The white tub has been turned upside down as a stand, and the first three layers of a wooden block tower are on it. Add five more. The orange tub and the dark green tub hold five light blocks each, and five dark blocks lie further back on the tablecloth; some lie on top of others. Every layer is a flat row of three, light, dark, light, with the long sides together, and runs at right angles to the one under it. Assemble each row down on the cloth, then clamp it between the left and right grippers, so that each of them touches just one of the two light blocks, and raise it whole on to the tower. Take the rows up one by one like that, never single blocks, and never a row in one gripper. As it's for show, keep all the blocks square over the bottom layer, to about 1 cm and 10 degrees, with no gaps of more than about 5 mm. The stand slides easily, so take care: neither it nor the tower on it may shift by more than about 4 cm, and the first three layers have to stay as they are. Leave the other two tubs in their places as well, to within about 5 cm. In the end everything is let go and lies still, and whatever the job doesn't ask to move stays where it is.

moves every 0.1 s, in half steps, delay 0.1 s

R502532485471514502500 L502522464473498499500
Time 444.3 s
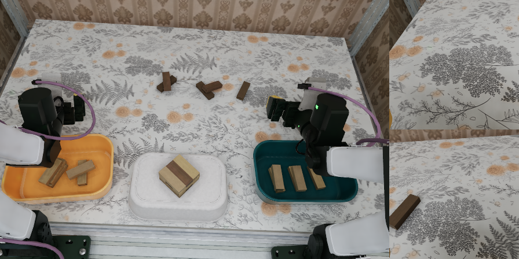C558 R571659377494538592600509503094 L412667380476538589597518518095

R506566469442528502500 L506546427444496500500
R486568465401546497500 L513504365424496497500
R465548464377556492500 L519460320415494495500
R434508488365558495467 L525438305422494489489
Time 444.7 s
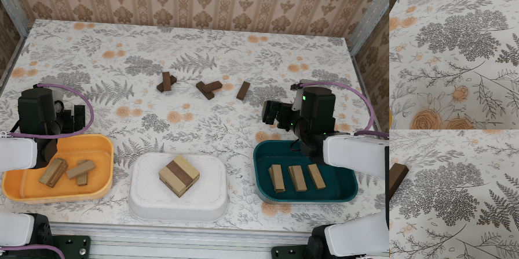C558 R566664378503565576599509489094 L414666368478557579597520512095

R423506485349562498467 L531448291420492483489
R412520519360556505475 L539474272412492475468
R395518561377552513491 L542486263410490468474
R411532575418538513495 L541490274415488464479
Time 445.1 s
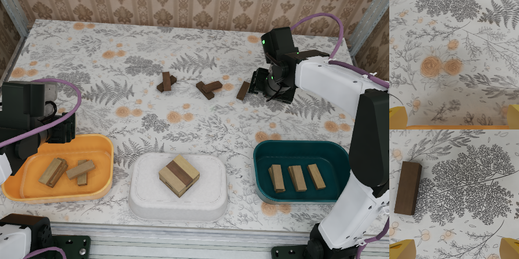C558 R554663393511592538595503468054 L420654346484578561599514508059

R434554561453522511500 L540494291422486462491
R473560491466512504500 L527504347440488472495
R500542450470506498500 L516504397459490481500
R500514458480504497500 L509498445478494490500
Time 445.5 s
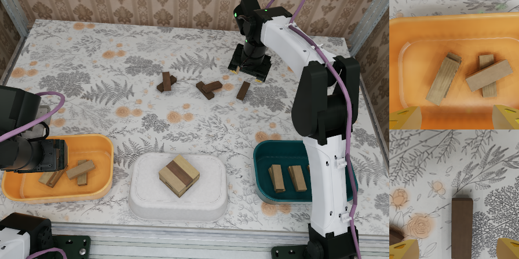C558 R546670404508597523591502459053 L425653323494593536599503510051

R499512467485502498500 L506490477494496493500
R498510471487502498500 L505484490
R497510474487500499500 L507484494
R497510474487500499500 L507484494
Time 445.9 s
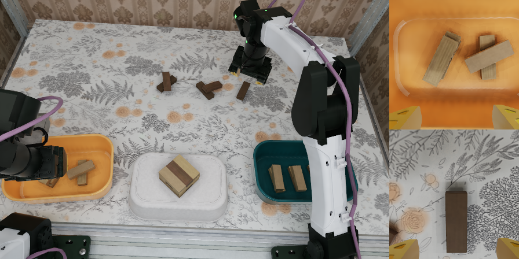C558 R547670403509597522591501458053 L425654321494594533599502512051

R497510476489500499500 L505484494
R498508480491500498500 L504484493
R497508484493500498500 L504484493
R499506488 L504488493
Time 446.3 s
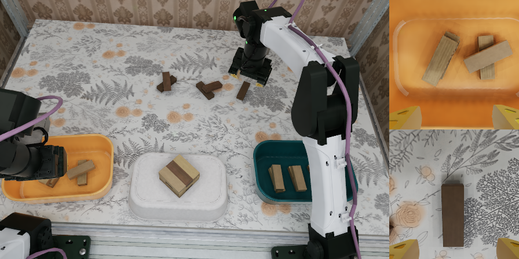C558 R546670401509598518591499458053 L425653322495594534599501512051

R500506494 L502494493
R501504498 L501498496
hold
hold
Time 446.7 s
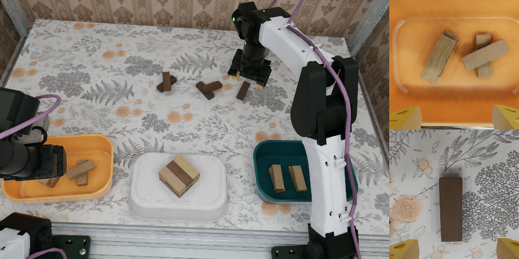C558 R546670400509598517591499458053 L425652321496594533599500512051

hold
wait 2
R499512504 L500500515499528502500
R500522508 L499502527495554504500
R498550513 L479506552493582506500
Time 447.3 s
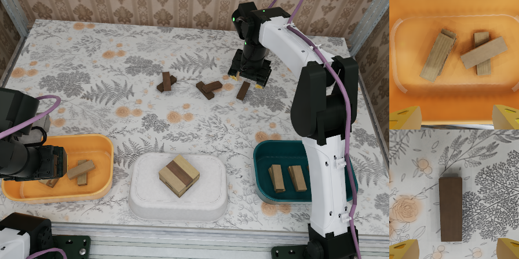C558 R546671400510598517591498458053 L425652321497595532600500508051

R497576520501502502500 L461512574492604509500
R495570520 L465548566493590506500
R496552522507502502500 L478580548497572505500
R495520524511502503500 L495574520501544502500
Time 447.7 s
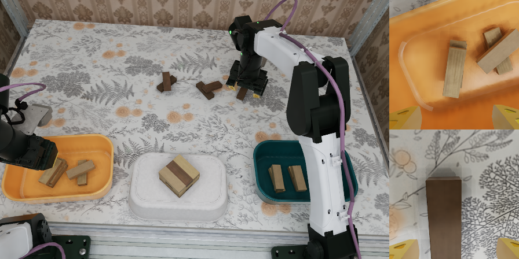C558 R546683398511599511591495458053 L418658329505598521596501471051

R495502526511502503500 L501556502498520501500
R496496524511500503500 L500532500498508499500
R497494520509500504500 L501524498498506499500
R497496520509500502500 L502524493495504497500
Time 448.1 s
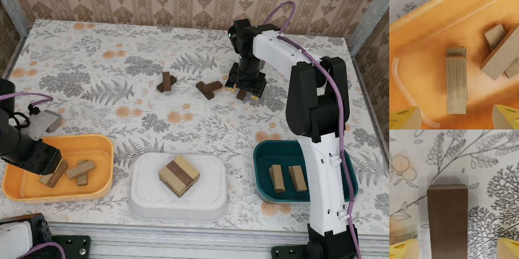C558 R546684399510599513590496457053 L419662329506598520593501464051

R499494517507500502500 L502524493495504497500
R499494513507500502500 L502524493495504497500
R499496511 L502524493495504497500
R500496508 L502524493495504497500
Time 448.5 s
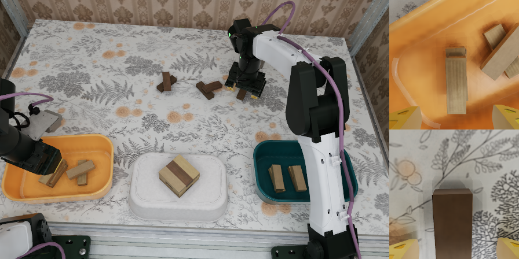C558 R546684401510598516590498457053 L419663329507598519593501464051

R501496504 L501518496
R502496501 L500508500
R502496499
R502496499
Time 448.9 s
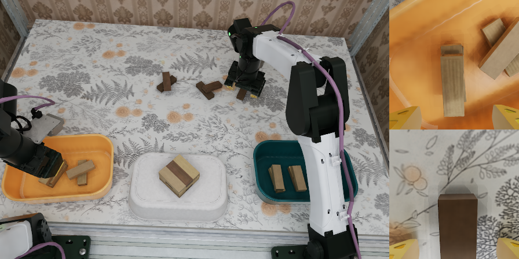C558 R545684401510598516590498457053 L419665328508598518593499462051

hold
hold
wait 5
R500496500500500500460
R500496500500500500460
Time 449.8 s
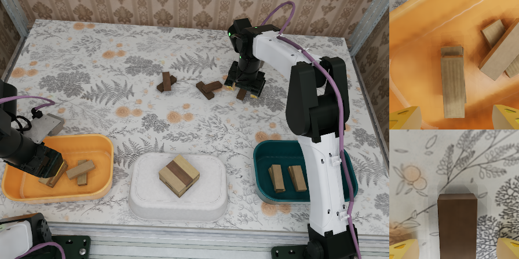C558 R545684401510598516590498457043 L419665328508598518593499462051

R498496501500500500475
R499496502500500500488
R499496502500500500488
R501496502500500500488
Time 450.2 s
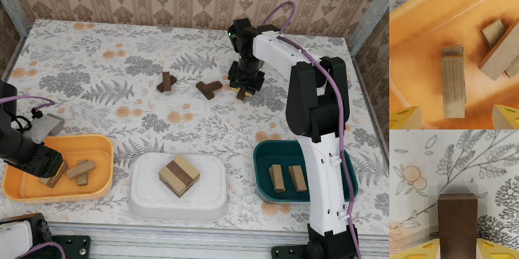C558 R545684401510598516590498457021 L419665328508598518593499462051

R501460496
R504426486498500499490
R500398492500500500490
R498380499505500503490
R477412492509492504490
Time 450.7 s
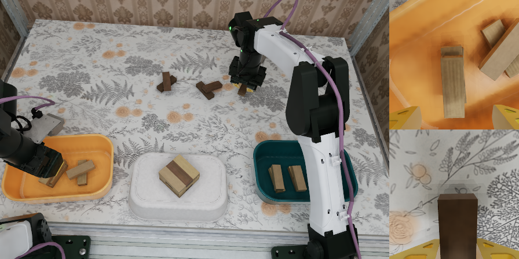C558 R545675402509598517590499457021 L419665328508598518593499462051

R456452477511484503490
R420482440506472500490
R384496415504460501490
R365492406506454500490
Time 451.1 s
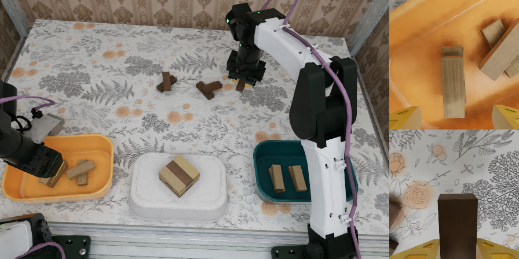C558 R540670396508598518593499464021 L419665328508598518593499462051

R362482404507456502490
R368490409507462504490
R374508409505466503490
R389528419503470503490
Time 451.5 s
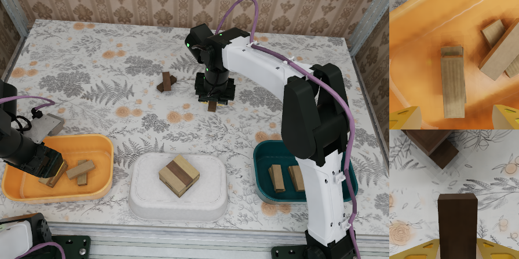C558 R517671378504598519599498487021 L419665328508598518593499462051

R401540431506474505490
R441542461506486505490
R473544485506496505490
R492536500503502503490
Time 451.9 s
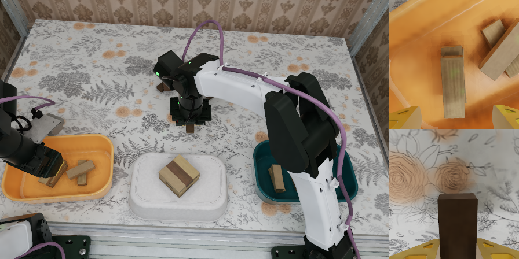C558 R503678366501598519600498504021 L419665328508598518593499462051

R499536502
R501528502 L498510499
R503528497499504498490 L495520497
R504522499 L493550496
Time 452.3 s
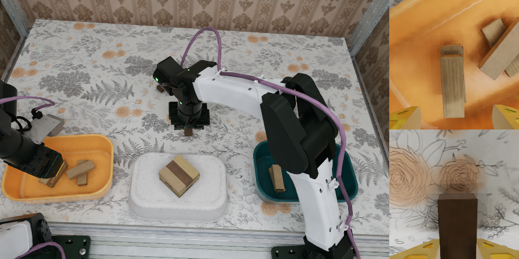C558 R503680366500598519600499503021 L419666327508598517593499463051

R504518499 L490570501504500501500
R504518501 L494564508
R504518499 L495542518509502502500
R504518499 L496514528513502502500
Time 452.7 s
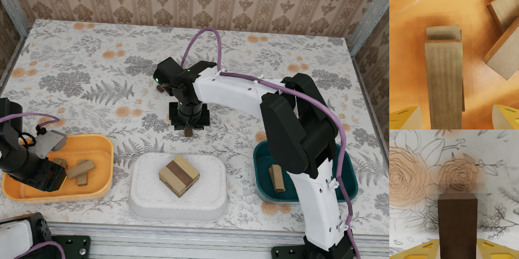C558 R503681366500598519600499503021 L418676323508599513594497465051

R504518499 L497502526511502501500
R504518499 L499498517509502502500
R504516499 L499498513
R504514499 L501498510
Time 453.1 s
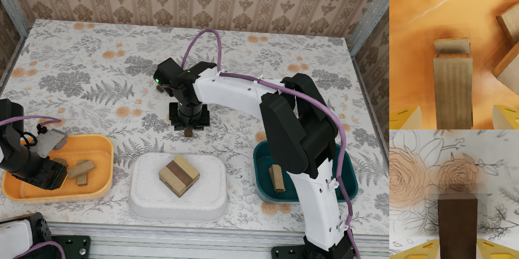C558 R503681366500598520600499502021 L418678326508598517594499465051

R504510499 L500498508
R504506499 L500500506
L501500504
hold
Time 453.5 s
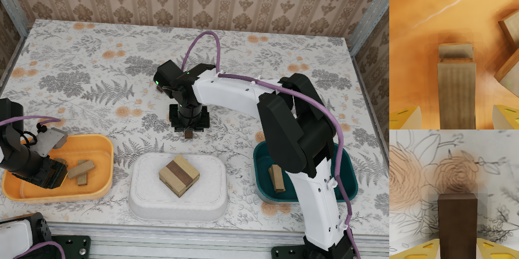C558 R503683366501598519600499502021 L417678327507598518593500465051

hold
hold
R502500501500500500526 L500500500499502498460
R502500501500500500526 L500500500499502498460
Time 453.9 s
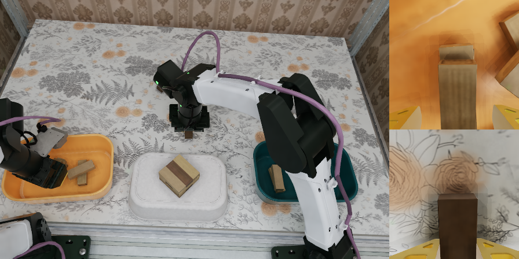C558 R503683366501598519600498502027 L417678327507598518593500464032

R501500502500500500518 L502500499500502500477
L500500500498500501489
L500500500498500501489
L500500500498498501489
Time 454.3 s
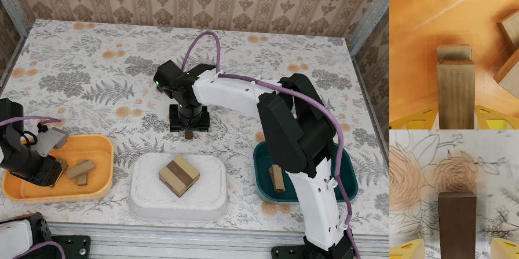C558 R503683366501598519600498502045 L418677327508598518593500463021

R505494494497498497500 L502474487496498499490
R510488491494498495500 L505450476491498498490
R513442486494500495500 L504404476491494498490
R516396483494500495500 L503368480494490500490
R519348488499498498500 L516382506497478503490
R523314493504498501500 L531414522498466507490
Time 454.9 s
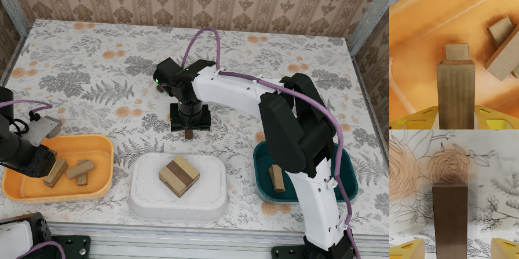C558 R504677365504599516600496502045 L418661329507597522594501466021

R564320477511498501500 L576454549501460504490
R604340464516498499500 L604472578507452502490
R637390440518496499500 L623480587511452501490
R639430433520496503500 L628482596513450502490
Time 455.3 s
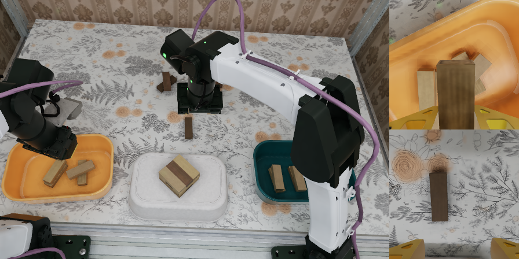C558 R515655361503597523600497500045 L437658336507598517596498471021

R636462423517494501500 L630480596515452502490
R628472424518494503500 L631480595515454502490
R624476418514490506500 L630482590513456502490
R620478411513488509500 L627484586512458505490
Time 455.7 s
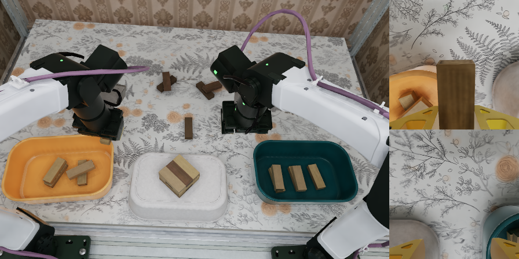C558 R539654345505597524600495500045 L460658347503598517599499484021

R621484401506486507500 L638522587513460501490
R620490389500482506500 L646562587512464497490
R615494392502484506500 L617602575510472497490
R611498393502484506500 L591616570512478499490
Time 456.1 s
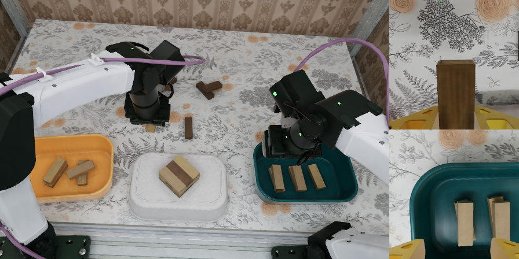C558 R559652332504596529600496500045 L481666357502599517600499495021

R578498425504488505500 L548584551513486501490
R547500455504492505500 L528550538513492501490
R513500480502490506500 L517522530515494500490
R497500490502492508500 L509518523511496503490
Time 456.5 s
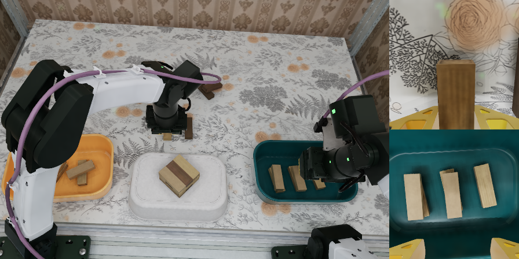C558 R575652322505595532600496496045 L489681362502599516600498500021

R490496495502492508500 L502520514508496506490
R488494495504492507500 L496520507505496509490
R488494495504494507500 L493514506505496509490
R488494495504494507500 L493510506505496509490
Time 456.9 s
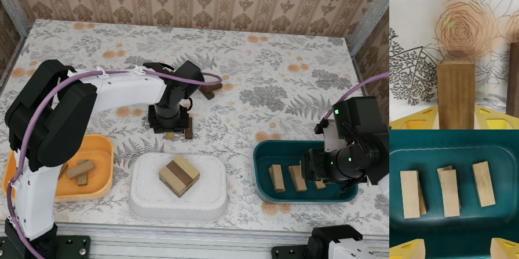C558 R575652322505595532600496497045 L490683362502599517600498500021

R488494495504494507500 L493510506507496509490
R488496495504494507500 L493510506507496509490
R490496495502496506500 L493508506507496509490
R494498495 L493508504505496509490
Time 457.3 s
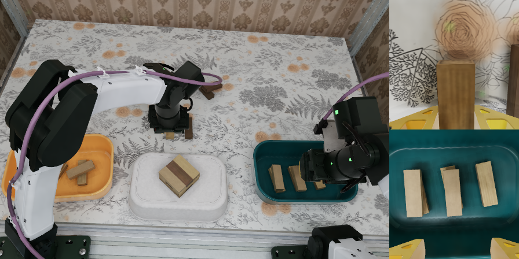C558 R574652322503595532600498498045 L490683363502598517600498501021

R497498497 L495506504504498507490
L497502503
hold
hold
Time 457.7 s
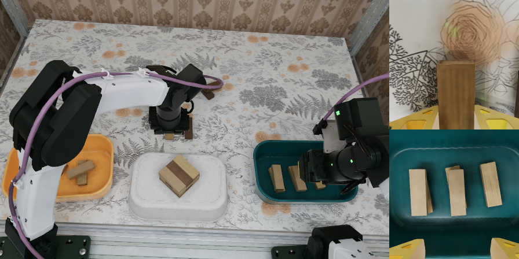C558 R573652321501595533600499499045 L489684363498598519600502502021

hold
hold
hold
hold
R490502515498508501500 L502498499499500498527
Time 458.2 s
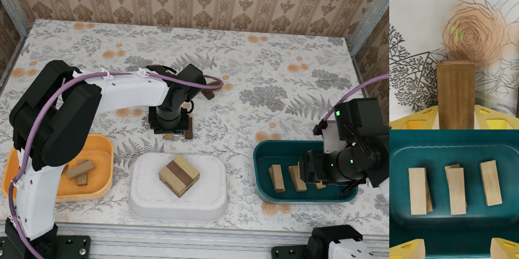C558 R573652321501595532600499499045 L489684363498598520600502502021

R479504529494514500500 L502498499499500498527
R435520556493512504500 L496488495496500501518
R399534583491508507500 L490478488493500504500
R416544583502504506496 L496444493498502499500
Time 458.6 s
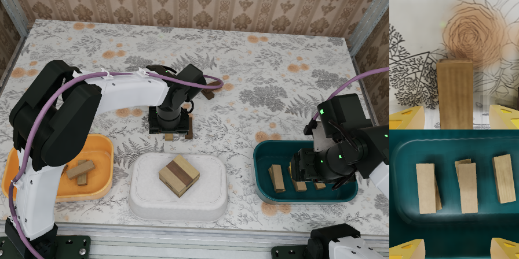C558 R567656322500597523600500500045 L488684363497598519600502502046

R448546571512506505500 L501408496501502496500
R482534538513506501500 L524398510505508476500
R500532506503504497500 L542396523508516456500
R503522497498502494500 L533404520512530419500
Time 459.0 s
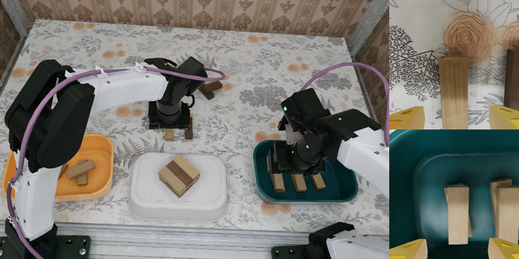C558 R560665329498598520600502500042 L490677364500598521600500501046

R503514497498502494500 L520414517517544391500
R501508504 L473448501512540384482
R501506504 L460466499511536387482
R501506504 L476488495506524421490
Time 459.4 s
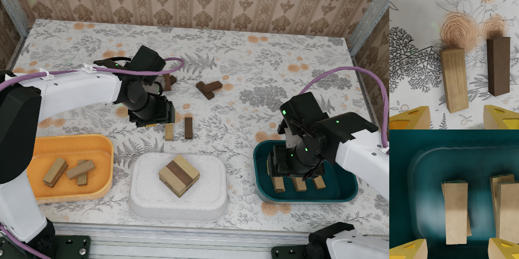C558 R560666328499598518600501500042 L483673363540590519592460495033

R501506504 L491500490503514453500
R499506504 L516480497509514473500
R500506506 L520474498510512478500
R500506506 L517472501510510483500
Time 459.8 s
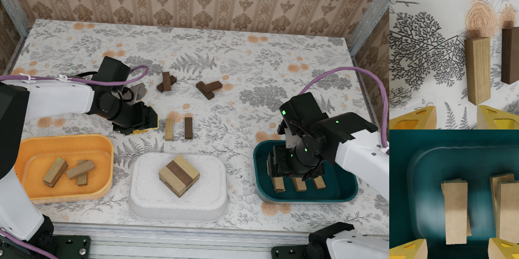C558 R560667327500598518600500500042 L478677362557581516582443495029

R502504506 L513474501508510485500
R501500504 L513474501508510485500
L511474501507508488500
L510476499507508488500
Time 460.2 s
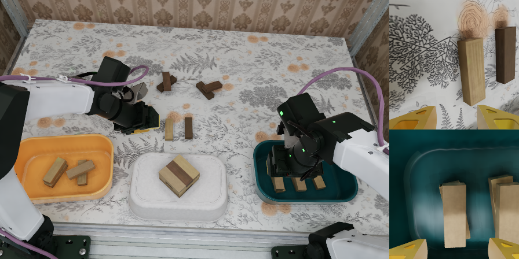C558 R561667328501598518600499499042 L479677361559579516581441493029

L508480500506504492500
L504486501505502494500
L501492502
hold
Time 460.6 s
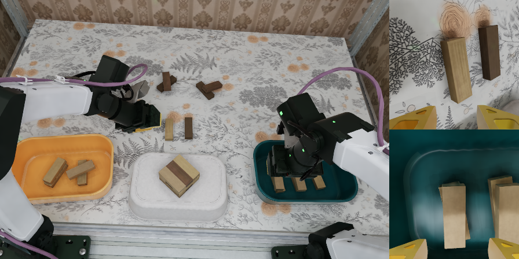C558 R561667328501598519600499499042 L480674361563576516578438489029

L496502501
L496502501
L496502501
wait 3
R498508501
R498518501
R498546501
R498572501
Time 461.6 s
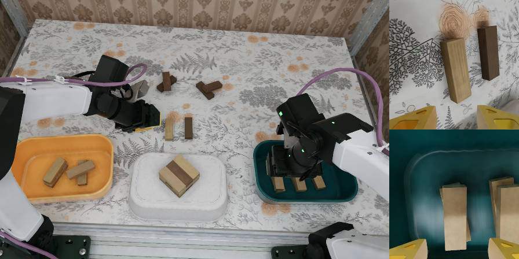C558 R560668328501598519600499499042 L480674361563576516578438489029

R497566503
R495546510
R492518517509502504500
R494508514507502504500
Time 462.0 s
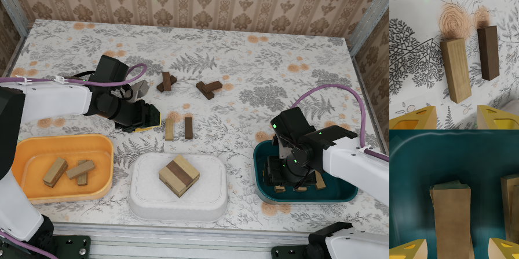C558 R561678327502599516600498499042 L480674361563576516578438489029

R496504507
R499504502
R500504500
R501504498
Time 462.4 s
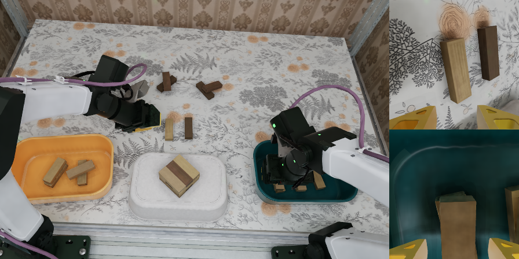C558 R560678328501598519600499499042 L480674361563576516578438489029

R501504498
R501504498
hold
hold
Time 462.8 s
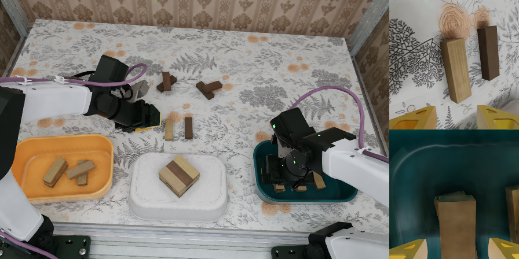C558 R560679328501598519600499499042 L480674361563576516578438489029

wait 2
R500500500500500500466
R500500500500500500466
R500500500500500500484
R500500500500500500488
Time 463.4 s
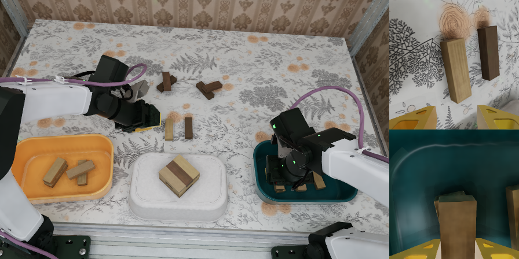C558 R560679328501598519600499499021 L480674361563576516578438489029

R500500500500500500488
R500500500500500500488
R505476488496500499490
R508450477491500496490
R508404479493502498490
R504362486
R482374518502504501490
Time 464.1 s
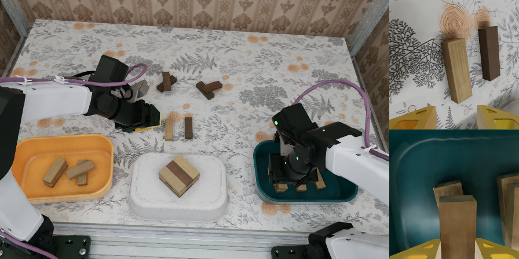C558 R560672328502598518600499499021 L480674361563576516578438489029

R462406536502504499490
R426454567500502500490
R397476596504502501490
R382482611507500502490
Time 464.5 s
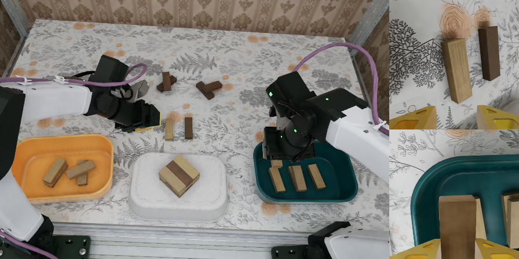C558 R550659337500598518600500499021 L480674361563576516578438489029

R377480616509500502490
R373486624511500503490
R372496626514500504490
R384548610511500503490
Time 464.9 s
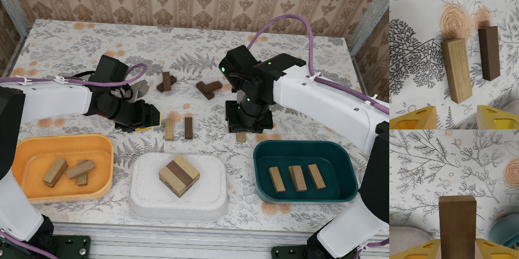C558 R529660356499598519600501501021 L480674361563576516578438489029

R397592596508500500490
R434602561504500499490
R459586539504500499490
R476542524508500500490
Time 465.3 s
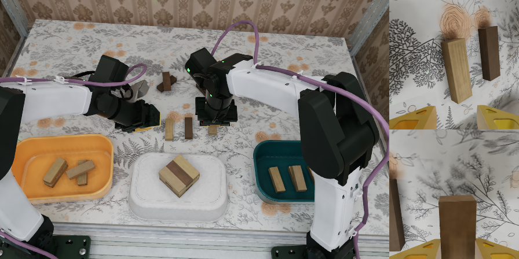C558 R518678366501599516600499501021 L480674361563576516578438489029

R482526511506498500490
R490524501
R496526495498498494490
R496520495498498494490
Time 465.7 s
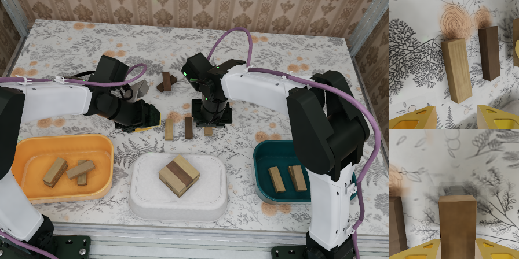C558 R517680367499598519600501501021 L480674361563576516578438489029

R497514497
R497508497
R498506499
R497506497
R498506499
R498506499
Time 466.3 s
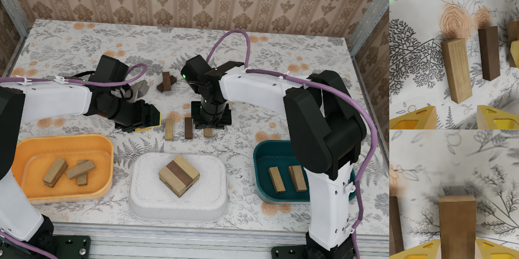C558 R516681367500598518600500501021 L480674361563576516578438489029

R500504500
hold
hold
hold
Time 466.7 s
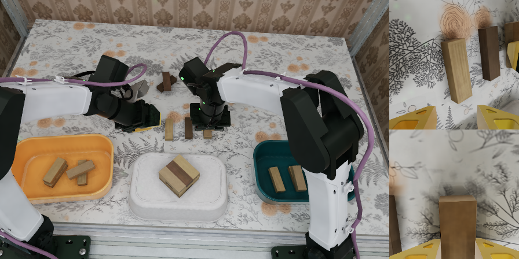C558 R516682367501598518600499502021 L480674361563576516578438489029

hold
hold
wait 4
R499498502502500499526
R499498502502500499526
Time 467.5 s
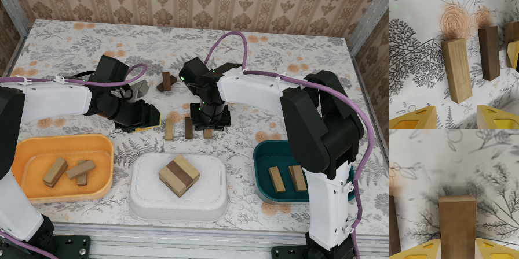C558 R516682367501598518600498502024 L480674361563576516578438489029

R499498502502500501518
hold
hold
hold
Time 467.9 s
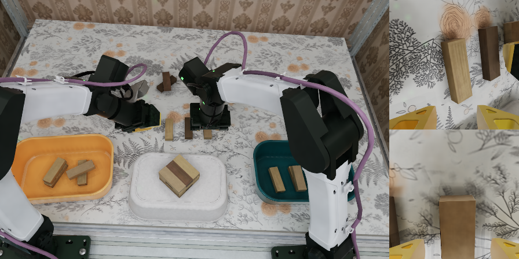C558 R516682367501598519600498502045 L480674361563576516578438489029

R504488493498500499500
R509480487494500495500
R505436490498500499500
R499392496501500504500
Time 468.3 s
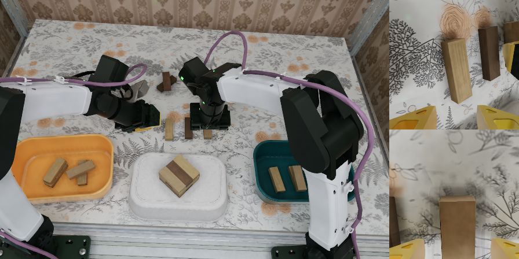C558 R516681367502598518600498502045 L480674361563576516578438489029

R483394505504492522500 L504502499
R472412510505484540500 L510504499
R482430503506470573495 L512516499
R496442499508456602495 L513526501498500501500
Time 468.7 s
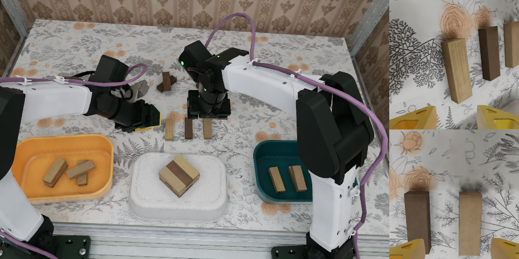C558 R513670368491597521600508505044 L480674361563576516578438490028

R528466488503462612483 L513536502498498501500
R529474485504466615486 L516542506499496502500
R516498491507476581493 L527534507501498502500
R511518495508484550500 L536520508504502499500
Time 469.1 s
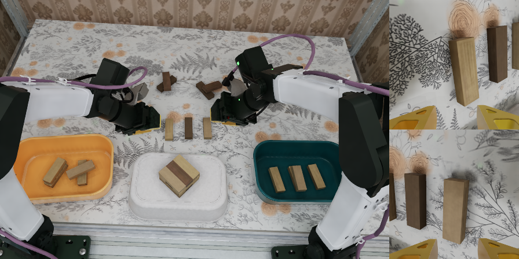C558 R524673366450585514587550507027 L480677361562577516579439493028

R495512504512488528500 L534510509505504496500
R490518503507492517500 L526506509505504496500
R481516499503494512500 L520508511
R471514494501494510500 L517508510
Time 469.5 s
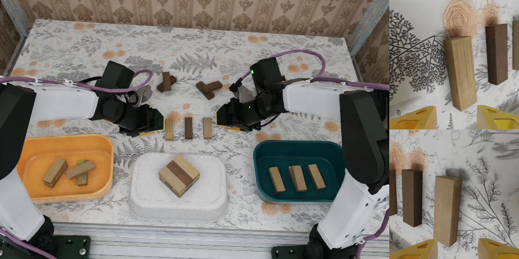C558 R524677366440579515580559511027 L482678361562577516578438492028

R472508489498494509500 L517508510
R473506485496494509500 L517508510
R481506485496494507500 L515506508
R488504489498496507500 L513498509
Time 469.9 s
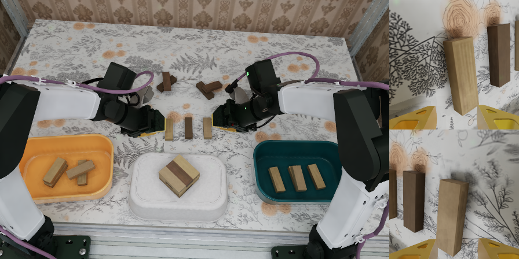C558 R522677366440578515580559512027 L483679361562577515578438491028

R491504490498496507500 L509494510
R491504490498496507500 L505492509
R493504490498496507500 L504494505
R493504490498496507500 L501496504
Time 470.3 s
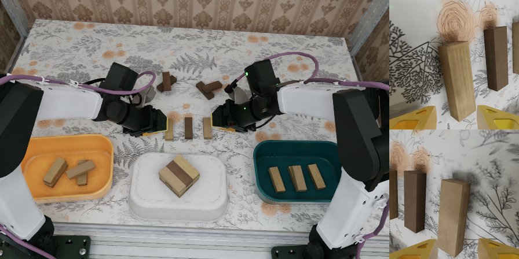C558 R522677366439578515580559512027 L484679362563576516578438490028

R493504490498496507500
R493502491498496507500
R494500495
R497498497
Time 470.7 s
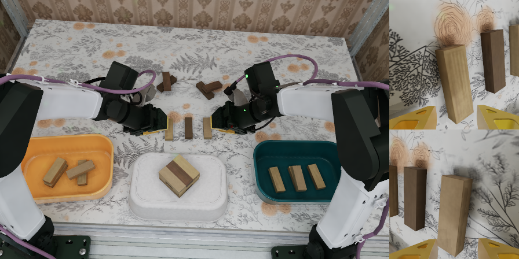C558 R521678365438577514578561513027 L484679362563576517578438490028

hold
hold
hold
hold
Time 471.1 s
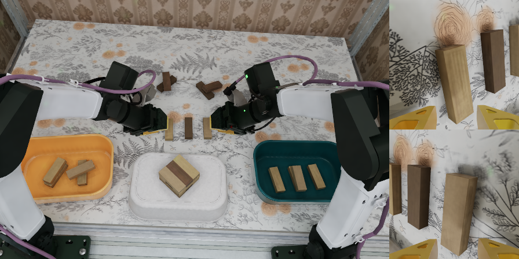C558 R520678364436576513577562513027 L484679362563576517578438490028

hold
R499500504 L502502501
R496502507502502499500 L506504505
R487508512 L515510508
R478514517 L521516508
R479516514 L521516507
R482508516499502498500 L516510506
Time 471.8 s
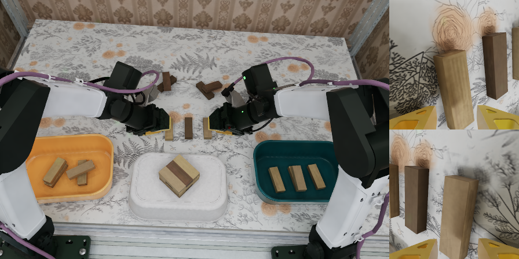C558 R519680364436576512577563513027 L486681363563576515578438490028

R488496518 L509502508
R493494519 L505498509
R494494516 L504498507
R494494516 L502498508
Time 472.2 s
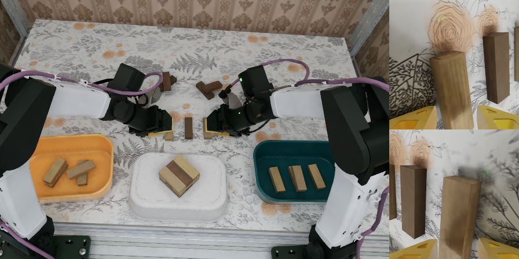C558 R518681364436576511577563512027 L488682363563576515578438490028

R494494516 L502498506
R494494516 L501500504
R494494516 L506500505
R494494514503504497500 L507500504
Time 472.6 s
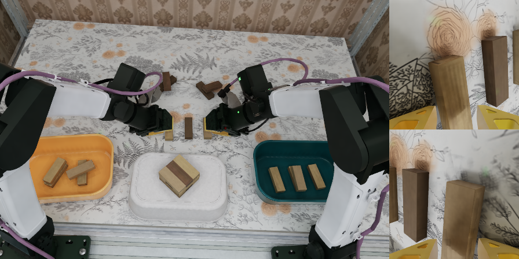C558 R517681365436576511577563512027 L488682363563576516578438490028

R484496511 L516502506
R475500507 L526502509500498500500
R466502506 L534502511
R464502504 L538500510
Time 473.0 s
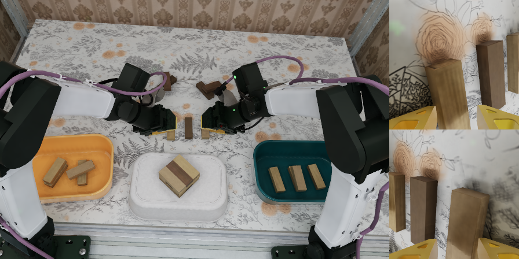C558 R514681366437577512578562512027 L491682364563576516578438490028

R470500504 L529502508
R479500506502500501500 L523502506500500500500
R490498507 L509502504
R496500507 L503502503
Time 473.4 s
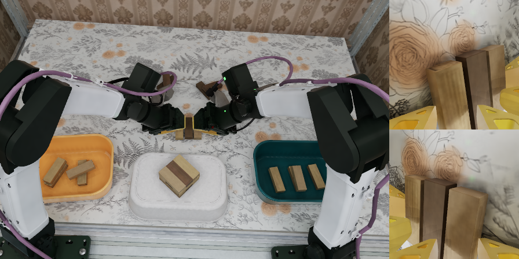C558 R509681366437577512577562512027 L496682365563576516578438489028

R500498506
R499498504
R499498504
R499498504
R499498504
R499498504
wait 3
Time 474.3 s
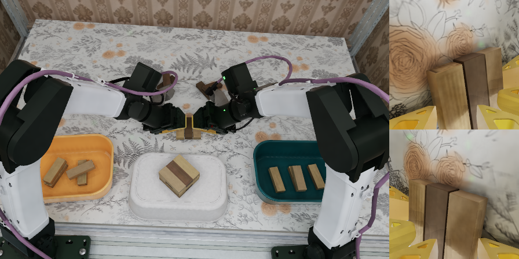C558 R509681366437576512577562513027 L496682366563576516578438489028

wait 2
R495500497 L506498498
R490498493501498502500 L512496499499502498500
R478490490502494508500 L524486495502506493500
R468482489501490512500 L533478491503510489500
R465480485501490512500 L537476489502510487500
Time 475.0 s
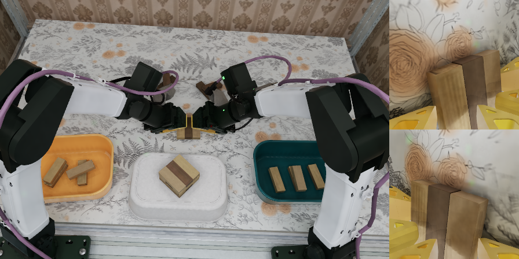C558 R508681366437576513577562513027 L497682366563576516578438489028

R464478483502488514500 L538474487502512487500
R467466478499490513500 L534462480501512487500
R471452473497490511500 L529452471497512488500
R472430475497496511500 L523430464494520487500
R474408476496500509500 L519408457492528486500
R482396472498514509500 L518382453495538483500
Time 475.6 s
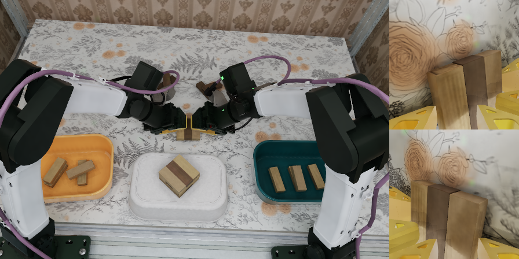C558 R508680365437577511578562510027 L497681365562577513579439490028

R489392470500526506500 L515368452496546480500
R489392453502534506500 L515364429496552478500
R489400434500540506500 L513372401494556479500
R489406420497542505500 L513376378492558479500
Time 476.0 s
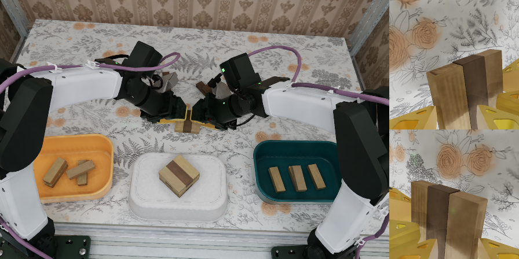C558 R508667362440578521579561500027 L496668363563577505576439480028

R494408421499544504500 L512374369492558479500
R496412428502548506500 L514378373494558479500
R497416432504550507500 L514382375493556477500
R496438437507552509500 L510412370491556476500
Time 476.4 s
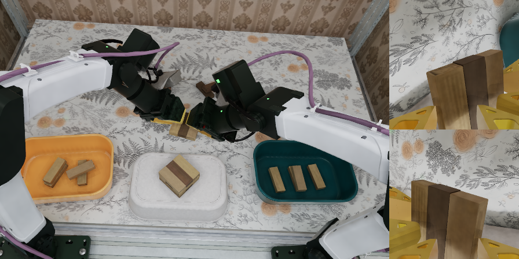C558 R506653349447578532579560485027 L495655352563577492571438465028

R497456440507552510500 L507436367487554477500
R500474442507554510500 L504456363485554477500
R503480445507556510500 L503464364484554480500
R498470449510554514500 L501466365483550478500
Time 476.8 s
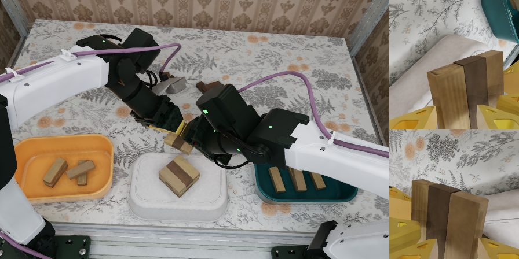C558 R504649336456578543575559470027 L494650342561577480562438451028

R492460450511552518500 L502464368483546478500
R489458453511540518500 L504464378485536477500
R485456454512530519500 L509462387487528477500
R481470470512520519500 L510470404487518477500
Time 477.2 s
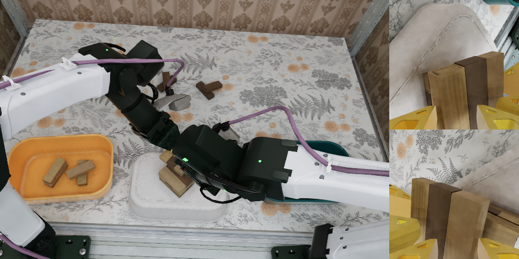C558 R501649322465578551570558459027 L493651329557577470552438441028

R479486483512512521500 L512478418487512477500
R483502505511510518500 L512496434484510480500
R488516516510510514500 L516510446480508483500
R490508517510508512500 L513506467486506487500
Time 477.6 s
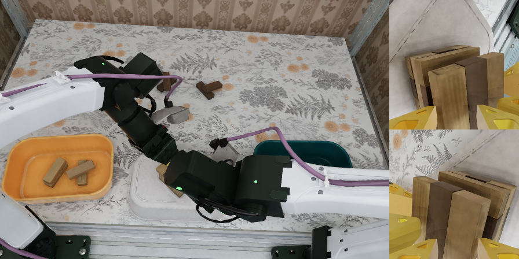C558 R500651317464578551569559458027 L492652325557576470550438439028

R494498514509506508500 L510500483494504493500
R492488515509506508500 L510494483494504493500
R492486515509506510500 L508492479492504494500
R494486514509504510500 L508492479491504492500
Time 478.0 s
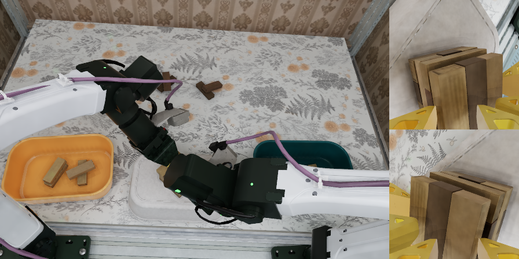C558 R500654317465578551568559457027 L492654325557577470551439439028

R494486514509504508500 L508490477491504492500
R494486514509504508500 L508490477491504492500
R494486514509504508500 L508490477491504492500
R496486514509504508500 L508490477490504493500
R495486512509504508500 L508492477490504493500
R496490509506504507500 L504496478490504495500
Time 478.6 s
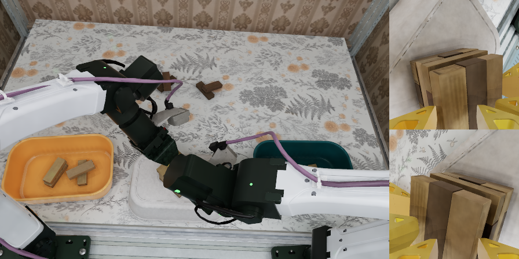C558 R500654318465578552568559457027 L492654325557577471550439439028

R496494507506502507500 L503498480493502496500
R497498505504502505500 L501502483493502496500
R499500502 L500504485495502497500
R499496502 L502500485495502497500
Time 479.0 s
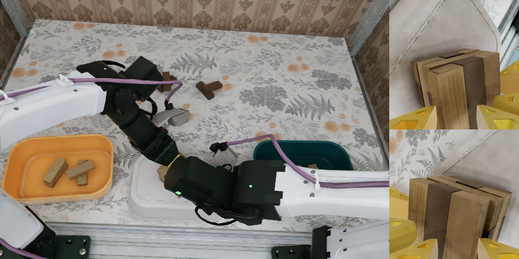C558 R500655318465577553568560457027 L492655325557577471551439439028

R499494502 L502500485495502497500
R499494502 L502498485495502497500
R499494502 L502498485495502497500
R499494502 L502498485495502497500
R499494502 L502498485495502497500
R499494502 L502498485495502497500
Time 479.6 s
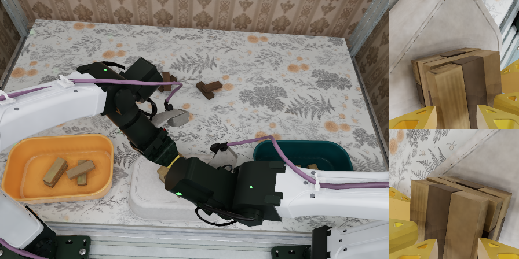C558 R501655318465577554568560458027 L492655325557577471551439439028

R496494501 L502496487495504497500
R496494501 L501496487495504497500
R496494501 L502496487495504497500
R509498493497498497506 L496496499498500501506
R519502486495498491506 L486496510503498503506
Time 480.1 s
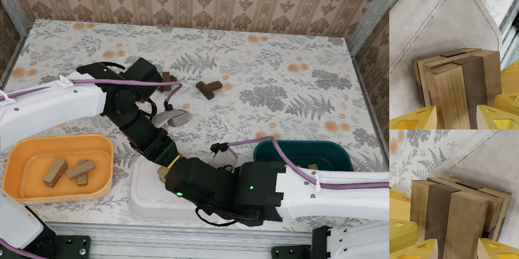C558 R500655318465576554567561458028 L492655325557577471551439439030

R529494477495498491511 L476488519503498503511
R539490470495498489508 L465482529504498505508
R543480467495498489500 L459468532503500503500
R547478468494498487500 L460458534
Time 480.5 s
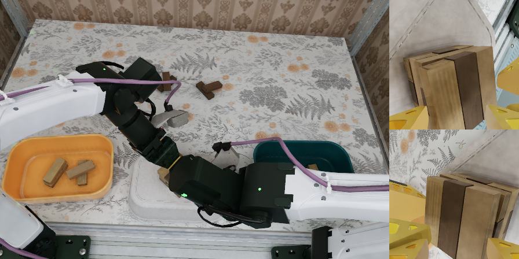C558 R500649317459572556562567459040 L492653324559574467548435440041

R544488473493498481500 L464460533504498505500
R541492476493498477500 L469468521502500508500
R538506481492498473500 L472484518503498510500
R540520478490496472500 L473494520503496512500
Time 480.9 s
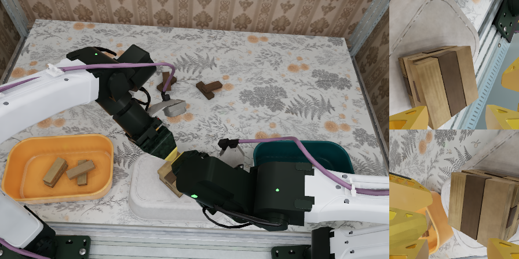C558 R500643316457569558558570460040 L491646325561572466545434440041

R542528480490496472500 L471502523506496513500
R541532478490496472500 L472504527506496513500
R540530478490496472500 L473504529508496512500
R540530478490496472500 L475504530508496512500
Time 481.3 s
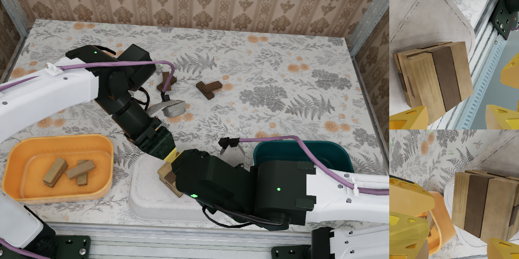C558 R501642316457569558559570459040 L491645325561571465545433441041

R538528481490496474500 L476508526507496510500
R535528484491496476500 L480512518505496511500
R533530486491496477500 L484514511505498511500
R528526488493496481500 L491510507505498509500
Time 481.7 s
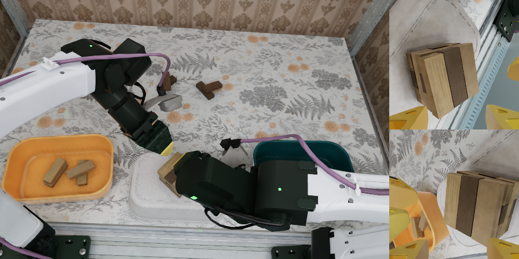C558 R503643315461572557562566459040 L488645328559573467547435440041

R522520490494496485500 L495506504504500505500
R517516493497498488500
R511510495498498492500
R506504498
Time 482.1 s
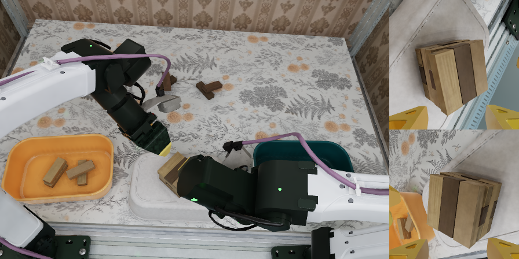C558 R505645314464576554567562458040 L487646328557576468549437439041

hold
hold
hold
hold
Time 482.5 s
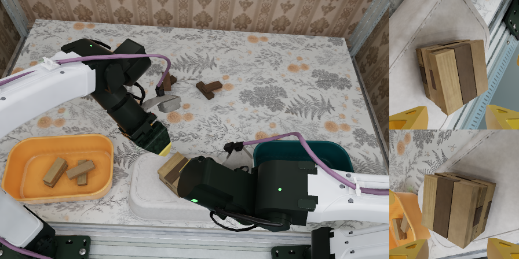C558 R506646313465577554567561458040 L487646328557576468549437439041

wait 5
R521512492493488490500 L501502531507488504500
R545526483485474477500 L499508561513478511500
R593528484475456465500 L493508612523456521500
R636530488469444457500 L486510654531438529500
R660520500472438454500 L480508676535424536500
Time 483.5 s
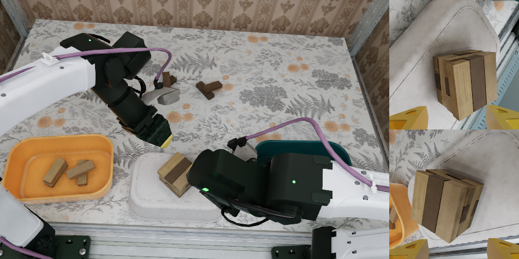C558 R512645314464582545575554463040 L487646336555580478558443442041

R662510497474432453500 L474506684536418539500
R656518501475430449508 L469510675530418546507
R650516507475428449508 L462514665523418552507
R648520524486430450509 L459514662520416555509
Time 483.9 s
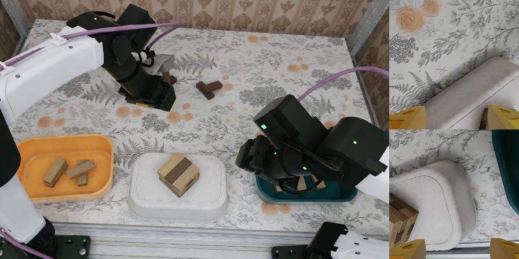C558 R541643321477593529592530477048 L485647364538592510587468462048

R648528538491430448505 L454514653519416557506
R646568545498440451500 L463538654517418553500
R642602551503448451500 L469564659518422549500
R599624528499464469500 L485592635516440535500
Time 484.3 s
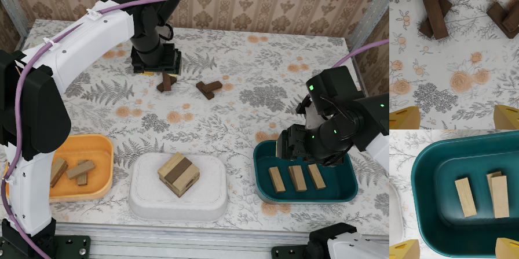C558 R563648328492597524599510494052 L485649388515595527599487491053

R560622514499478482500 L497604607517456522500
R524586505500488492500 L490586553508474514500
R513558501499496496500 L492560529507484509500
R510532499 L493528521510490505500
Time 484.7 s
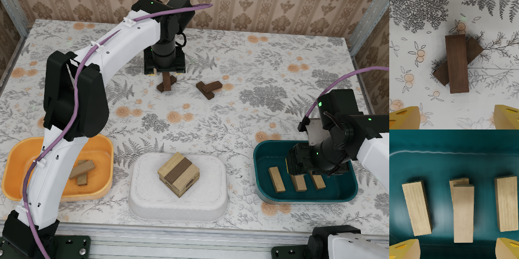C558 R572664329498598520600501505052 L485665400499596529600499508053

R509526493495504497500 L491522513508492506500
R509524489493504498500 L488520510506492507500
R509522489493504498500 L491512511506492507500
R509522489493504498500 L492508515508492506500
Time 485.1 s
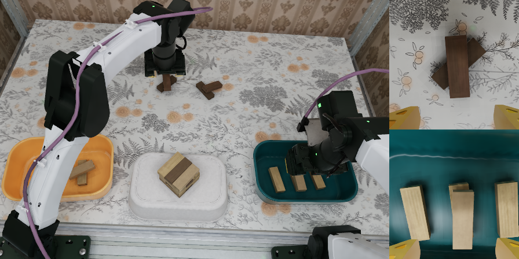C558 R572665329498598522600501506052 L485667400498596528600499508053

R509522489493504498500 L492508515508492506500
R509522487493504498500 L492508515508492506500
R507520490493504498500 L492508515508492506500
R505512494 L495508512507494504500
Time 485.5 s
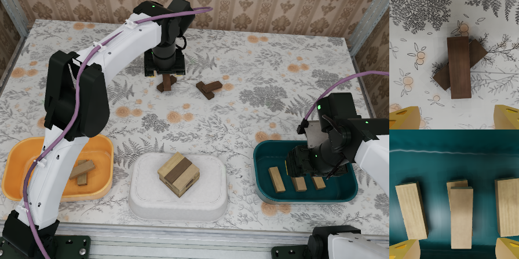C558 R573667328499598519600500506052 L484667401497595530600500510053

R502504499 L496510509505496503500
L499512504
L500508500
L501508498
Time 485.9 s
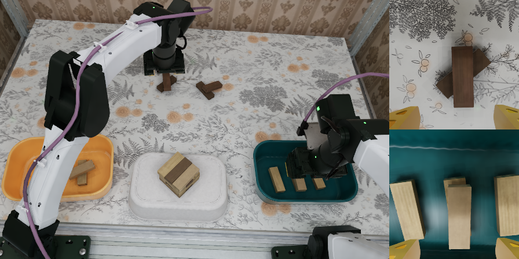C558 R573668328500598518600499505052 L484667403495594533599501512053

L501508496
L501508496
L501504498
hold
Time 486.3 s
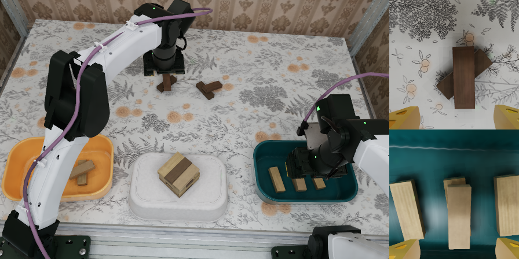C558 R573668328500598518600499505052 L484668402495595532599501512053

hold
hold
hold
hold
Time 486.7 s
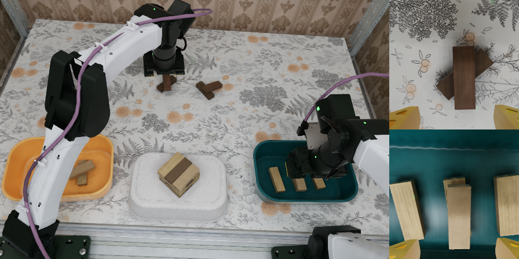C558 R573668328500598518600500505052 L484668402495595532599502512053

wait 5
L503500503
L504502507
L507528517
L509550523499498498500
L508562521
L508562521
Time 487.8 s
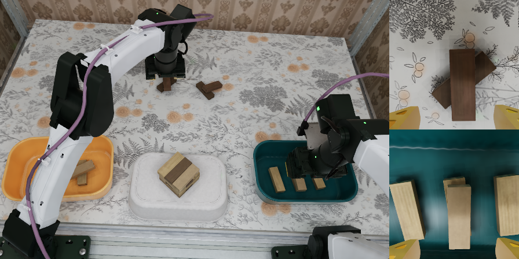C558 R573668328500598518600500505052 L484676403493595529599504512053

L506534519507498496500
L504518513505498496500
L501506512505498496500
L500504508
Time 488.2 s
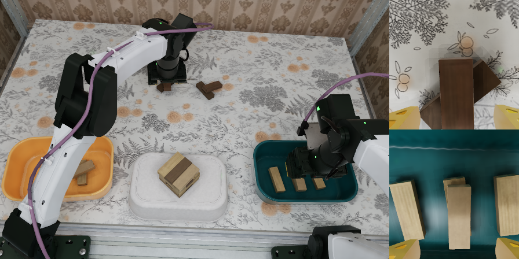C558 R573668328500598518600500505052 L485680405494595531599503512053

L498504507
L497506503
L497504503
L496502501
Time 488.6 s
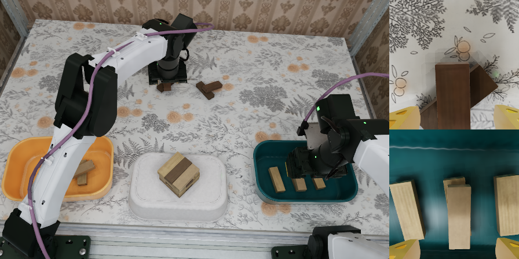C558 R573668328500598518600500505052 L485681405494595532599502512053

L497498503
L497496503
L498496501
L500496500
hold
L500496500
L500496500
L500496500
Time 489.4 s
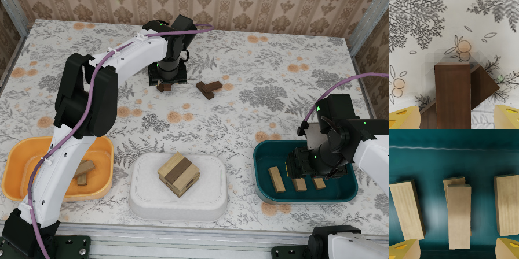C558 R573668328500598518600500505052 L485681405494595532599502513053

L500496500500500500460
L500496500500500500460
L500496500500500500475
L500496500500500500489
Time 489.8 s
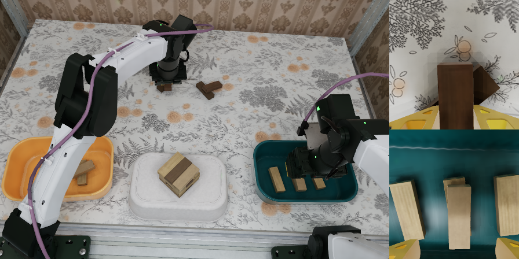C558 R573668328500598518600500505052 L485681405494595532599502513021

L500496500500500500489
L500496500500500500489
L493474490494500502490
L488452479491500505490
L494424487494500502490
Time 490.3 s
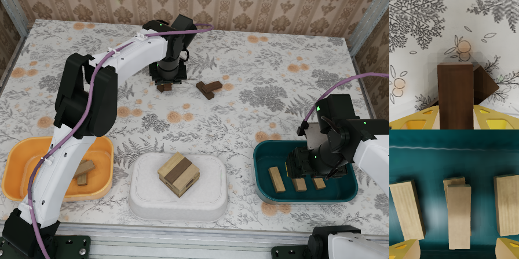C558 R573668328500598518600500505052 L485680405494595532599502513021

L501410496500500500490
L526424482509502493490
L547458461512504492490
L556490407505508496490
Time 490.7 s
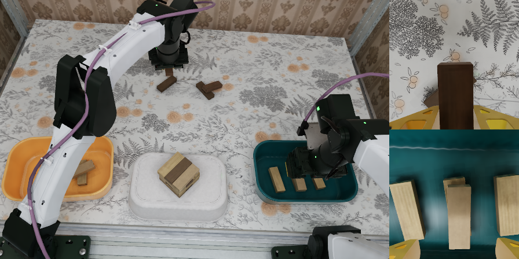C558 R573668328500598518600500505052 L486668406496594535599499513021

L577474384510510493490
L584464372514510490490
L582470374516508489490
L567506391514506492490
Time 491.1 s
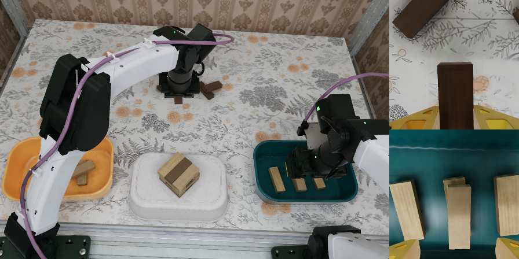C558 R573668328500598518600500505052 L496671382497595530600501505021

L552542406512504492490
L526556447509500495490
L509550481510498497490
L505526509511496495490
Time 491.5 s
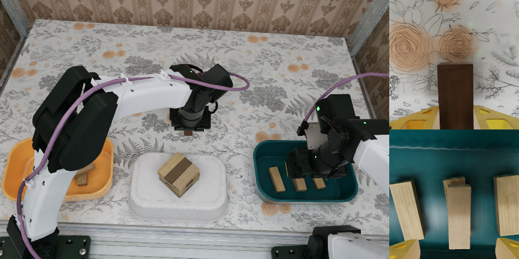C558 R573668328500598518600500505052 L502680364498596529600502500021

L501520512510498497490
R502510499 L496516509506498500490
R502518499 L493514504
R504546499500502500494 L493512504
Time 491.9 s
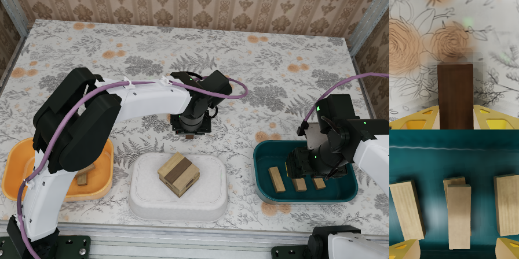C558 R573668328500598518600500505052 L503683365500595531600500501021

R505568503502502501494 L490510503
R504564507 L493506504
R503544516507502502500 L493506504
R501518525511500501500 L493506504
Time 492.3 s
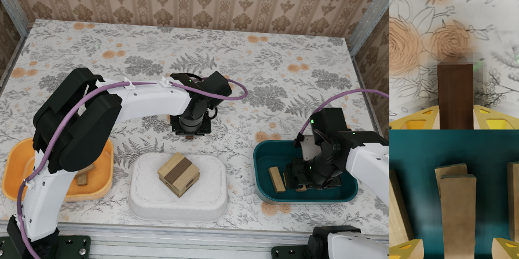C558 R574678325500599514600500504047 L503683364500595531600500501021

R500506521511500501500 L493506504504498505490
R500504515506500500500 L493504504
R500504508 L495504504
R502504506 L496504501
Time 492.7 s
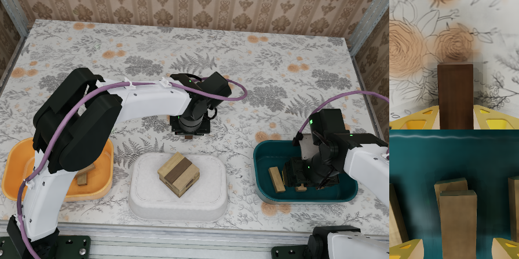C558 R574679327500598518600500504047 L502683365499595532600501502021

R501504504 L500504500
R501504502 L499504498
L499504498
L499504498
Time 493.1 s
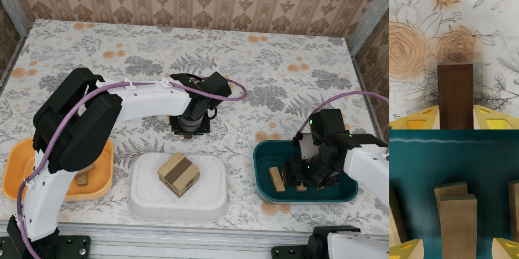C558 R574679328500598519600500504047 L502683365498594533600501502021

L499504498
L500504500
hold
hold
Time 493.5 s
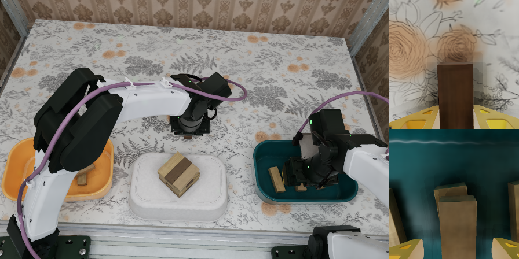C558 R574679328500598519600500503047 L502684365498595533600502502021

hold
hold
hold
R500500500500500500461 L500498500500502500527
R500500500500500500461 L502498499499502498527
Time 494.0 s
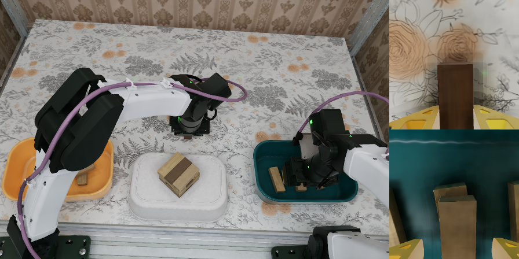C558 R574679328500598519600500503027 L502684365497595532600502502028

R500500500500500500481 L502498499499502498519
R500500500500500500488
R500500500500500500488
R500500500500500500488
R501476487496500501490 L496492495498500501500
R501454475492500500490 L491486490495500504500
R501406473492502500490 L488440487495502506500
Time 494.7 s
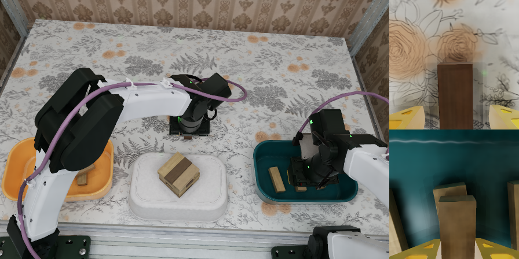C558 R574678327500599517600499503020 L502684365497595532600502502046

R500364477494504500490 L487392485495502504500
R481360507500508500490 L490348493497510497500
R461380524500514500490 L489318497499520490500
R416426555502514501490 L462354478501540487500
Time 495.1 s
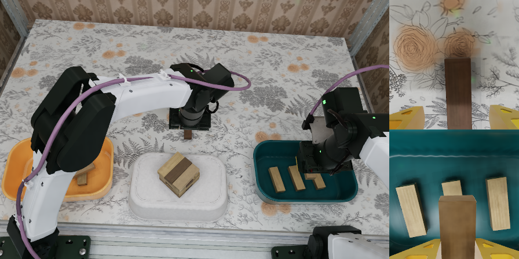C558 R572658331499598522600500502020 L502670366499595532600502499046

R383456586507516504490 L432408459499558488500
R366478593507514502490 L385464427493572496500
R365482595507516502490 L372488418491582498500
R365478595509514502490 L371490414491588496500
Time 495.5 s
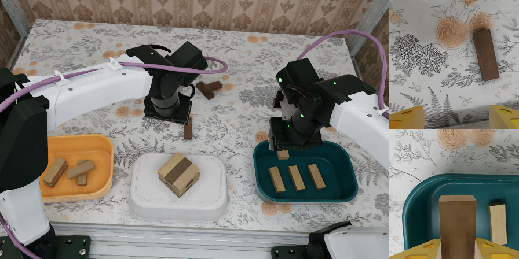C558 R552656342500598518600499504020 L483661356506596527596502473046

R368480590507514502490 L374486409493590496500
R363506594509512504490 L376486402492594494500
R357532597509510504490 L373492393489594497500
R366578593509508504490 L379492404493594498496
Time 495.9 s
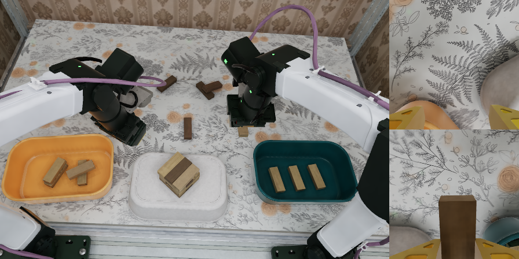C558 R530659357500598518600500502020 L459660345515597520580500440046

R374606590512504505490 L382494409498592499500
R418598563509504504490 L392510427498578501500
R448574542509504504490 L399528438497566505500
R470536527509504504490 L443544454494542502500
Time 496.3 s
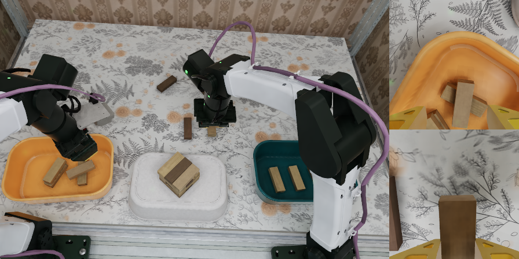C558 R518677365501599516600498503020 L439660338516597516561503421043

R478522517509502502490 L480548468495524497500
R487520506 L509534474496514493500
R493524498501502496490 L514522483497506490500
R494520495 L515508494499504490500
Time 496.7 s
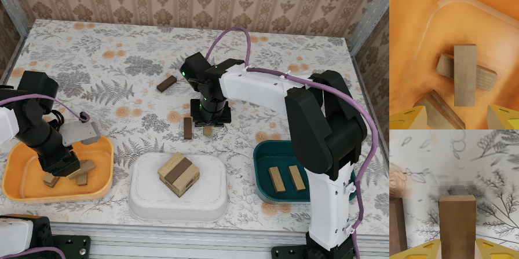C558 R516680368499598519600501502020 L432667332514599509552501415043

R494514495 L515504496499504490500
R494510495 L515502496499504490500
R494508495 L517502493499504490500
R494508495 L517500493499502490500
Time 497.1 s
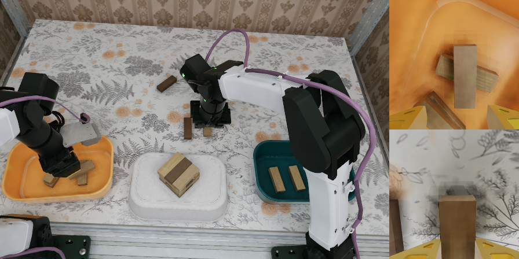C558 R516681368499598518600500502020 L432668332514599510552501415043

R494508495 L517500493499502490500
R494508495 L513500494500502492500
R497506497 L509500495500502494500
L505498496
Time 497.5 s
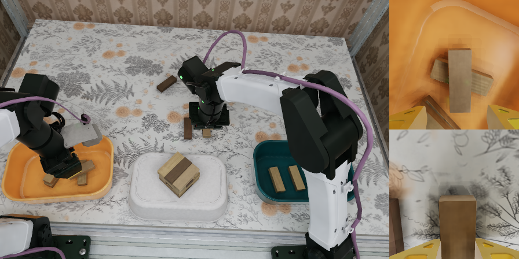C558 R515682367501598519600499502020 L433668331517598508552499414043

L502496499
hold
hold
hold
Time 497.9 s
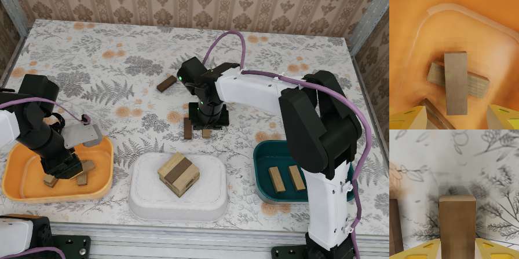C558 R515682367501598519600498501020 L434668331518598509551498414043

hold
hold
R500500500500500500526 L500510500
R500500500500500500526 L501518502
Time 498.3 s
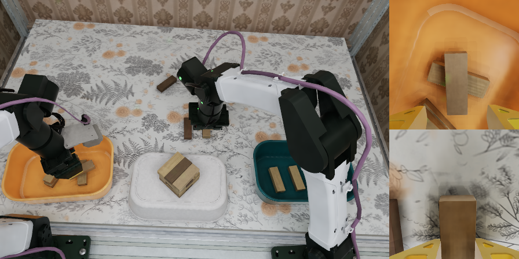C558 R515682367501598519600498501027 L434668331518598509551498414043

R500500500500500500518 L502544501
L503564503
L502562506
L503548510
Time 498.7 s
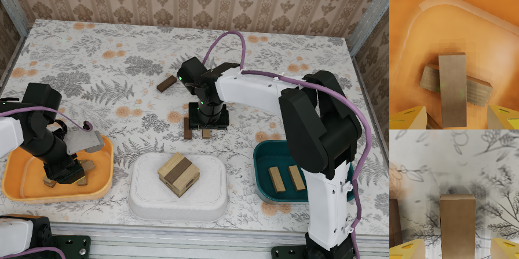C558 R515682367501598519600498501045 L434676329518598507551497414043

L503524516
L502512514
L502508508
L502508501
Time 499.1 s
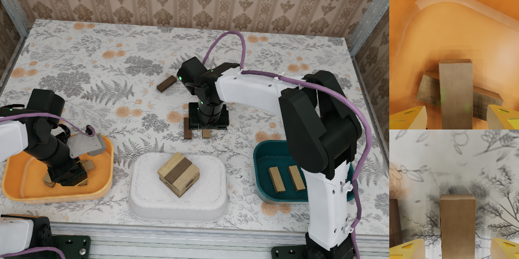C558 R515682367501598519600498501045 L434678331519598511551500414043

L502508499
L501508498
L501508498
L499504498
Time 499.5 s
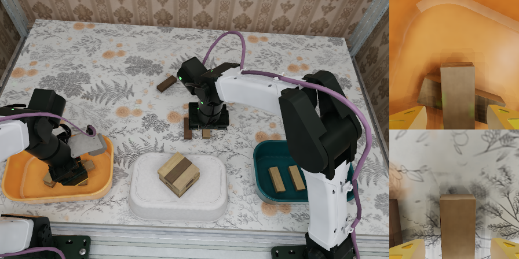C558 R515682367501598519600498501045 L434679331519598510550499414043

hold
hold
hold
R503464495 L498502499499500502466
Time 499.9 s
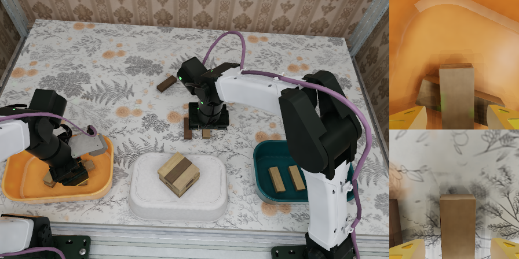C558 R515682367501598519600498501045 L434679331519598509551499414043

R506428492498500499500 L498500499499500502466
R494408500502496508500 L498500499501500502483
R479394508504494515500 L498500501501500502489
R470400513509482547500 L497494490496500501489
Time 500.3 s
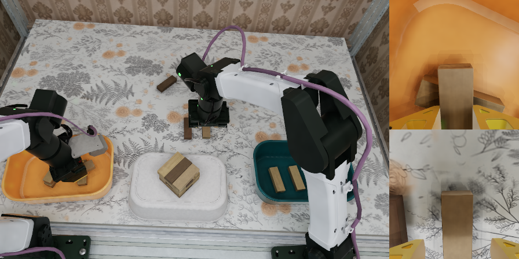C558 R515677368501598519600499501045 L434679331519598509551498414020

R461410517511470576500 L496488480490500503489
R493432506509460604486 L495448474490498503490
R522448504508458623486 L495408468488498503490
R532470497505468605488 L494364487497486505490
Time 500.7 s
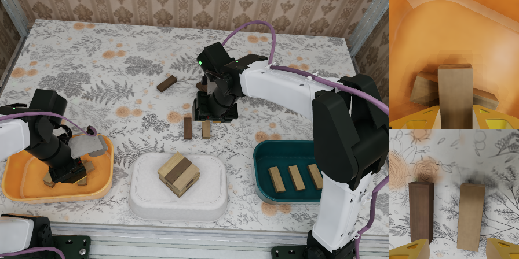C558 R517672366471594517596528508035 L434677330518598507551496414020

R521476494508476585495 L495344506504476507490
R496470499511482553500 L529380544506450505490
R489468497511488530500 L563422575507428502490
R485460506514492519500 L600466588503414497490
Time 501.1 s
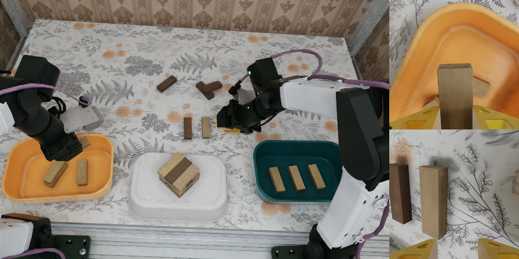C558 R525678364443582510582556507027 L438656336516597516561503421020

R489464505513494515500 L613484596503402495490
R491464505511494516500 L622480606511396495490
R489460505510494514500 L626474614515396494490
R490460507510494514500 L634490620518398491490
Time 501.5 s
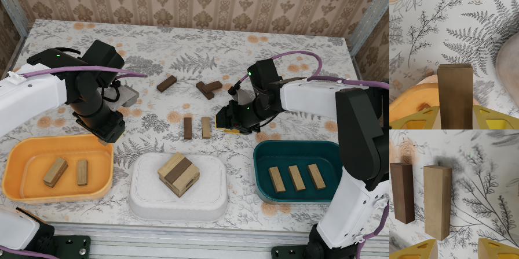C558 R524678364442581511581558508027 L459657347509598515585500448020

R491460507510494514500 L637510623518400489490
R491464507510494512500 L624570606512412490490
R495474506509496508500 L613616588506424492490
R497486505504498505500 L570614557505450496490
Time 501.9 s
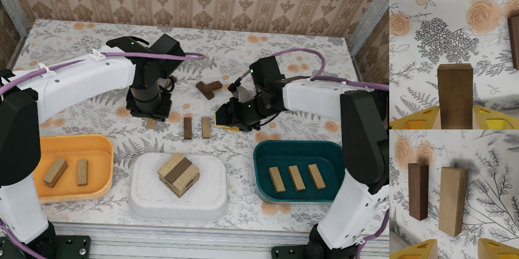C558 R523673364437577512578561512027 L483668362502598518600500491020

R501496502 L543586540508472498490
L524538533512486497490
L514520527512494499490
L503522516507496502490
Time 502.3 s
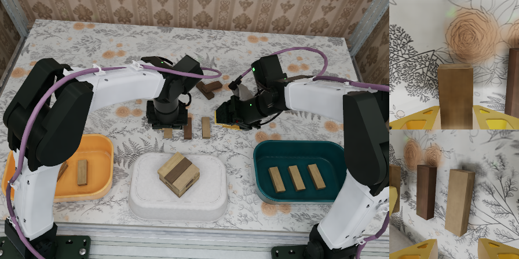C558 R523673365436576513577562513027 L488680364501599517600499501020

L498524509504498505490
L493518506502498508490
L494512508504498505490
L494508508504500505490
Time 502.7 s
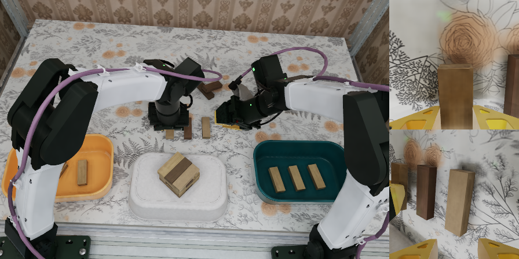C558 R523673365436576513577562513027 L489682364501599517600499502020

L495508510504500505490
L494506508504500505490
L494506508504500505490
L494506508504500505490
L496504507
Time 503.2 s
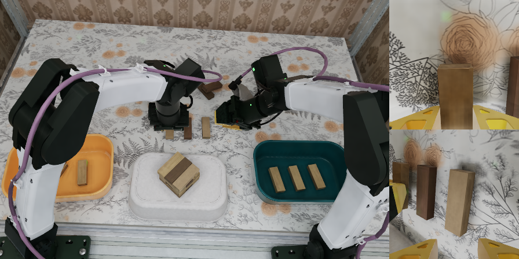C558 R523673365436576513577562513027 L489683365500598518600500502020

L497502505
hold
L501496504
hold
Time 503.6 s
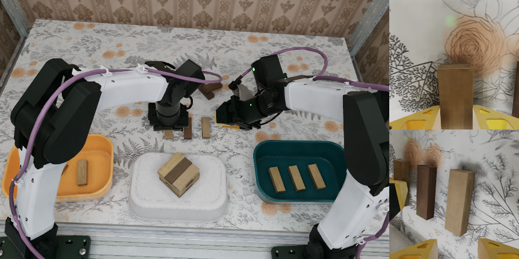C558 R523673365436576513577562513027 L488683365498598519600502502021

hold
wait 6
L502498501500500500527
L502498501500500500527
L502498501500500500519
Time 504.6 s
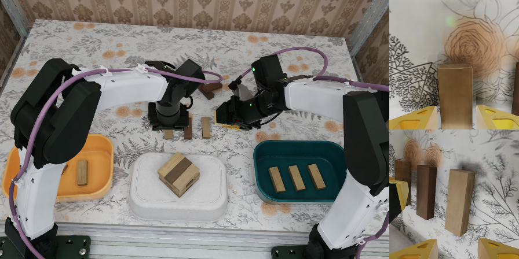C558 R523673365436576513577562513027 L488683365498598519600501502037

hold
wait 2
L494492493499500502500
L490480486495500504500
L495436491498500501500
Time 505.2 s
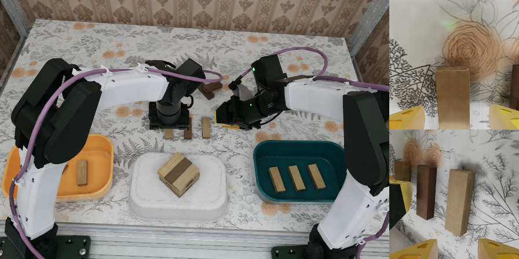C558 R523673365436576513577562513027 L489683366498598519600501502046

L498394494501500498500
R488500489497498503500 L516398506504508478500
R479498477493498504500 L530414510507516459500
R475504472491496507500 L520428505509530424496
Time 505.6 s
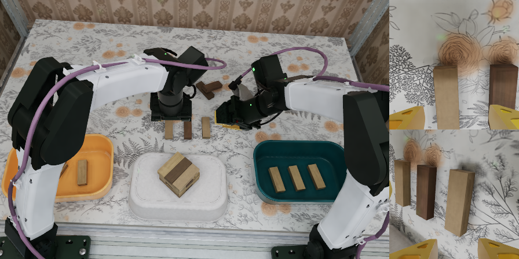C558 R523673365436576513577562512027 L491673368502598521600498500046

R476510467492496509500 L511436503513540394500
R481528470491496505500 L480460489509538385483
R485544477492498502500 L477468486508534383485
R480534502502500499500 L487496489509524416492
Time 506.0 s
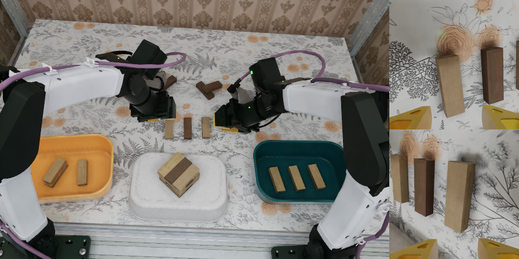C558 R522674363436576511577563510027 L484672366540590518592460493032

R474528520507502496500 L490518493508514450500
R475522515508500498500 L504512501510508470500
R481514512506498500500 L512514499507506481500
R484508509 L524512495502504487500
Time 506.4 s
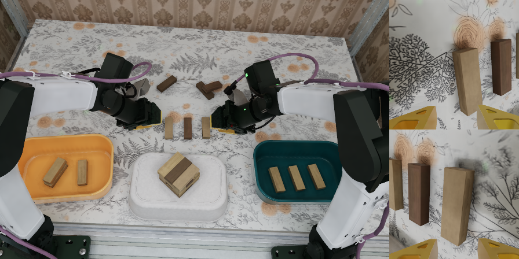C558 R520677364437577513578562511027 L480677365559579518581442491028

R487508506 L533508493501504487500
R487508504 L532504489499504488500
R487508504 L530502483497504490500
R487508504 L521500486497502490500
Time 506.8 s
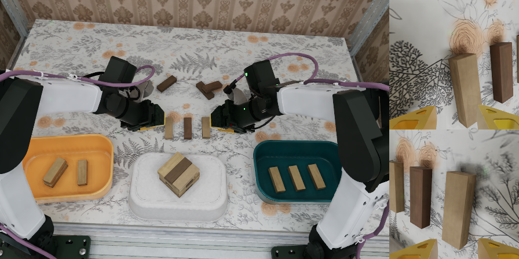C558 R520677365437577513578562512027 L483679365560578517580441490028

R488508503 L512498490497502490500
R492502502 L509496493499500490500
R497498503 L508498491498502492500
L508496491500502492500
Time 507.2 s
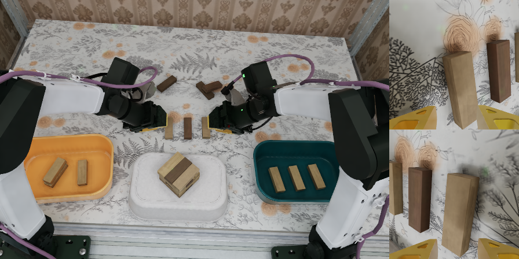C558 R519678365437576513577562513027 L483679365560578517580441490028

L508498491498502492500
L508498491498502492500
L505498490498502492500
L504498491498502494500
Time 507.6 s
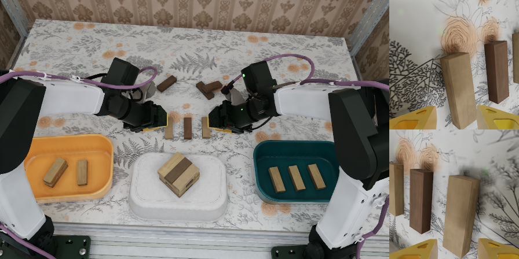C558 R519678365437576513577562513027 L484679365561577517579440490028

L503496495
L502494499
L501494502
L501494502
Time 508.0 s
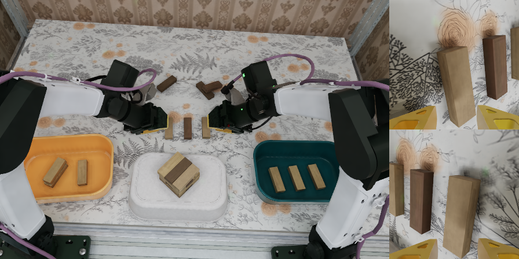C558 R519678365437576513577562513027 L485680363563576516578438490028

L499496502
L499496502
L499496502
L499496502
L499496502
L499496502
L499496502
L499496502
hold
R497502503 L503498503
R493504506 L506498507502498499500
R486510510 L513504511
R482520511 L521510515
R486524508 L522514512
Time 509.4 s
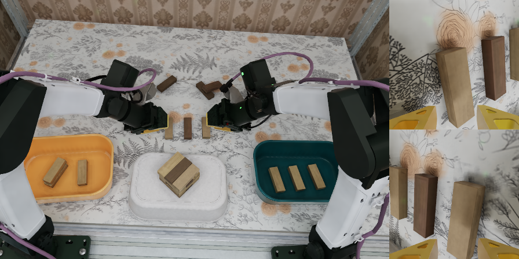C558 R517678366436576513577562513027 L485679364563576516577437490028

R490520507 L522518510
R495512506 L513518511
R496506507 L510518512
R497506505 L507516510
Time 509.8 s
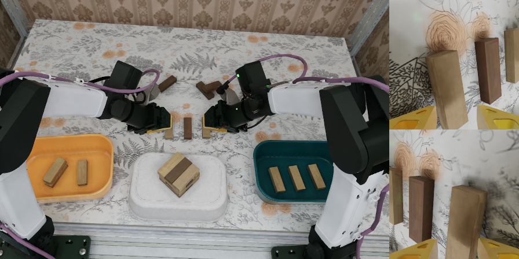C558 R516680366436576512577562513027 L487680364564575516577437489028

R499506504 L505516511
R499506504 L505516509
R499506504 L505516509
R497506503 L507512510
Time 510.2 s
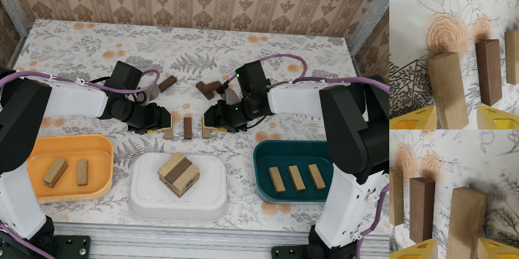C558 R516680367437576513577562513027 L487681364564575516577437490028

R493504504 L510504512
R482502503500502500500 L518500513502496501500
R471502502 L526500511
R465500500 L533504507
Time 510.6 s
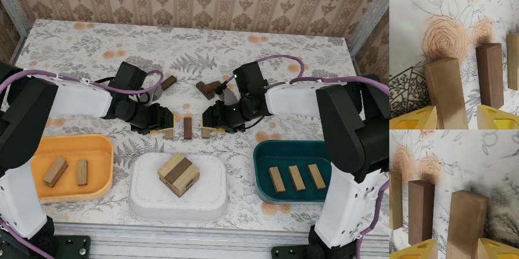C558 R514681367437576513578562513027 L490681365564575516577437490028

R464500498 L537504506
R473500499 L529502506501498502500
R484500501500502500500 L521502507
R493500504 L507500509
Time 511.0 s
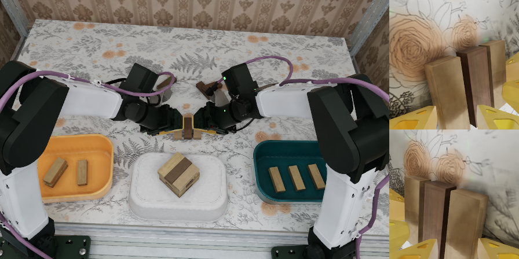C558 R508681366437576513577562513027 L496682364564576515577437490028

R499500504 L500502508
L498502507
L500502506
L498502507
L500502506
L500502506
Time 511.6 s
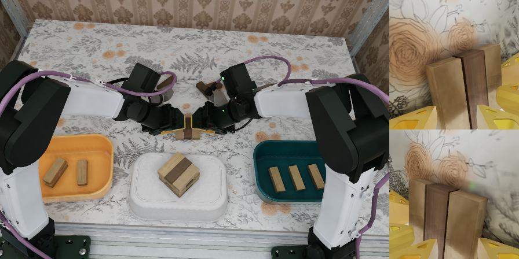C558 R508681366437576513578562512027 L496682365563576516577437490028

L499502504
hold
hold
hold
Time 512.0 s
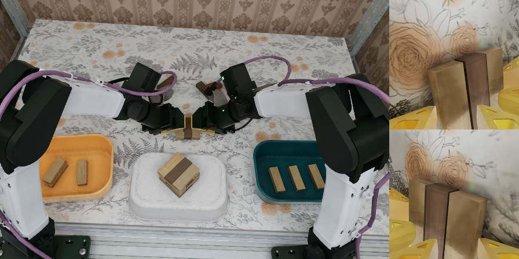C558 R508681366437576513578562512027 L496682365563576517578438490028

R494498500501498502500 L506496498502502499500
R487494499 L512494499501504498500
R476488495502494508500 L526484495502508493500
R466480489503490512500 L534476494502510487500
R465480485502488514500 L535476490502512487500
R462478484503486516500 L537474489502512485500
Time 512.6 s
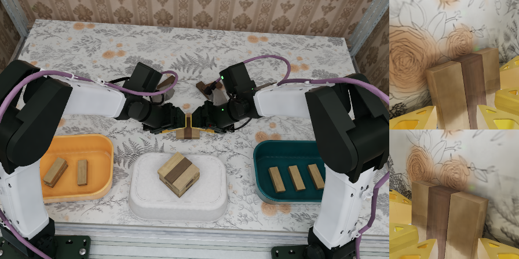C558 R508681367437577514578562512027 L496682366563576517578438490028

R466466475498486513500 L532462482501512487500
R470454467495486512500 L529450477497510488500
R476430459494478514500 L525428478497504488500
R480408452492470517500 L522406481497498490500
R481382447493460519500 L514394477497484490500
R482368445495452520500 L505392476500470494500
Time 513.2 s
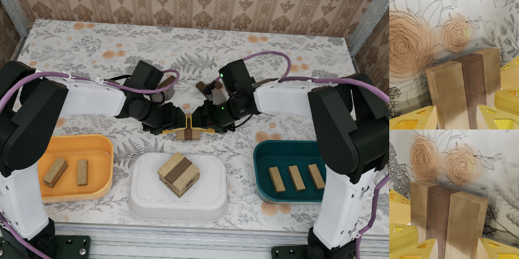C558 R508678365438578508578561513027 L496679364561578515579439494028

R477366421494446523500 L502392458502462493500
R473370391492442521500 L495400439501456496500
R473374370489440520500 L490408422499454496500
R476374365489442520500 L483412420499450496500
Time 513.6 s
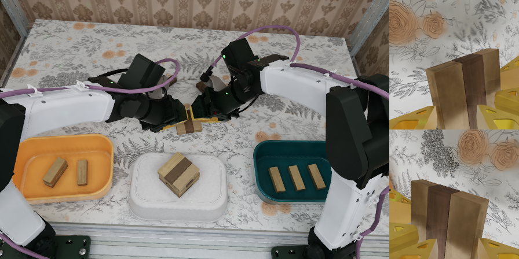C558 R507663361436577497573562527027 L496664358556578528579440508028

R476374365489442520500 L486400429502448493500
R476374367490444522500 L489388439507446490500
R478390371492444521500 L488406443507444488500
R478404373492444523500 L485420446509442487500
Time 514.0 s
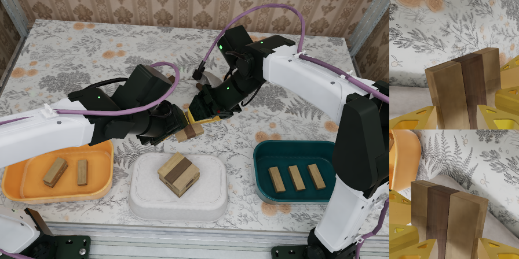C558 R505648349438576482564563545027 L495649344547578542576440526028

R478424373492446523500 L478454444507442490500
R479438375490448522500 L473478441506440492500
R479448375489450520500 L478480444508442491500
R482452378487454520500 L483476449510442491500
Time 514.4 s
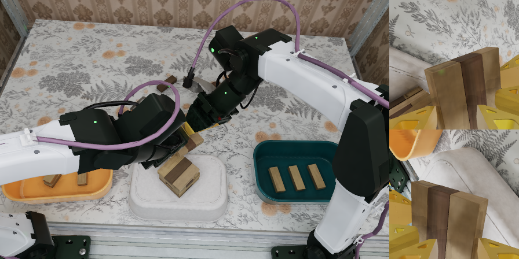C558 R502645338442576469552563558027 L494646330536578552569441541028

R479460383487464520500 L488476451512454490500
R478466388485476519500 L493474454511466488500
R485476398484484517500 L496488470511478488500
R487484412486488517500 L497502484511486488500
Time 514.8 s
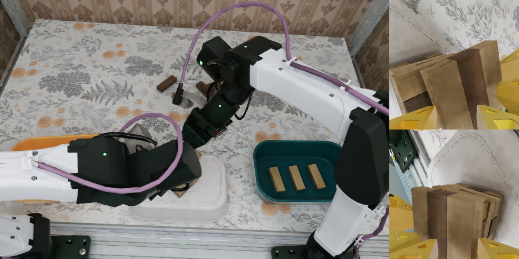C558 R500645329446576463544563564027 L495646319530577556564440548028

R489494432484492515500 L499512504512488490500
R491504440481492514500 L501522516512488492500
R497504461488496508500 L501512518510490493500
R502504479492498500500 L500502515509494495500
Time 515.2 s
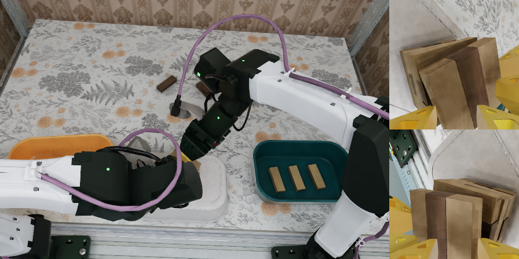C558 R500649326446576463542562566027 L495650316530578555563441550028

R502496479492498500500 L500492515511494495500
R501494475490498501500 L498492515511494495500
R501492473490498503500 L496494516510494497500
R501492473488498503500 L494494516510494497500
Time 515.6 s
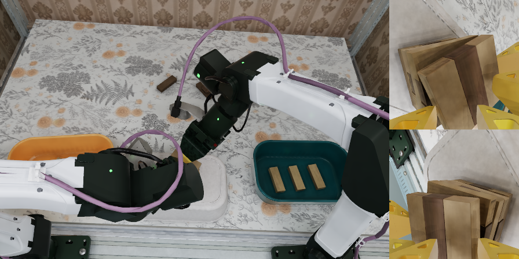C558 R500650326446576464542561567027 L495650316531578555562440550028

R501492473488496503500 L494494516510494497500
R502492470488496501500 L492496515510494497500
R502492470488496501500 L492496515510494497500
R502492470488498501500 L494494514510496497500
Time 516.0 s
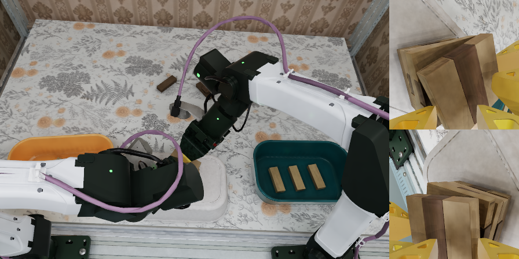C558 R500650327446576465542561567027 L495650316530577556562439549028

R503496474490498501500 L495496510506496498500
R506500477492498500500 L497496505
R505500482494498500500 L498500501501500498500
R504500486 L498502501
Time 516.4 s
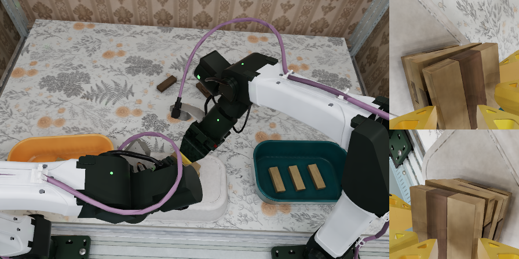C558 R500651326447576464543561566027 L494651317529576558563439549028

R502498487
R503496489
R501496489 L501496498
R501496489 L501496498
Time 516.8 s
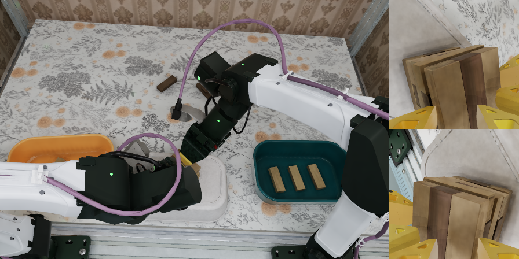C558 R501651326447576463543562566027 L494652317529576558562439549028

R501496489 L501496498
R501496489
R501496489
R501496489
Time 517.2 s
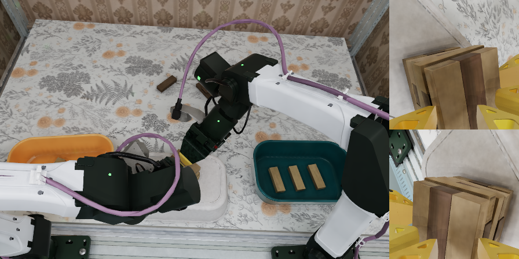C558 R500651325447576463543562566027 L494652317529576558562439549028

R502496491
R502496491
R508494506501502498506 L493502491495502506506
R516494518507504494506 L485504484495504510506
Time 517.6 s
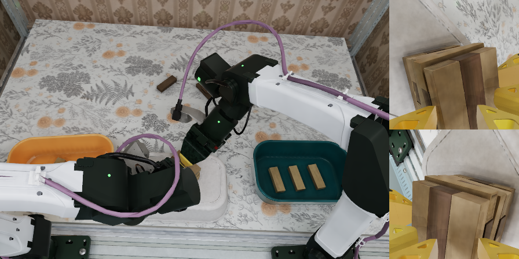C558 R501651325447575462543563565029 L494651316530576558562438548031

R523488531507504496511 L476496476496510514511
R530480547512502497508 L466488468499514517508
R531468556514502498500 L463476465501514518500
R528460561515502500500 L460472468502514522500
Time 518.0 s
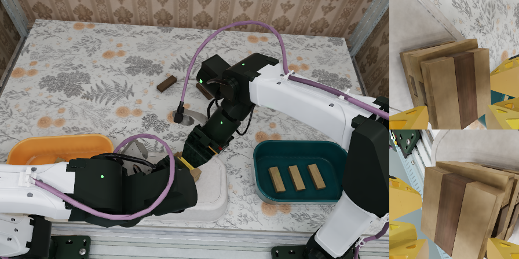C558 R503647323447573457541566562040 L494647314535573559561435545041

R522468554514504498500 L462476478501510525500
R517478545511504495500 L465480487501506525500
R516492541510504493500 L466494489499504525500
R515502544512504492500 L466506489497506526500
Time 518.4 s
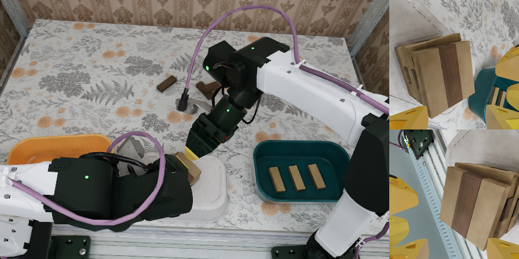C558 R503641324445572457539568562040 L494642313536572560561434543041

R513512546514504492500 L468514489496506524500
R512516551515506494500 L469516488495506524500
R511516551517506493500 L469516488496506524500
R511516553517506493500 L469516488496506522500
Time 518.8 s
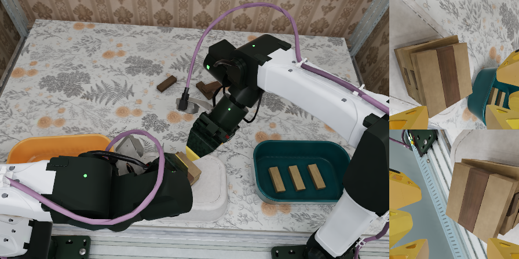C558 R504640323445571456539569562040 L493641313535572560562434543041

R510516549517504493500 L471516487496506522500
R509518537514504492500 L476514490495504520500
R507518525512502492500 L481512491496504516500
R504512515509500495500 L486514494495502512500
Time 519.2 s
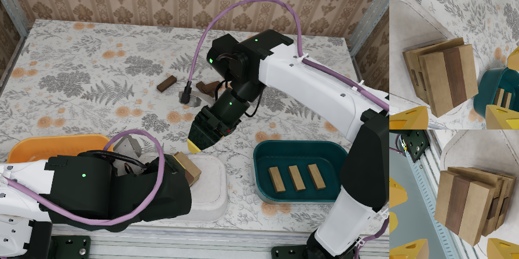C558 R505641328446574460541565564040 L491641312532574560566437542041

R503508510505500496500 L490516495496502509500
R502504506 L494512495496502507500
L499510496
L501508498
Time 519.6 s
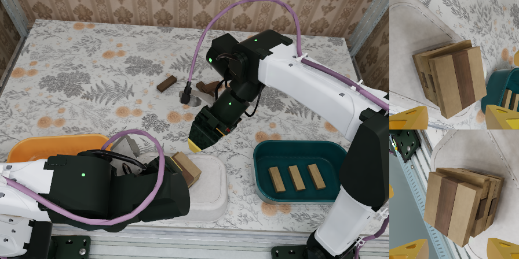C558 R505642329447576462543563565040 L489642312529576559569441542041

L502504499
hold
hold
hold
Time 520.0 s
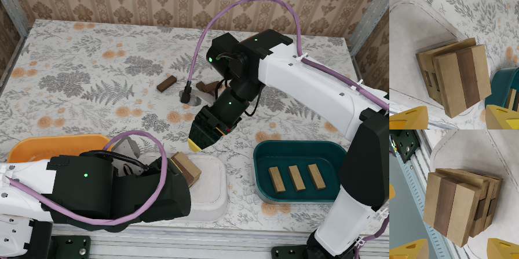C558 R505642329447576462543562565040 L489643311529576558569442542041

R509504516505502494500 L481512493495516510500
R520510534509504487500 L459522487485530521500
R533512578519510480500 L413526488475556530500
R545512612527514471500 L371526493469574538500
R551510635532520466500 L349508502473586537500
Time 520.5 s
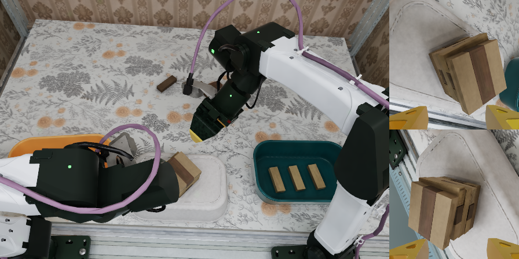C558 R508642341449582472549554569040 L480644313531584545581452534041

R555510642533524463500 L354492498476596534500
R555512642531526462527 L358502505479598537507
R556512644531530462527 L365506510482598538507
R551518656533532463534 L362506533493598540509
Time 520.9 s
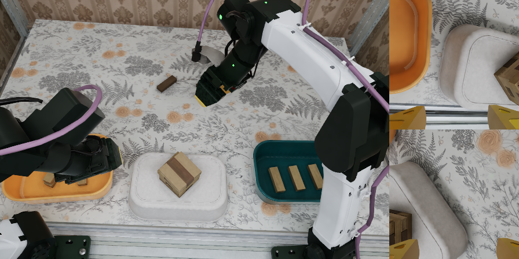C558 R514642367459591496563531571066 L454642319525593528595471513047

R549524665538534466521 L351512555503596545506
R540562668541532469513 L337552570509588547500
R534596669542532473500 L325588579517582551500
R518616628532524482500 L364618556513564538500
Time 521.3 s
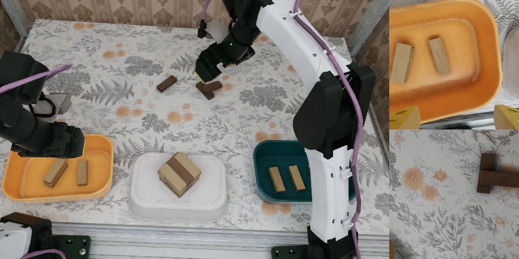C558 R520649392473595518575508566089 L430648329511597520599491487053

R505620590522516490500 L410634534512548526500
R501592541511510495500 L462596521512532513500
R499560517505508496500 L484560515512514505500
R502532508503506497500 L492526515509504504500
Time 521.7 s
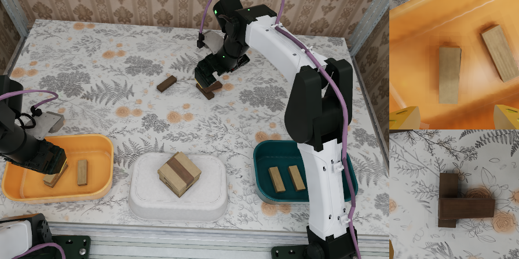C558 R521665400478595524577502564089 L420666329507598516595498470053

R503520503501506498500 L496516507
R502516499499506498500 L497512503
R503516497499506496500 L496512501
R503516497499506496500 L496510501
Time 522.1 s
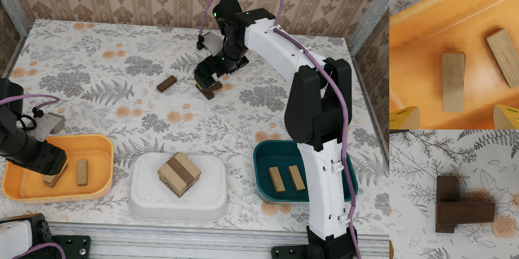C558 R520665400478594524577501564089 L419667329507598517595499469053

R503516497499506496500 L497508503
R503518497499506496500 L497508503
R503516497499506496500 L496508501
R501514498499506498500 L496506501
R500506500 L497502503
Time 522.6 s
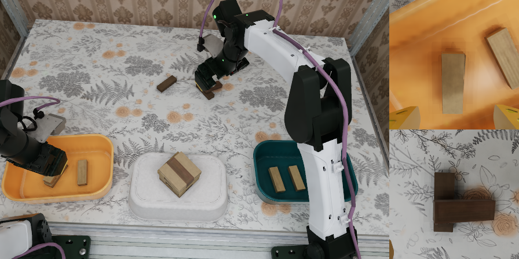C558 R521667400480595524578501563089 L419668329507598517595499469053

L497500503
R499496502
R499494502
R498494501
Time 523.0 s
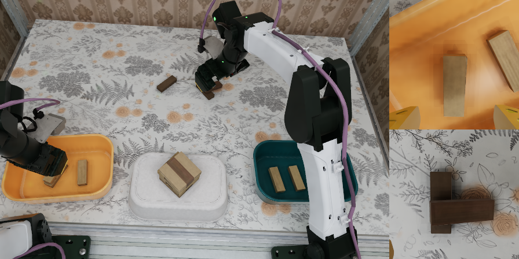C558 R521668400480595525579501561089 L419668330507598519595500469053

R498496501
R500496500
R500496500
R500496500
R500496500
R495488497496516501500
R490482493494532502500
R493482490488570503500
R496488487483602505500
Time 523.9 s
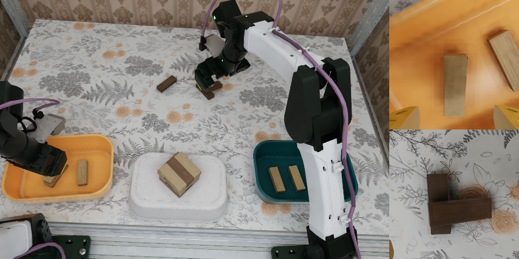C558 R522667401482595526585502553089 L419668330507598519595500469053

R500496485480624510490
R505506488479636512490
R511518488479642514468
R514520490482644516473
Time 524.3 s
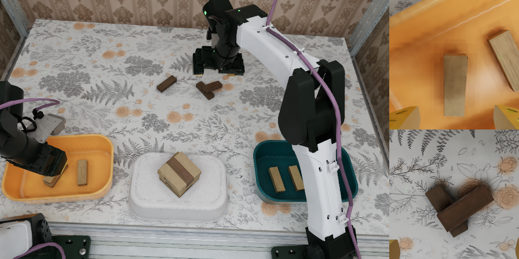C558 R520663401492595529599511491067 L419668330507598519595500469053

R517522495486640517480
R517520501492634517493
R515526502495602512500
R513532496495572506500
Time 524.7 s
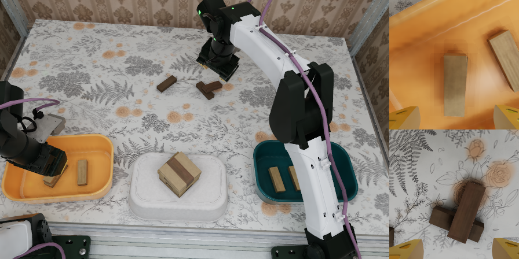C558 R522665403500596530572521434047 L419668330507598519595500469053

R508528491494538500500
R504524491493518496500
R504524491492506494500
R504522491493502491500
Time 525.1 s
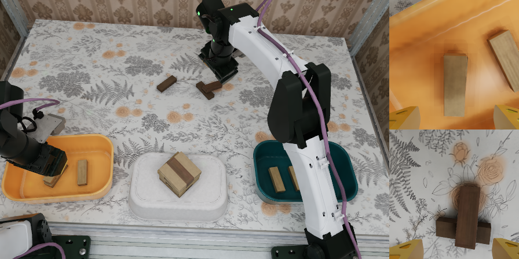C558 R522666404501596529561523424047 L419668330507598519595500469053

R503516489493500491500
R503514489493500491500
R503516489494500493500
R503514489494500493500
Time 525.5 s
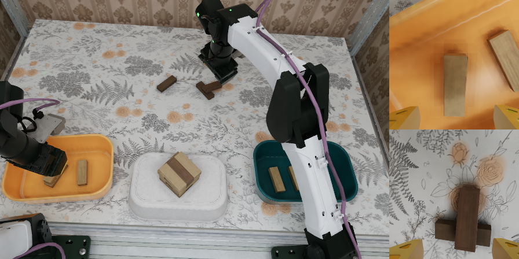C558 R523666404502596529561522424047 L419668330507598519595500469053

R501510489494500495500
R502508493
R501504498
hold
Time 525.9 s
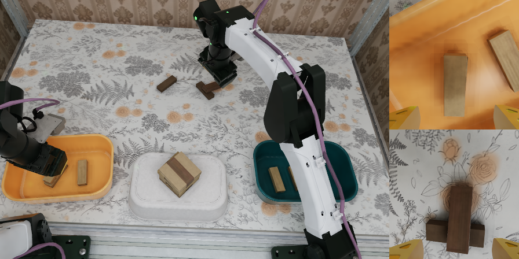C558 R523669402505596526561518423047 L419668330507598519595500469053

R501494502
R501496502
R499496502
R501496502
R499496502
R501496502
R501496502
R499496502
R499506504
R497516505
R495544510502498501500
R494574508
R494576508
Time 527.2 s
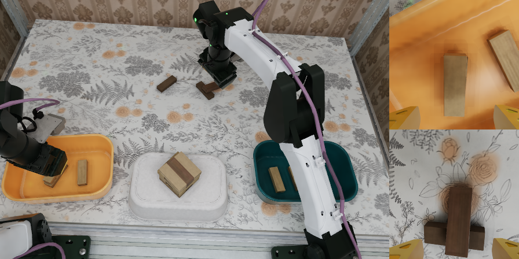C558 R523673402505597525561516423047 L419668330507598519595500469053

R493558510
R491534513505498503500
R496528507
R497522503
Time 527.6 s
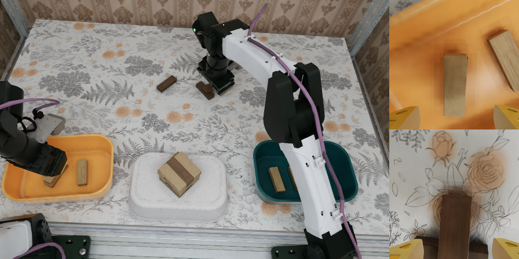C558 R522677403505596527561518423047 L419668330507598519595500469053

R498522501
R499524498
R499522498
R501522498
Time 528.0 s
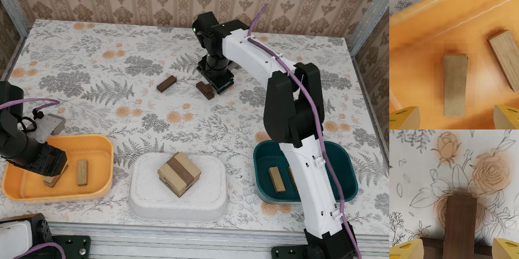C558 R522678403504596527561519423047 L419668330507598519595500469053

R499516498
R499512498
R499504498
hold
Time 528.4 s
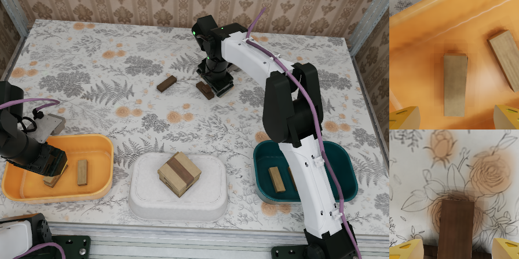C558 R522680403505596526561518423047 L419668330507598519595500469053

hold
R498496501
R498496501
R498496501
R498496501
R500496500
R500496500
R498496501
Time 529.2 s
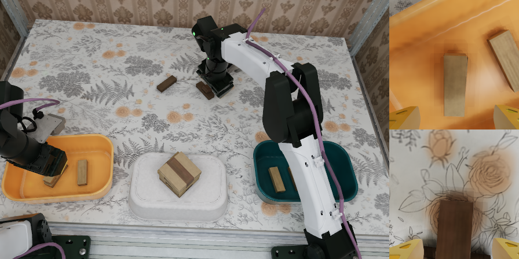C558 R522681403505596526562518423047 L419668330507598519595500469053

R498496501500500500461
R500496500500500500461
R498496501500500500481
R499496502502500499487
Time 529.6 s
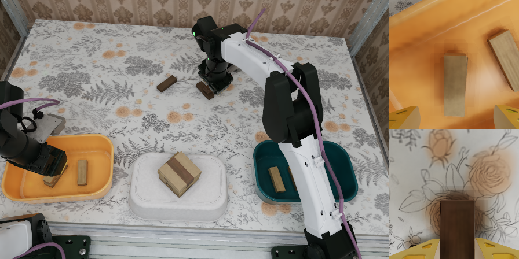C558 R522681403505596526562518423022 L419668330507598519595500469053

R499496502502500499487
R497496503502500501487
R504474493498500499490
R509452481493500496490
R507424488497498497490
R505414494499496496490
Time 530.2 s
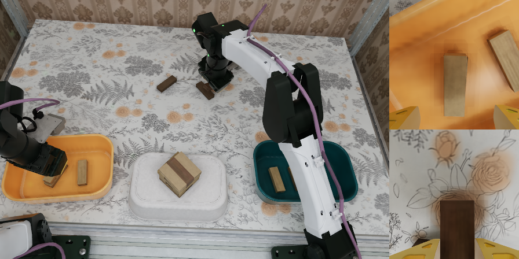C558 R522677403504596527562518424022 L419668330507598519595500469053

R488428489508478491490
R473450479516462485490
R454482428518434470490
R431466403527412465490
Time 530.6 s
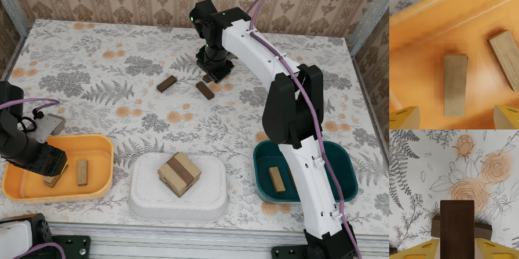C558 R520670401505596528571516432022 L419668330507598519595500469053

R411444394539402470490
R402434399549400475490
R422484408543416482490
R441534419533430484490
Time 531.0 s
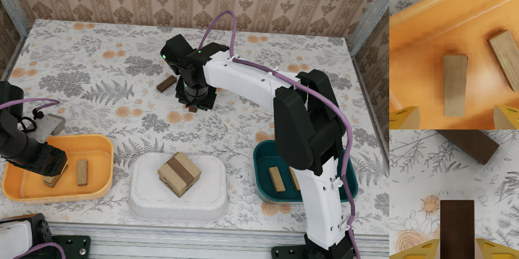C558 R504670374502592540599505484022 L419668330507598519595500469053

R473554456522460490490
R494550481513482494490
R502520508513496501490 L500508500498502499500
R506516513511500501490 L498518501498504499500
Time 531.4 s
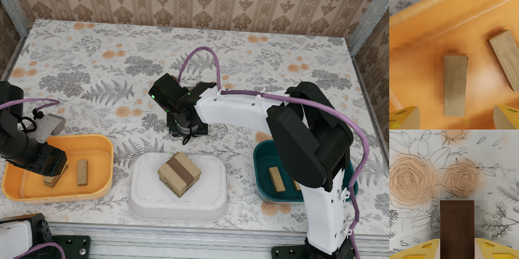C558 R501680366500590543600499502022 L419668330507598519595500469053

R510516505506500500490 L498546501498508499500
R513516502 L499570502500512500500
R511512503 L500564508502510499500
R511508503 L499544517506508500500
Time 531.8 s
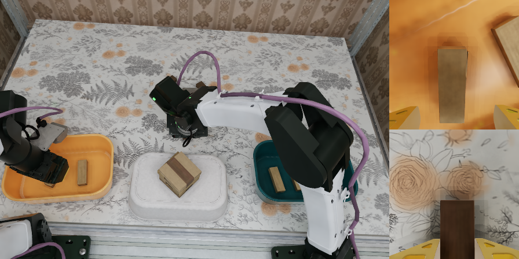C558 R501682366499590544600500503022 L419677326507599514595498468053

R509506504 L499518527510506499500
R511506503 L498508523508506500500
R513506502 L501504516506504498500
R513506502 L503504510
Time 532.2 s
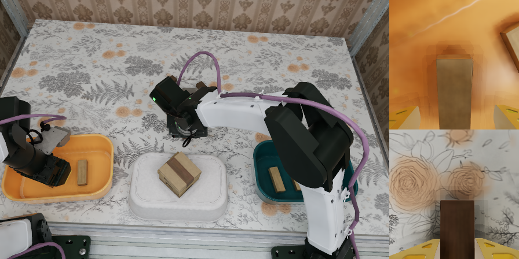C558 R501682366499590544600500503022 L418679329507598517594499467053

R511504503 L504504507
R509500504 L504504505
R506500500 L504504505
R506500498 L503502503
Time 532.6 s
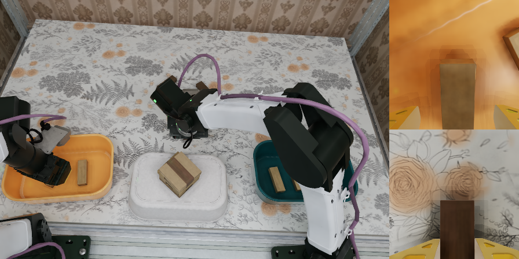C558 R502682367499589546600500502022 L418679329506598518594500466053

R505498496 L505500503
R503498497 L504500501
R503498497 L504500501
R503498497
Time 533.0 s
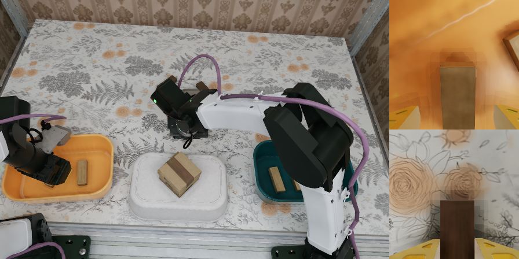C558 R502682367499589546600500502022 L418679330507598518594499465053

R503498497
R503498497
hold
R502498499499500498524 L500500500500500500460
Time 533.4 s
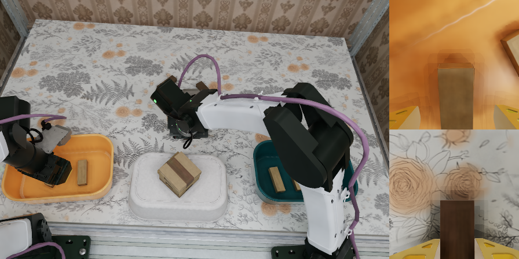C558 R502682367499589546600500502022 L419679330508598518594499465053

R502498499499500498524 L500500500500500500460
R500498500500502500517 L500500500500500500475
R497496503 L500500500500500500489
R495494504 L500500500500500500489
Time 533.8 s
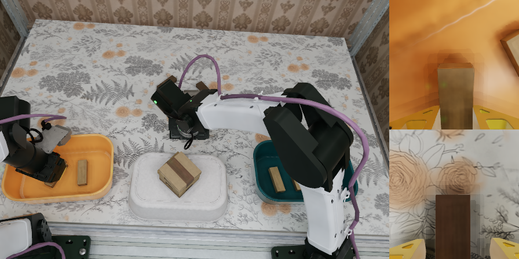C558 R503683366501590544600498502044 L419680330508598518594499465020

R495494504 L500500500500500500489
R502490499499500498500 L502476487496500499490
R507486494497500497500 L505454474491500498490
R508440491 L504406472491496498490
R508394491497500497500 L504364476492494500490
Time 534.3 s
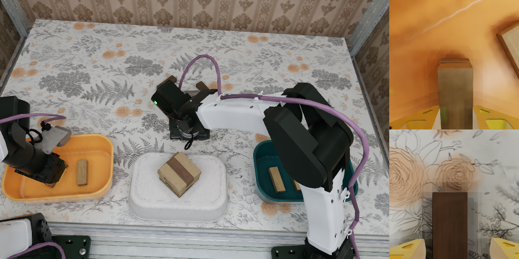C558 R504683365502590543600496502044 L419677328508598516594498465020

R503348497499500504500 L513360502497482505490
R504326501501498510500 L526382518496470509490
R542378471493494510500 L572426546500462506490
R580440439481490506500 L603456575507456504490
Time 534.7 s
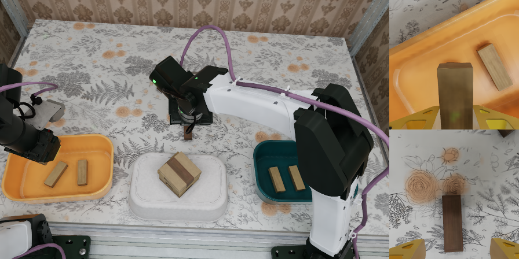C558 R504662365500589545600499502044 L423657334508597522595500469021

R616492411471486500500 L623476581509454502490
R626514397468482499500 L629480586511452501490
R625514393469478501500 L630476592515452502490
R622506394471476502500 L633476593515454502490
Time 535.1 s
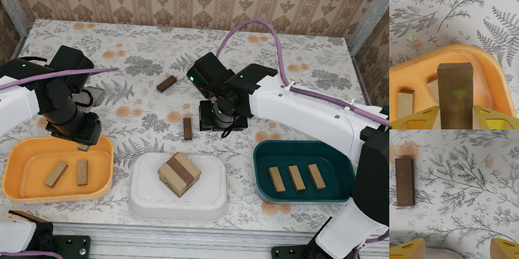C558 R527658351499594534600499506044 L449656344505598517598499479021

R614500403476474505500 L632480589513456502490
R608500406479474506500 L631484585512458505490
R607506417483476505500 L639528587513462501490
R605512424487478504500 L647570585513466496490
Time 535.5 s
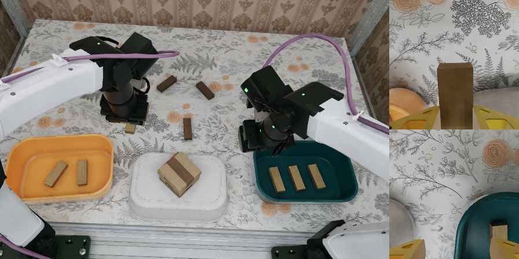C558 R545656339497596528599500511044 L470657355503598518600499491021

R580546444490482501500 L614606569510474497490
R554576462491484498500 L588614566512482499490
R520578476489486499500 L548576551512488499490
R500558494495492504500 L528540538515492500490
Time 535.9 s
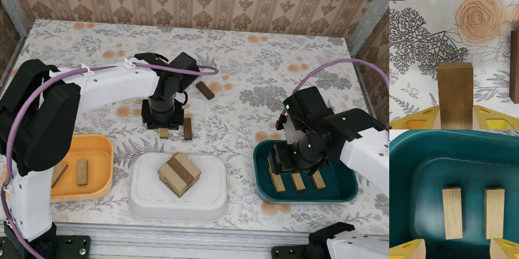C558 R563666327501598519599496515044 L487680361500599513600500500021

R488526510500494508500 L519514530515494500490
R486518510500496508500 L512512521511496503490
R488512508498496509500 L504514513508496506490
R487510504498496507500 L500512508507496509490
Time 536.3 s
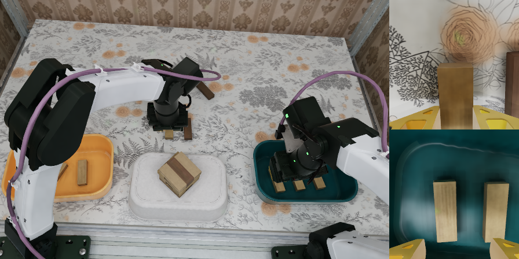C558 R563669328501598520599496517044 L489682364502599516600498501021

R487508504498498507500 L500506508506496507490
R487508504498498507500 L500504506506498507490
R487508504498498507500 L500504506506498507490
R487508504498498507500 L498504507507498509490
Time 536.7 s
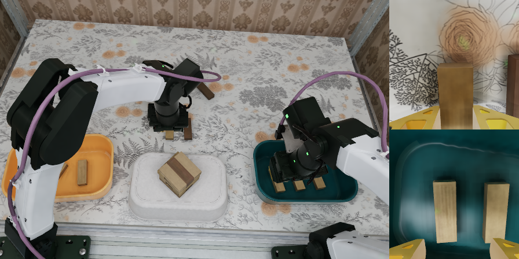C558 R563669328501598520599496517044 L489683364502599516600498501021

R487506504498498507500 L498504507507498509490
R490504503500498506500 L498502507506498507490
R494502502 L498498507506498505490
L500496506
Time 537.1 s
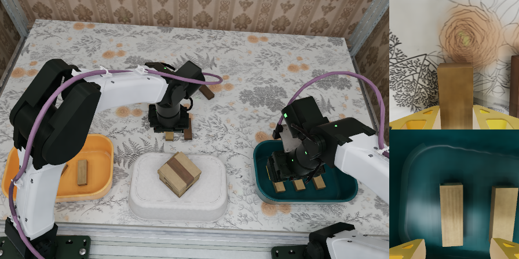C558 R561670328498598519598499517044 L489683364499599517600500501021

L500496506
L503496503
L503496503
L503496503
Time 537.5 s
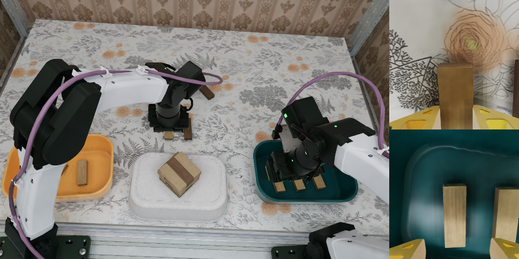C558 R561670328497598519598500518044 L488683364498598519600502502021

L505496503
L503496503
hold
hold
hold
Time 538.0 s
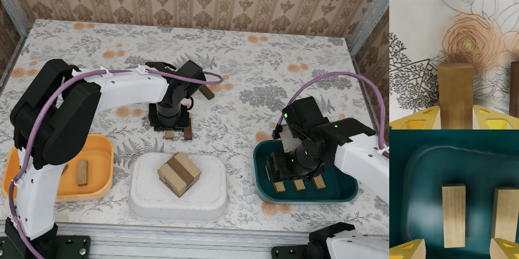C558 R561670328497598519598500518044 L489683365498598519600501502021

hold
R500510500 L500500500500500500527
R498518501 L499500498500500500527
R496546501 L499500498500500500519
R495566504500502500500
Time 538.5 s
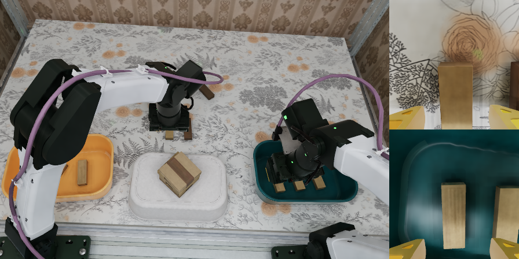C558 R561672328497598518598500518044 L489683365498598519600501502046

R493564506
R491546513
R489518520509502502500
R492506517509502502500
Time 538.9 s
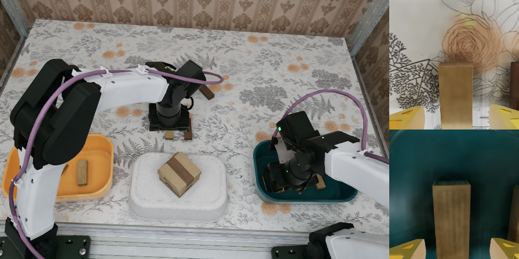C558 R562681326498599516598499518044 L489683365498598519600501502046

R495502510
R495502506
R495500504
R497500503
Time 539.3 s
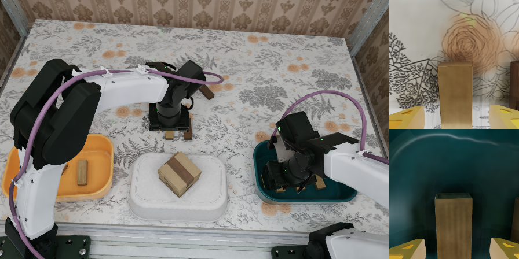C558 R561682328497598519598500518044 L489683365498598519600501502046

R496500501
hold
hold
hold
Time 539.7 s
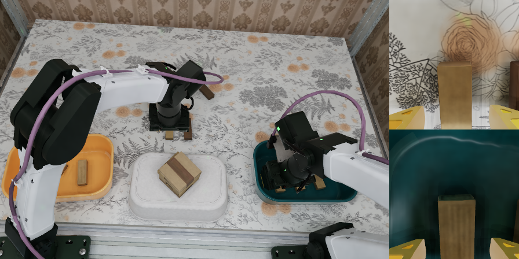C558 R560682328497598519599500517044 L489683365498598519600501502046

hold
hold
hold
R501500502499500498463 L496466495
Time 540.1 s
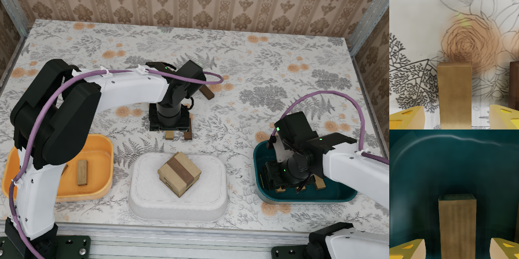C558 R560682328497598519599500517044 L489683365498598519600501502046

R501500502499500498463 L493430491498500501500
R501498502500500500482 L506410500500502494500
R501498502500500500488 L519394507504504484500
R504492493495500497488 L532402516510516454500
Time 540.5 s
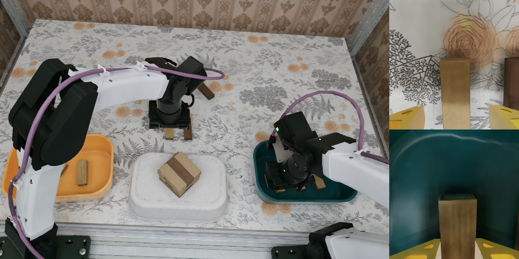C558 R560682328497598518599500517021 L490676366500598521600500502046

R508488483491500496488 L538420516510530426500
R510448476491502496490 L507440502511542399486
R511412474491502496490 L478448502515546379486
R507370490499506498490 L465478493509534395487
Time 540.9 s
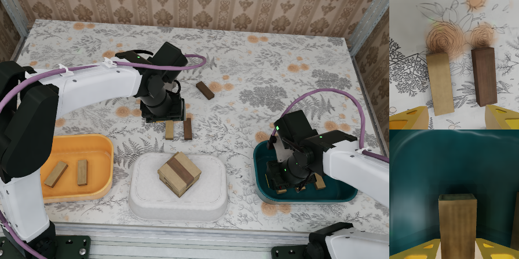C558 R561677327498599516599499517021 L485672363535592519594465495033

R504350499503508497490 L477492492507524417495
R471388529501512496490 L503494497508518448500
R439432555499516496490 L510492493506512471500
R407478581496518499490 L514480504510510483500
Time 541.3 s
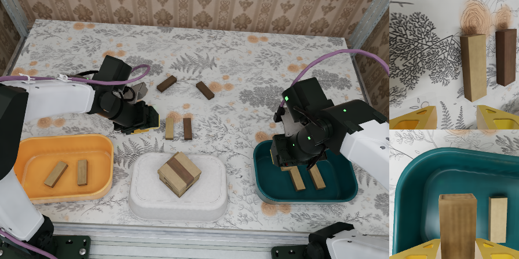C558 R556657334497597525599500514021 L478677361557581516582443495028

R391496600498520501490 L512478505509508487500
R388496601502520499490 L511478503507508488500
R386486602504520501490 L511478503507508488500
R380518605506520505490 L511478501507508488500
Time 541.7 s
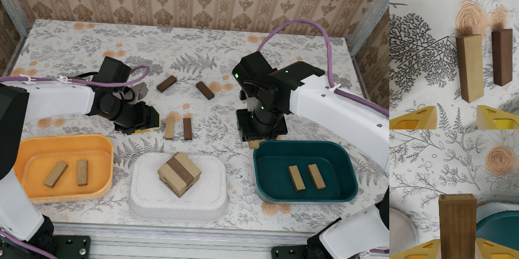C558 R538658348501598519600498510021 L479676361558580516581442494028

R377554608506518507490 L511478501507508488500
R400594585504514505490 L509482502505508490500
R417612572504510505490 L505484503504506493500
R452586543504506505490 L501486504503502495500
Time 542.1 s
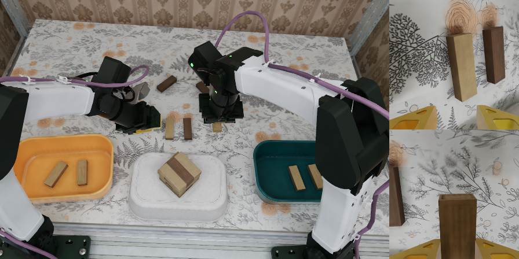C558 R520669363501598519600498504021 L480675361561577515579439491028

R472556527505504503490 L499490504
R484526515506502505490 L501494504
R489522505
R497526497499500498490
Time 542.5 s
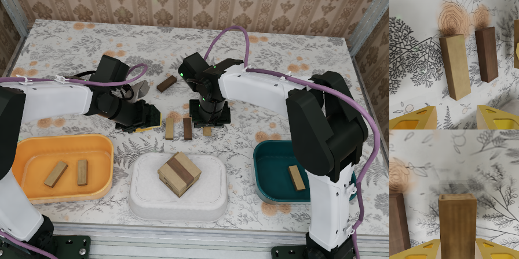C558 R515678367500598520600500502021 L480674361563576516578438490028

R501528489494500495490
R505524488494500495490
R505518490494500495490
R506514492
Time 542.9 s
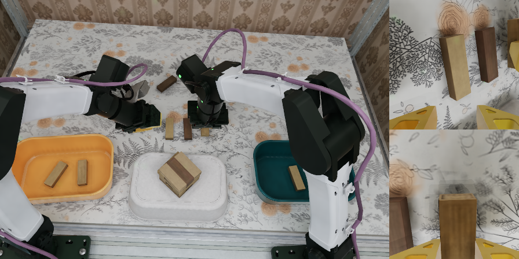C558 R514680367500598520600500502021 L480674361563576516577438490028

R506514492
R506514492
R506512492
R507508494
R505506494
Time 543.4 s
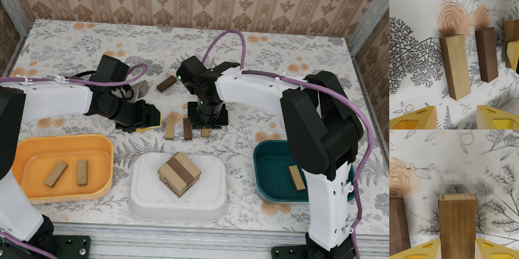C558 R514681367500598519600499502021 L480674361563576516577438490028

R505504496
R503504497
hold
hold
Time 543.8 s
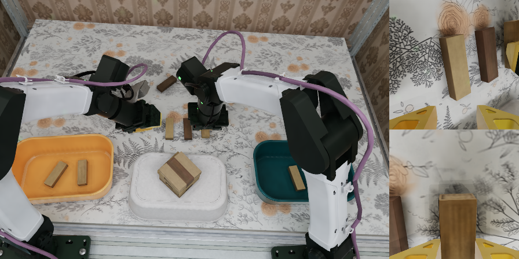C558 R515681366501598519600499502021 L480674361563576516577438490028

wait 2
R500500500502500499526
R500500500502500499526
R500498500500500500518
R499496502
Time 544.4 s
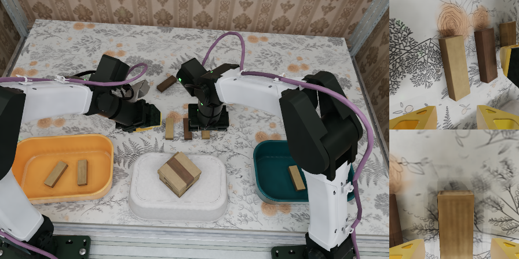C558 R515682366502598518600498502045 L481674361563576516577438490028

R499496502
R497496505
R501486498500500500500
R506476492497500497500
R503432495498500501500
R498388499502500506500
R477390515507492525500 L504502499
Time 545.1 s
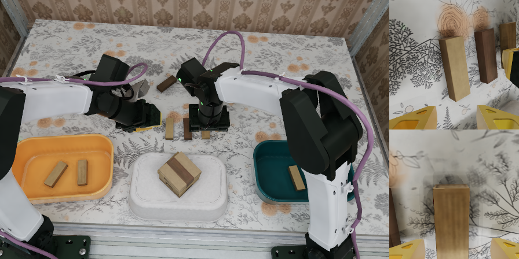C558 R515679366503599517600497502045 L480674362563576516578438490028

R466406518508486543500 L508504500
R474420512510470578495 L510516499
R484426511514458606495 L511528501
R512450499508462616483 L512538499499500502500
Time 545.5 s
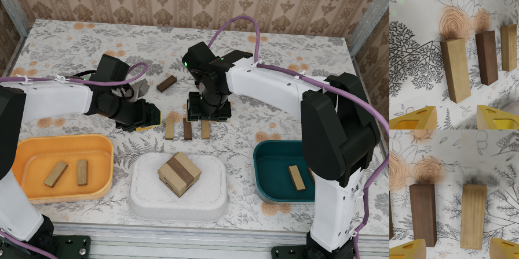C558 R514671366483597517599516507042 L481674362563576517578438491028

R513458496509466618486 L511542495497498503500
R506486500512476584493 L519528493498500501500
R506506505512484551500 L525516493499502498500
R494498514517490529500 L520512490
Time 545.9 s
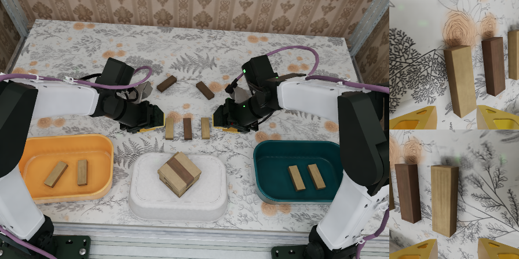C558 R524676363443582512582556507027 L483677363563576517578438491028

R487502514514492519500 L513512488
R477502509508494514500 L505510490
R466502506505494511500 L504510491
R466496499503494512500 L503512489
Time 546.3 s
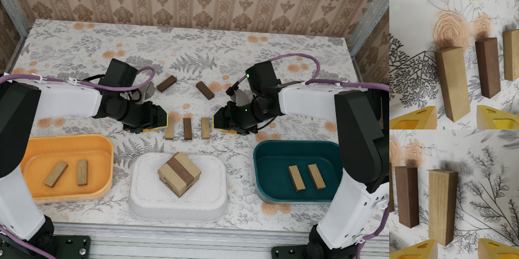C558 R523678364441579514580559510027 L484677363563576517577437491028

R468492497503494510500 L503512489
R477490498503494510500 L503512489
R484490501503496510500 L499512490
R486490502503496510500 L497512490
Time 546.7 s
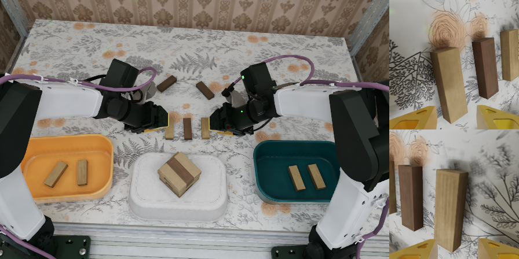C558 R520679363440579513580559511027 L485677363564575517577437490028

R486488502505496509500 L495510491
R488488501503496510500 L496506495
R488490501503496510500 L499504498
R487490499502496508500 L500500500
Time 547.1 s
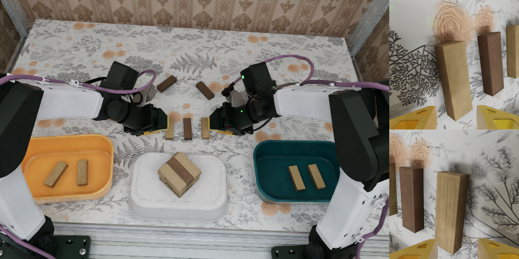C558 R520679364439578513579560511027 L485679362563576516578438491028

R491492498502496506500
R493496498
R497498497
hold
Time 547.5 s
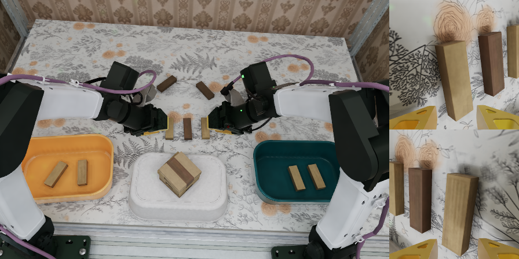C558 R518678364437577513578562513027 L485679362563576516578438491028

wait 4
R499500502 L503500503
R496502507502502501500 L507502509502500499500
R488508516 L515508515
R483514521 L523514521
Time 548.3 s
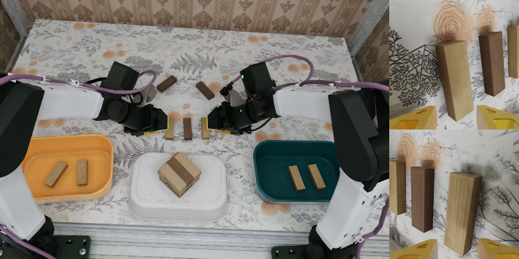C558 R518678364436576514577562513027 L485680362563576516578438491028

R485518519499502498500 L523510522
R487510520500502500500 L522498525
R490496524 L514494521
R493490525 L509494516
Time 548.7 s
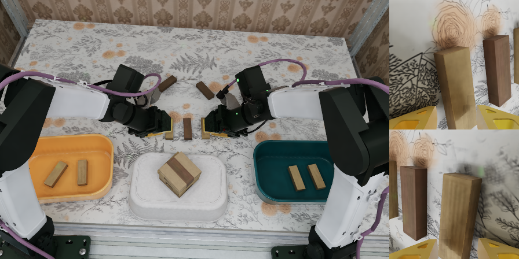C558 R516681364437577511577562512027 L487682363563576516578438491028

R495492520 L506494515
R495492520 L506494515
R495490520 L506494515
R495492520 L505494511
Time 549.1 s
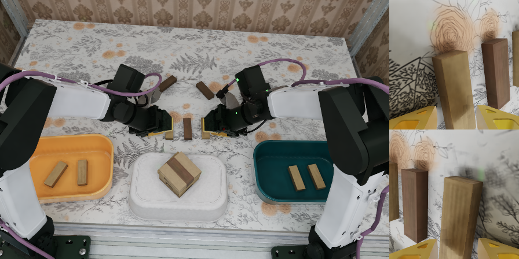C558 R516681364436576511577562512027 L488682364563576516578438490028

R493492519 L507494509
R494494514 L508496506
R483498507 L518496505
R474502503501504498500 L528498504
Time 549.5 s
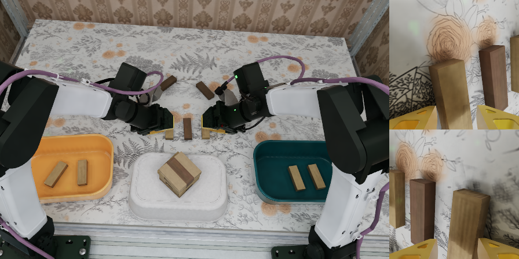C558 R514680366436576512577563513027 L489682365563576517578438490028

R467504501 L537498504
R468504503 L538498502
R479502506503504497500 L528500502
R488500510 L518500503
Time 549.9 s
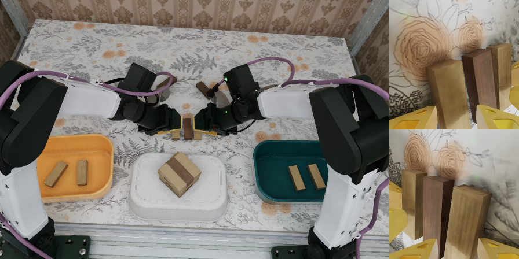C558 R508681364436576511576563513027 L495682364563576516578438489028

R497500511 L507500504
R501500512 L503500503
R503500512
R503500510
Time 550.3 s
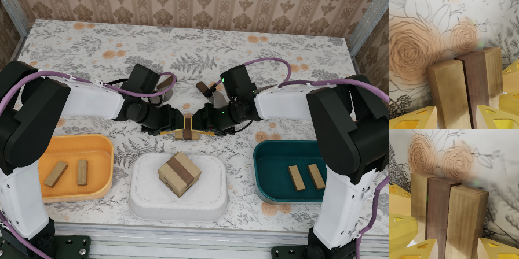C558 R508681365436576512577563512027 L495682365563576516578438490028

R502500508
R504502505
R503500503
hold
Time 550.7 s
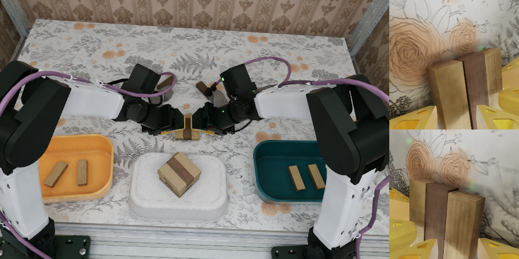C558 R508681366437576514578562512027 L496682365563576517578438490028

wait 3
R493498498499498502500 L506496500500502500500
R489496497 L512494499501504498500
R475488493500492508500 L524484495502508493500
R465480487501488512500 L533476493503510489500
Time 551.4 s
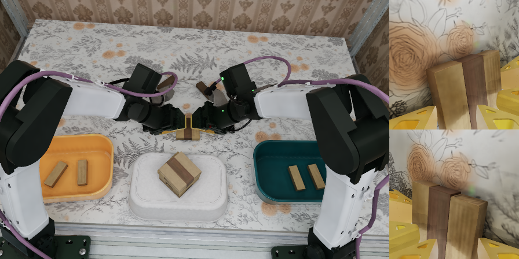C558 R508681366437576514578562513027 L496682365563576517578438490028

R463478486500488515500 L535474490502512487500
R460478482500486515500 L538472489502512485500
R464464477498486513500 L532462480499514488500
R469452471495488512500 L527450471497514488500
R471430473495494512500 L521428465494522487500
R472408477495500512500 L516406460494528485500
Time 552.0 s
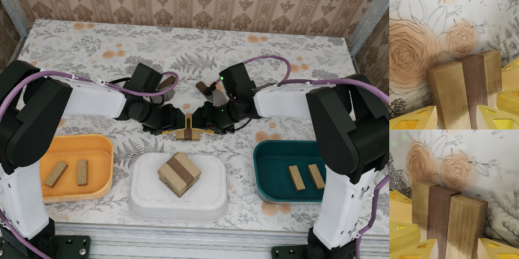C558 R508681365438577512578561511027 L496682364562577515579439491028

R480396473497514511500 L514380454495540483500
R485392471498528509500 L513366451496548478500
R487390454502538506500 L513364428493554477500
R489398434502544506500 L511370401491558477500
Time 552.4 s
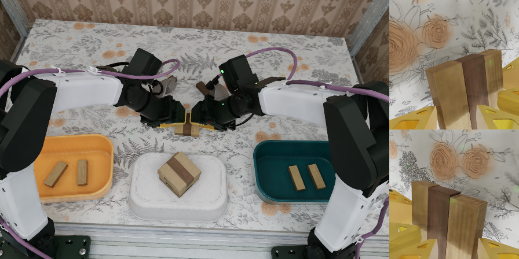C558 R507670363439578518579561502027 L496672363563578508577439483028

R491406419499546504500 L510372376490562478500
R495408418499548504500 L510370368490562478500
R495396431502550508500 L510368368490560478500
R494386437505552509500 L507368367490560478500
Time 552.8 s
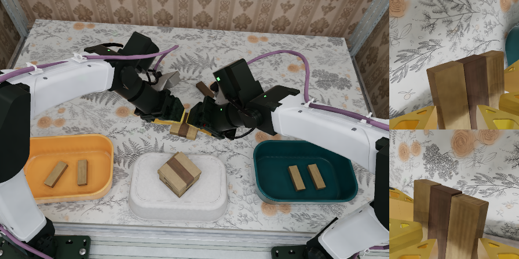C558 R506654350447579532579560485027 L495656353563577492571438465028

R495392441508556512500 L507376367489558476500
R495396445510558512500 L506380369489556476500
R496418449510558514500 L507400371490556474500
R498438451511560516500 L508418375490554474500
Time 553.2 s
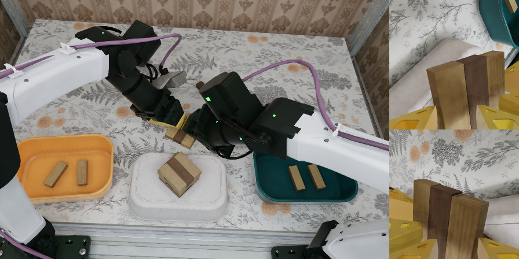C558 R504643337457579544575559469027 L494645343560577480561439450028

R494462452510556514500 L504444370485550475500
R492474450510552512500 L502460368479546479500
R486474452510540514500 L504460378481534476500
R480472454510530514500 L507462386483524476500
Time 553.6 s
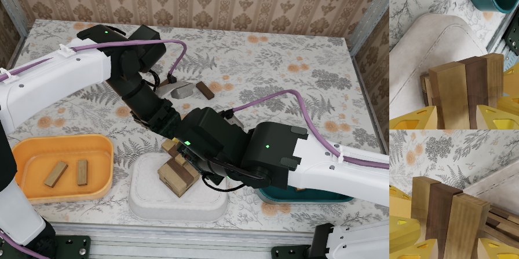C558 R502642324466578552569558457027 L494644332556577469550439439028

R480484473511520516500 L507470402483516478500
R479496492511512518500 L510474420485512477500
R484506511511510518500 L513488436483508478500
R487514518513508515500 L513498442482508480500
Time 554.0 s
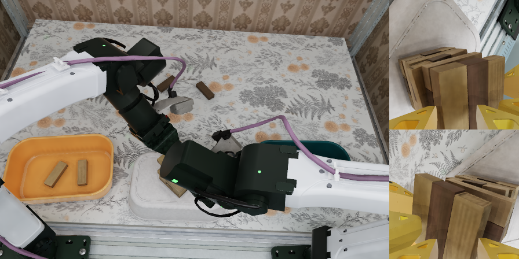C558 R501644317468579553567558454027 L493646326555577467548439437028

R488504516512506513500 L510498462488506487500
R491492511509506510500 L504494478491502492500
R491486513509506510500 L504486478491502492500
R491484513509506510500 L503486474490504493500
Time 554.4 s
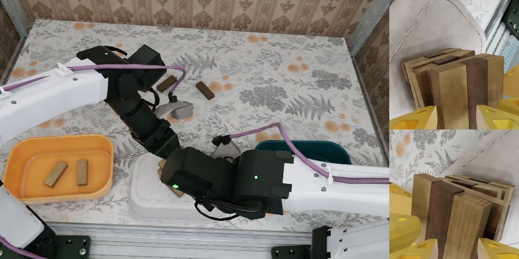C558 R501647317468578553567559454027 L493648326556577468547439437028

R491484513509504510500 L503486474490504493500
R491486513509504510500 L502486472490504493500
R491486513509504508500 L502486472490504493500
R491486513509504508500 L502486472490504493500
R491486513509504508500 L502486472490504493500
R493486512509504508500 L503486474490504493500
R495492510508504506500 L504490478492502494500
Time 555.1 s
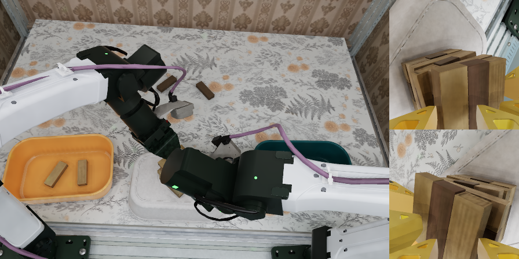C558 R501647317467578553566559454027 L493648326555577468548439436028

R496496509506504507500 L503494480492502494500
R498500509504502505500 L501496483494502495500
R500502506 L501498487494502495500
R500498506 L501496487494502495500
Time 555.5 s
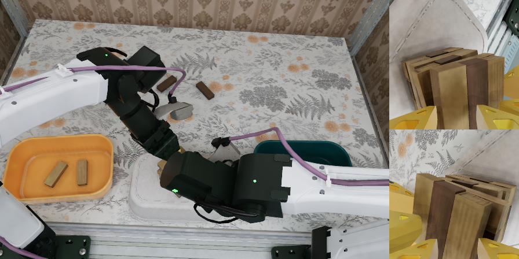C558 R500648317467577554566560455027 L493649325555577468548439437028

R500496506 L502494487494500495500
R497494505 L501494487494500495500
R497494505 L501494487494500495500
R497494505 L502494487494502495500
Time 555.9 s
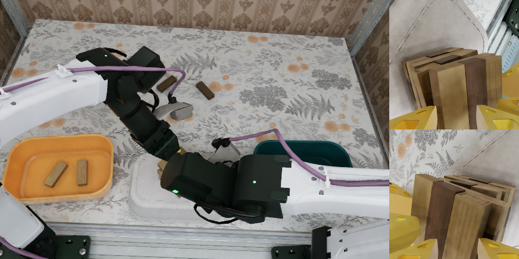C558 R500648317467577555566560455027 L493649325556577468548439436028

R497494505 L501494487494502495500
R497494505 L501494487494502495500
R497494505 L501494487493500496500
R497494505 L501494487493500496500
R499494504 L501494487493500496500
R508496498499500498506 L494494500498500501507
R518500489496500495506 L486494510501498504507
R527492480496500495511 L476486519501498504511
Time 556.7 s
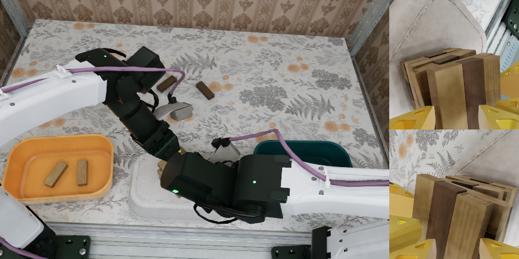C558 R500648317467576555566561455031 L493649325556576468547439436033

R540484472496500493508 L465480529502498506507
R543470469496500495500 L463466531501498504500
R547466470496500493500 L464462533501500504500
R545470477494500487500 L470468525
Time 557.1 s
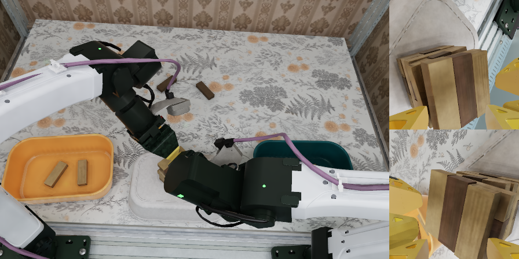C558 R500643316463573557561566456040 L492644326558574466545436437041

R543476482493498483500 L476474517498500507500
R541492484493498481500 L479492512498500509500
R543506483492498479500 L478502517499498511500
R544514481491496477500 L479510521501496512500
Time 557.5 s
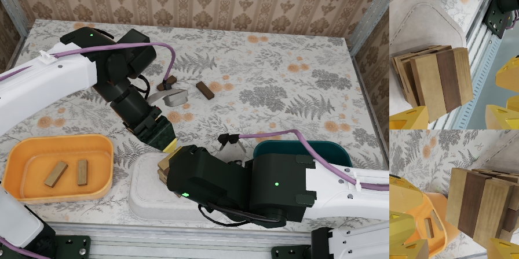C558 R500637316461571559559568457040 L491638326560572464542434437041

R543514482492496479500 L480510524503496512500
R541512482492496479500 L481512526503496512500
R538512481490496480500 L481512526503496512500
R537512483491496482500 L484512523505496511500
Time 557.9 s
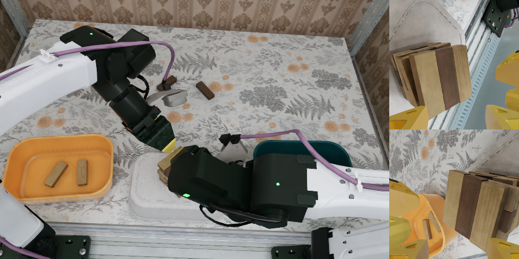C558 R501637315462571559560568456040 L490638327559572464543434439041

R533516484493496481500 L485510515505498509500
R529522485493496481500 L488508510504500507500
R521522488494496485500 L491508507504500505500
R517516493495498489500 L495506506
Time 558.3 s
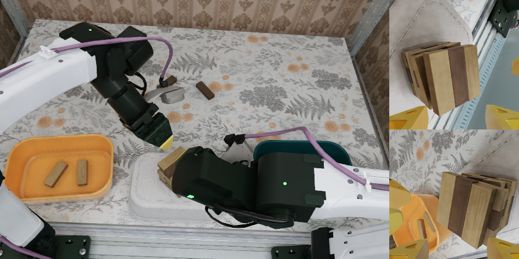C558 R504637314464574558562565456040 L489639328558574465545436438041

R511512495496498493500
R506508498
R502504501
hold
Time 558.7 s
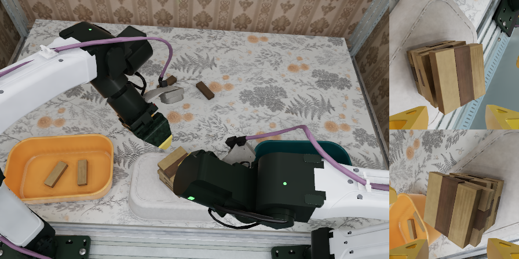C558 R505639313466576555565561455040 L488640329556575466546437437041

hold
hold
R499490502496482495500 L477506498503496510500
R497480503490460488500 L453512495505492517500
R501484546486436479500 L402512493515484529500
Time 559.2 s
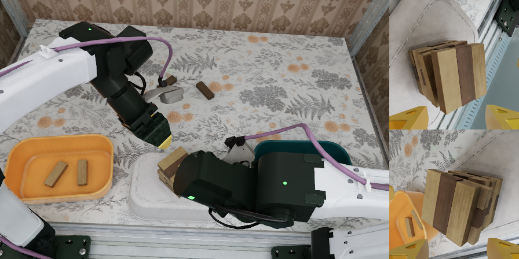C558 R505639313465579551569558457040 L487640330555577467548439437041

R503494584482416472500 L360510484523478537500
R517508616480408466500 L332500480529474542500
R520520619478400460500 L324498480529472544500
R522524619480398458500 L326506490530472546508
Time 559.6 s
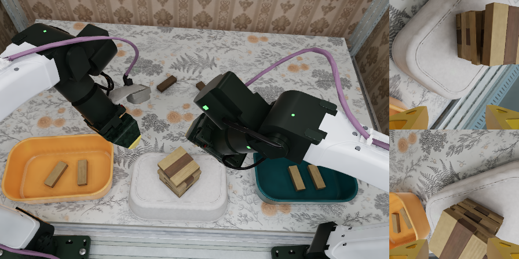C558 R509636332465587536583546470040 L468640330547587484564454439041

R527518617480400460500 L328514495530472547508
R527516621486400460510 L330540516537470548510
R530518627489402462510 L329562535543470548506
R527548646502406458508 L335604535539470547500
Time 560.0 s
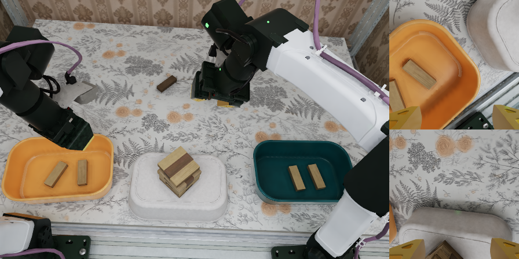C558 R513635359473595518596527504047 L441642331529596506583478449052

R529578666514410456500 L345630540536472546500
R527628665521418457500 L396630528526480532500
R527660667524424460500 L442614523520488519500
R518658620515444471500 L475570522517496510500
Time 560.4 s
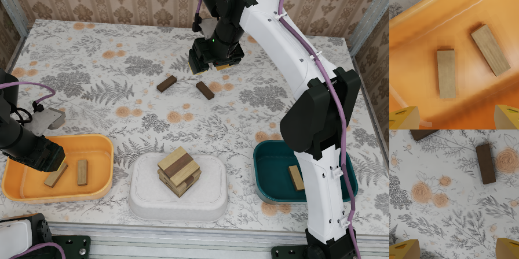C558 R514646387482597517590510543052 L420663329511599513593495463054

R501636589510462483500 L488542518514498504500
R495598547506480492500 L492518515512498505500
R493574527503490497500 L494514508507498504500
R499554513501496496500 L495510506
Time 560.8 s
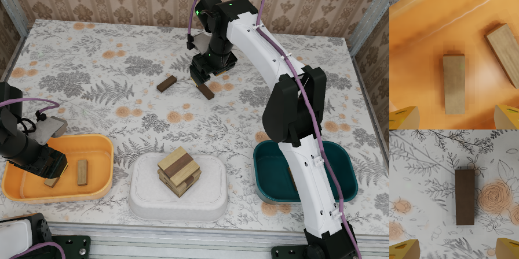C558 R515665397487598515581501558052 L419670329509598516593497463054

R505540503496498495500 L495510506
R503528503 L495508506
R505526503 L495508506
R503526503 L497510505
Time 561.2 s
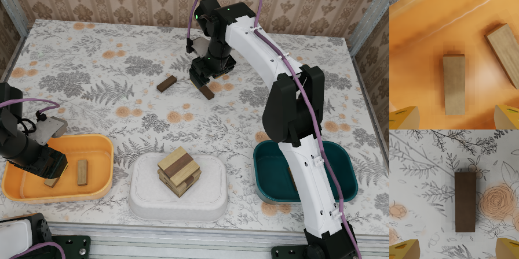C558 R515668398488598515581501559052 L419670329509598516593497463054

R505526503 L497506503
R503526503 L497502505
R505526503 L497498505
R503526503 L499498504
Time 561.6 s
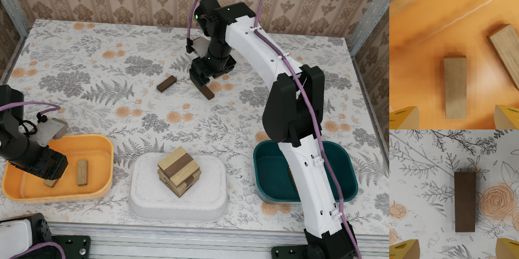C558 R515668398488598515581501559052 L419671330509598518593498463054

R503526503
R502524501
R502518499
R502508499
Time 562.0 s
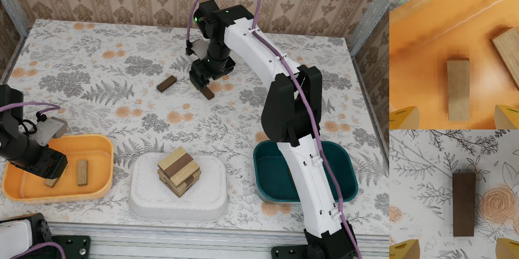C558 R516671398489598514580500559052 L419671330508598518593499464054

hold
hold
hold
R499502504505500503500
R500504508508500506500
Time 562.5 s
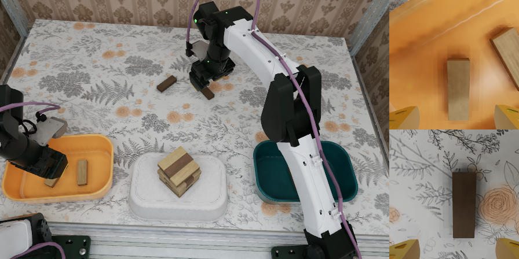C558 R516672398489598514580500560052 L419671330508598519593499464054

R499524517516502512500
R495516533529502521500
R489500543534502524500
R485490550533502522500
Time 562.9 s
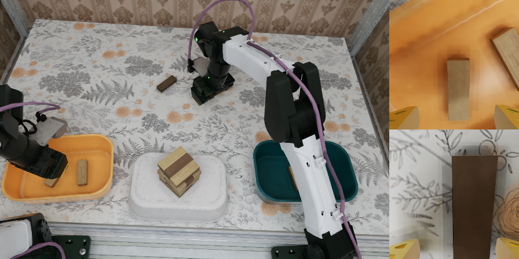C558 R518684396489598515581500559052 L419671330508598519593499464054

R484490544524502518500
R487490527516500512500
R492490515509500508500
R495492506504500505500
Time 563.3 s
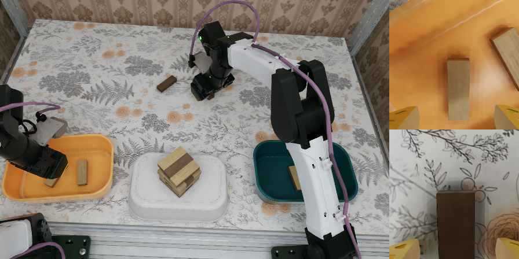C558 R516684401483595524581499559052 L419671330508598519593499464054

R496492501
R498492501
R498492501
R499492498
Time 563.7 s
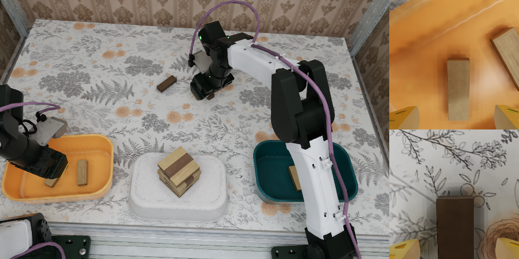C558 R516684401483595525581499559052 L419671330508598519593499464054

R499492498
R499492498
R499492498
R499492498
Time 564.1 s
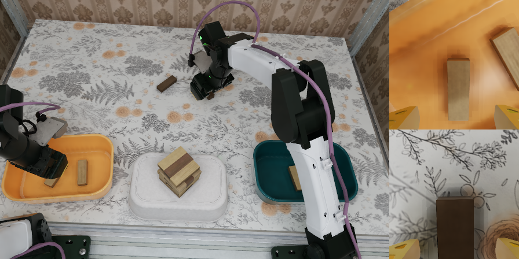C558 R516684401482595525581500559052 L419671330508598519593499464054

R499494498
R499494498
R499494498
R499494498501500502460
R499494498501500502460
R500494500501500502475
R499494502501500502488
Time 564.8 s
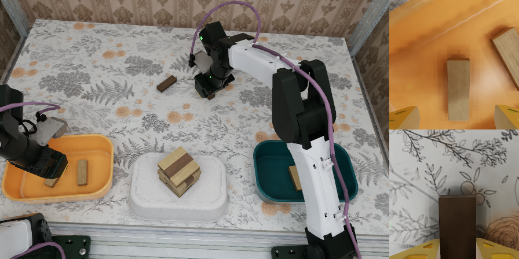C558 R516684401482595525581500559021 L419671330508598519593499464054

R499494502500500500488
R499494502500500500488
R501464496
R504434491498500499490
R501404498500504500490
R495380512507508504490
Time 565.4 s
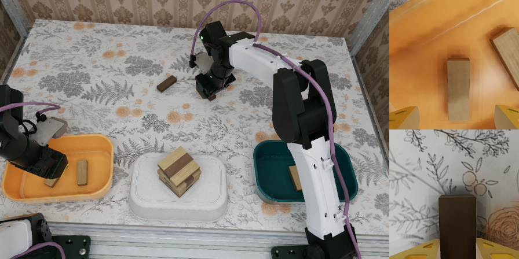C558 R517682399483596522581501559021 L419671330508598519593499464054

R481406499516528504490
R473444479520546503490
R466480425513570501490
R446496391511584503490
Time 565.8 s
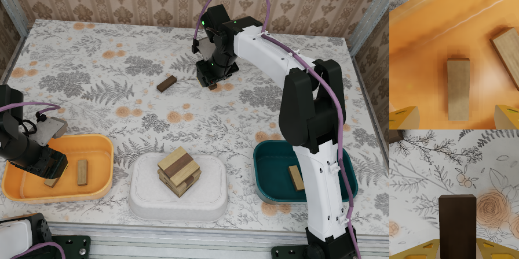C558 R516670397485595528588500547021 L419671330508598519593499464054

R432502374513588502490
R430498379516586506490
R446526414514568506490
R465556443510550505490
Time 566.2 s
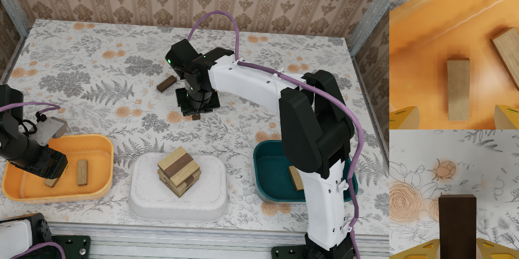C558 R503673370497596529599499514021 L419671330508598519593499464054

R486560479509530502490
R497548503508516500490
R496532514510508497490 L499508498
R498528513509504495490 L501518496
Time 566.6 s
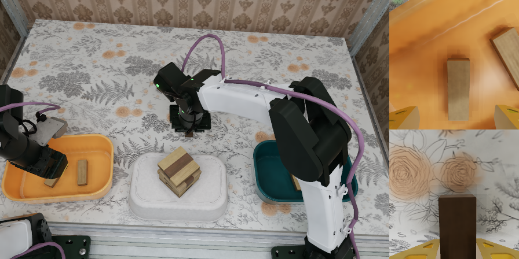C558 R503679365498596529600501503021 L419671330508598518593499464054

R503528510507504494490 L500544494500502500500
R506530507506504492490 L499564498
R506528505506504492490 L497558505
R504524507506504492490 L498542515506504500500
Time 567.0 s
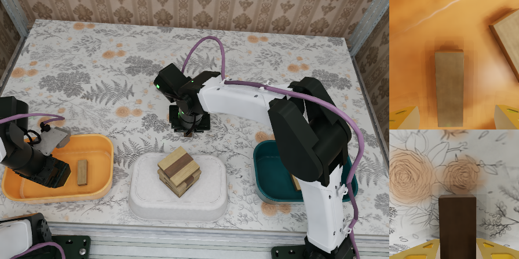C558 R502680366497595530600502503021 L419679326509599515593497464054

R504522507506504492490 L496518524509504502500
R504520507506502492490 L496506522509504502500
R504520507506502492490 L496502516505504503500
R504520505504502493490 L497504511
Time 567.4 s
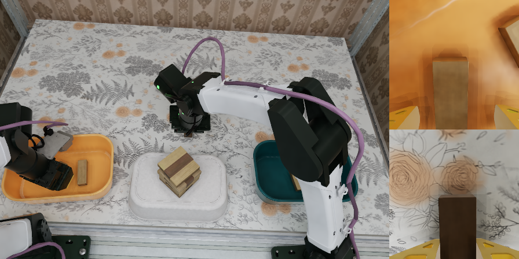C558 R503680366498595531600501502021 L419682327508598517593498464054

R502520501502502493490 L498504507
R499514498 L498504507
R497506497 L499502504
hold
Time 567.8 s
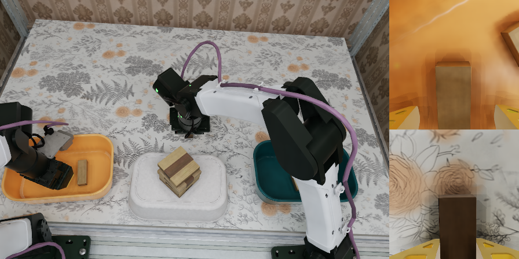C558 R503683366502594533600498501021 L419683328508598518593499463054

hold
hold
hold
hold
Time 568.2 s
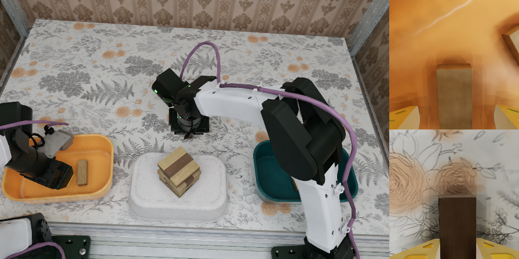C558 R503683366502594533600498501021 L419683329508598518593499462054

R500498500498500501525 L500500500499500498460
R500500500498500501525 L500500500500500500460
R500500500498500501518 L500500500500500500474
L500498500500498500489
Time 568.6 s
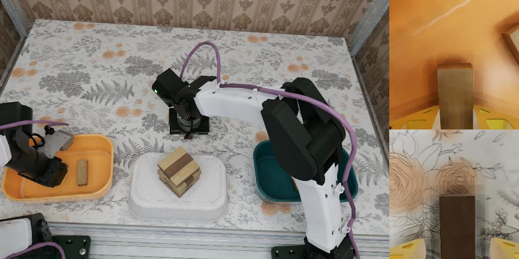C558 R503683366502594533600498501044 L419683329508598517593499462021

L500498500500498500489
L500498500500498500489
R505492494498500499500 L503476489496498499490
R510486491494500495500 L504454478491498498490
R511440488494498495500 L505408474491494496490
R513392488 L504370472489490497490
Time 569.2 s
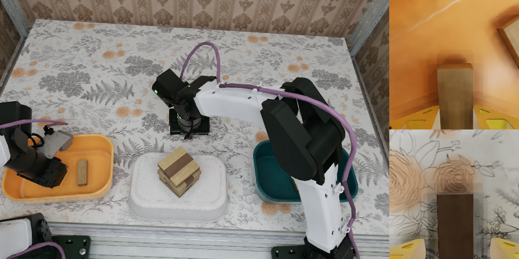C558 R504682366503595531600496501045 L419679328509598517593498462021

R515352494499496502500 L521358494492478500490
R522326496502494508500 L540366509492468500490
R548356480501488512500 L588406545499462498490
R574402462500484515500 L618436576507456494490
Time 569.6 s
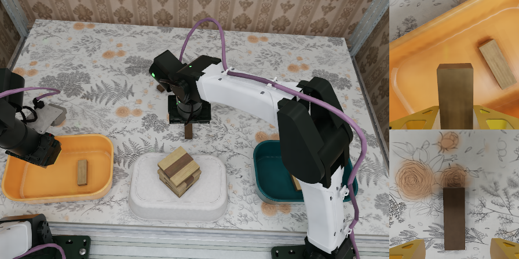C558 R503663366500595533600499503045 L425656334507597522595501468021

R619454435495482510500 L635470580505456494490
R637482421491480505500 L636482584505454494490
R637486419491478505500 L637484585507454496490
R630480425496476507500 L639482587509456495490
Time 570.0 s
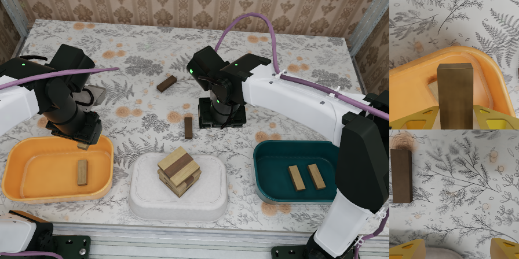C558 R527660353500597525600498507045 L449656344504598518597500478021

R634482416493476506500 L641486584507456496490
R639490404488474503500 L640488581506458498490
R633490412493472504500 L643534584507462496490
R627492420497470505500 L645576585509464495490
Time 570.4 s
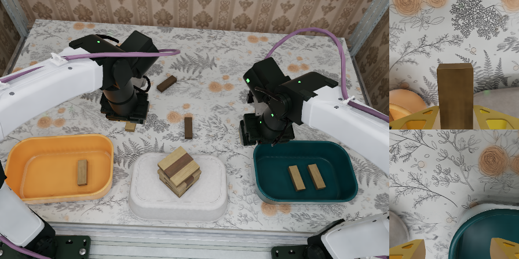C558 R550659342498597522599500512045 L474657357503598519600499492021

R622510434501474502500 L616614571507472496490
R619526445499478498500 L595622564509480495490
R582552458499484498500 L555586547509488495490
R544566473502490499500 L532550532510492497490
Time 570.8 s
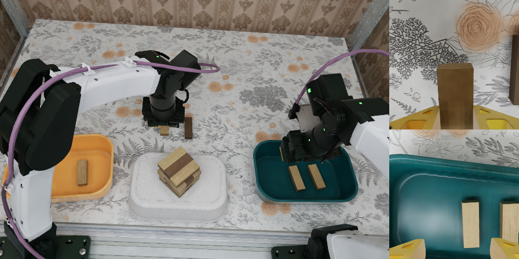C558 R570661334499598521599499512045 L487676362499599516600501500021

R510556483502490501500 L522524525510496497490
R497534497506494505500 L515520516506496500490
R495510506510496505500 L509522508
R495504504508496506500 L503520503
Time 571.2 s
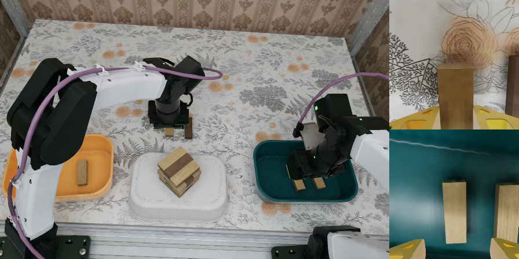C558 R574670329500599516599498515045 L489682365500598518600500501021

R496504501506496505500 L503512503
R496500501506496505500 L502510501
R496500501506498505500 L502510499
R496500499506498505500 L500510500
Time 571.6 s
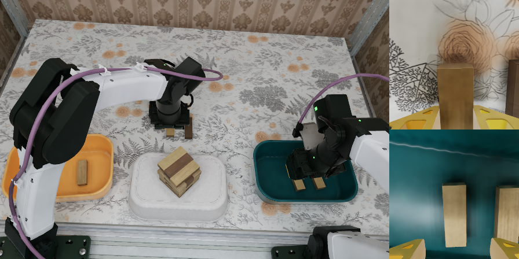C558 R574671329500599516599498515045 L489682366500598519600499501021

R496500499506498505500 L499510498
R496498501506498505500 L499508498
R497496503506498505500 L499504498
R497496503
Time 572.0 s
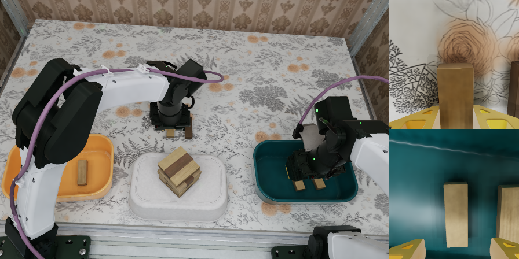C558 R573671329498598518599499515045 L490683366499598519600501502021

hold
hold
hold
hold
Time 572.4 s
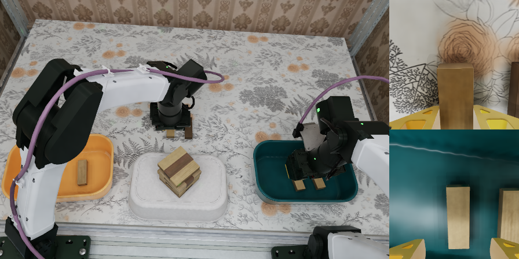C558 R573671329497598519599500516045 L490683366499598519600501503021

R502510499499500498495 L500502500498502501527
R502518499499500498494 L500500500498502501527
R502546501499500498493 L500500500498502501518
R503566503
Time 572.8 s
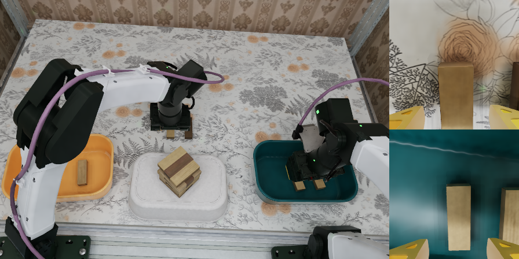C558 R573673329497598519599500516038 L489684365498598519600501503046

R504564505
R503546512
R504518520 L502496501
R503508518 L502496501
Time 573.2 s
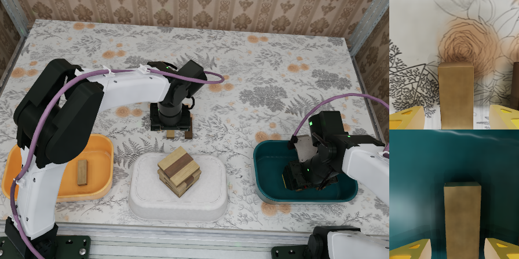C558 R573681328497598517599500516037 L489684365498598519600501503046

R503506510 L502496501
R503506503 L503496503
R504508499 L502496501
R503508497 L502496501
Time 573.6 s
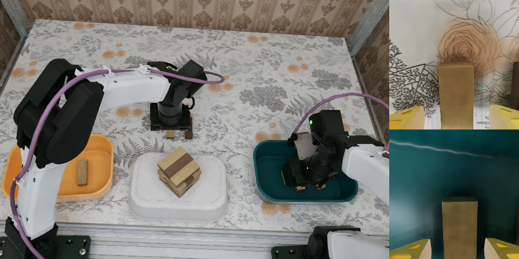C558 R573681330497598520599500516037 L489683366498598519600501502046

R503506497
hold
hold
hold
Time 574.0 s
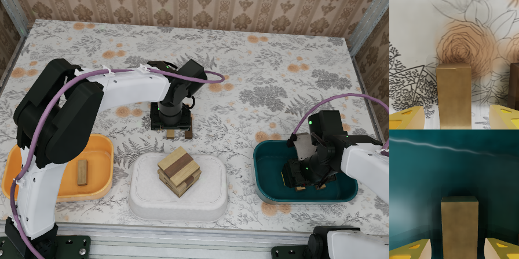C558 R573682329497598519599500516037 L490683366499598520600501502046

hold
hold
R502500499500500500471 L496464495
R500500500498500501471 L493430491
R500500500498500501487 L503412497500502494500
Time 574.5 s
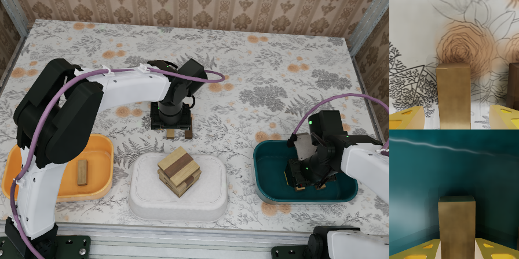C558 R573682329497598519599500516020 L490681366498598519600501502046

R500500500498500501488 L515404502504504486500
R501494489494500500488 L526412511510516454500
R500490479490500501488 L534422517514528425500
R501450473487500499490 L504438507514536398486
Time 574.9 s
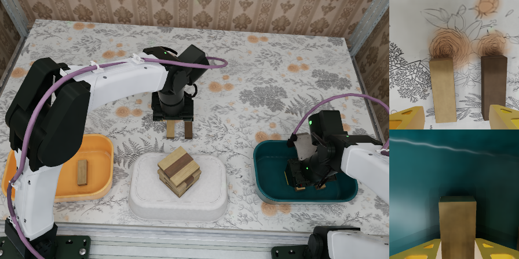C558 R573682329497598519599500516020 L492672366508598520600492498046

R501412466487502499490 L481446506520540380486
R497368484498508499490 L469478494514530396488
R494344500505514496490 L476496490510520418495
R461380530505520496490 L498498494508512450500
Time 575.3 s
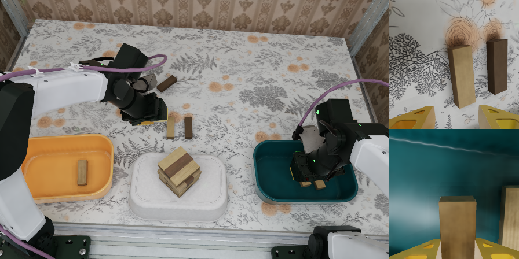C558 R574666330497598520599500514021 L480674365553583516585447494029

R429424556503522495490 L507496490507508473500
R391466577501522498490 L512484499510506485500
R373482595506524500490 L510484499509504489500
R366484597509526502490 L510486497507504490500
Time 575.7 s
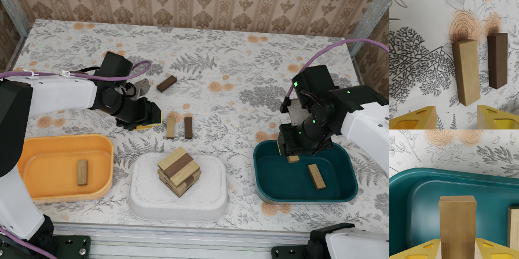C558 R558659340500599517599497512021 L480676364559579515580441493029

R362474598514524504490 L507488496507504490500
R363478596513524502490 L507488496507504490500
R365486589508522500490 L507488496505504490500
R358528587507520504490 L508484498506504492500
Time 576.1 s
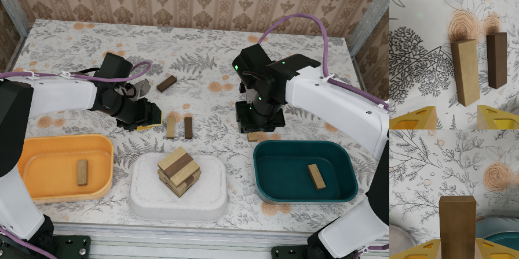C558 R538659354501598519600498507021 L480676363560578514580440493029

R352568586507516510490 L507482502507502494500
R391598563504512507490 L504486501505502496500
R423602549506506507490 L502494499
R457564531508504506490
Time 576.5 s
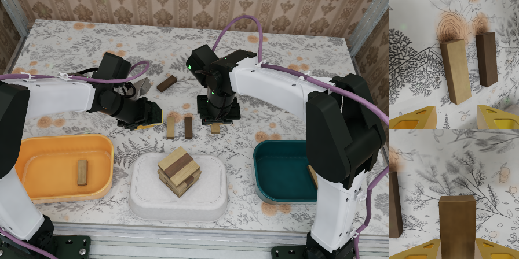C558 R519676365502599517600497503020 L481674363563576516577438490029

R472534518507504504490
R481522506
R487524498500502500490
R491524492
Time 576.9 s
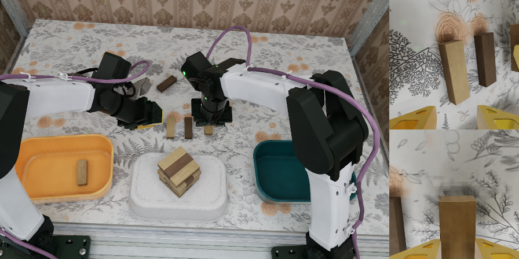C558 R517680368500598520600500502021 L481674363563576516577438490029

R491518492
R491510492
R491506492
R491506492
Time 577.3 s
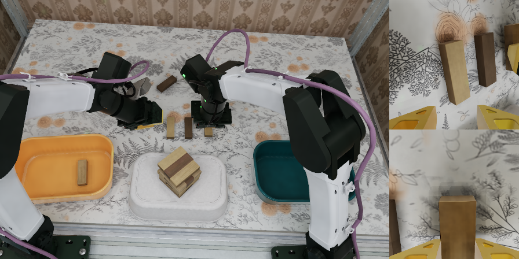C558 R517681368500598519600499502021 L481674363563576516577438489029

R491506492
R491506492
R494506493
R499504496
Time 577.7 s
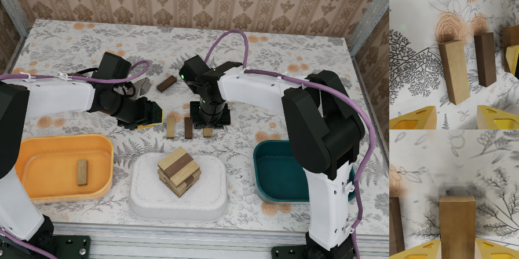C558 R516682367500598519600499502021 L481674363563576516577438489029

hold
hold
hold
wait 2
R501500502499500498526
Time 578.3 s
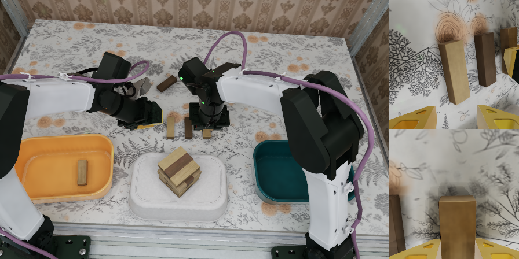C558 R516682367500598519600499501021 L481674363563576516577438489029

R501500502499500498526
R501500502499500498518
R499496502
R499494504
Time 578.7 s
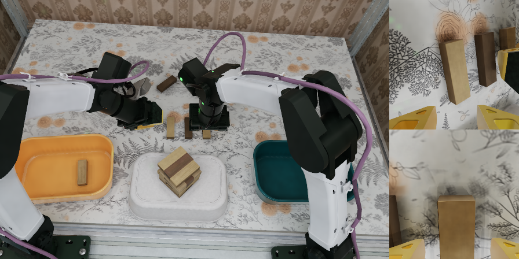C558 R516683367501598518600499501045 L481674363563576516577438490029

R497494505
R501484498499500498500
R506474492497500497500
R502432493498498501500
R498392494501498504500
R481396506504492522500 L507500488498502499500
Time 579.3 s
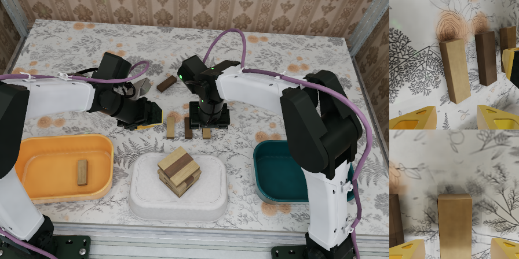C558 R516680367502598518600498501045 L481674363563576516578438490029

R470410511507484540500 L515500473493504496500
R476426505509470576495 L518504468490502495500
R486432502512458607495 L519508463490502493500
R516456489507462617483 L515520473490500495500
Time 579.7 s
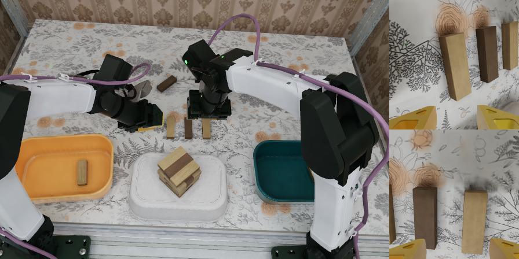C558 R515671366478596517597521507041 L482676360563577513578438491029

R517466487507464619486 L512530490494498495500
R508492491510474585493 L523518521505496496500
R505510496511484551500 L531512543512494499500
R493504506514490527500 L529506537512496499500
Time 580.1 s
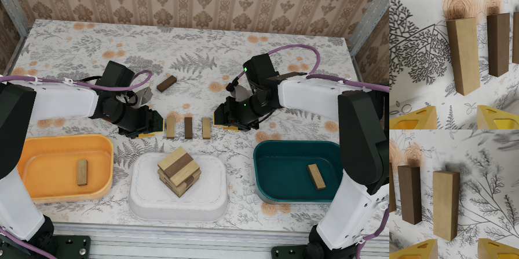C558 R524676364443581513582557507027 L483679359562578511578438493029

R487508504511492518500 L525494536513498496500
R477508498506494513500 L520486534513498494500
R465506495503494512500 L517486530511498495500
R466502491501494510500 L516488527509498495500
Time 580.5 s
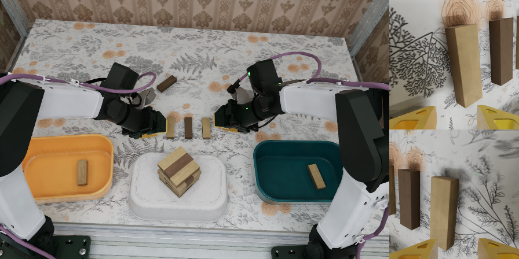C558 R523678366441579515580559510027 L484680360562577513579439492029

R467500487501492510500 L516490527509498495500
R480498489500494508500 L514492521508498498500
R488496493500496508500 L510496514
R490496495500496508500 L504498505
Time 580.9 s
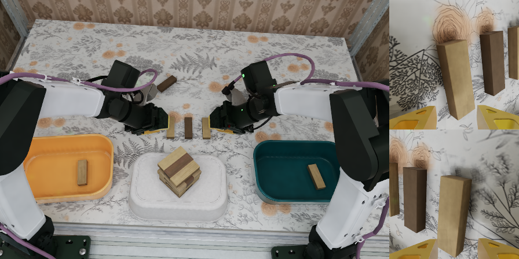C558 R520678365440579514580559511027 L485679363563576516578438490029

R490496495500496508500
R490496495500496508500
R490496493500496508500
R491498492500496508500
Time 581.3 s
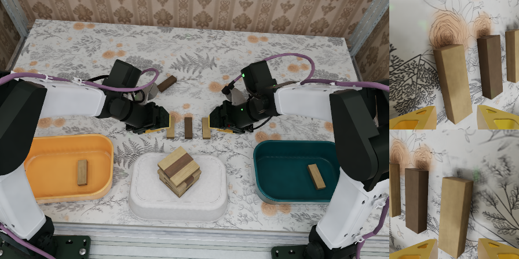C558 R520678365439578514579560512027 L486679363563576517578438490029

R494498493500498506500
R495496497
R498496501
hold
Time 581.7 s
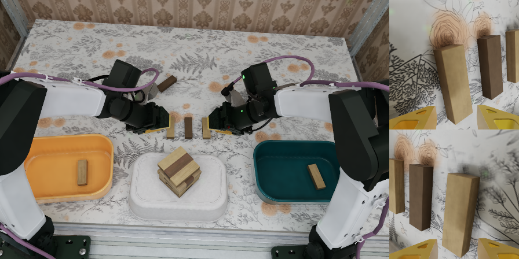C558 R519678364437576513577562513027 L486679364563576517578438490029

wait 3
R499500504 L502502501
R496502507 L506504505502500499500
R489508513 L513510511
R483514520 L519516515
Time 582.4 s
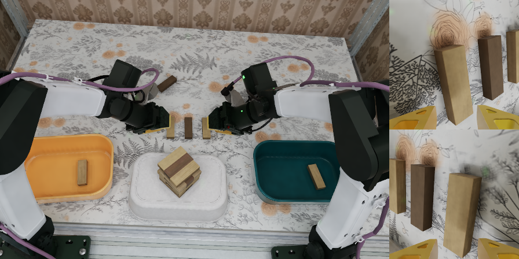C558 R519678364436576513577562512027 L486680364563576516578438490029

R482514518 L520514513
R483506520 L517508510501500498500
R488494522 L510500507
R490492524 L509498508
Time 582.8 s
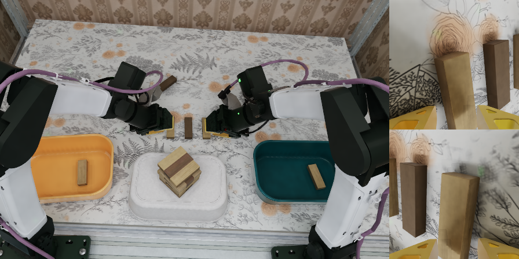C558 R517681364436576511577563511027 L488682365562577516578438490029

R492492521 L508496506
R493492521 L506498505
R493492521 L505498503
R493492519 L505498503
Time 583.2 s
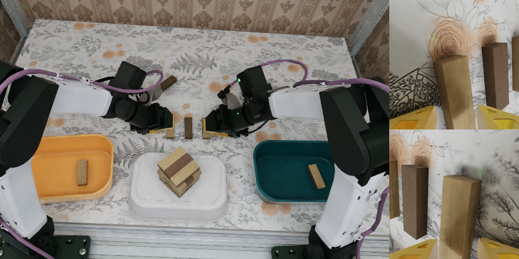C558 R517681364436576512577563511027 L488682365563576516578438490029

R492494517 L507498504
R493498512 L511498503
R484504509 L521500502500498500500
R477504507501504496500 L528500502
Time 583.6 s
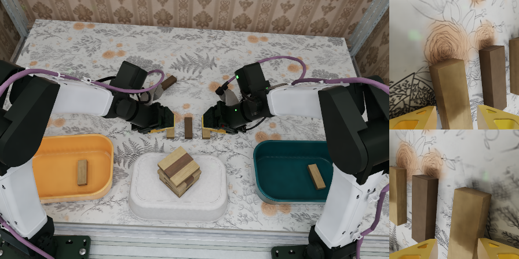C558 R515680366436575513576563513027 L489682366563576516578438490029

R468506505 L534502503
R469504507501502498500 L535502505
R479504508 L526502503
R490504509 L517502501500500500500
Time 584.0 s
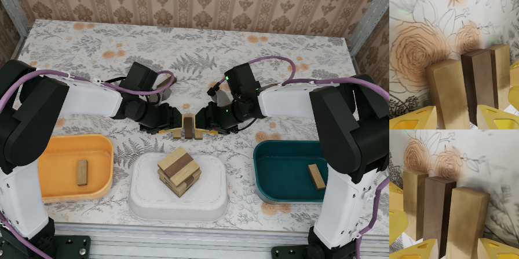C558 R509681366435576512576563513027 L496682365563576516578438490029

R498502509 L505500503
R502502508 L501500504
R502502508
R502502508
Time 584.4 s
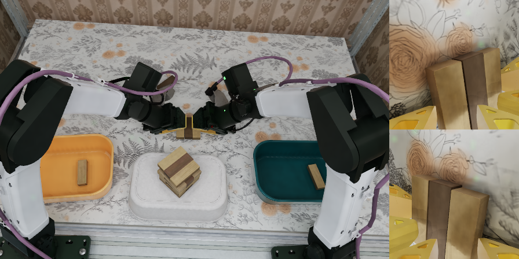C558 R508681366435575512576563513027 L496682365563576516577438490029

R502502508
R502502506
R503502503
hold
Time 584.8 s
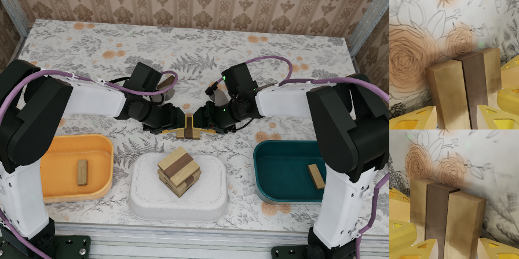C558 R509681366436576513577562513027 L496682365563576516577438490029

hold
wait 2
R493498498 L504498501
R487496498501496502500 L512496499501502498500
R476488495502492508500 L524486495502506493500
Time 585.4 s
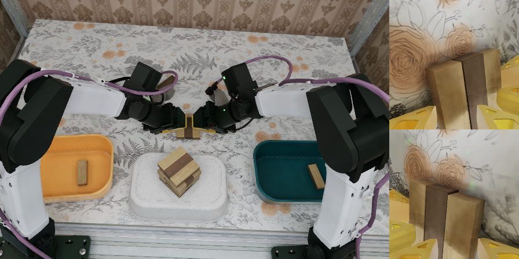C558 R508681367437576513577562513027 L497682366563576516577438490028

R467480493501490512500 L535480490503510489500
R466478489502490514500 L537476489502510487500
R463476488500488515500 L540474486502512487500
R467464480498488513500 L534464480501512487500
R471452473495488512500 L530452473497512488500
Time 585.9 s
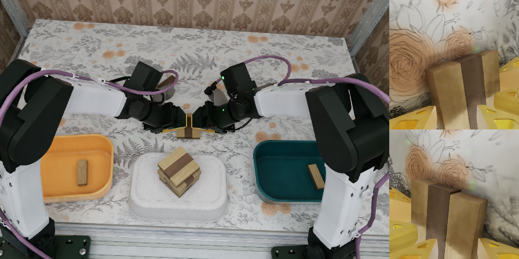C558 R508681367437576513578562513027 L497682366563576517578438490028

R474432468493488510500 L527432471495512491500
R477412463493486510500 L525410470495510491500
R479384462496480516500 L523386479499502488500
R483366461497474520500 L521370486502496487500
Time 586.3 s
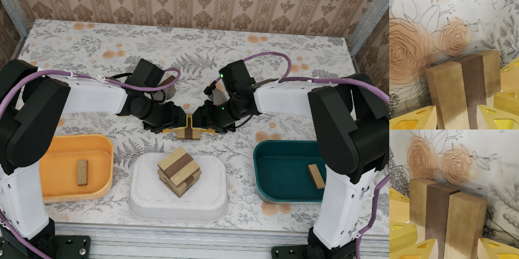C558 R508678365438578510579561511027 L497679364562578514579439492028

R483372455495462520500 L513380480502482491500
R486382446490452522500 L506396471500470494500
R481378418490444522500 L503400451499460496500
R473370393492440521500 L496404437499454496500
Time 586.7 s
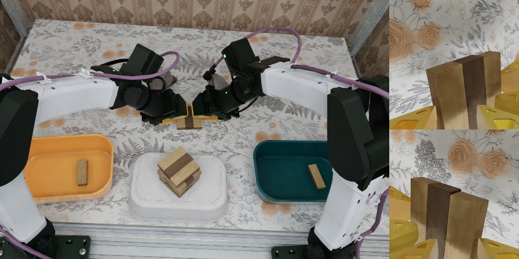C558 R508662365436577502576562522027 L497662363559578523579439502028

R472372375490440522500 L487410420499452496500
R474368366489442520500 L483412418499450496500
R476366367492442521500 L485398427504446493500
R477368369492444521500 L488388437507444490500
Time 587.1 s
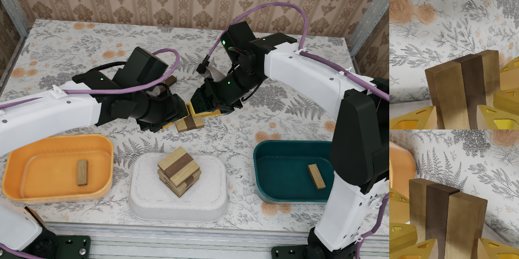C558 R506650356437577488569563536027 L496650352552578535578440517028

R476392374490444522500 L485410440507442490500
R475412378490446524500 L482428445509440487500
R475436378488446522500 L477458442507440490500
R476452380485448521500 L473480441508440491500
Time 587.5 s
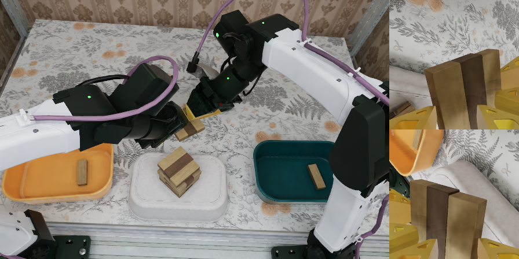C558 R503639344440576474557563553027 L494640338540578548572441536028

R475456382485450521500 L478484444508442491500
R476458386485454519500 L483484449510444491500
R474462389485466519500 L488480451512456490500
R475466391485478519500 L492474452512468490500
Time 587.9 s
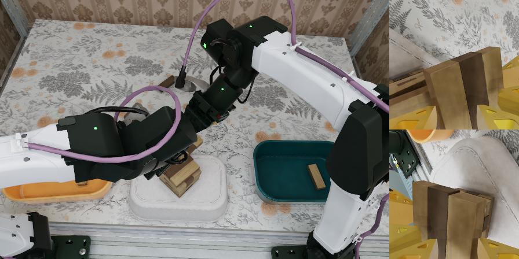C558 R501639335446576464546562563027 L494640326530578555566441547028

R483474403485486519500 L498480471513480486500
R488478416485492519500 L501488487514486483500
R490486436484494517500 L500498508514488483500
R492494442482494516500 L499508519515488485500
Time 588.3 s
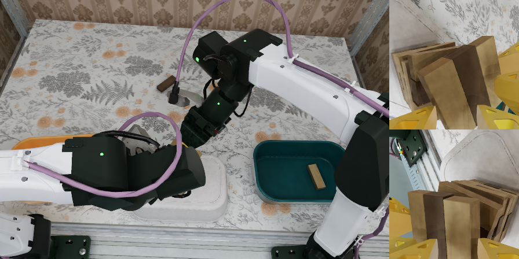C558 R499641327447576462541562567027 L495642317529578555563441550028

R497500461486496508500 L499504519512490490500
R502502479492500500500 L500498515511494495500
R502492479492500500500 L500492515511494495500
R502492477490498501500 L498492515511494495500
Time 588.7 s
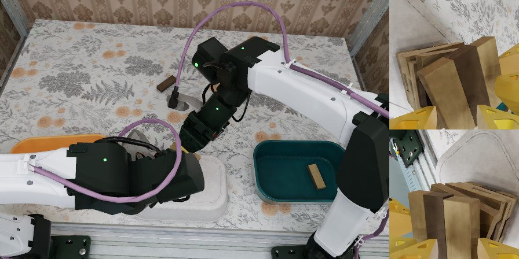C558 R499644328447576463541561567027 L495644317529578556562440551028

R502490472490498501500 L496494516511494495500
R502490472488498503500 L496494514510494497500
R502490472488498503500 L494494514510494497500
R502490470488498503500 L494494514510494497500
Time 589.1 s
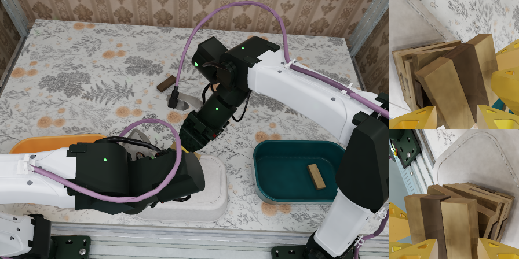C558 R499644328447576464541561568027 L495644317530578556561440551028

R502490472488498501500 L494496514510496497500
R502490472488498501500 L495494512510496497500
R504492476490498501500 L496496509508496498500
R504496478492498500500 L497496505503498497500
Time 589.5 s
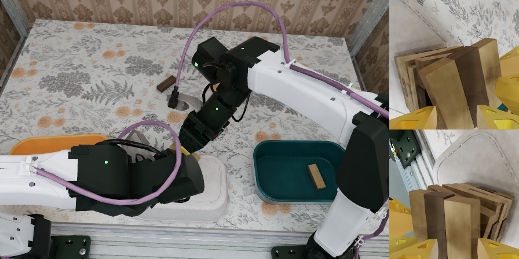C558 R499644328447576463541561568027 L494645318528577558562439550028

R505498482492500500500 L499498502
R506500486494500500500 L498502501499500498500
R503496489
R503494489
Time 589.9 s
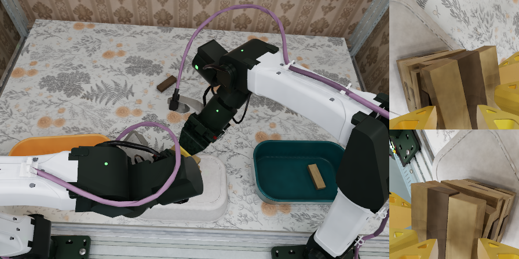C558 R500645327448576462542562567027 L493645318527576559562439550028

R503494489
R503496489
R501496489
R502494491
R502494491 L504498499
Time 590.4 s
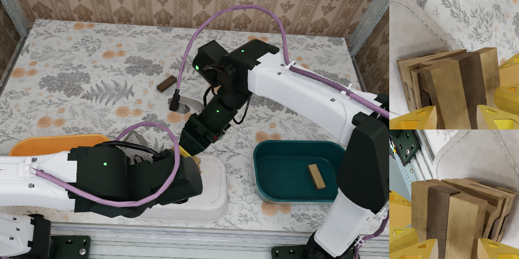C558 R500645327448576462542562566027 L493645318528576559562439550028

R502494491 L504498499
R500496494 L504498499
R500496494 L504498499
R508494506502500499507 L495500489497504503506
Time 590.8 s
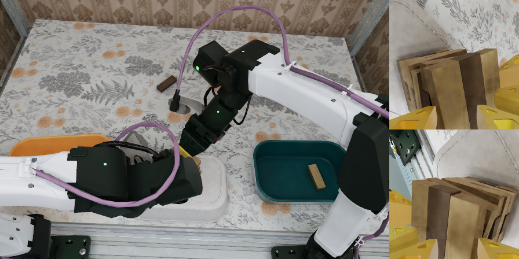C558 R500645326448576462542562566027 L493645318528576559562439550028

R516494518505502496506 L486502481496506507506
R523488531507502496510 L478494473497510511511
R530482547510502497507 L467490466499514517508
R529470556512502499500 L461478465502514520500
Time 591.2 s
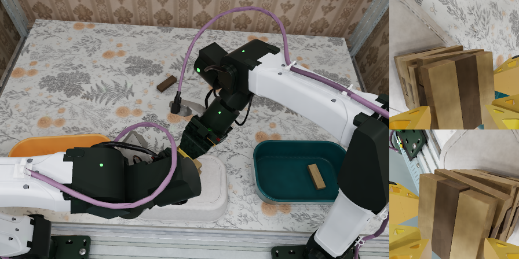C558 R501643324448574458542565563038 L494644316531575559561437548039

R528466561515500500500 L456472469503514524500
R523476550512500497500 L459470481503510524500
R518490543509500493500 L462472490502506522500
R515508539508502491500 L464488492500504523500
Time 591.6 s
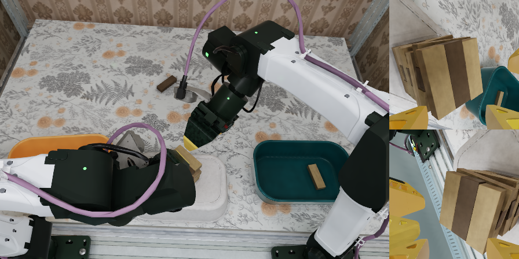C558 R502633325445572457538567563039 L494637314535573559561435544041

R515518544510502491500 L464500492501504525500
R513524546512502490500 L464508490499506525500
R512526551514502492500 L466508489498506523500
R511526551516502491500 L468508490498506521500
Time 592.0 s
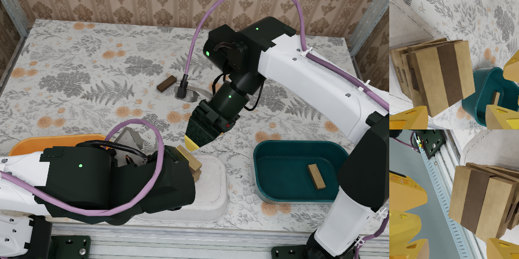C558 R503632324445571455538569562039 L493636314534572560562435544041

R511526553516504491500 L468508490498506521500
R511524547514504492500 L470508490498504521500
R511520537514502492500 L473510491497504520500
R507514525513500494500 L476512495496502516500
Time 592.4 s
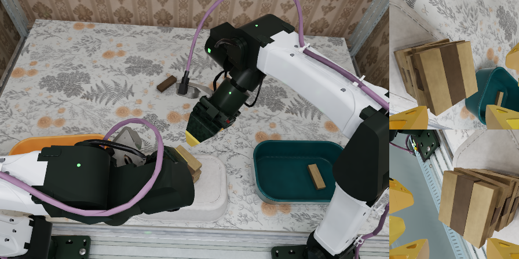C558 R504634329446572457540567563039 L492635313532573560565437543041

R503510516511498495500 L480514497498502513500
R503506510508500498500 L487512498498502509500
R500504506 L493508498
L498506499
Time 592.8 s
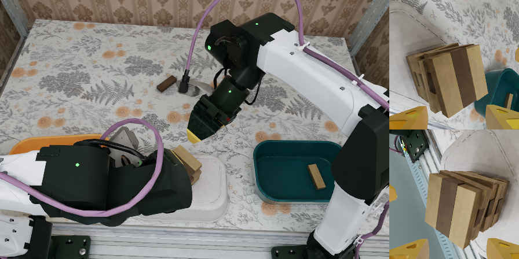C558 R504635331448575461541563566039 L490636313529575559568440542041

L499506498
R501500496 L499504498
R501500496 L499504498
R501500496 L499504498
R501500496 L499504498
R501500496 L499504498
R501500496 L500504500
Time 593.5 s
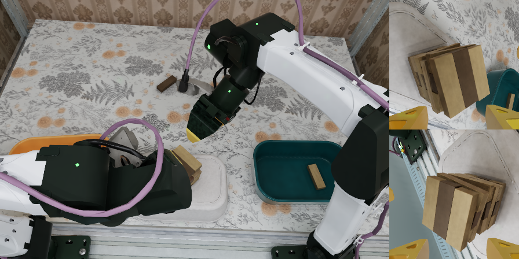C558 R504636331447576462541562567039 L489636313529575559569441542041

R501500496 L500504500
R501500496 L500504500
R501500496 L500504500
R501498496
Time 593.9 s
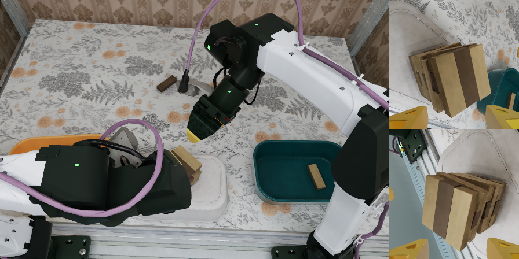C558 R504636331448576461541562566039 L489636312529576559569441542041

R499496498
R499496498
R499496498
R519500507505506494500 L512484505496520501500
R537504514512514490500 L525468507492540502500
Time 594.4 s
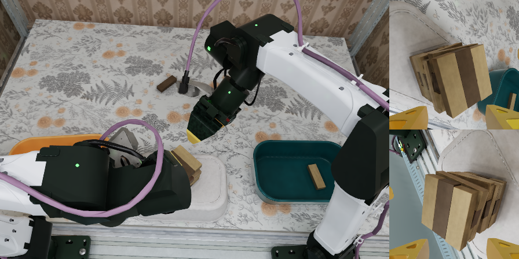C558 R504636331448576461542563566039 L489637312529576558571442541041

R587504514521526479500 L528472552491566511500
R629502513530536473500 L533474594492586517500
R663498501529542465500 L519480626490594524500
R677498493526544459500 L510488630489602528500
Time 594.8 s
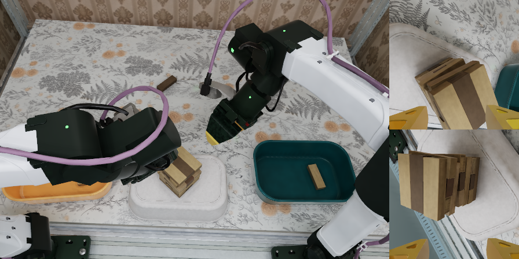C558 R521636331450583477558552562039 L486636327530585543585456528041

R677504493525542455500 L509492633490602530500
R676510491522538454500 L501498633492602531500
R674516506526538453500 L504494636498600530509
R674520521530538452500 L503494641502598529509
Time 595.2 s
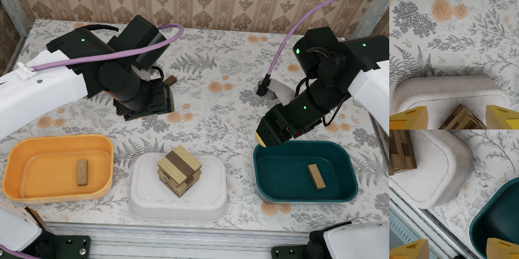C558 R548635331462592502581532550039 L484636354528592526596473494045

R678558532531538449500 L504516653512596526508
R679592544533540449500 L505538663517594524500
R669624537525538451500 L502590672526588526500
R658630536523536456500 L505624684532582526500
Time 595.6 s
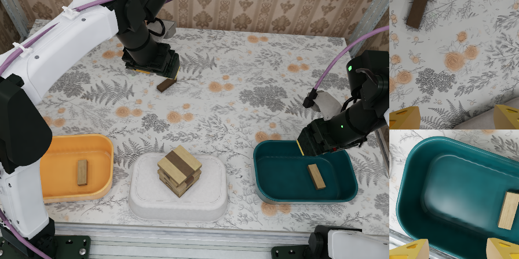C558 R571646331481597515594514530039 L484640379526594522590485458053

R605616526516522468500 L508644650526566519500
R562600520511510480500 L517642630526550509500
R528560519508500485500 L516602583520530503500
R517536514505498490500 L515566554516514497500
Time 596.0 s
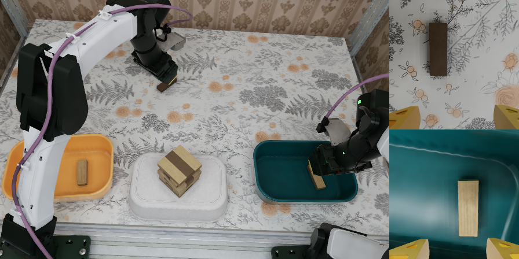C558 R584667330492598517599505516039 L482664397521596519574497433053

R516516512504498491500 L511536532511504495500
R514510504500498492500 L506526521505500496500
R513506502498498492500 L505518517
R513506502498498492500 L504514515
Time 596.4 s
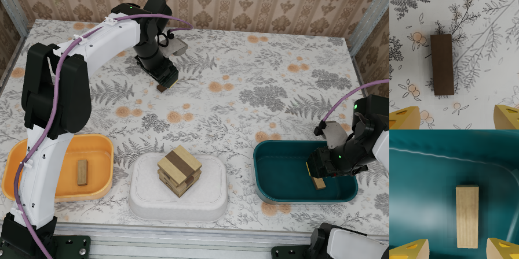C558 R585669330493598519599504516039 L483669400522595521571499429053

R513506502498498492500 L504514515
R513506502498498492500 L504512515
R513506502498498492500 L505510517
R511504503498498492500 L505508517
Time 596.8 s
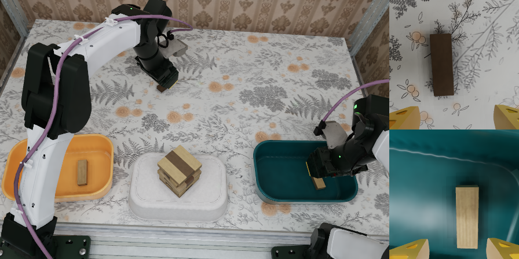C558 R585670331493598519599503517039 L483670400522595521571499429053

R509502502500498494500 L504510515
R507500502 L501510510
L500512506
L501510502
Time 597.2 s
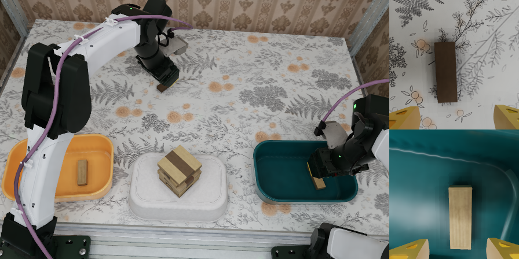C558 R586670331496598518598501517039 L483670402523594523571500430053

L500506500
hold
hold
hold
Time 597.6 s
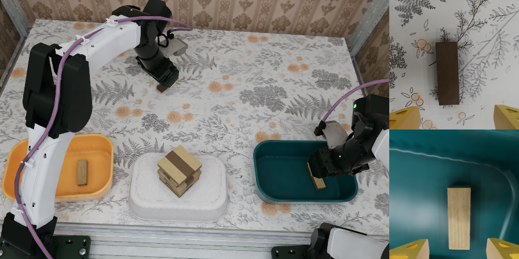C558 R586670331496598519598500518039 L483671402523595523571500430053

L503500503
L504500505
L507512519
L511518530502498499500
L511540530
L506562521500496500500
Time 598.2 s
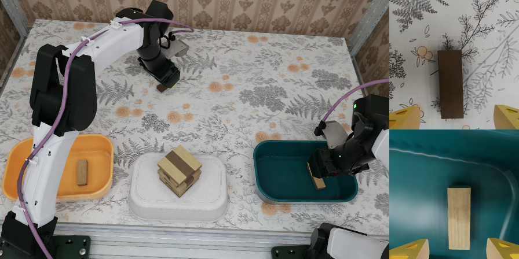C558 R586670331496598519598500518039 L484677405523595522571499430053

L504552515
L501538510
L499518504
L499506504
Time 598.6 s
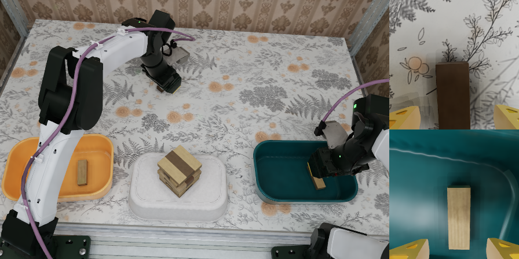C558 R586670331496598519598500518039 L485684406522595522571499430053

L499502504
hold
L498504499
L498504499
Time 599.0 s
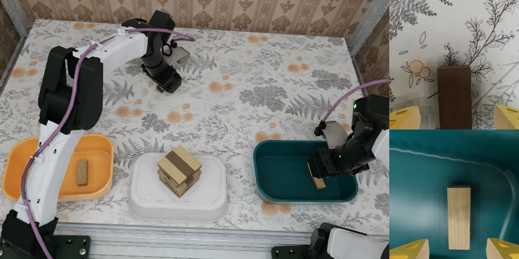C558 R586670331496598518598501518039 L485683406523595523571500430053

L498504499
hold
hold
hold
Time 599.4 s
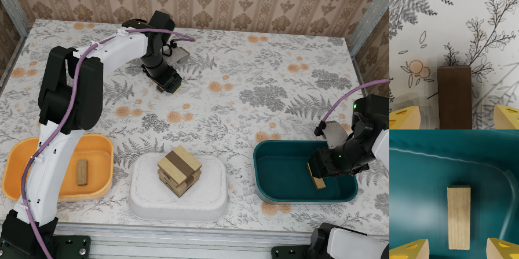C558 R586670331496598518598501518039 L485684406523595523572499431053

L498500499500500500460
L498500501500500500460
L498498501500500500475
L499496502500500500489
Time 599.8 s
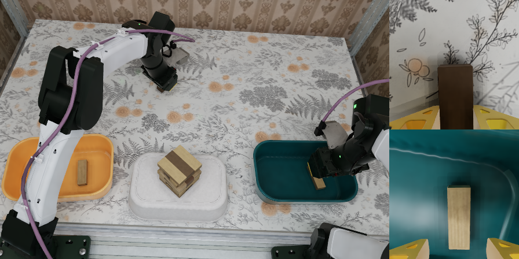C558 R586670331496598518598501518039 L485684406523595522572499431021

L500496500500500500489
L500496500500500500489
L498460494
L494424487498500501490
L498394494502498499490
L504366505510494497490
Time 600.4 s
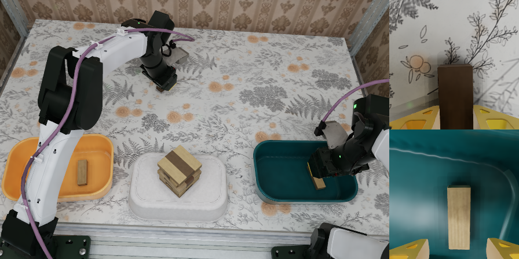C558 R586670331496598518598501518039 L484681406522595521573498431021

L523392493515476494490
L537426471514460492490
L548452415509432493490
L568458383510414491490
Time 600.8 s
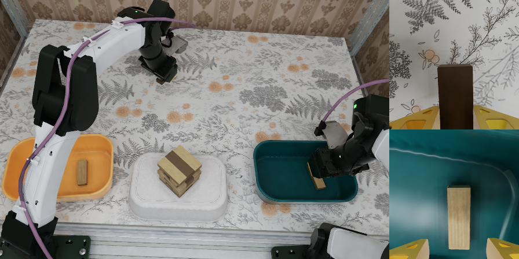C558 R586670331496598519598500518039 L486675401519595525583498444021

L576468359511406495490
L572474359512402497490
L560484383513410496490
L550494400515418494490
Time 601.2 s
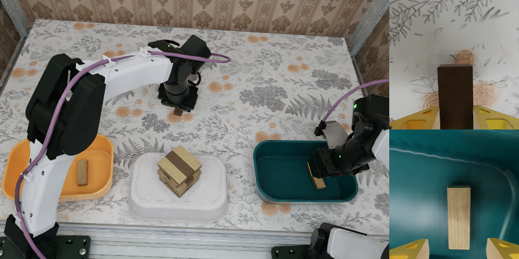C558 R586670331496598519598500518039 L500677374505596527598501479021

L526504445515444496490
L512510482515466496490
L500506506513482496490
L493506512512490499490
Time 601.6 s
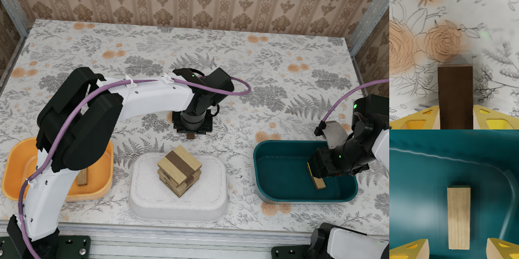C558 R586670331496598519598500518039 L504683365500596529600500499021

R499506498494500500500 L492502509509494502490
R502512499489500499500 L490500507507496504490
R504540499479500498500 L491496507507498504490
R504564501472502496500 L490496507507498504490
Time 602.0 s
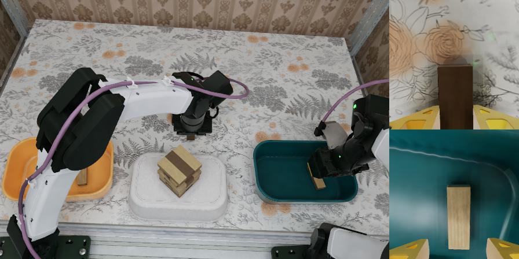C558 R586671330496599516598501517039 L504684365500596529600499501021

R503566503477502494500 L489496505507498504490
R502556508490500495500 L490494507507498504490
R501532510 L489494505506498505490
R501518510 L488494503506498505490
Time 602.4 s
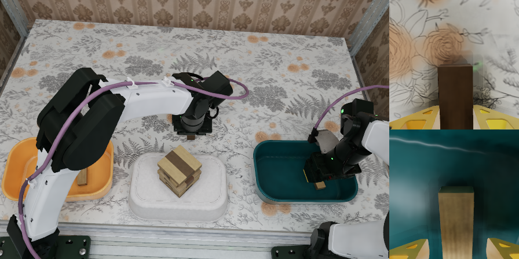C558 R587681330498600505599501516039 L504684365500595531600499501021

R499510511 L490494501504498505490
R497508505 L492494500
R496508501 L493492498
R496508499 L496492499
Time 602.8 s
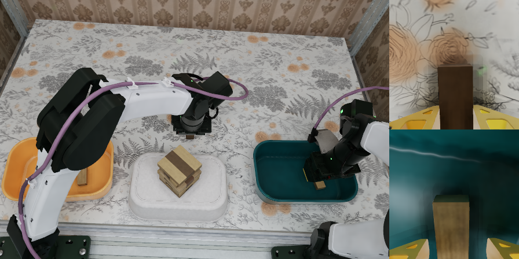C558 R588681331499600507599500516039 L503684366499595532600501502021

R496508499 L498492499
R498504501 L499492498
L499494498
L499494498
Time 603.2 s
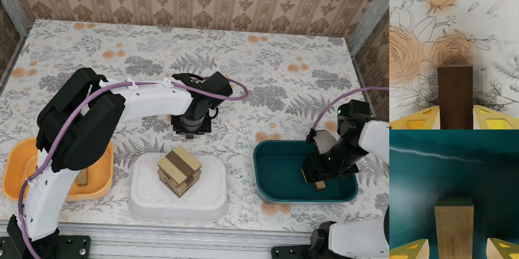C558 R587682331499600506599500517039 L503684366498594533600501502021

L499494498
L501494498
L501494498
L502494499
L502494501
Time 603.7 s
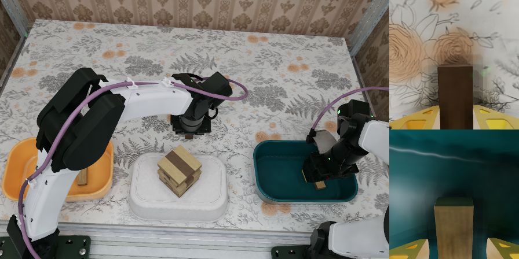C558 R587682331499600505599500517039 L502684366498595532600502502021

L502494501
L505494503
L505496503
L502498501
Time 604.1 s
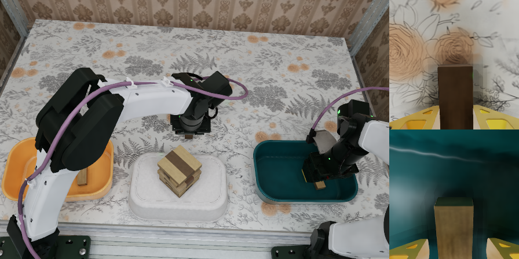C558 R587682331499600505599500517039 L502684366498595532600502502021

hold
R498500501500500500468 L502500501502502499527
R500500500500500500468 L502498501501502498527
R500500500500500500485 L502500501501500498519
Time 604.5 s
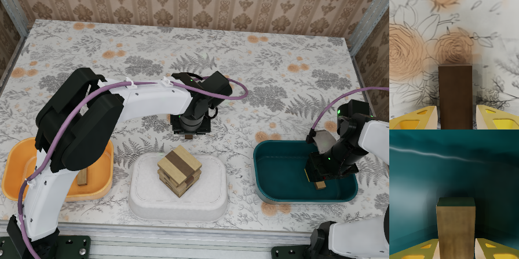C558 R587682331499600505599500517022 L502683366498595532600502502037

R500500500500500500488
R500500500500500500488 L502504499
R500500500500500500488 L500506500
R497474488496500501490 L494500493497500503500
R496450478492500502490 L488494489493500506500
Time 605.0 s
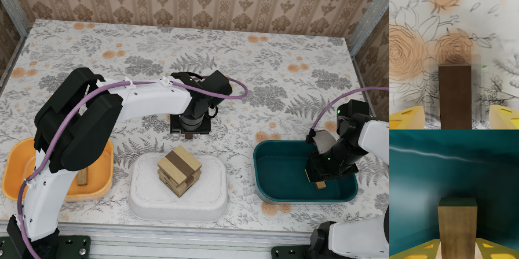C558 R587682331499600505599500517021 L502683366498595533600501502046

R494402473490504503490 L486446487493502506500
R495360474492506502490 L485398485495502506500
R478358496498512501490 L490354493499500498500
R461378509498518501490 L492334500502498493500
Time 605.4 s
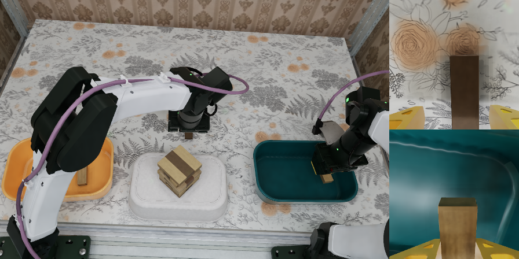C558 R587665332499600507599500515021 L501673365497595532600502502046

R417430536501520502490 L460388482498498492500
R388466566502524501490 L427450465491498492500
R365492572501522502490 L383502434483498499500
R361498573501526502490 L370518423481500499500
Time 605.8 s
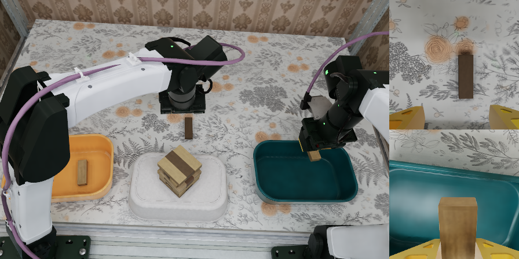C558 R572657340499600507599500514021 L494657363501594535600497504046

R366490570502526499490 L370514419482502497500
R370488569502526499490 L378506423486502494500
R370488569499524498490 L376506417484502496507
R371492564498522499490 L372512408479504500507
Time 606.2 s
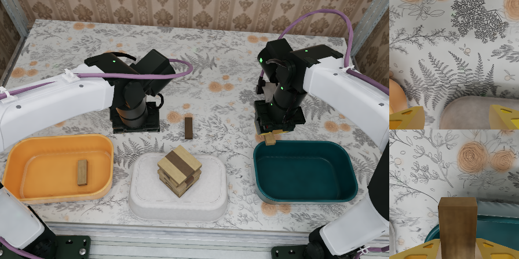C558 R545658352499600506600500509021 L466658347498596527600500509049

R366518570500520500490 L376512415484504496505
R363544573504518501490 L380510424488504493500
R383586565504514501490 L389530438491502496500
R399610562507510502490 L396552451490500501500
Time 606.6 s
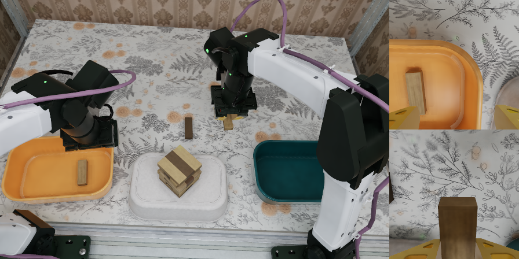C558 R522665363499600505600500504021 L443658337498596527599497515054

R442594544506508500490 L436574464488502503500
R468566532506506500490 L475578478490502501500
R483532521507504502490 L505556496495506497500
R489520513507502502490 L511536503498506494500
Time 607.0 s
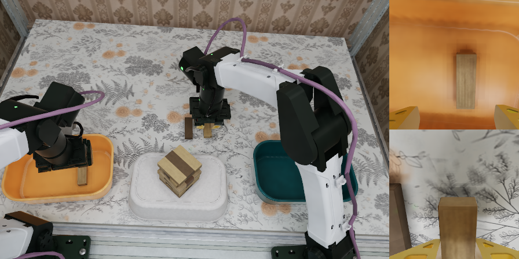C558 R516679366501600504600499502021 L433668330493598520598503519054

R493520506 L512520507498506494500
R499522498499500496490 L513516502496504495500
R503520497 L513512501494504495500
R503518497 L513512501494504495500
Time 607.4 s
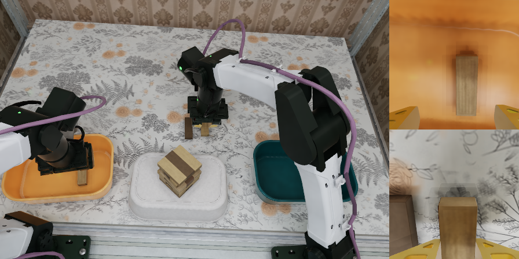C558 R514680367499600506600501502021 L433670330493598521598503519054

R504512499 L512512499494504495500
R504510499 L512512499494504495500
R504508499 L512512499494504495500
R502508499 L510510499494504495500
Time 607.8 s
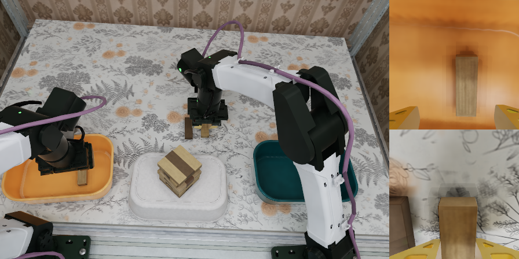C558 R514681367500600505600500502021 L433671330494598520598503519054

R502506499 L508506500497504497500
L506502500
hold
hold
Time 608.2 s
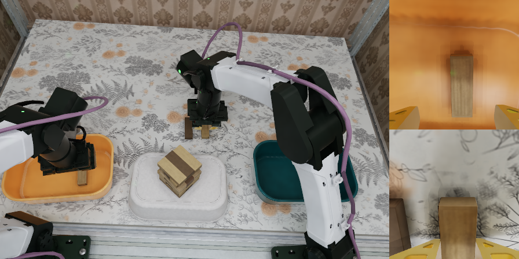C558 R515682367501600505600499502021 L434672330495598519598501518054

hold
hold
R500498500500500500526 L502510499
R500498500500500500526 L502518499
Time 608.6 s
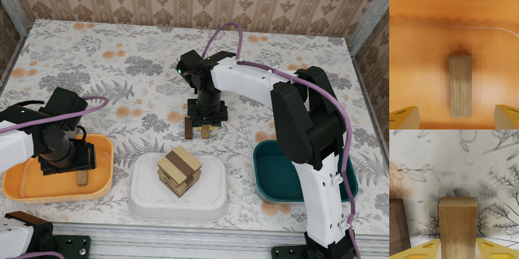C558 R515682367501600505600499502024 L434672330496598519599501517054

R500498500500500500518 L504544501
L507562504
L506558507
L506538513508496498500
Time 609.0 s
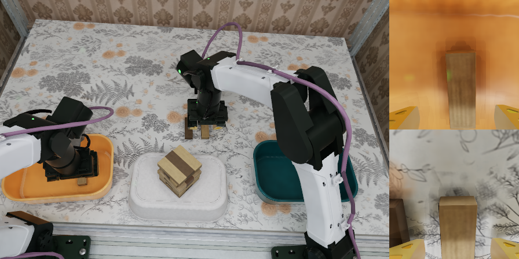C558 R515682367501600505600499502045 L434680328495599515599503515054

L506512521509494495500
L506502519510494497500
L504498513506494498500
L500498508504494499500
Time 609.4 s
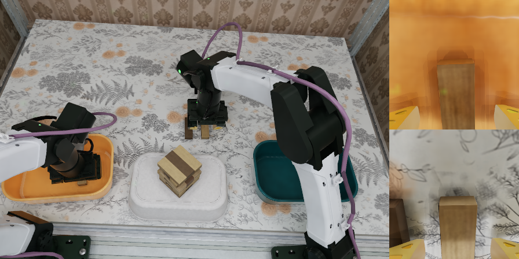C558 R515682367501600505600499502045 L435683329496598518599502515054

L499498504
hold
hold
hold
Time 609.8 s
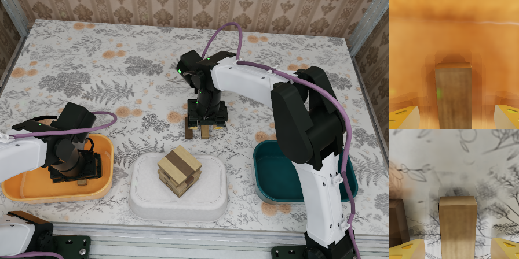C558 R515682367501600505600499502045 L435683330496598519599501516054

hold
hold
R503462495 L500500500500500500460
R508426491 L500500500500502500460
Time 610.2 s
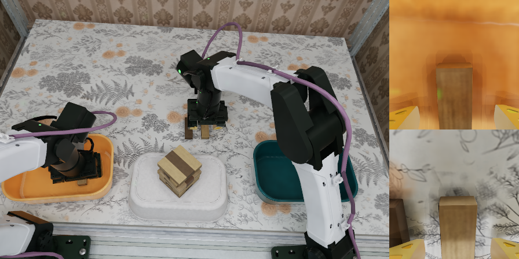C558 R515682367502600505600498502045 L435683330496598519598501517035

R494408500504498507500 L500500500500502500474
R482402509509498516500 L500500500500502500489
R469408523518488549500 L495494491496502501489
R460418534527480578500 L493490481490502503489
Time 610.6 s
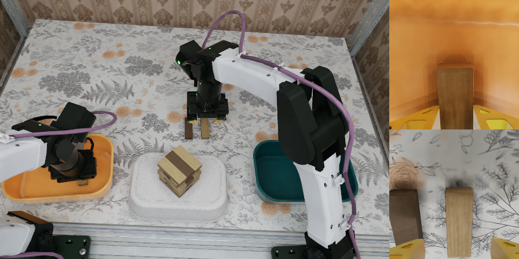C558 R513674368499600506600500502045 L435683330496598519598501518021

R485428521533470607486 L490452474488500503490
R512430519540466626486 L487414470489500505490
R526466505532474610488 L494366485495498504490
R519490501523480587495 L498342494499496504490
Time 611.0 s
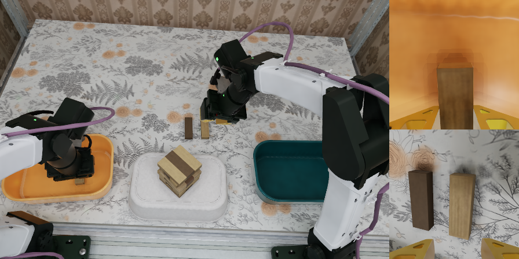C558 R522672365455589511589545505030 L435673330496598519598501518021

R498498501517484553500 L535368521499498504490
R491498496511488530500 L567400545498500507490
R487482506514490519500 L602448573498504507490
R490480507513492515500 L617474595504504505490
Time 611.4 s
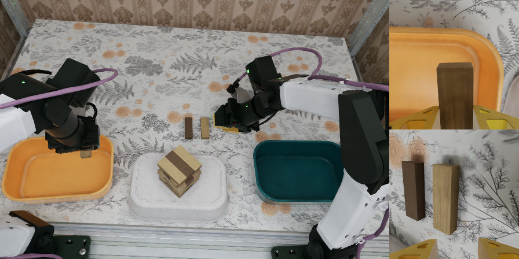C558 R523675363442581511581558507027 L446655338499597522599497514021

R490484503510492514500 L621488594505504503490
R490484503510492514500 L624484598509506502490
R490484503510492512500 L631514602510506499490
R490484503510494512500 L637550600510508497490
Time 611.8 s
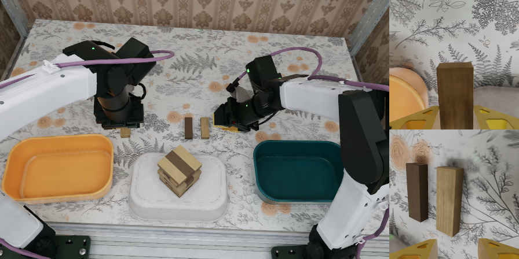C558 R522675364441580511580559509027 L470656353500598519600499507021

R492486502509494510500 L622596590508506498490
R497486503507496509500 L608618586510506497490
R499484504506498507500 L569600559508502498490
R502486506505500503500 L543570540508500498490
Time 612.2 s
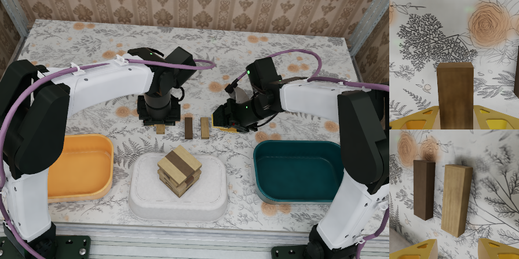C558 R521674364437577511578562512027 L486677363499599517600501502021

R501490504 L524534524508500498490
R500496500 L517522514508500500490
L510522505503500503490
L504524499
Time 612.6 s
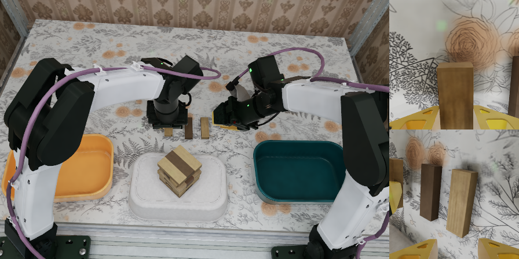C558 R521673364436576512577562513027 L489681365501598519600499502021

L498520499500498506490
L494514502
L494512502
L494512500
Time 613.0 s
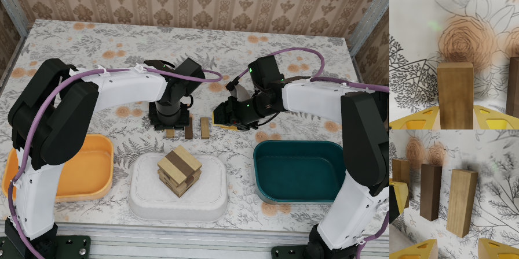C558 R521673364436576512577562513027 L490682365501598519600499502021

L494512500
L494512500
L494510500
L494506500
L496502501
L496500501
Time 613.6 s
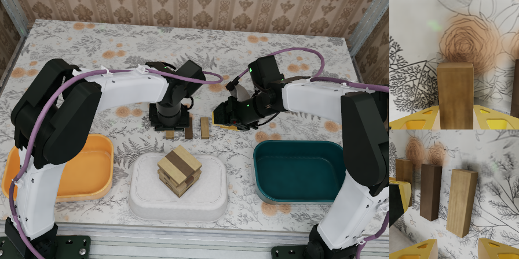C558 R521673364436576512577562513027 L489683365499598519600500502021

hold
hold
hold
L499500498500500500527
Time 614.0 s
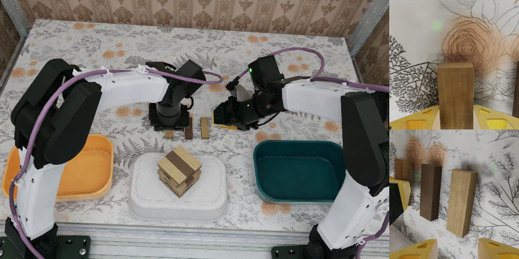C558 R522673364436576513577562513027 L489683365498598519600501502021

L499500498500500500527
L499502498498500501518
hold
hold
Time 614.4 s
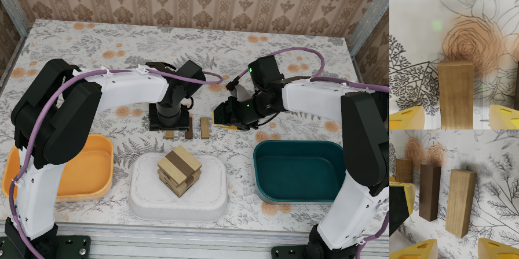C558 R522673364437576513577562513027 L489684365498598519600501502046

hold
L496488495498500501500
L491478490495500504500
L496434493498502501500
L501390498501502496500
R490498488497500503500 L525388516507508475500
R481498476491498507500 L543400525510516455500
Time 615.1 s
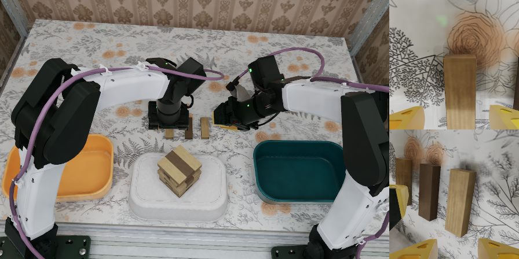C558 R522673364437576513577562513027 L489678366498598519600501502046

R479504471491498507500 L532412518514530419495
R475510465490496509500 L521420515518542391495
R480528474491496507500 L487444499514540382483
R485540490495498504500 L487452499515536379486
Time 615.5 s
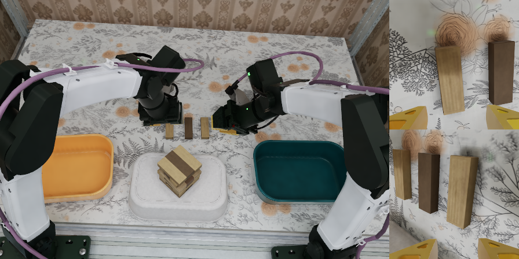C558 R521675360437577509578562509027 L485674363533593517594467496035

R478530519506500500500 L495478504516526412493
R473524537512500499500 L496496509516516446500
R474522532510500497500 L511490518518510470500
R479516527508498500500 L520492517515508481500
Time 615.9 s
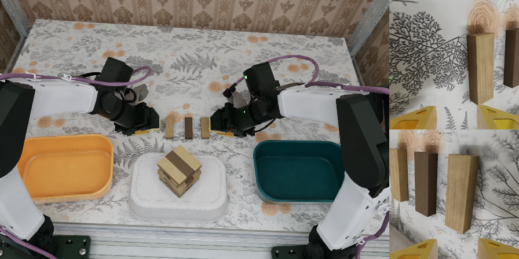C558 R519677361437577511578562510027 L479679362557580516582443495028

R482508526507498502500 L531492512510508485500
R486506523507498502500 L540492509507508488500
R485508521505498503500 L538490504505508488500
R487510518 L538484502505508488500
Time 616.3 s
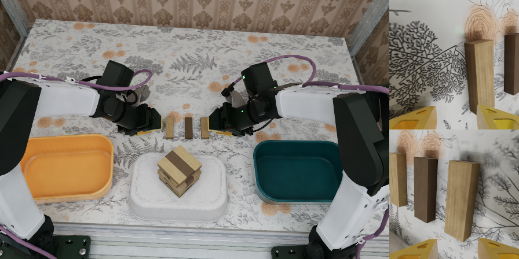C558 R519677362437577512578562511027 L480681362558580516581442494028

R487510518 L527480507507506488500
R487508514 L520478511507504488500
R490504509 L518478512507504488500
R493500504 L517478510507504488500
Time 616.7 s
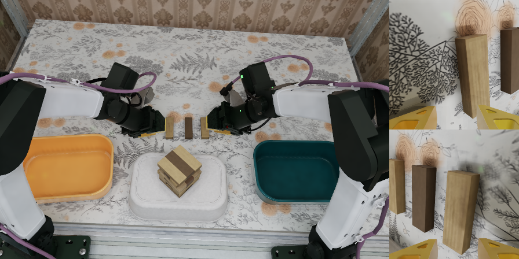C558 R518678364437577513578562512027 L482682362559579515581442493028

L517478510507504488500
L517480510507506490500
L514482506505506490500
L512484505504504491500
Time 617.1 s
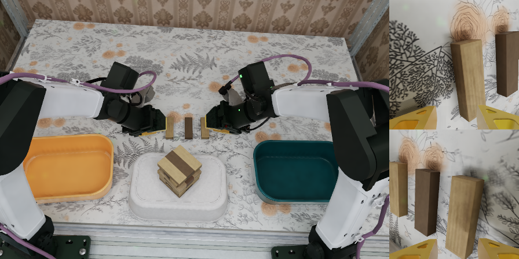C558 R517678365437576514577562513027 L483681363561578516580440492028

L509486504502504493500
L505490503
L503492503
L501494504
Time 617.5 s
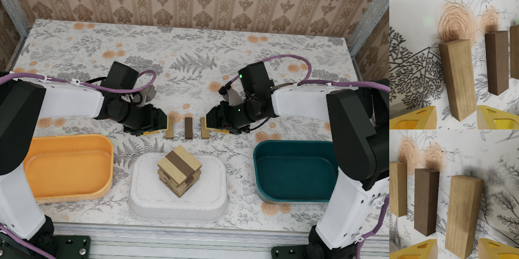C558 R517678365437576513577562512027 L485680362563576515578438491028

L499494504
L499494504
L499496504
L499494504
L499496504
L499498502
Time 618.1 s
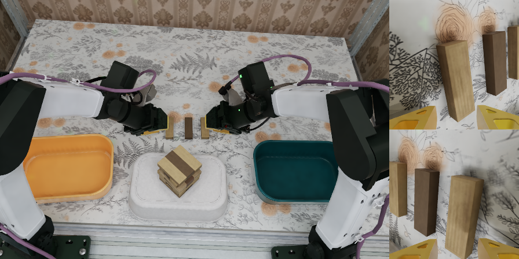C558 R517678365437576513577562512027 L485679363563576516577437490028

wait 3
R498502501 L501500504
R495502506 L504502507500498500500
R491508511 L512508513
R487514514 L517518514
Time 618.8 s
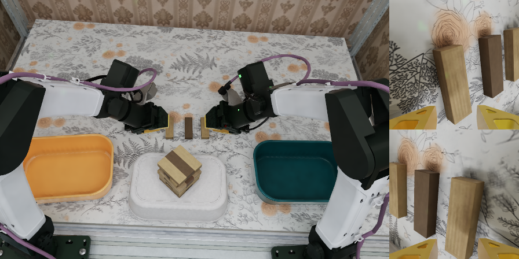C558 R517678365437576513577562513027 L485678364564575517577437489028

R490516509 L518524512
R491512507 L516528506
R495502506 L511522501
R496498507 L507516502
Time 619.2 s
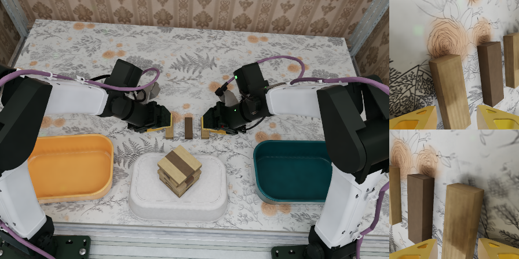C558 R515681366437577512578562512027 L487680365564575516577437488028

R498498507 L505512503
R500498506 L505514503
R500498506 L504514501
R500498506 L502512501
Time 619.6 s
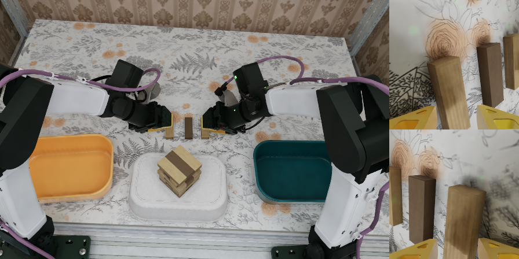C558 R515681366437577512577562512027 L488680365564575516577437489028

R498498507 L503508503
R493498506 L504504507
R483500505 L514504506501496504500
R474502503502502499500 L524504505
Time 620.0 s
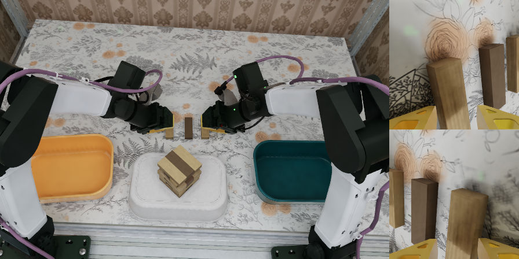C558 R514680367436576513577563512027 L489681365564575516577437490028

R469504501 L532504503
R471504502 L535504505
R483504505 L528504504
R494504508503504495500 L522504504501500502500
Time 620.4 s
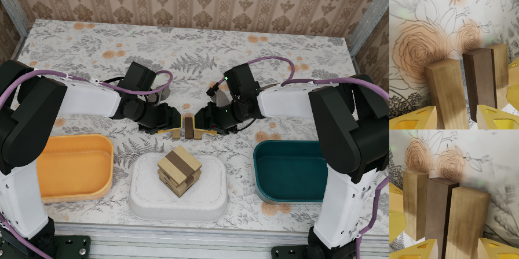C558 R509681365435575511576563513027 L494682365563576516577437490028

R502504508 L511504503
R505504509 L503504503
R504504507 L499504502
R504502505 L498504501
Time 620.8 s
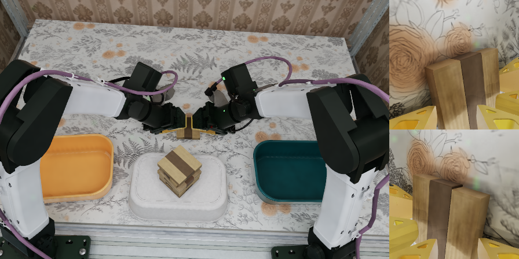C558 R508681366436576512577563513027 L497682365563576516577437490028

R504502505
R504502505
R503502503
hold
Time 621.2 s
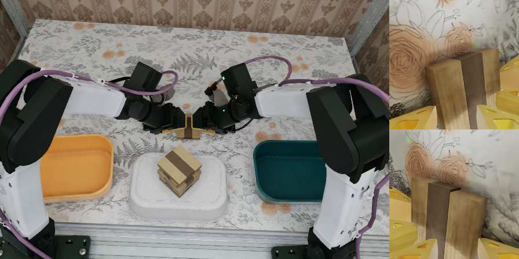C558 R508681366437576513578562513027 L497682365563576516578438490028

hold
hold
hold
R495498497499498502500 L506498498
R489496497499496504500 L512494499501502498500
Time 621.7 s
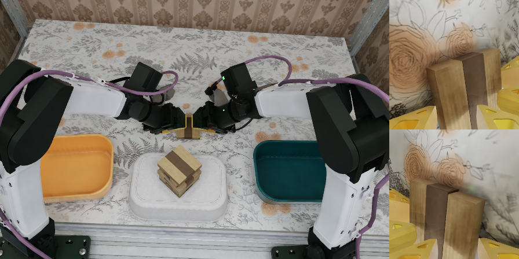C558 R509681366437577514578561513027 L497682366563576516578438490028

R476488495500492508500 L524486495502506491500
R464480490502488514500 L532478495502508487500
R463478488500488515500 L535476492502510485500
R460476484501488516500 L539474491502510485500
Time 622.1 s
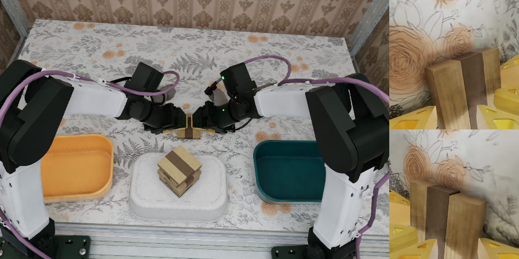C558 R508681367437577514578561512027 L497682366563576516578438490028

R465462479498488515500 L533462484500512485500
R469450471496488514500 L529450477497512488500
R472430467493488512500 L525430472495512489500
R474408468493488512500 L522410469495512489500
R474382476498494513500 L518384468497520484500
R475366486502502514500 L516368468499526482500
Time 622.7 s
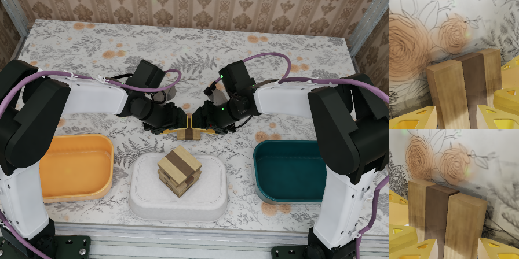C558 R508678365439578510579560510027 L497679364561578513579440491028

R479376479501516512500 L514366461496538480500
R485392469501526510500 L511370451494546479500
R485396448500534508500 L509374423492552479500
R487400433500540506500 L510374397491556477500
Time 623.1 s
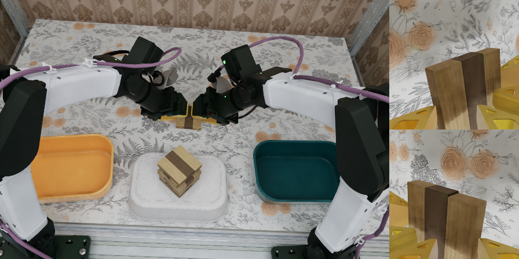C558 R508662363441578519580560500027 L497663364563577506577439481028

R489402420500542506500 L508374377490558478500
R494402421500546506500 L508372369490558478500
R492392429505548509500 L507372367490558478500
R492380438507550510500 L506372367490558478500
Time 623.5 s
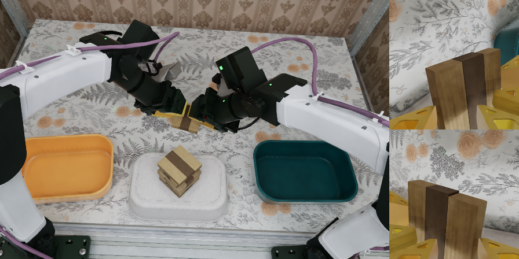C558 R506648351447579531579559485027 L495649353564577493571438466028

R492388442510552514500 L506380369490556478500
R491392448511554516500 L507386371491556476500
R495424447510556514500 L504414370489554476500
R500452448510556514500 L502436370487552477500
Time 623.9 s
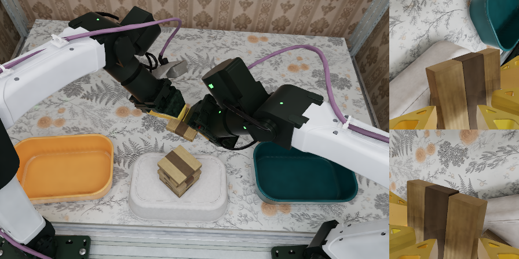C558 R505637338457579543576558470027 L495638343561577481562439451028

R496462449511554516500 L502456368483550478500
R491458453513552517500 L500464371479546479500
R484462453511542518500 L504466378481536478500
R480462454511532518500 L507468386483526478500
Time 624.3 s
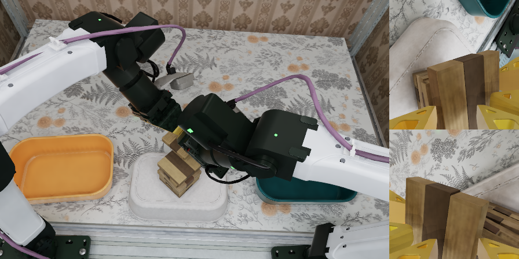C558 R503637326465579550571557459027 L494637334558577471552439441028

R478472473512520521500 L507474402485516477500
R476486490513514523500 L508482419486510479500
R482494509514512521500 L508494435484508480500
R485500519514510521500 L511502443482508482500
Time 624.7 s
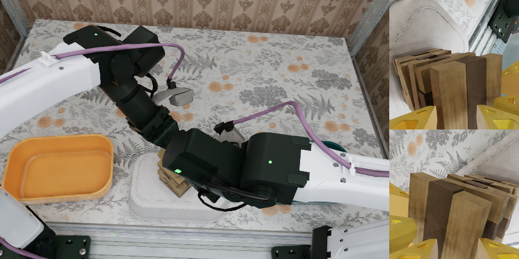C558 R501638317467579552569558456027 L493638325557576469548438437028

R487496520513508515500 L508502464487504489500
R488492518510506512500 L503502480491502496500
R488484518510506512500 L503494480490502495500
R488484518510506512500 L504494478490502495500
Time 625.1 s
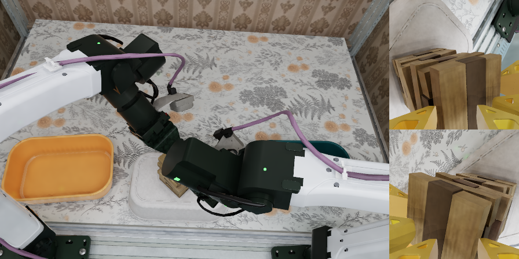C558 R501641317467579552568558455027 L493641325557576469548439437028

R488484518510506512500 L504492476490502495500
R490484517510506512500 L504492476488502495500
R490484517509506510500 L503492474488504495500
R492486517509506510500 L504490472488504493500
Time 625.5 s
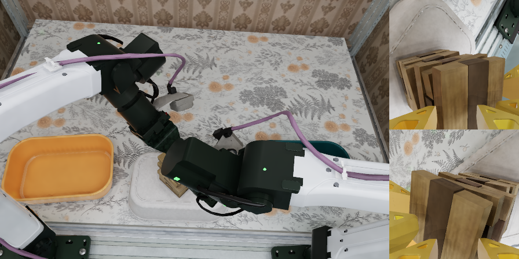C558 R501640317466578552568559455027 L493641326556577470549440437028

R492486515509504508500 L504490472488504493500
R492486515509504508500 L505490474488504493500
R493490510506502507500 L504494476488502493500
R494494508504502507500 L502498477488502495500
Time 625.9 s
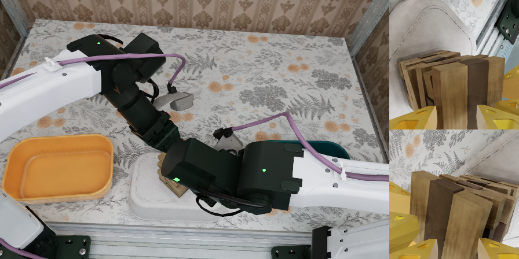C558 R501641318467578553567559456027 L493641326556577471549440436028

R495498506504502505500 L500500479491502496500
R497498503 L499500484491502496500
R497494503 L499498484493502496500
R497492503 L501498483493502496500
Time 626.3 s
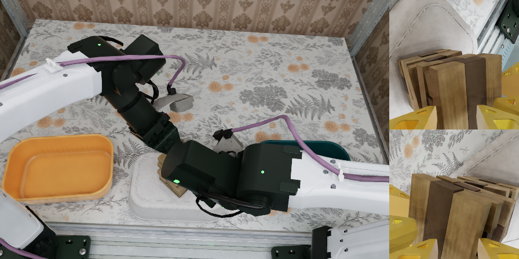C558 R501642318467578554567559456027 L493642326556577470549440437028

R497492505 L501498483493502496500
R497490505 L501496483493502496500
R497490503 L502496485492502494500
R495490504 L502496485492502494500
R495490504 L502496485493502496500
R497492503 L502496485493502496500
R494492502 L502496485493502496500
R494490502 L502496485493502496500
R505494494499498498506 L493496496496500499506
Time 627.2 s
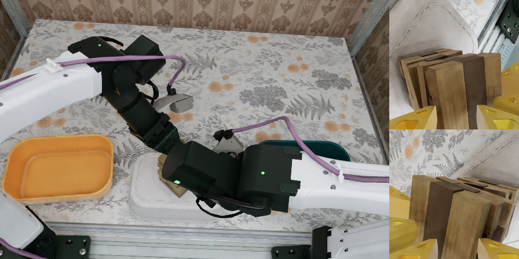C558 R501642318467577554567560456027 L493642326556577470549440437028

R515496487496498495506 L485496506499498502506
R525488478496498495511 L475488514499498502511
R537482469496498495507 L465480525499498502508
R540470466496498495500 L464466525
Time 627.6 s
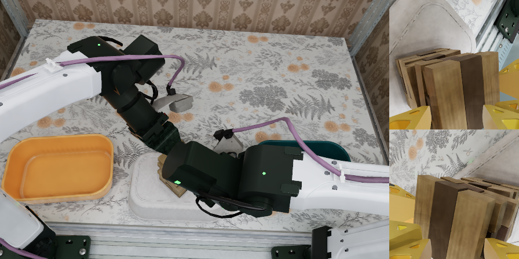C558 R501639318464575556564563457040 L492641325557576468548438438041

R544466466495498491500 L466458526500502500500
R542474473492498486500 L470462519
R540480478493498481500 L476470511497502505500
R542496480492496479500 L477484507498500507500
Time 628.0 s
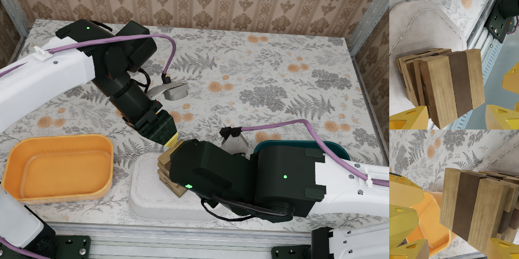C558 R500631316460570559559569458040 L491634327559574467545436438041

R541510478491496477500 L478494510498500507500
R543520475489494476500 L479502512500498508500
R541520476489494476500 L480502516502498508500
R541520476489494476500 L480502518504496507500
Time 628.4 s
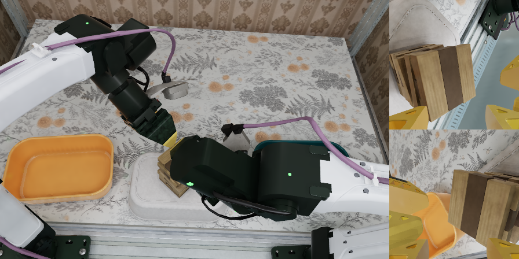C558 R501630317460570560558569458040 L491633326559573465544435439041

R539518476489494476500 L480502518504496507500
R538518479490494478500 L484504517504498507500
R534520482490494480500 L487506512504500507500
R533524484490496480500 L491508507504500507500
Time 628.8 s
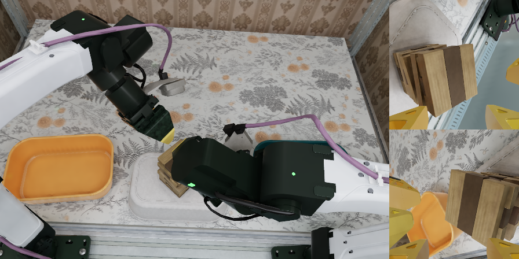C558 R502630315461571558560567457040 L490632328559573466545435439041

R527524486493496481500 L493508504504500505500
R520520490494498485500 L495504504
R515514494497498488500 L496502501
R508508498498500494500
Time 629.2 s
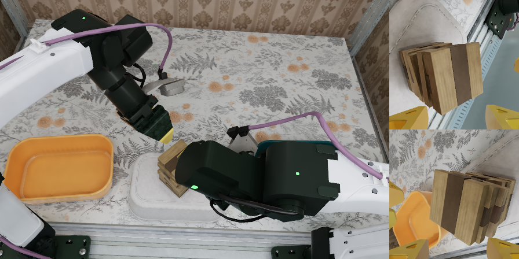C558 R505632314464575555565563456040 L489633328557575467547437438041

R504504501
hold
hold
hold
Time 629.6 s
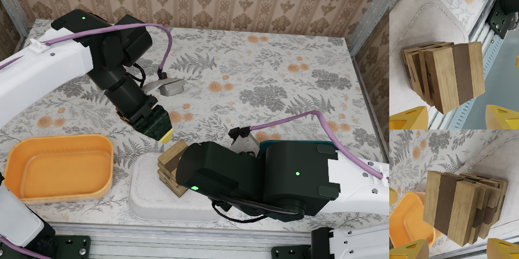C558 R506632313466576555566561456040 L488633328557575467547437438041

R503498503499476490500 L487502527516490506500
R509496502498450478500 L472506554533480513500
R527500544502416456500 L441496598567460522511
R547502584506390440500 L417484630596442529511
R564506621519380430527 L399474639607428532540
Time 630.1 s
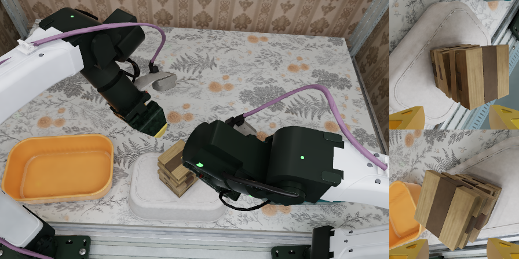C558 R510632321466583545583549473040 L480634337551586491560457433051

R568514628528372425527 L391468642609420533540
R569512645545374427540 L417482616582434526527
R574496664560380433527 L440492588559450518507
R574492649558398448514 L473494558535470507500
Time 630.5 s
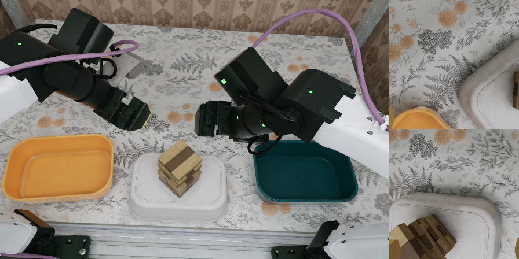C558 R522633341474588540596521518092 L466633349532587538582495443094

R565490633553416460500 L492494531519484501500
R537494585537446477500 L502486522515490496500
R505502540518470489500 L506484519515492494500
R488506518508482498500 L507484519515494494500
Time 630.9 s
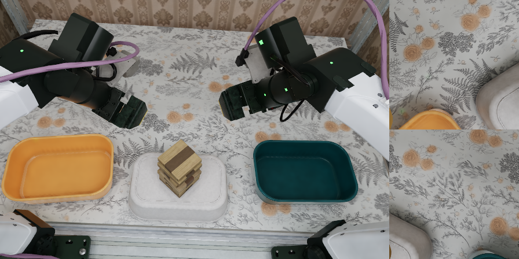C558 R533632355476585548590501543093 L464635351528587541584499446094

R491508513504490501500 L507484519514494492500
R491508513502494501500 L507484519514494492500
R491508513503494503500 L507484519514494492500
R491508513503496503500 L507484517513494494500
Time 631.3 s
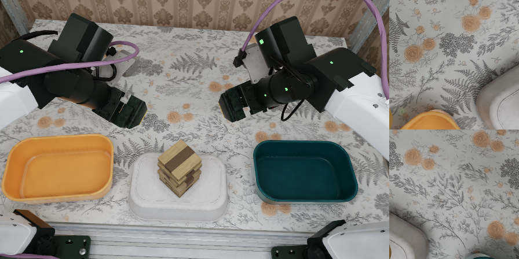C558 R532631355475584548588499547093 L464634351528586543585499447094

R492508515 L506488515509496495500
R493508512 L505492511505498496500
R496510507 L504498505
R499508504
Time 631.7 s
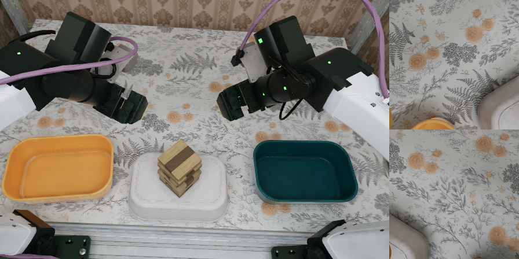C558 R531632356473583548587500549093 L465633353529583547586499449094

R501504504
hold
hold
hold
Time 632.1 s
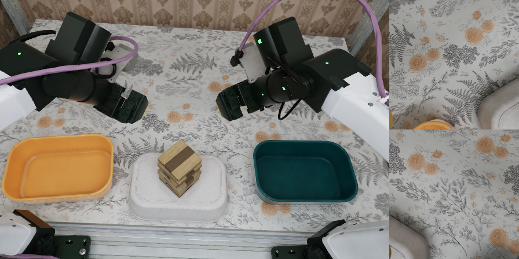C558 R531632357473583548587500549093 L465633353529583548586499449094

hold
hold
hold
hold
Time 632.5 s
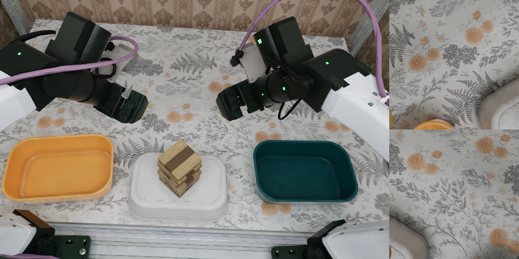C558 R531632357473583548587500549093 L465633353529583548586499449094

hold
hold
hold
hold
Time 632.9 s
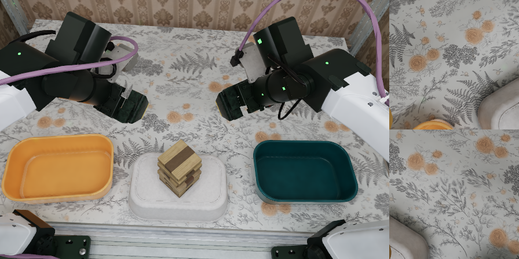C558 R531632357473583548587500549093 L465633353529583548586499449094

hold
hold
hold
hold
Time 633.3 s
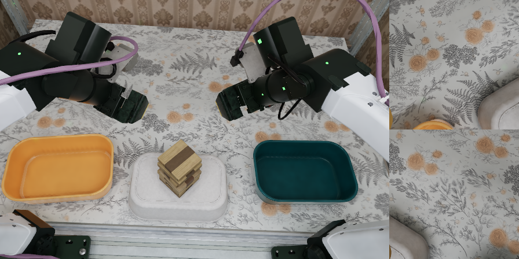C558 R531632357473583548587500549093 L465633353529583548586499449094

done
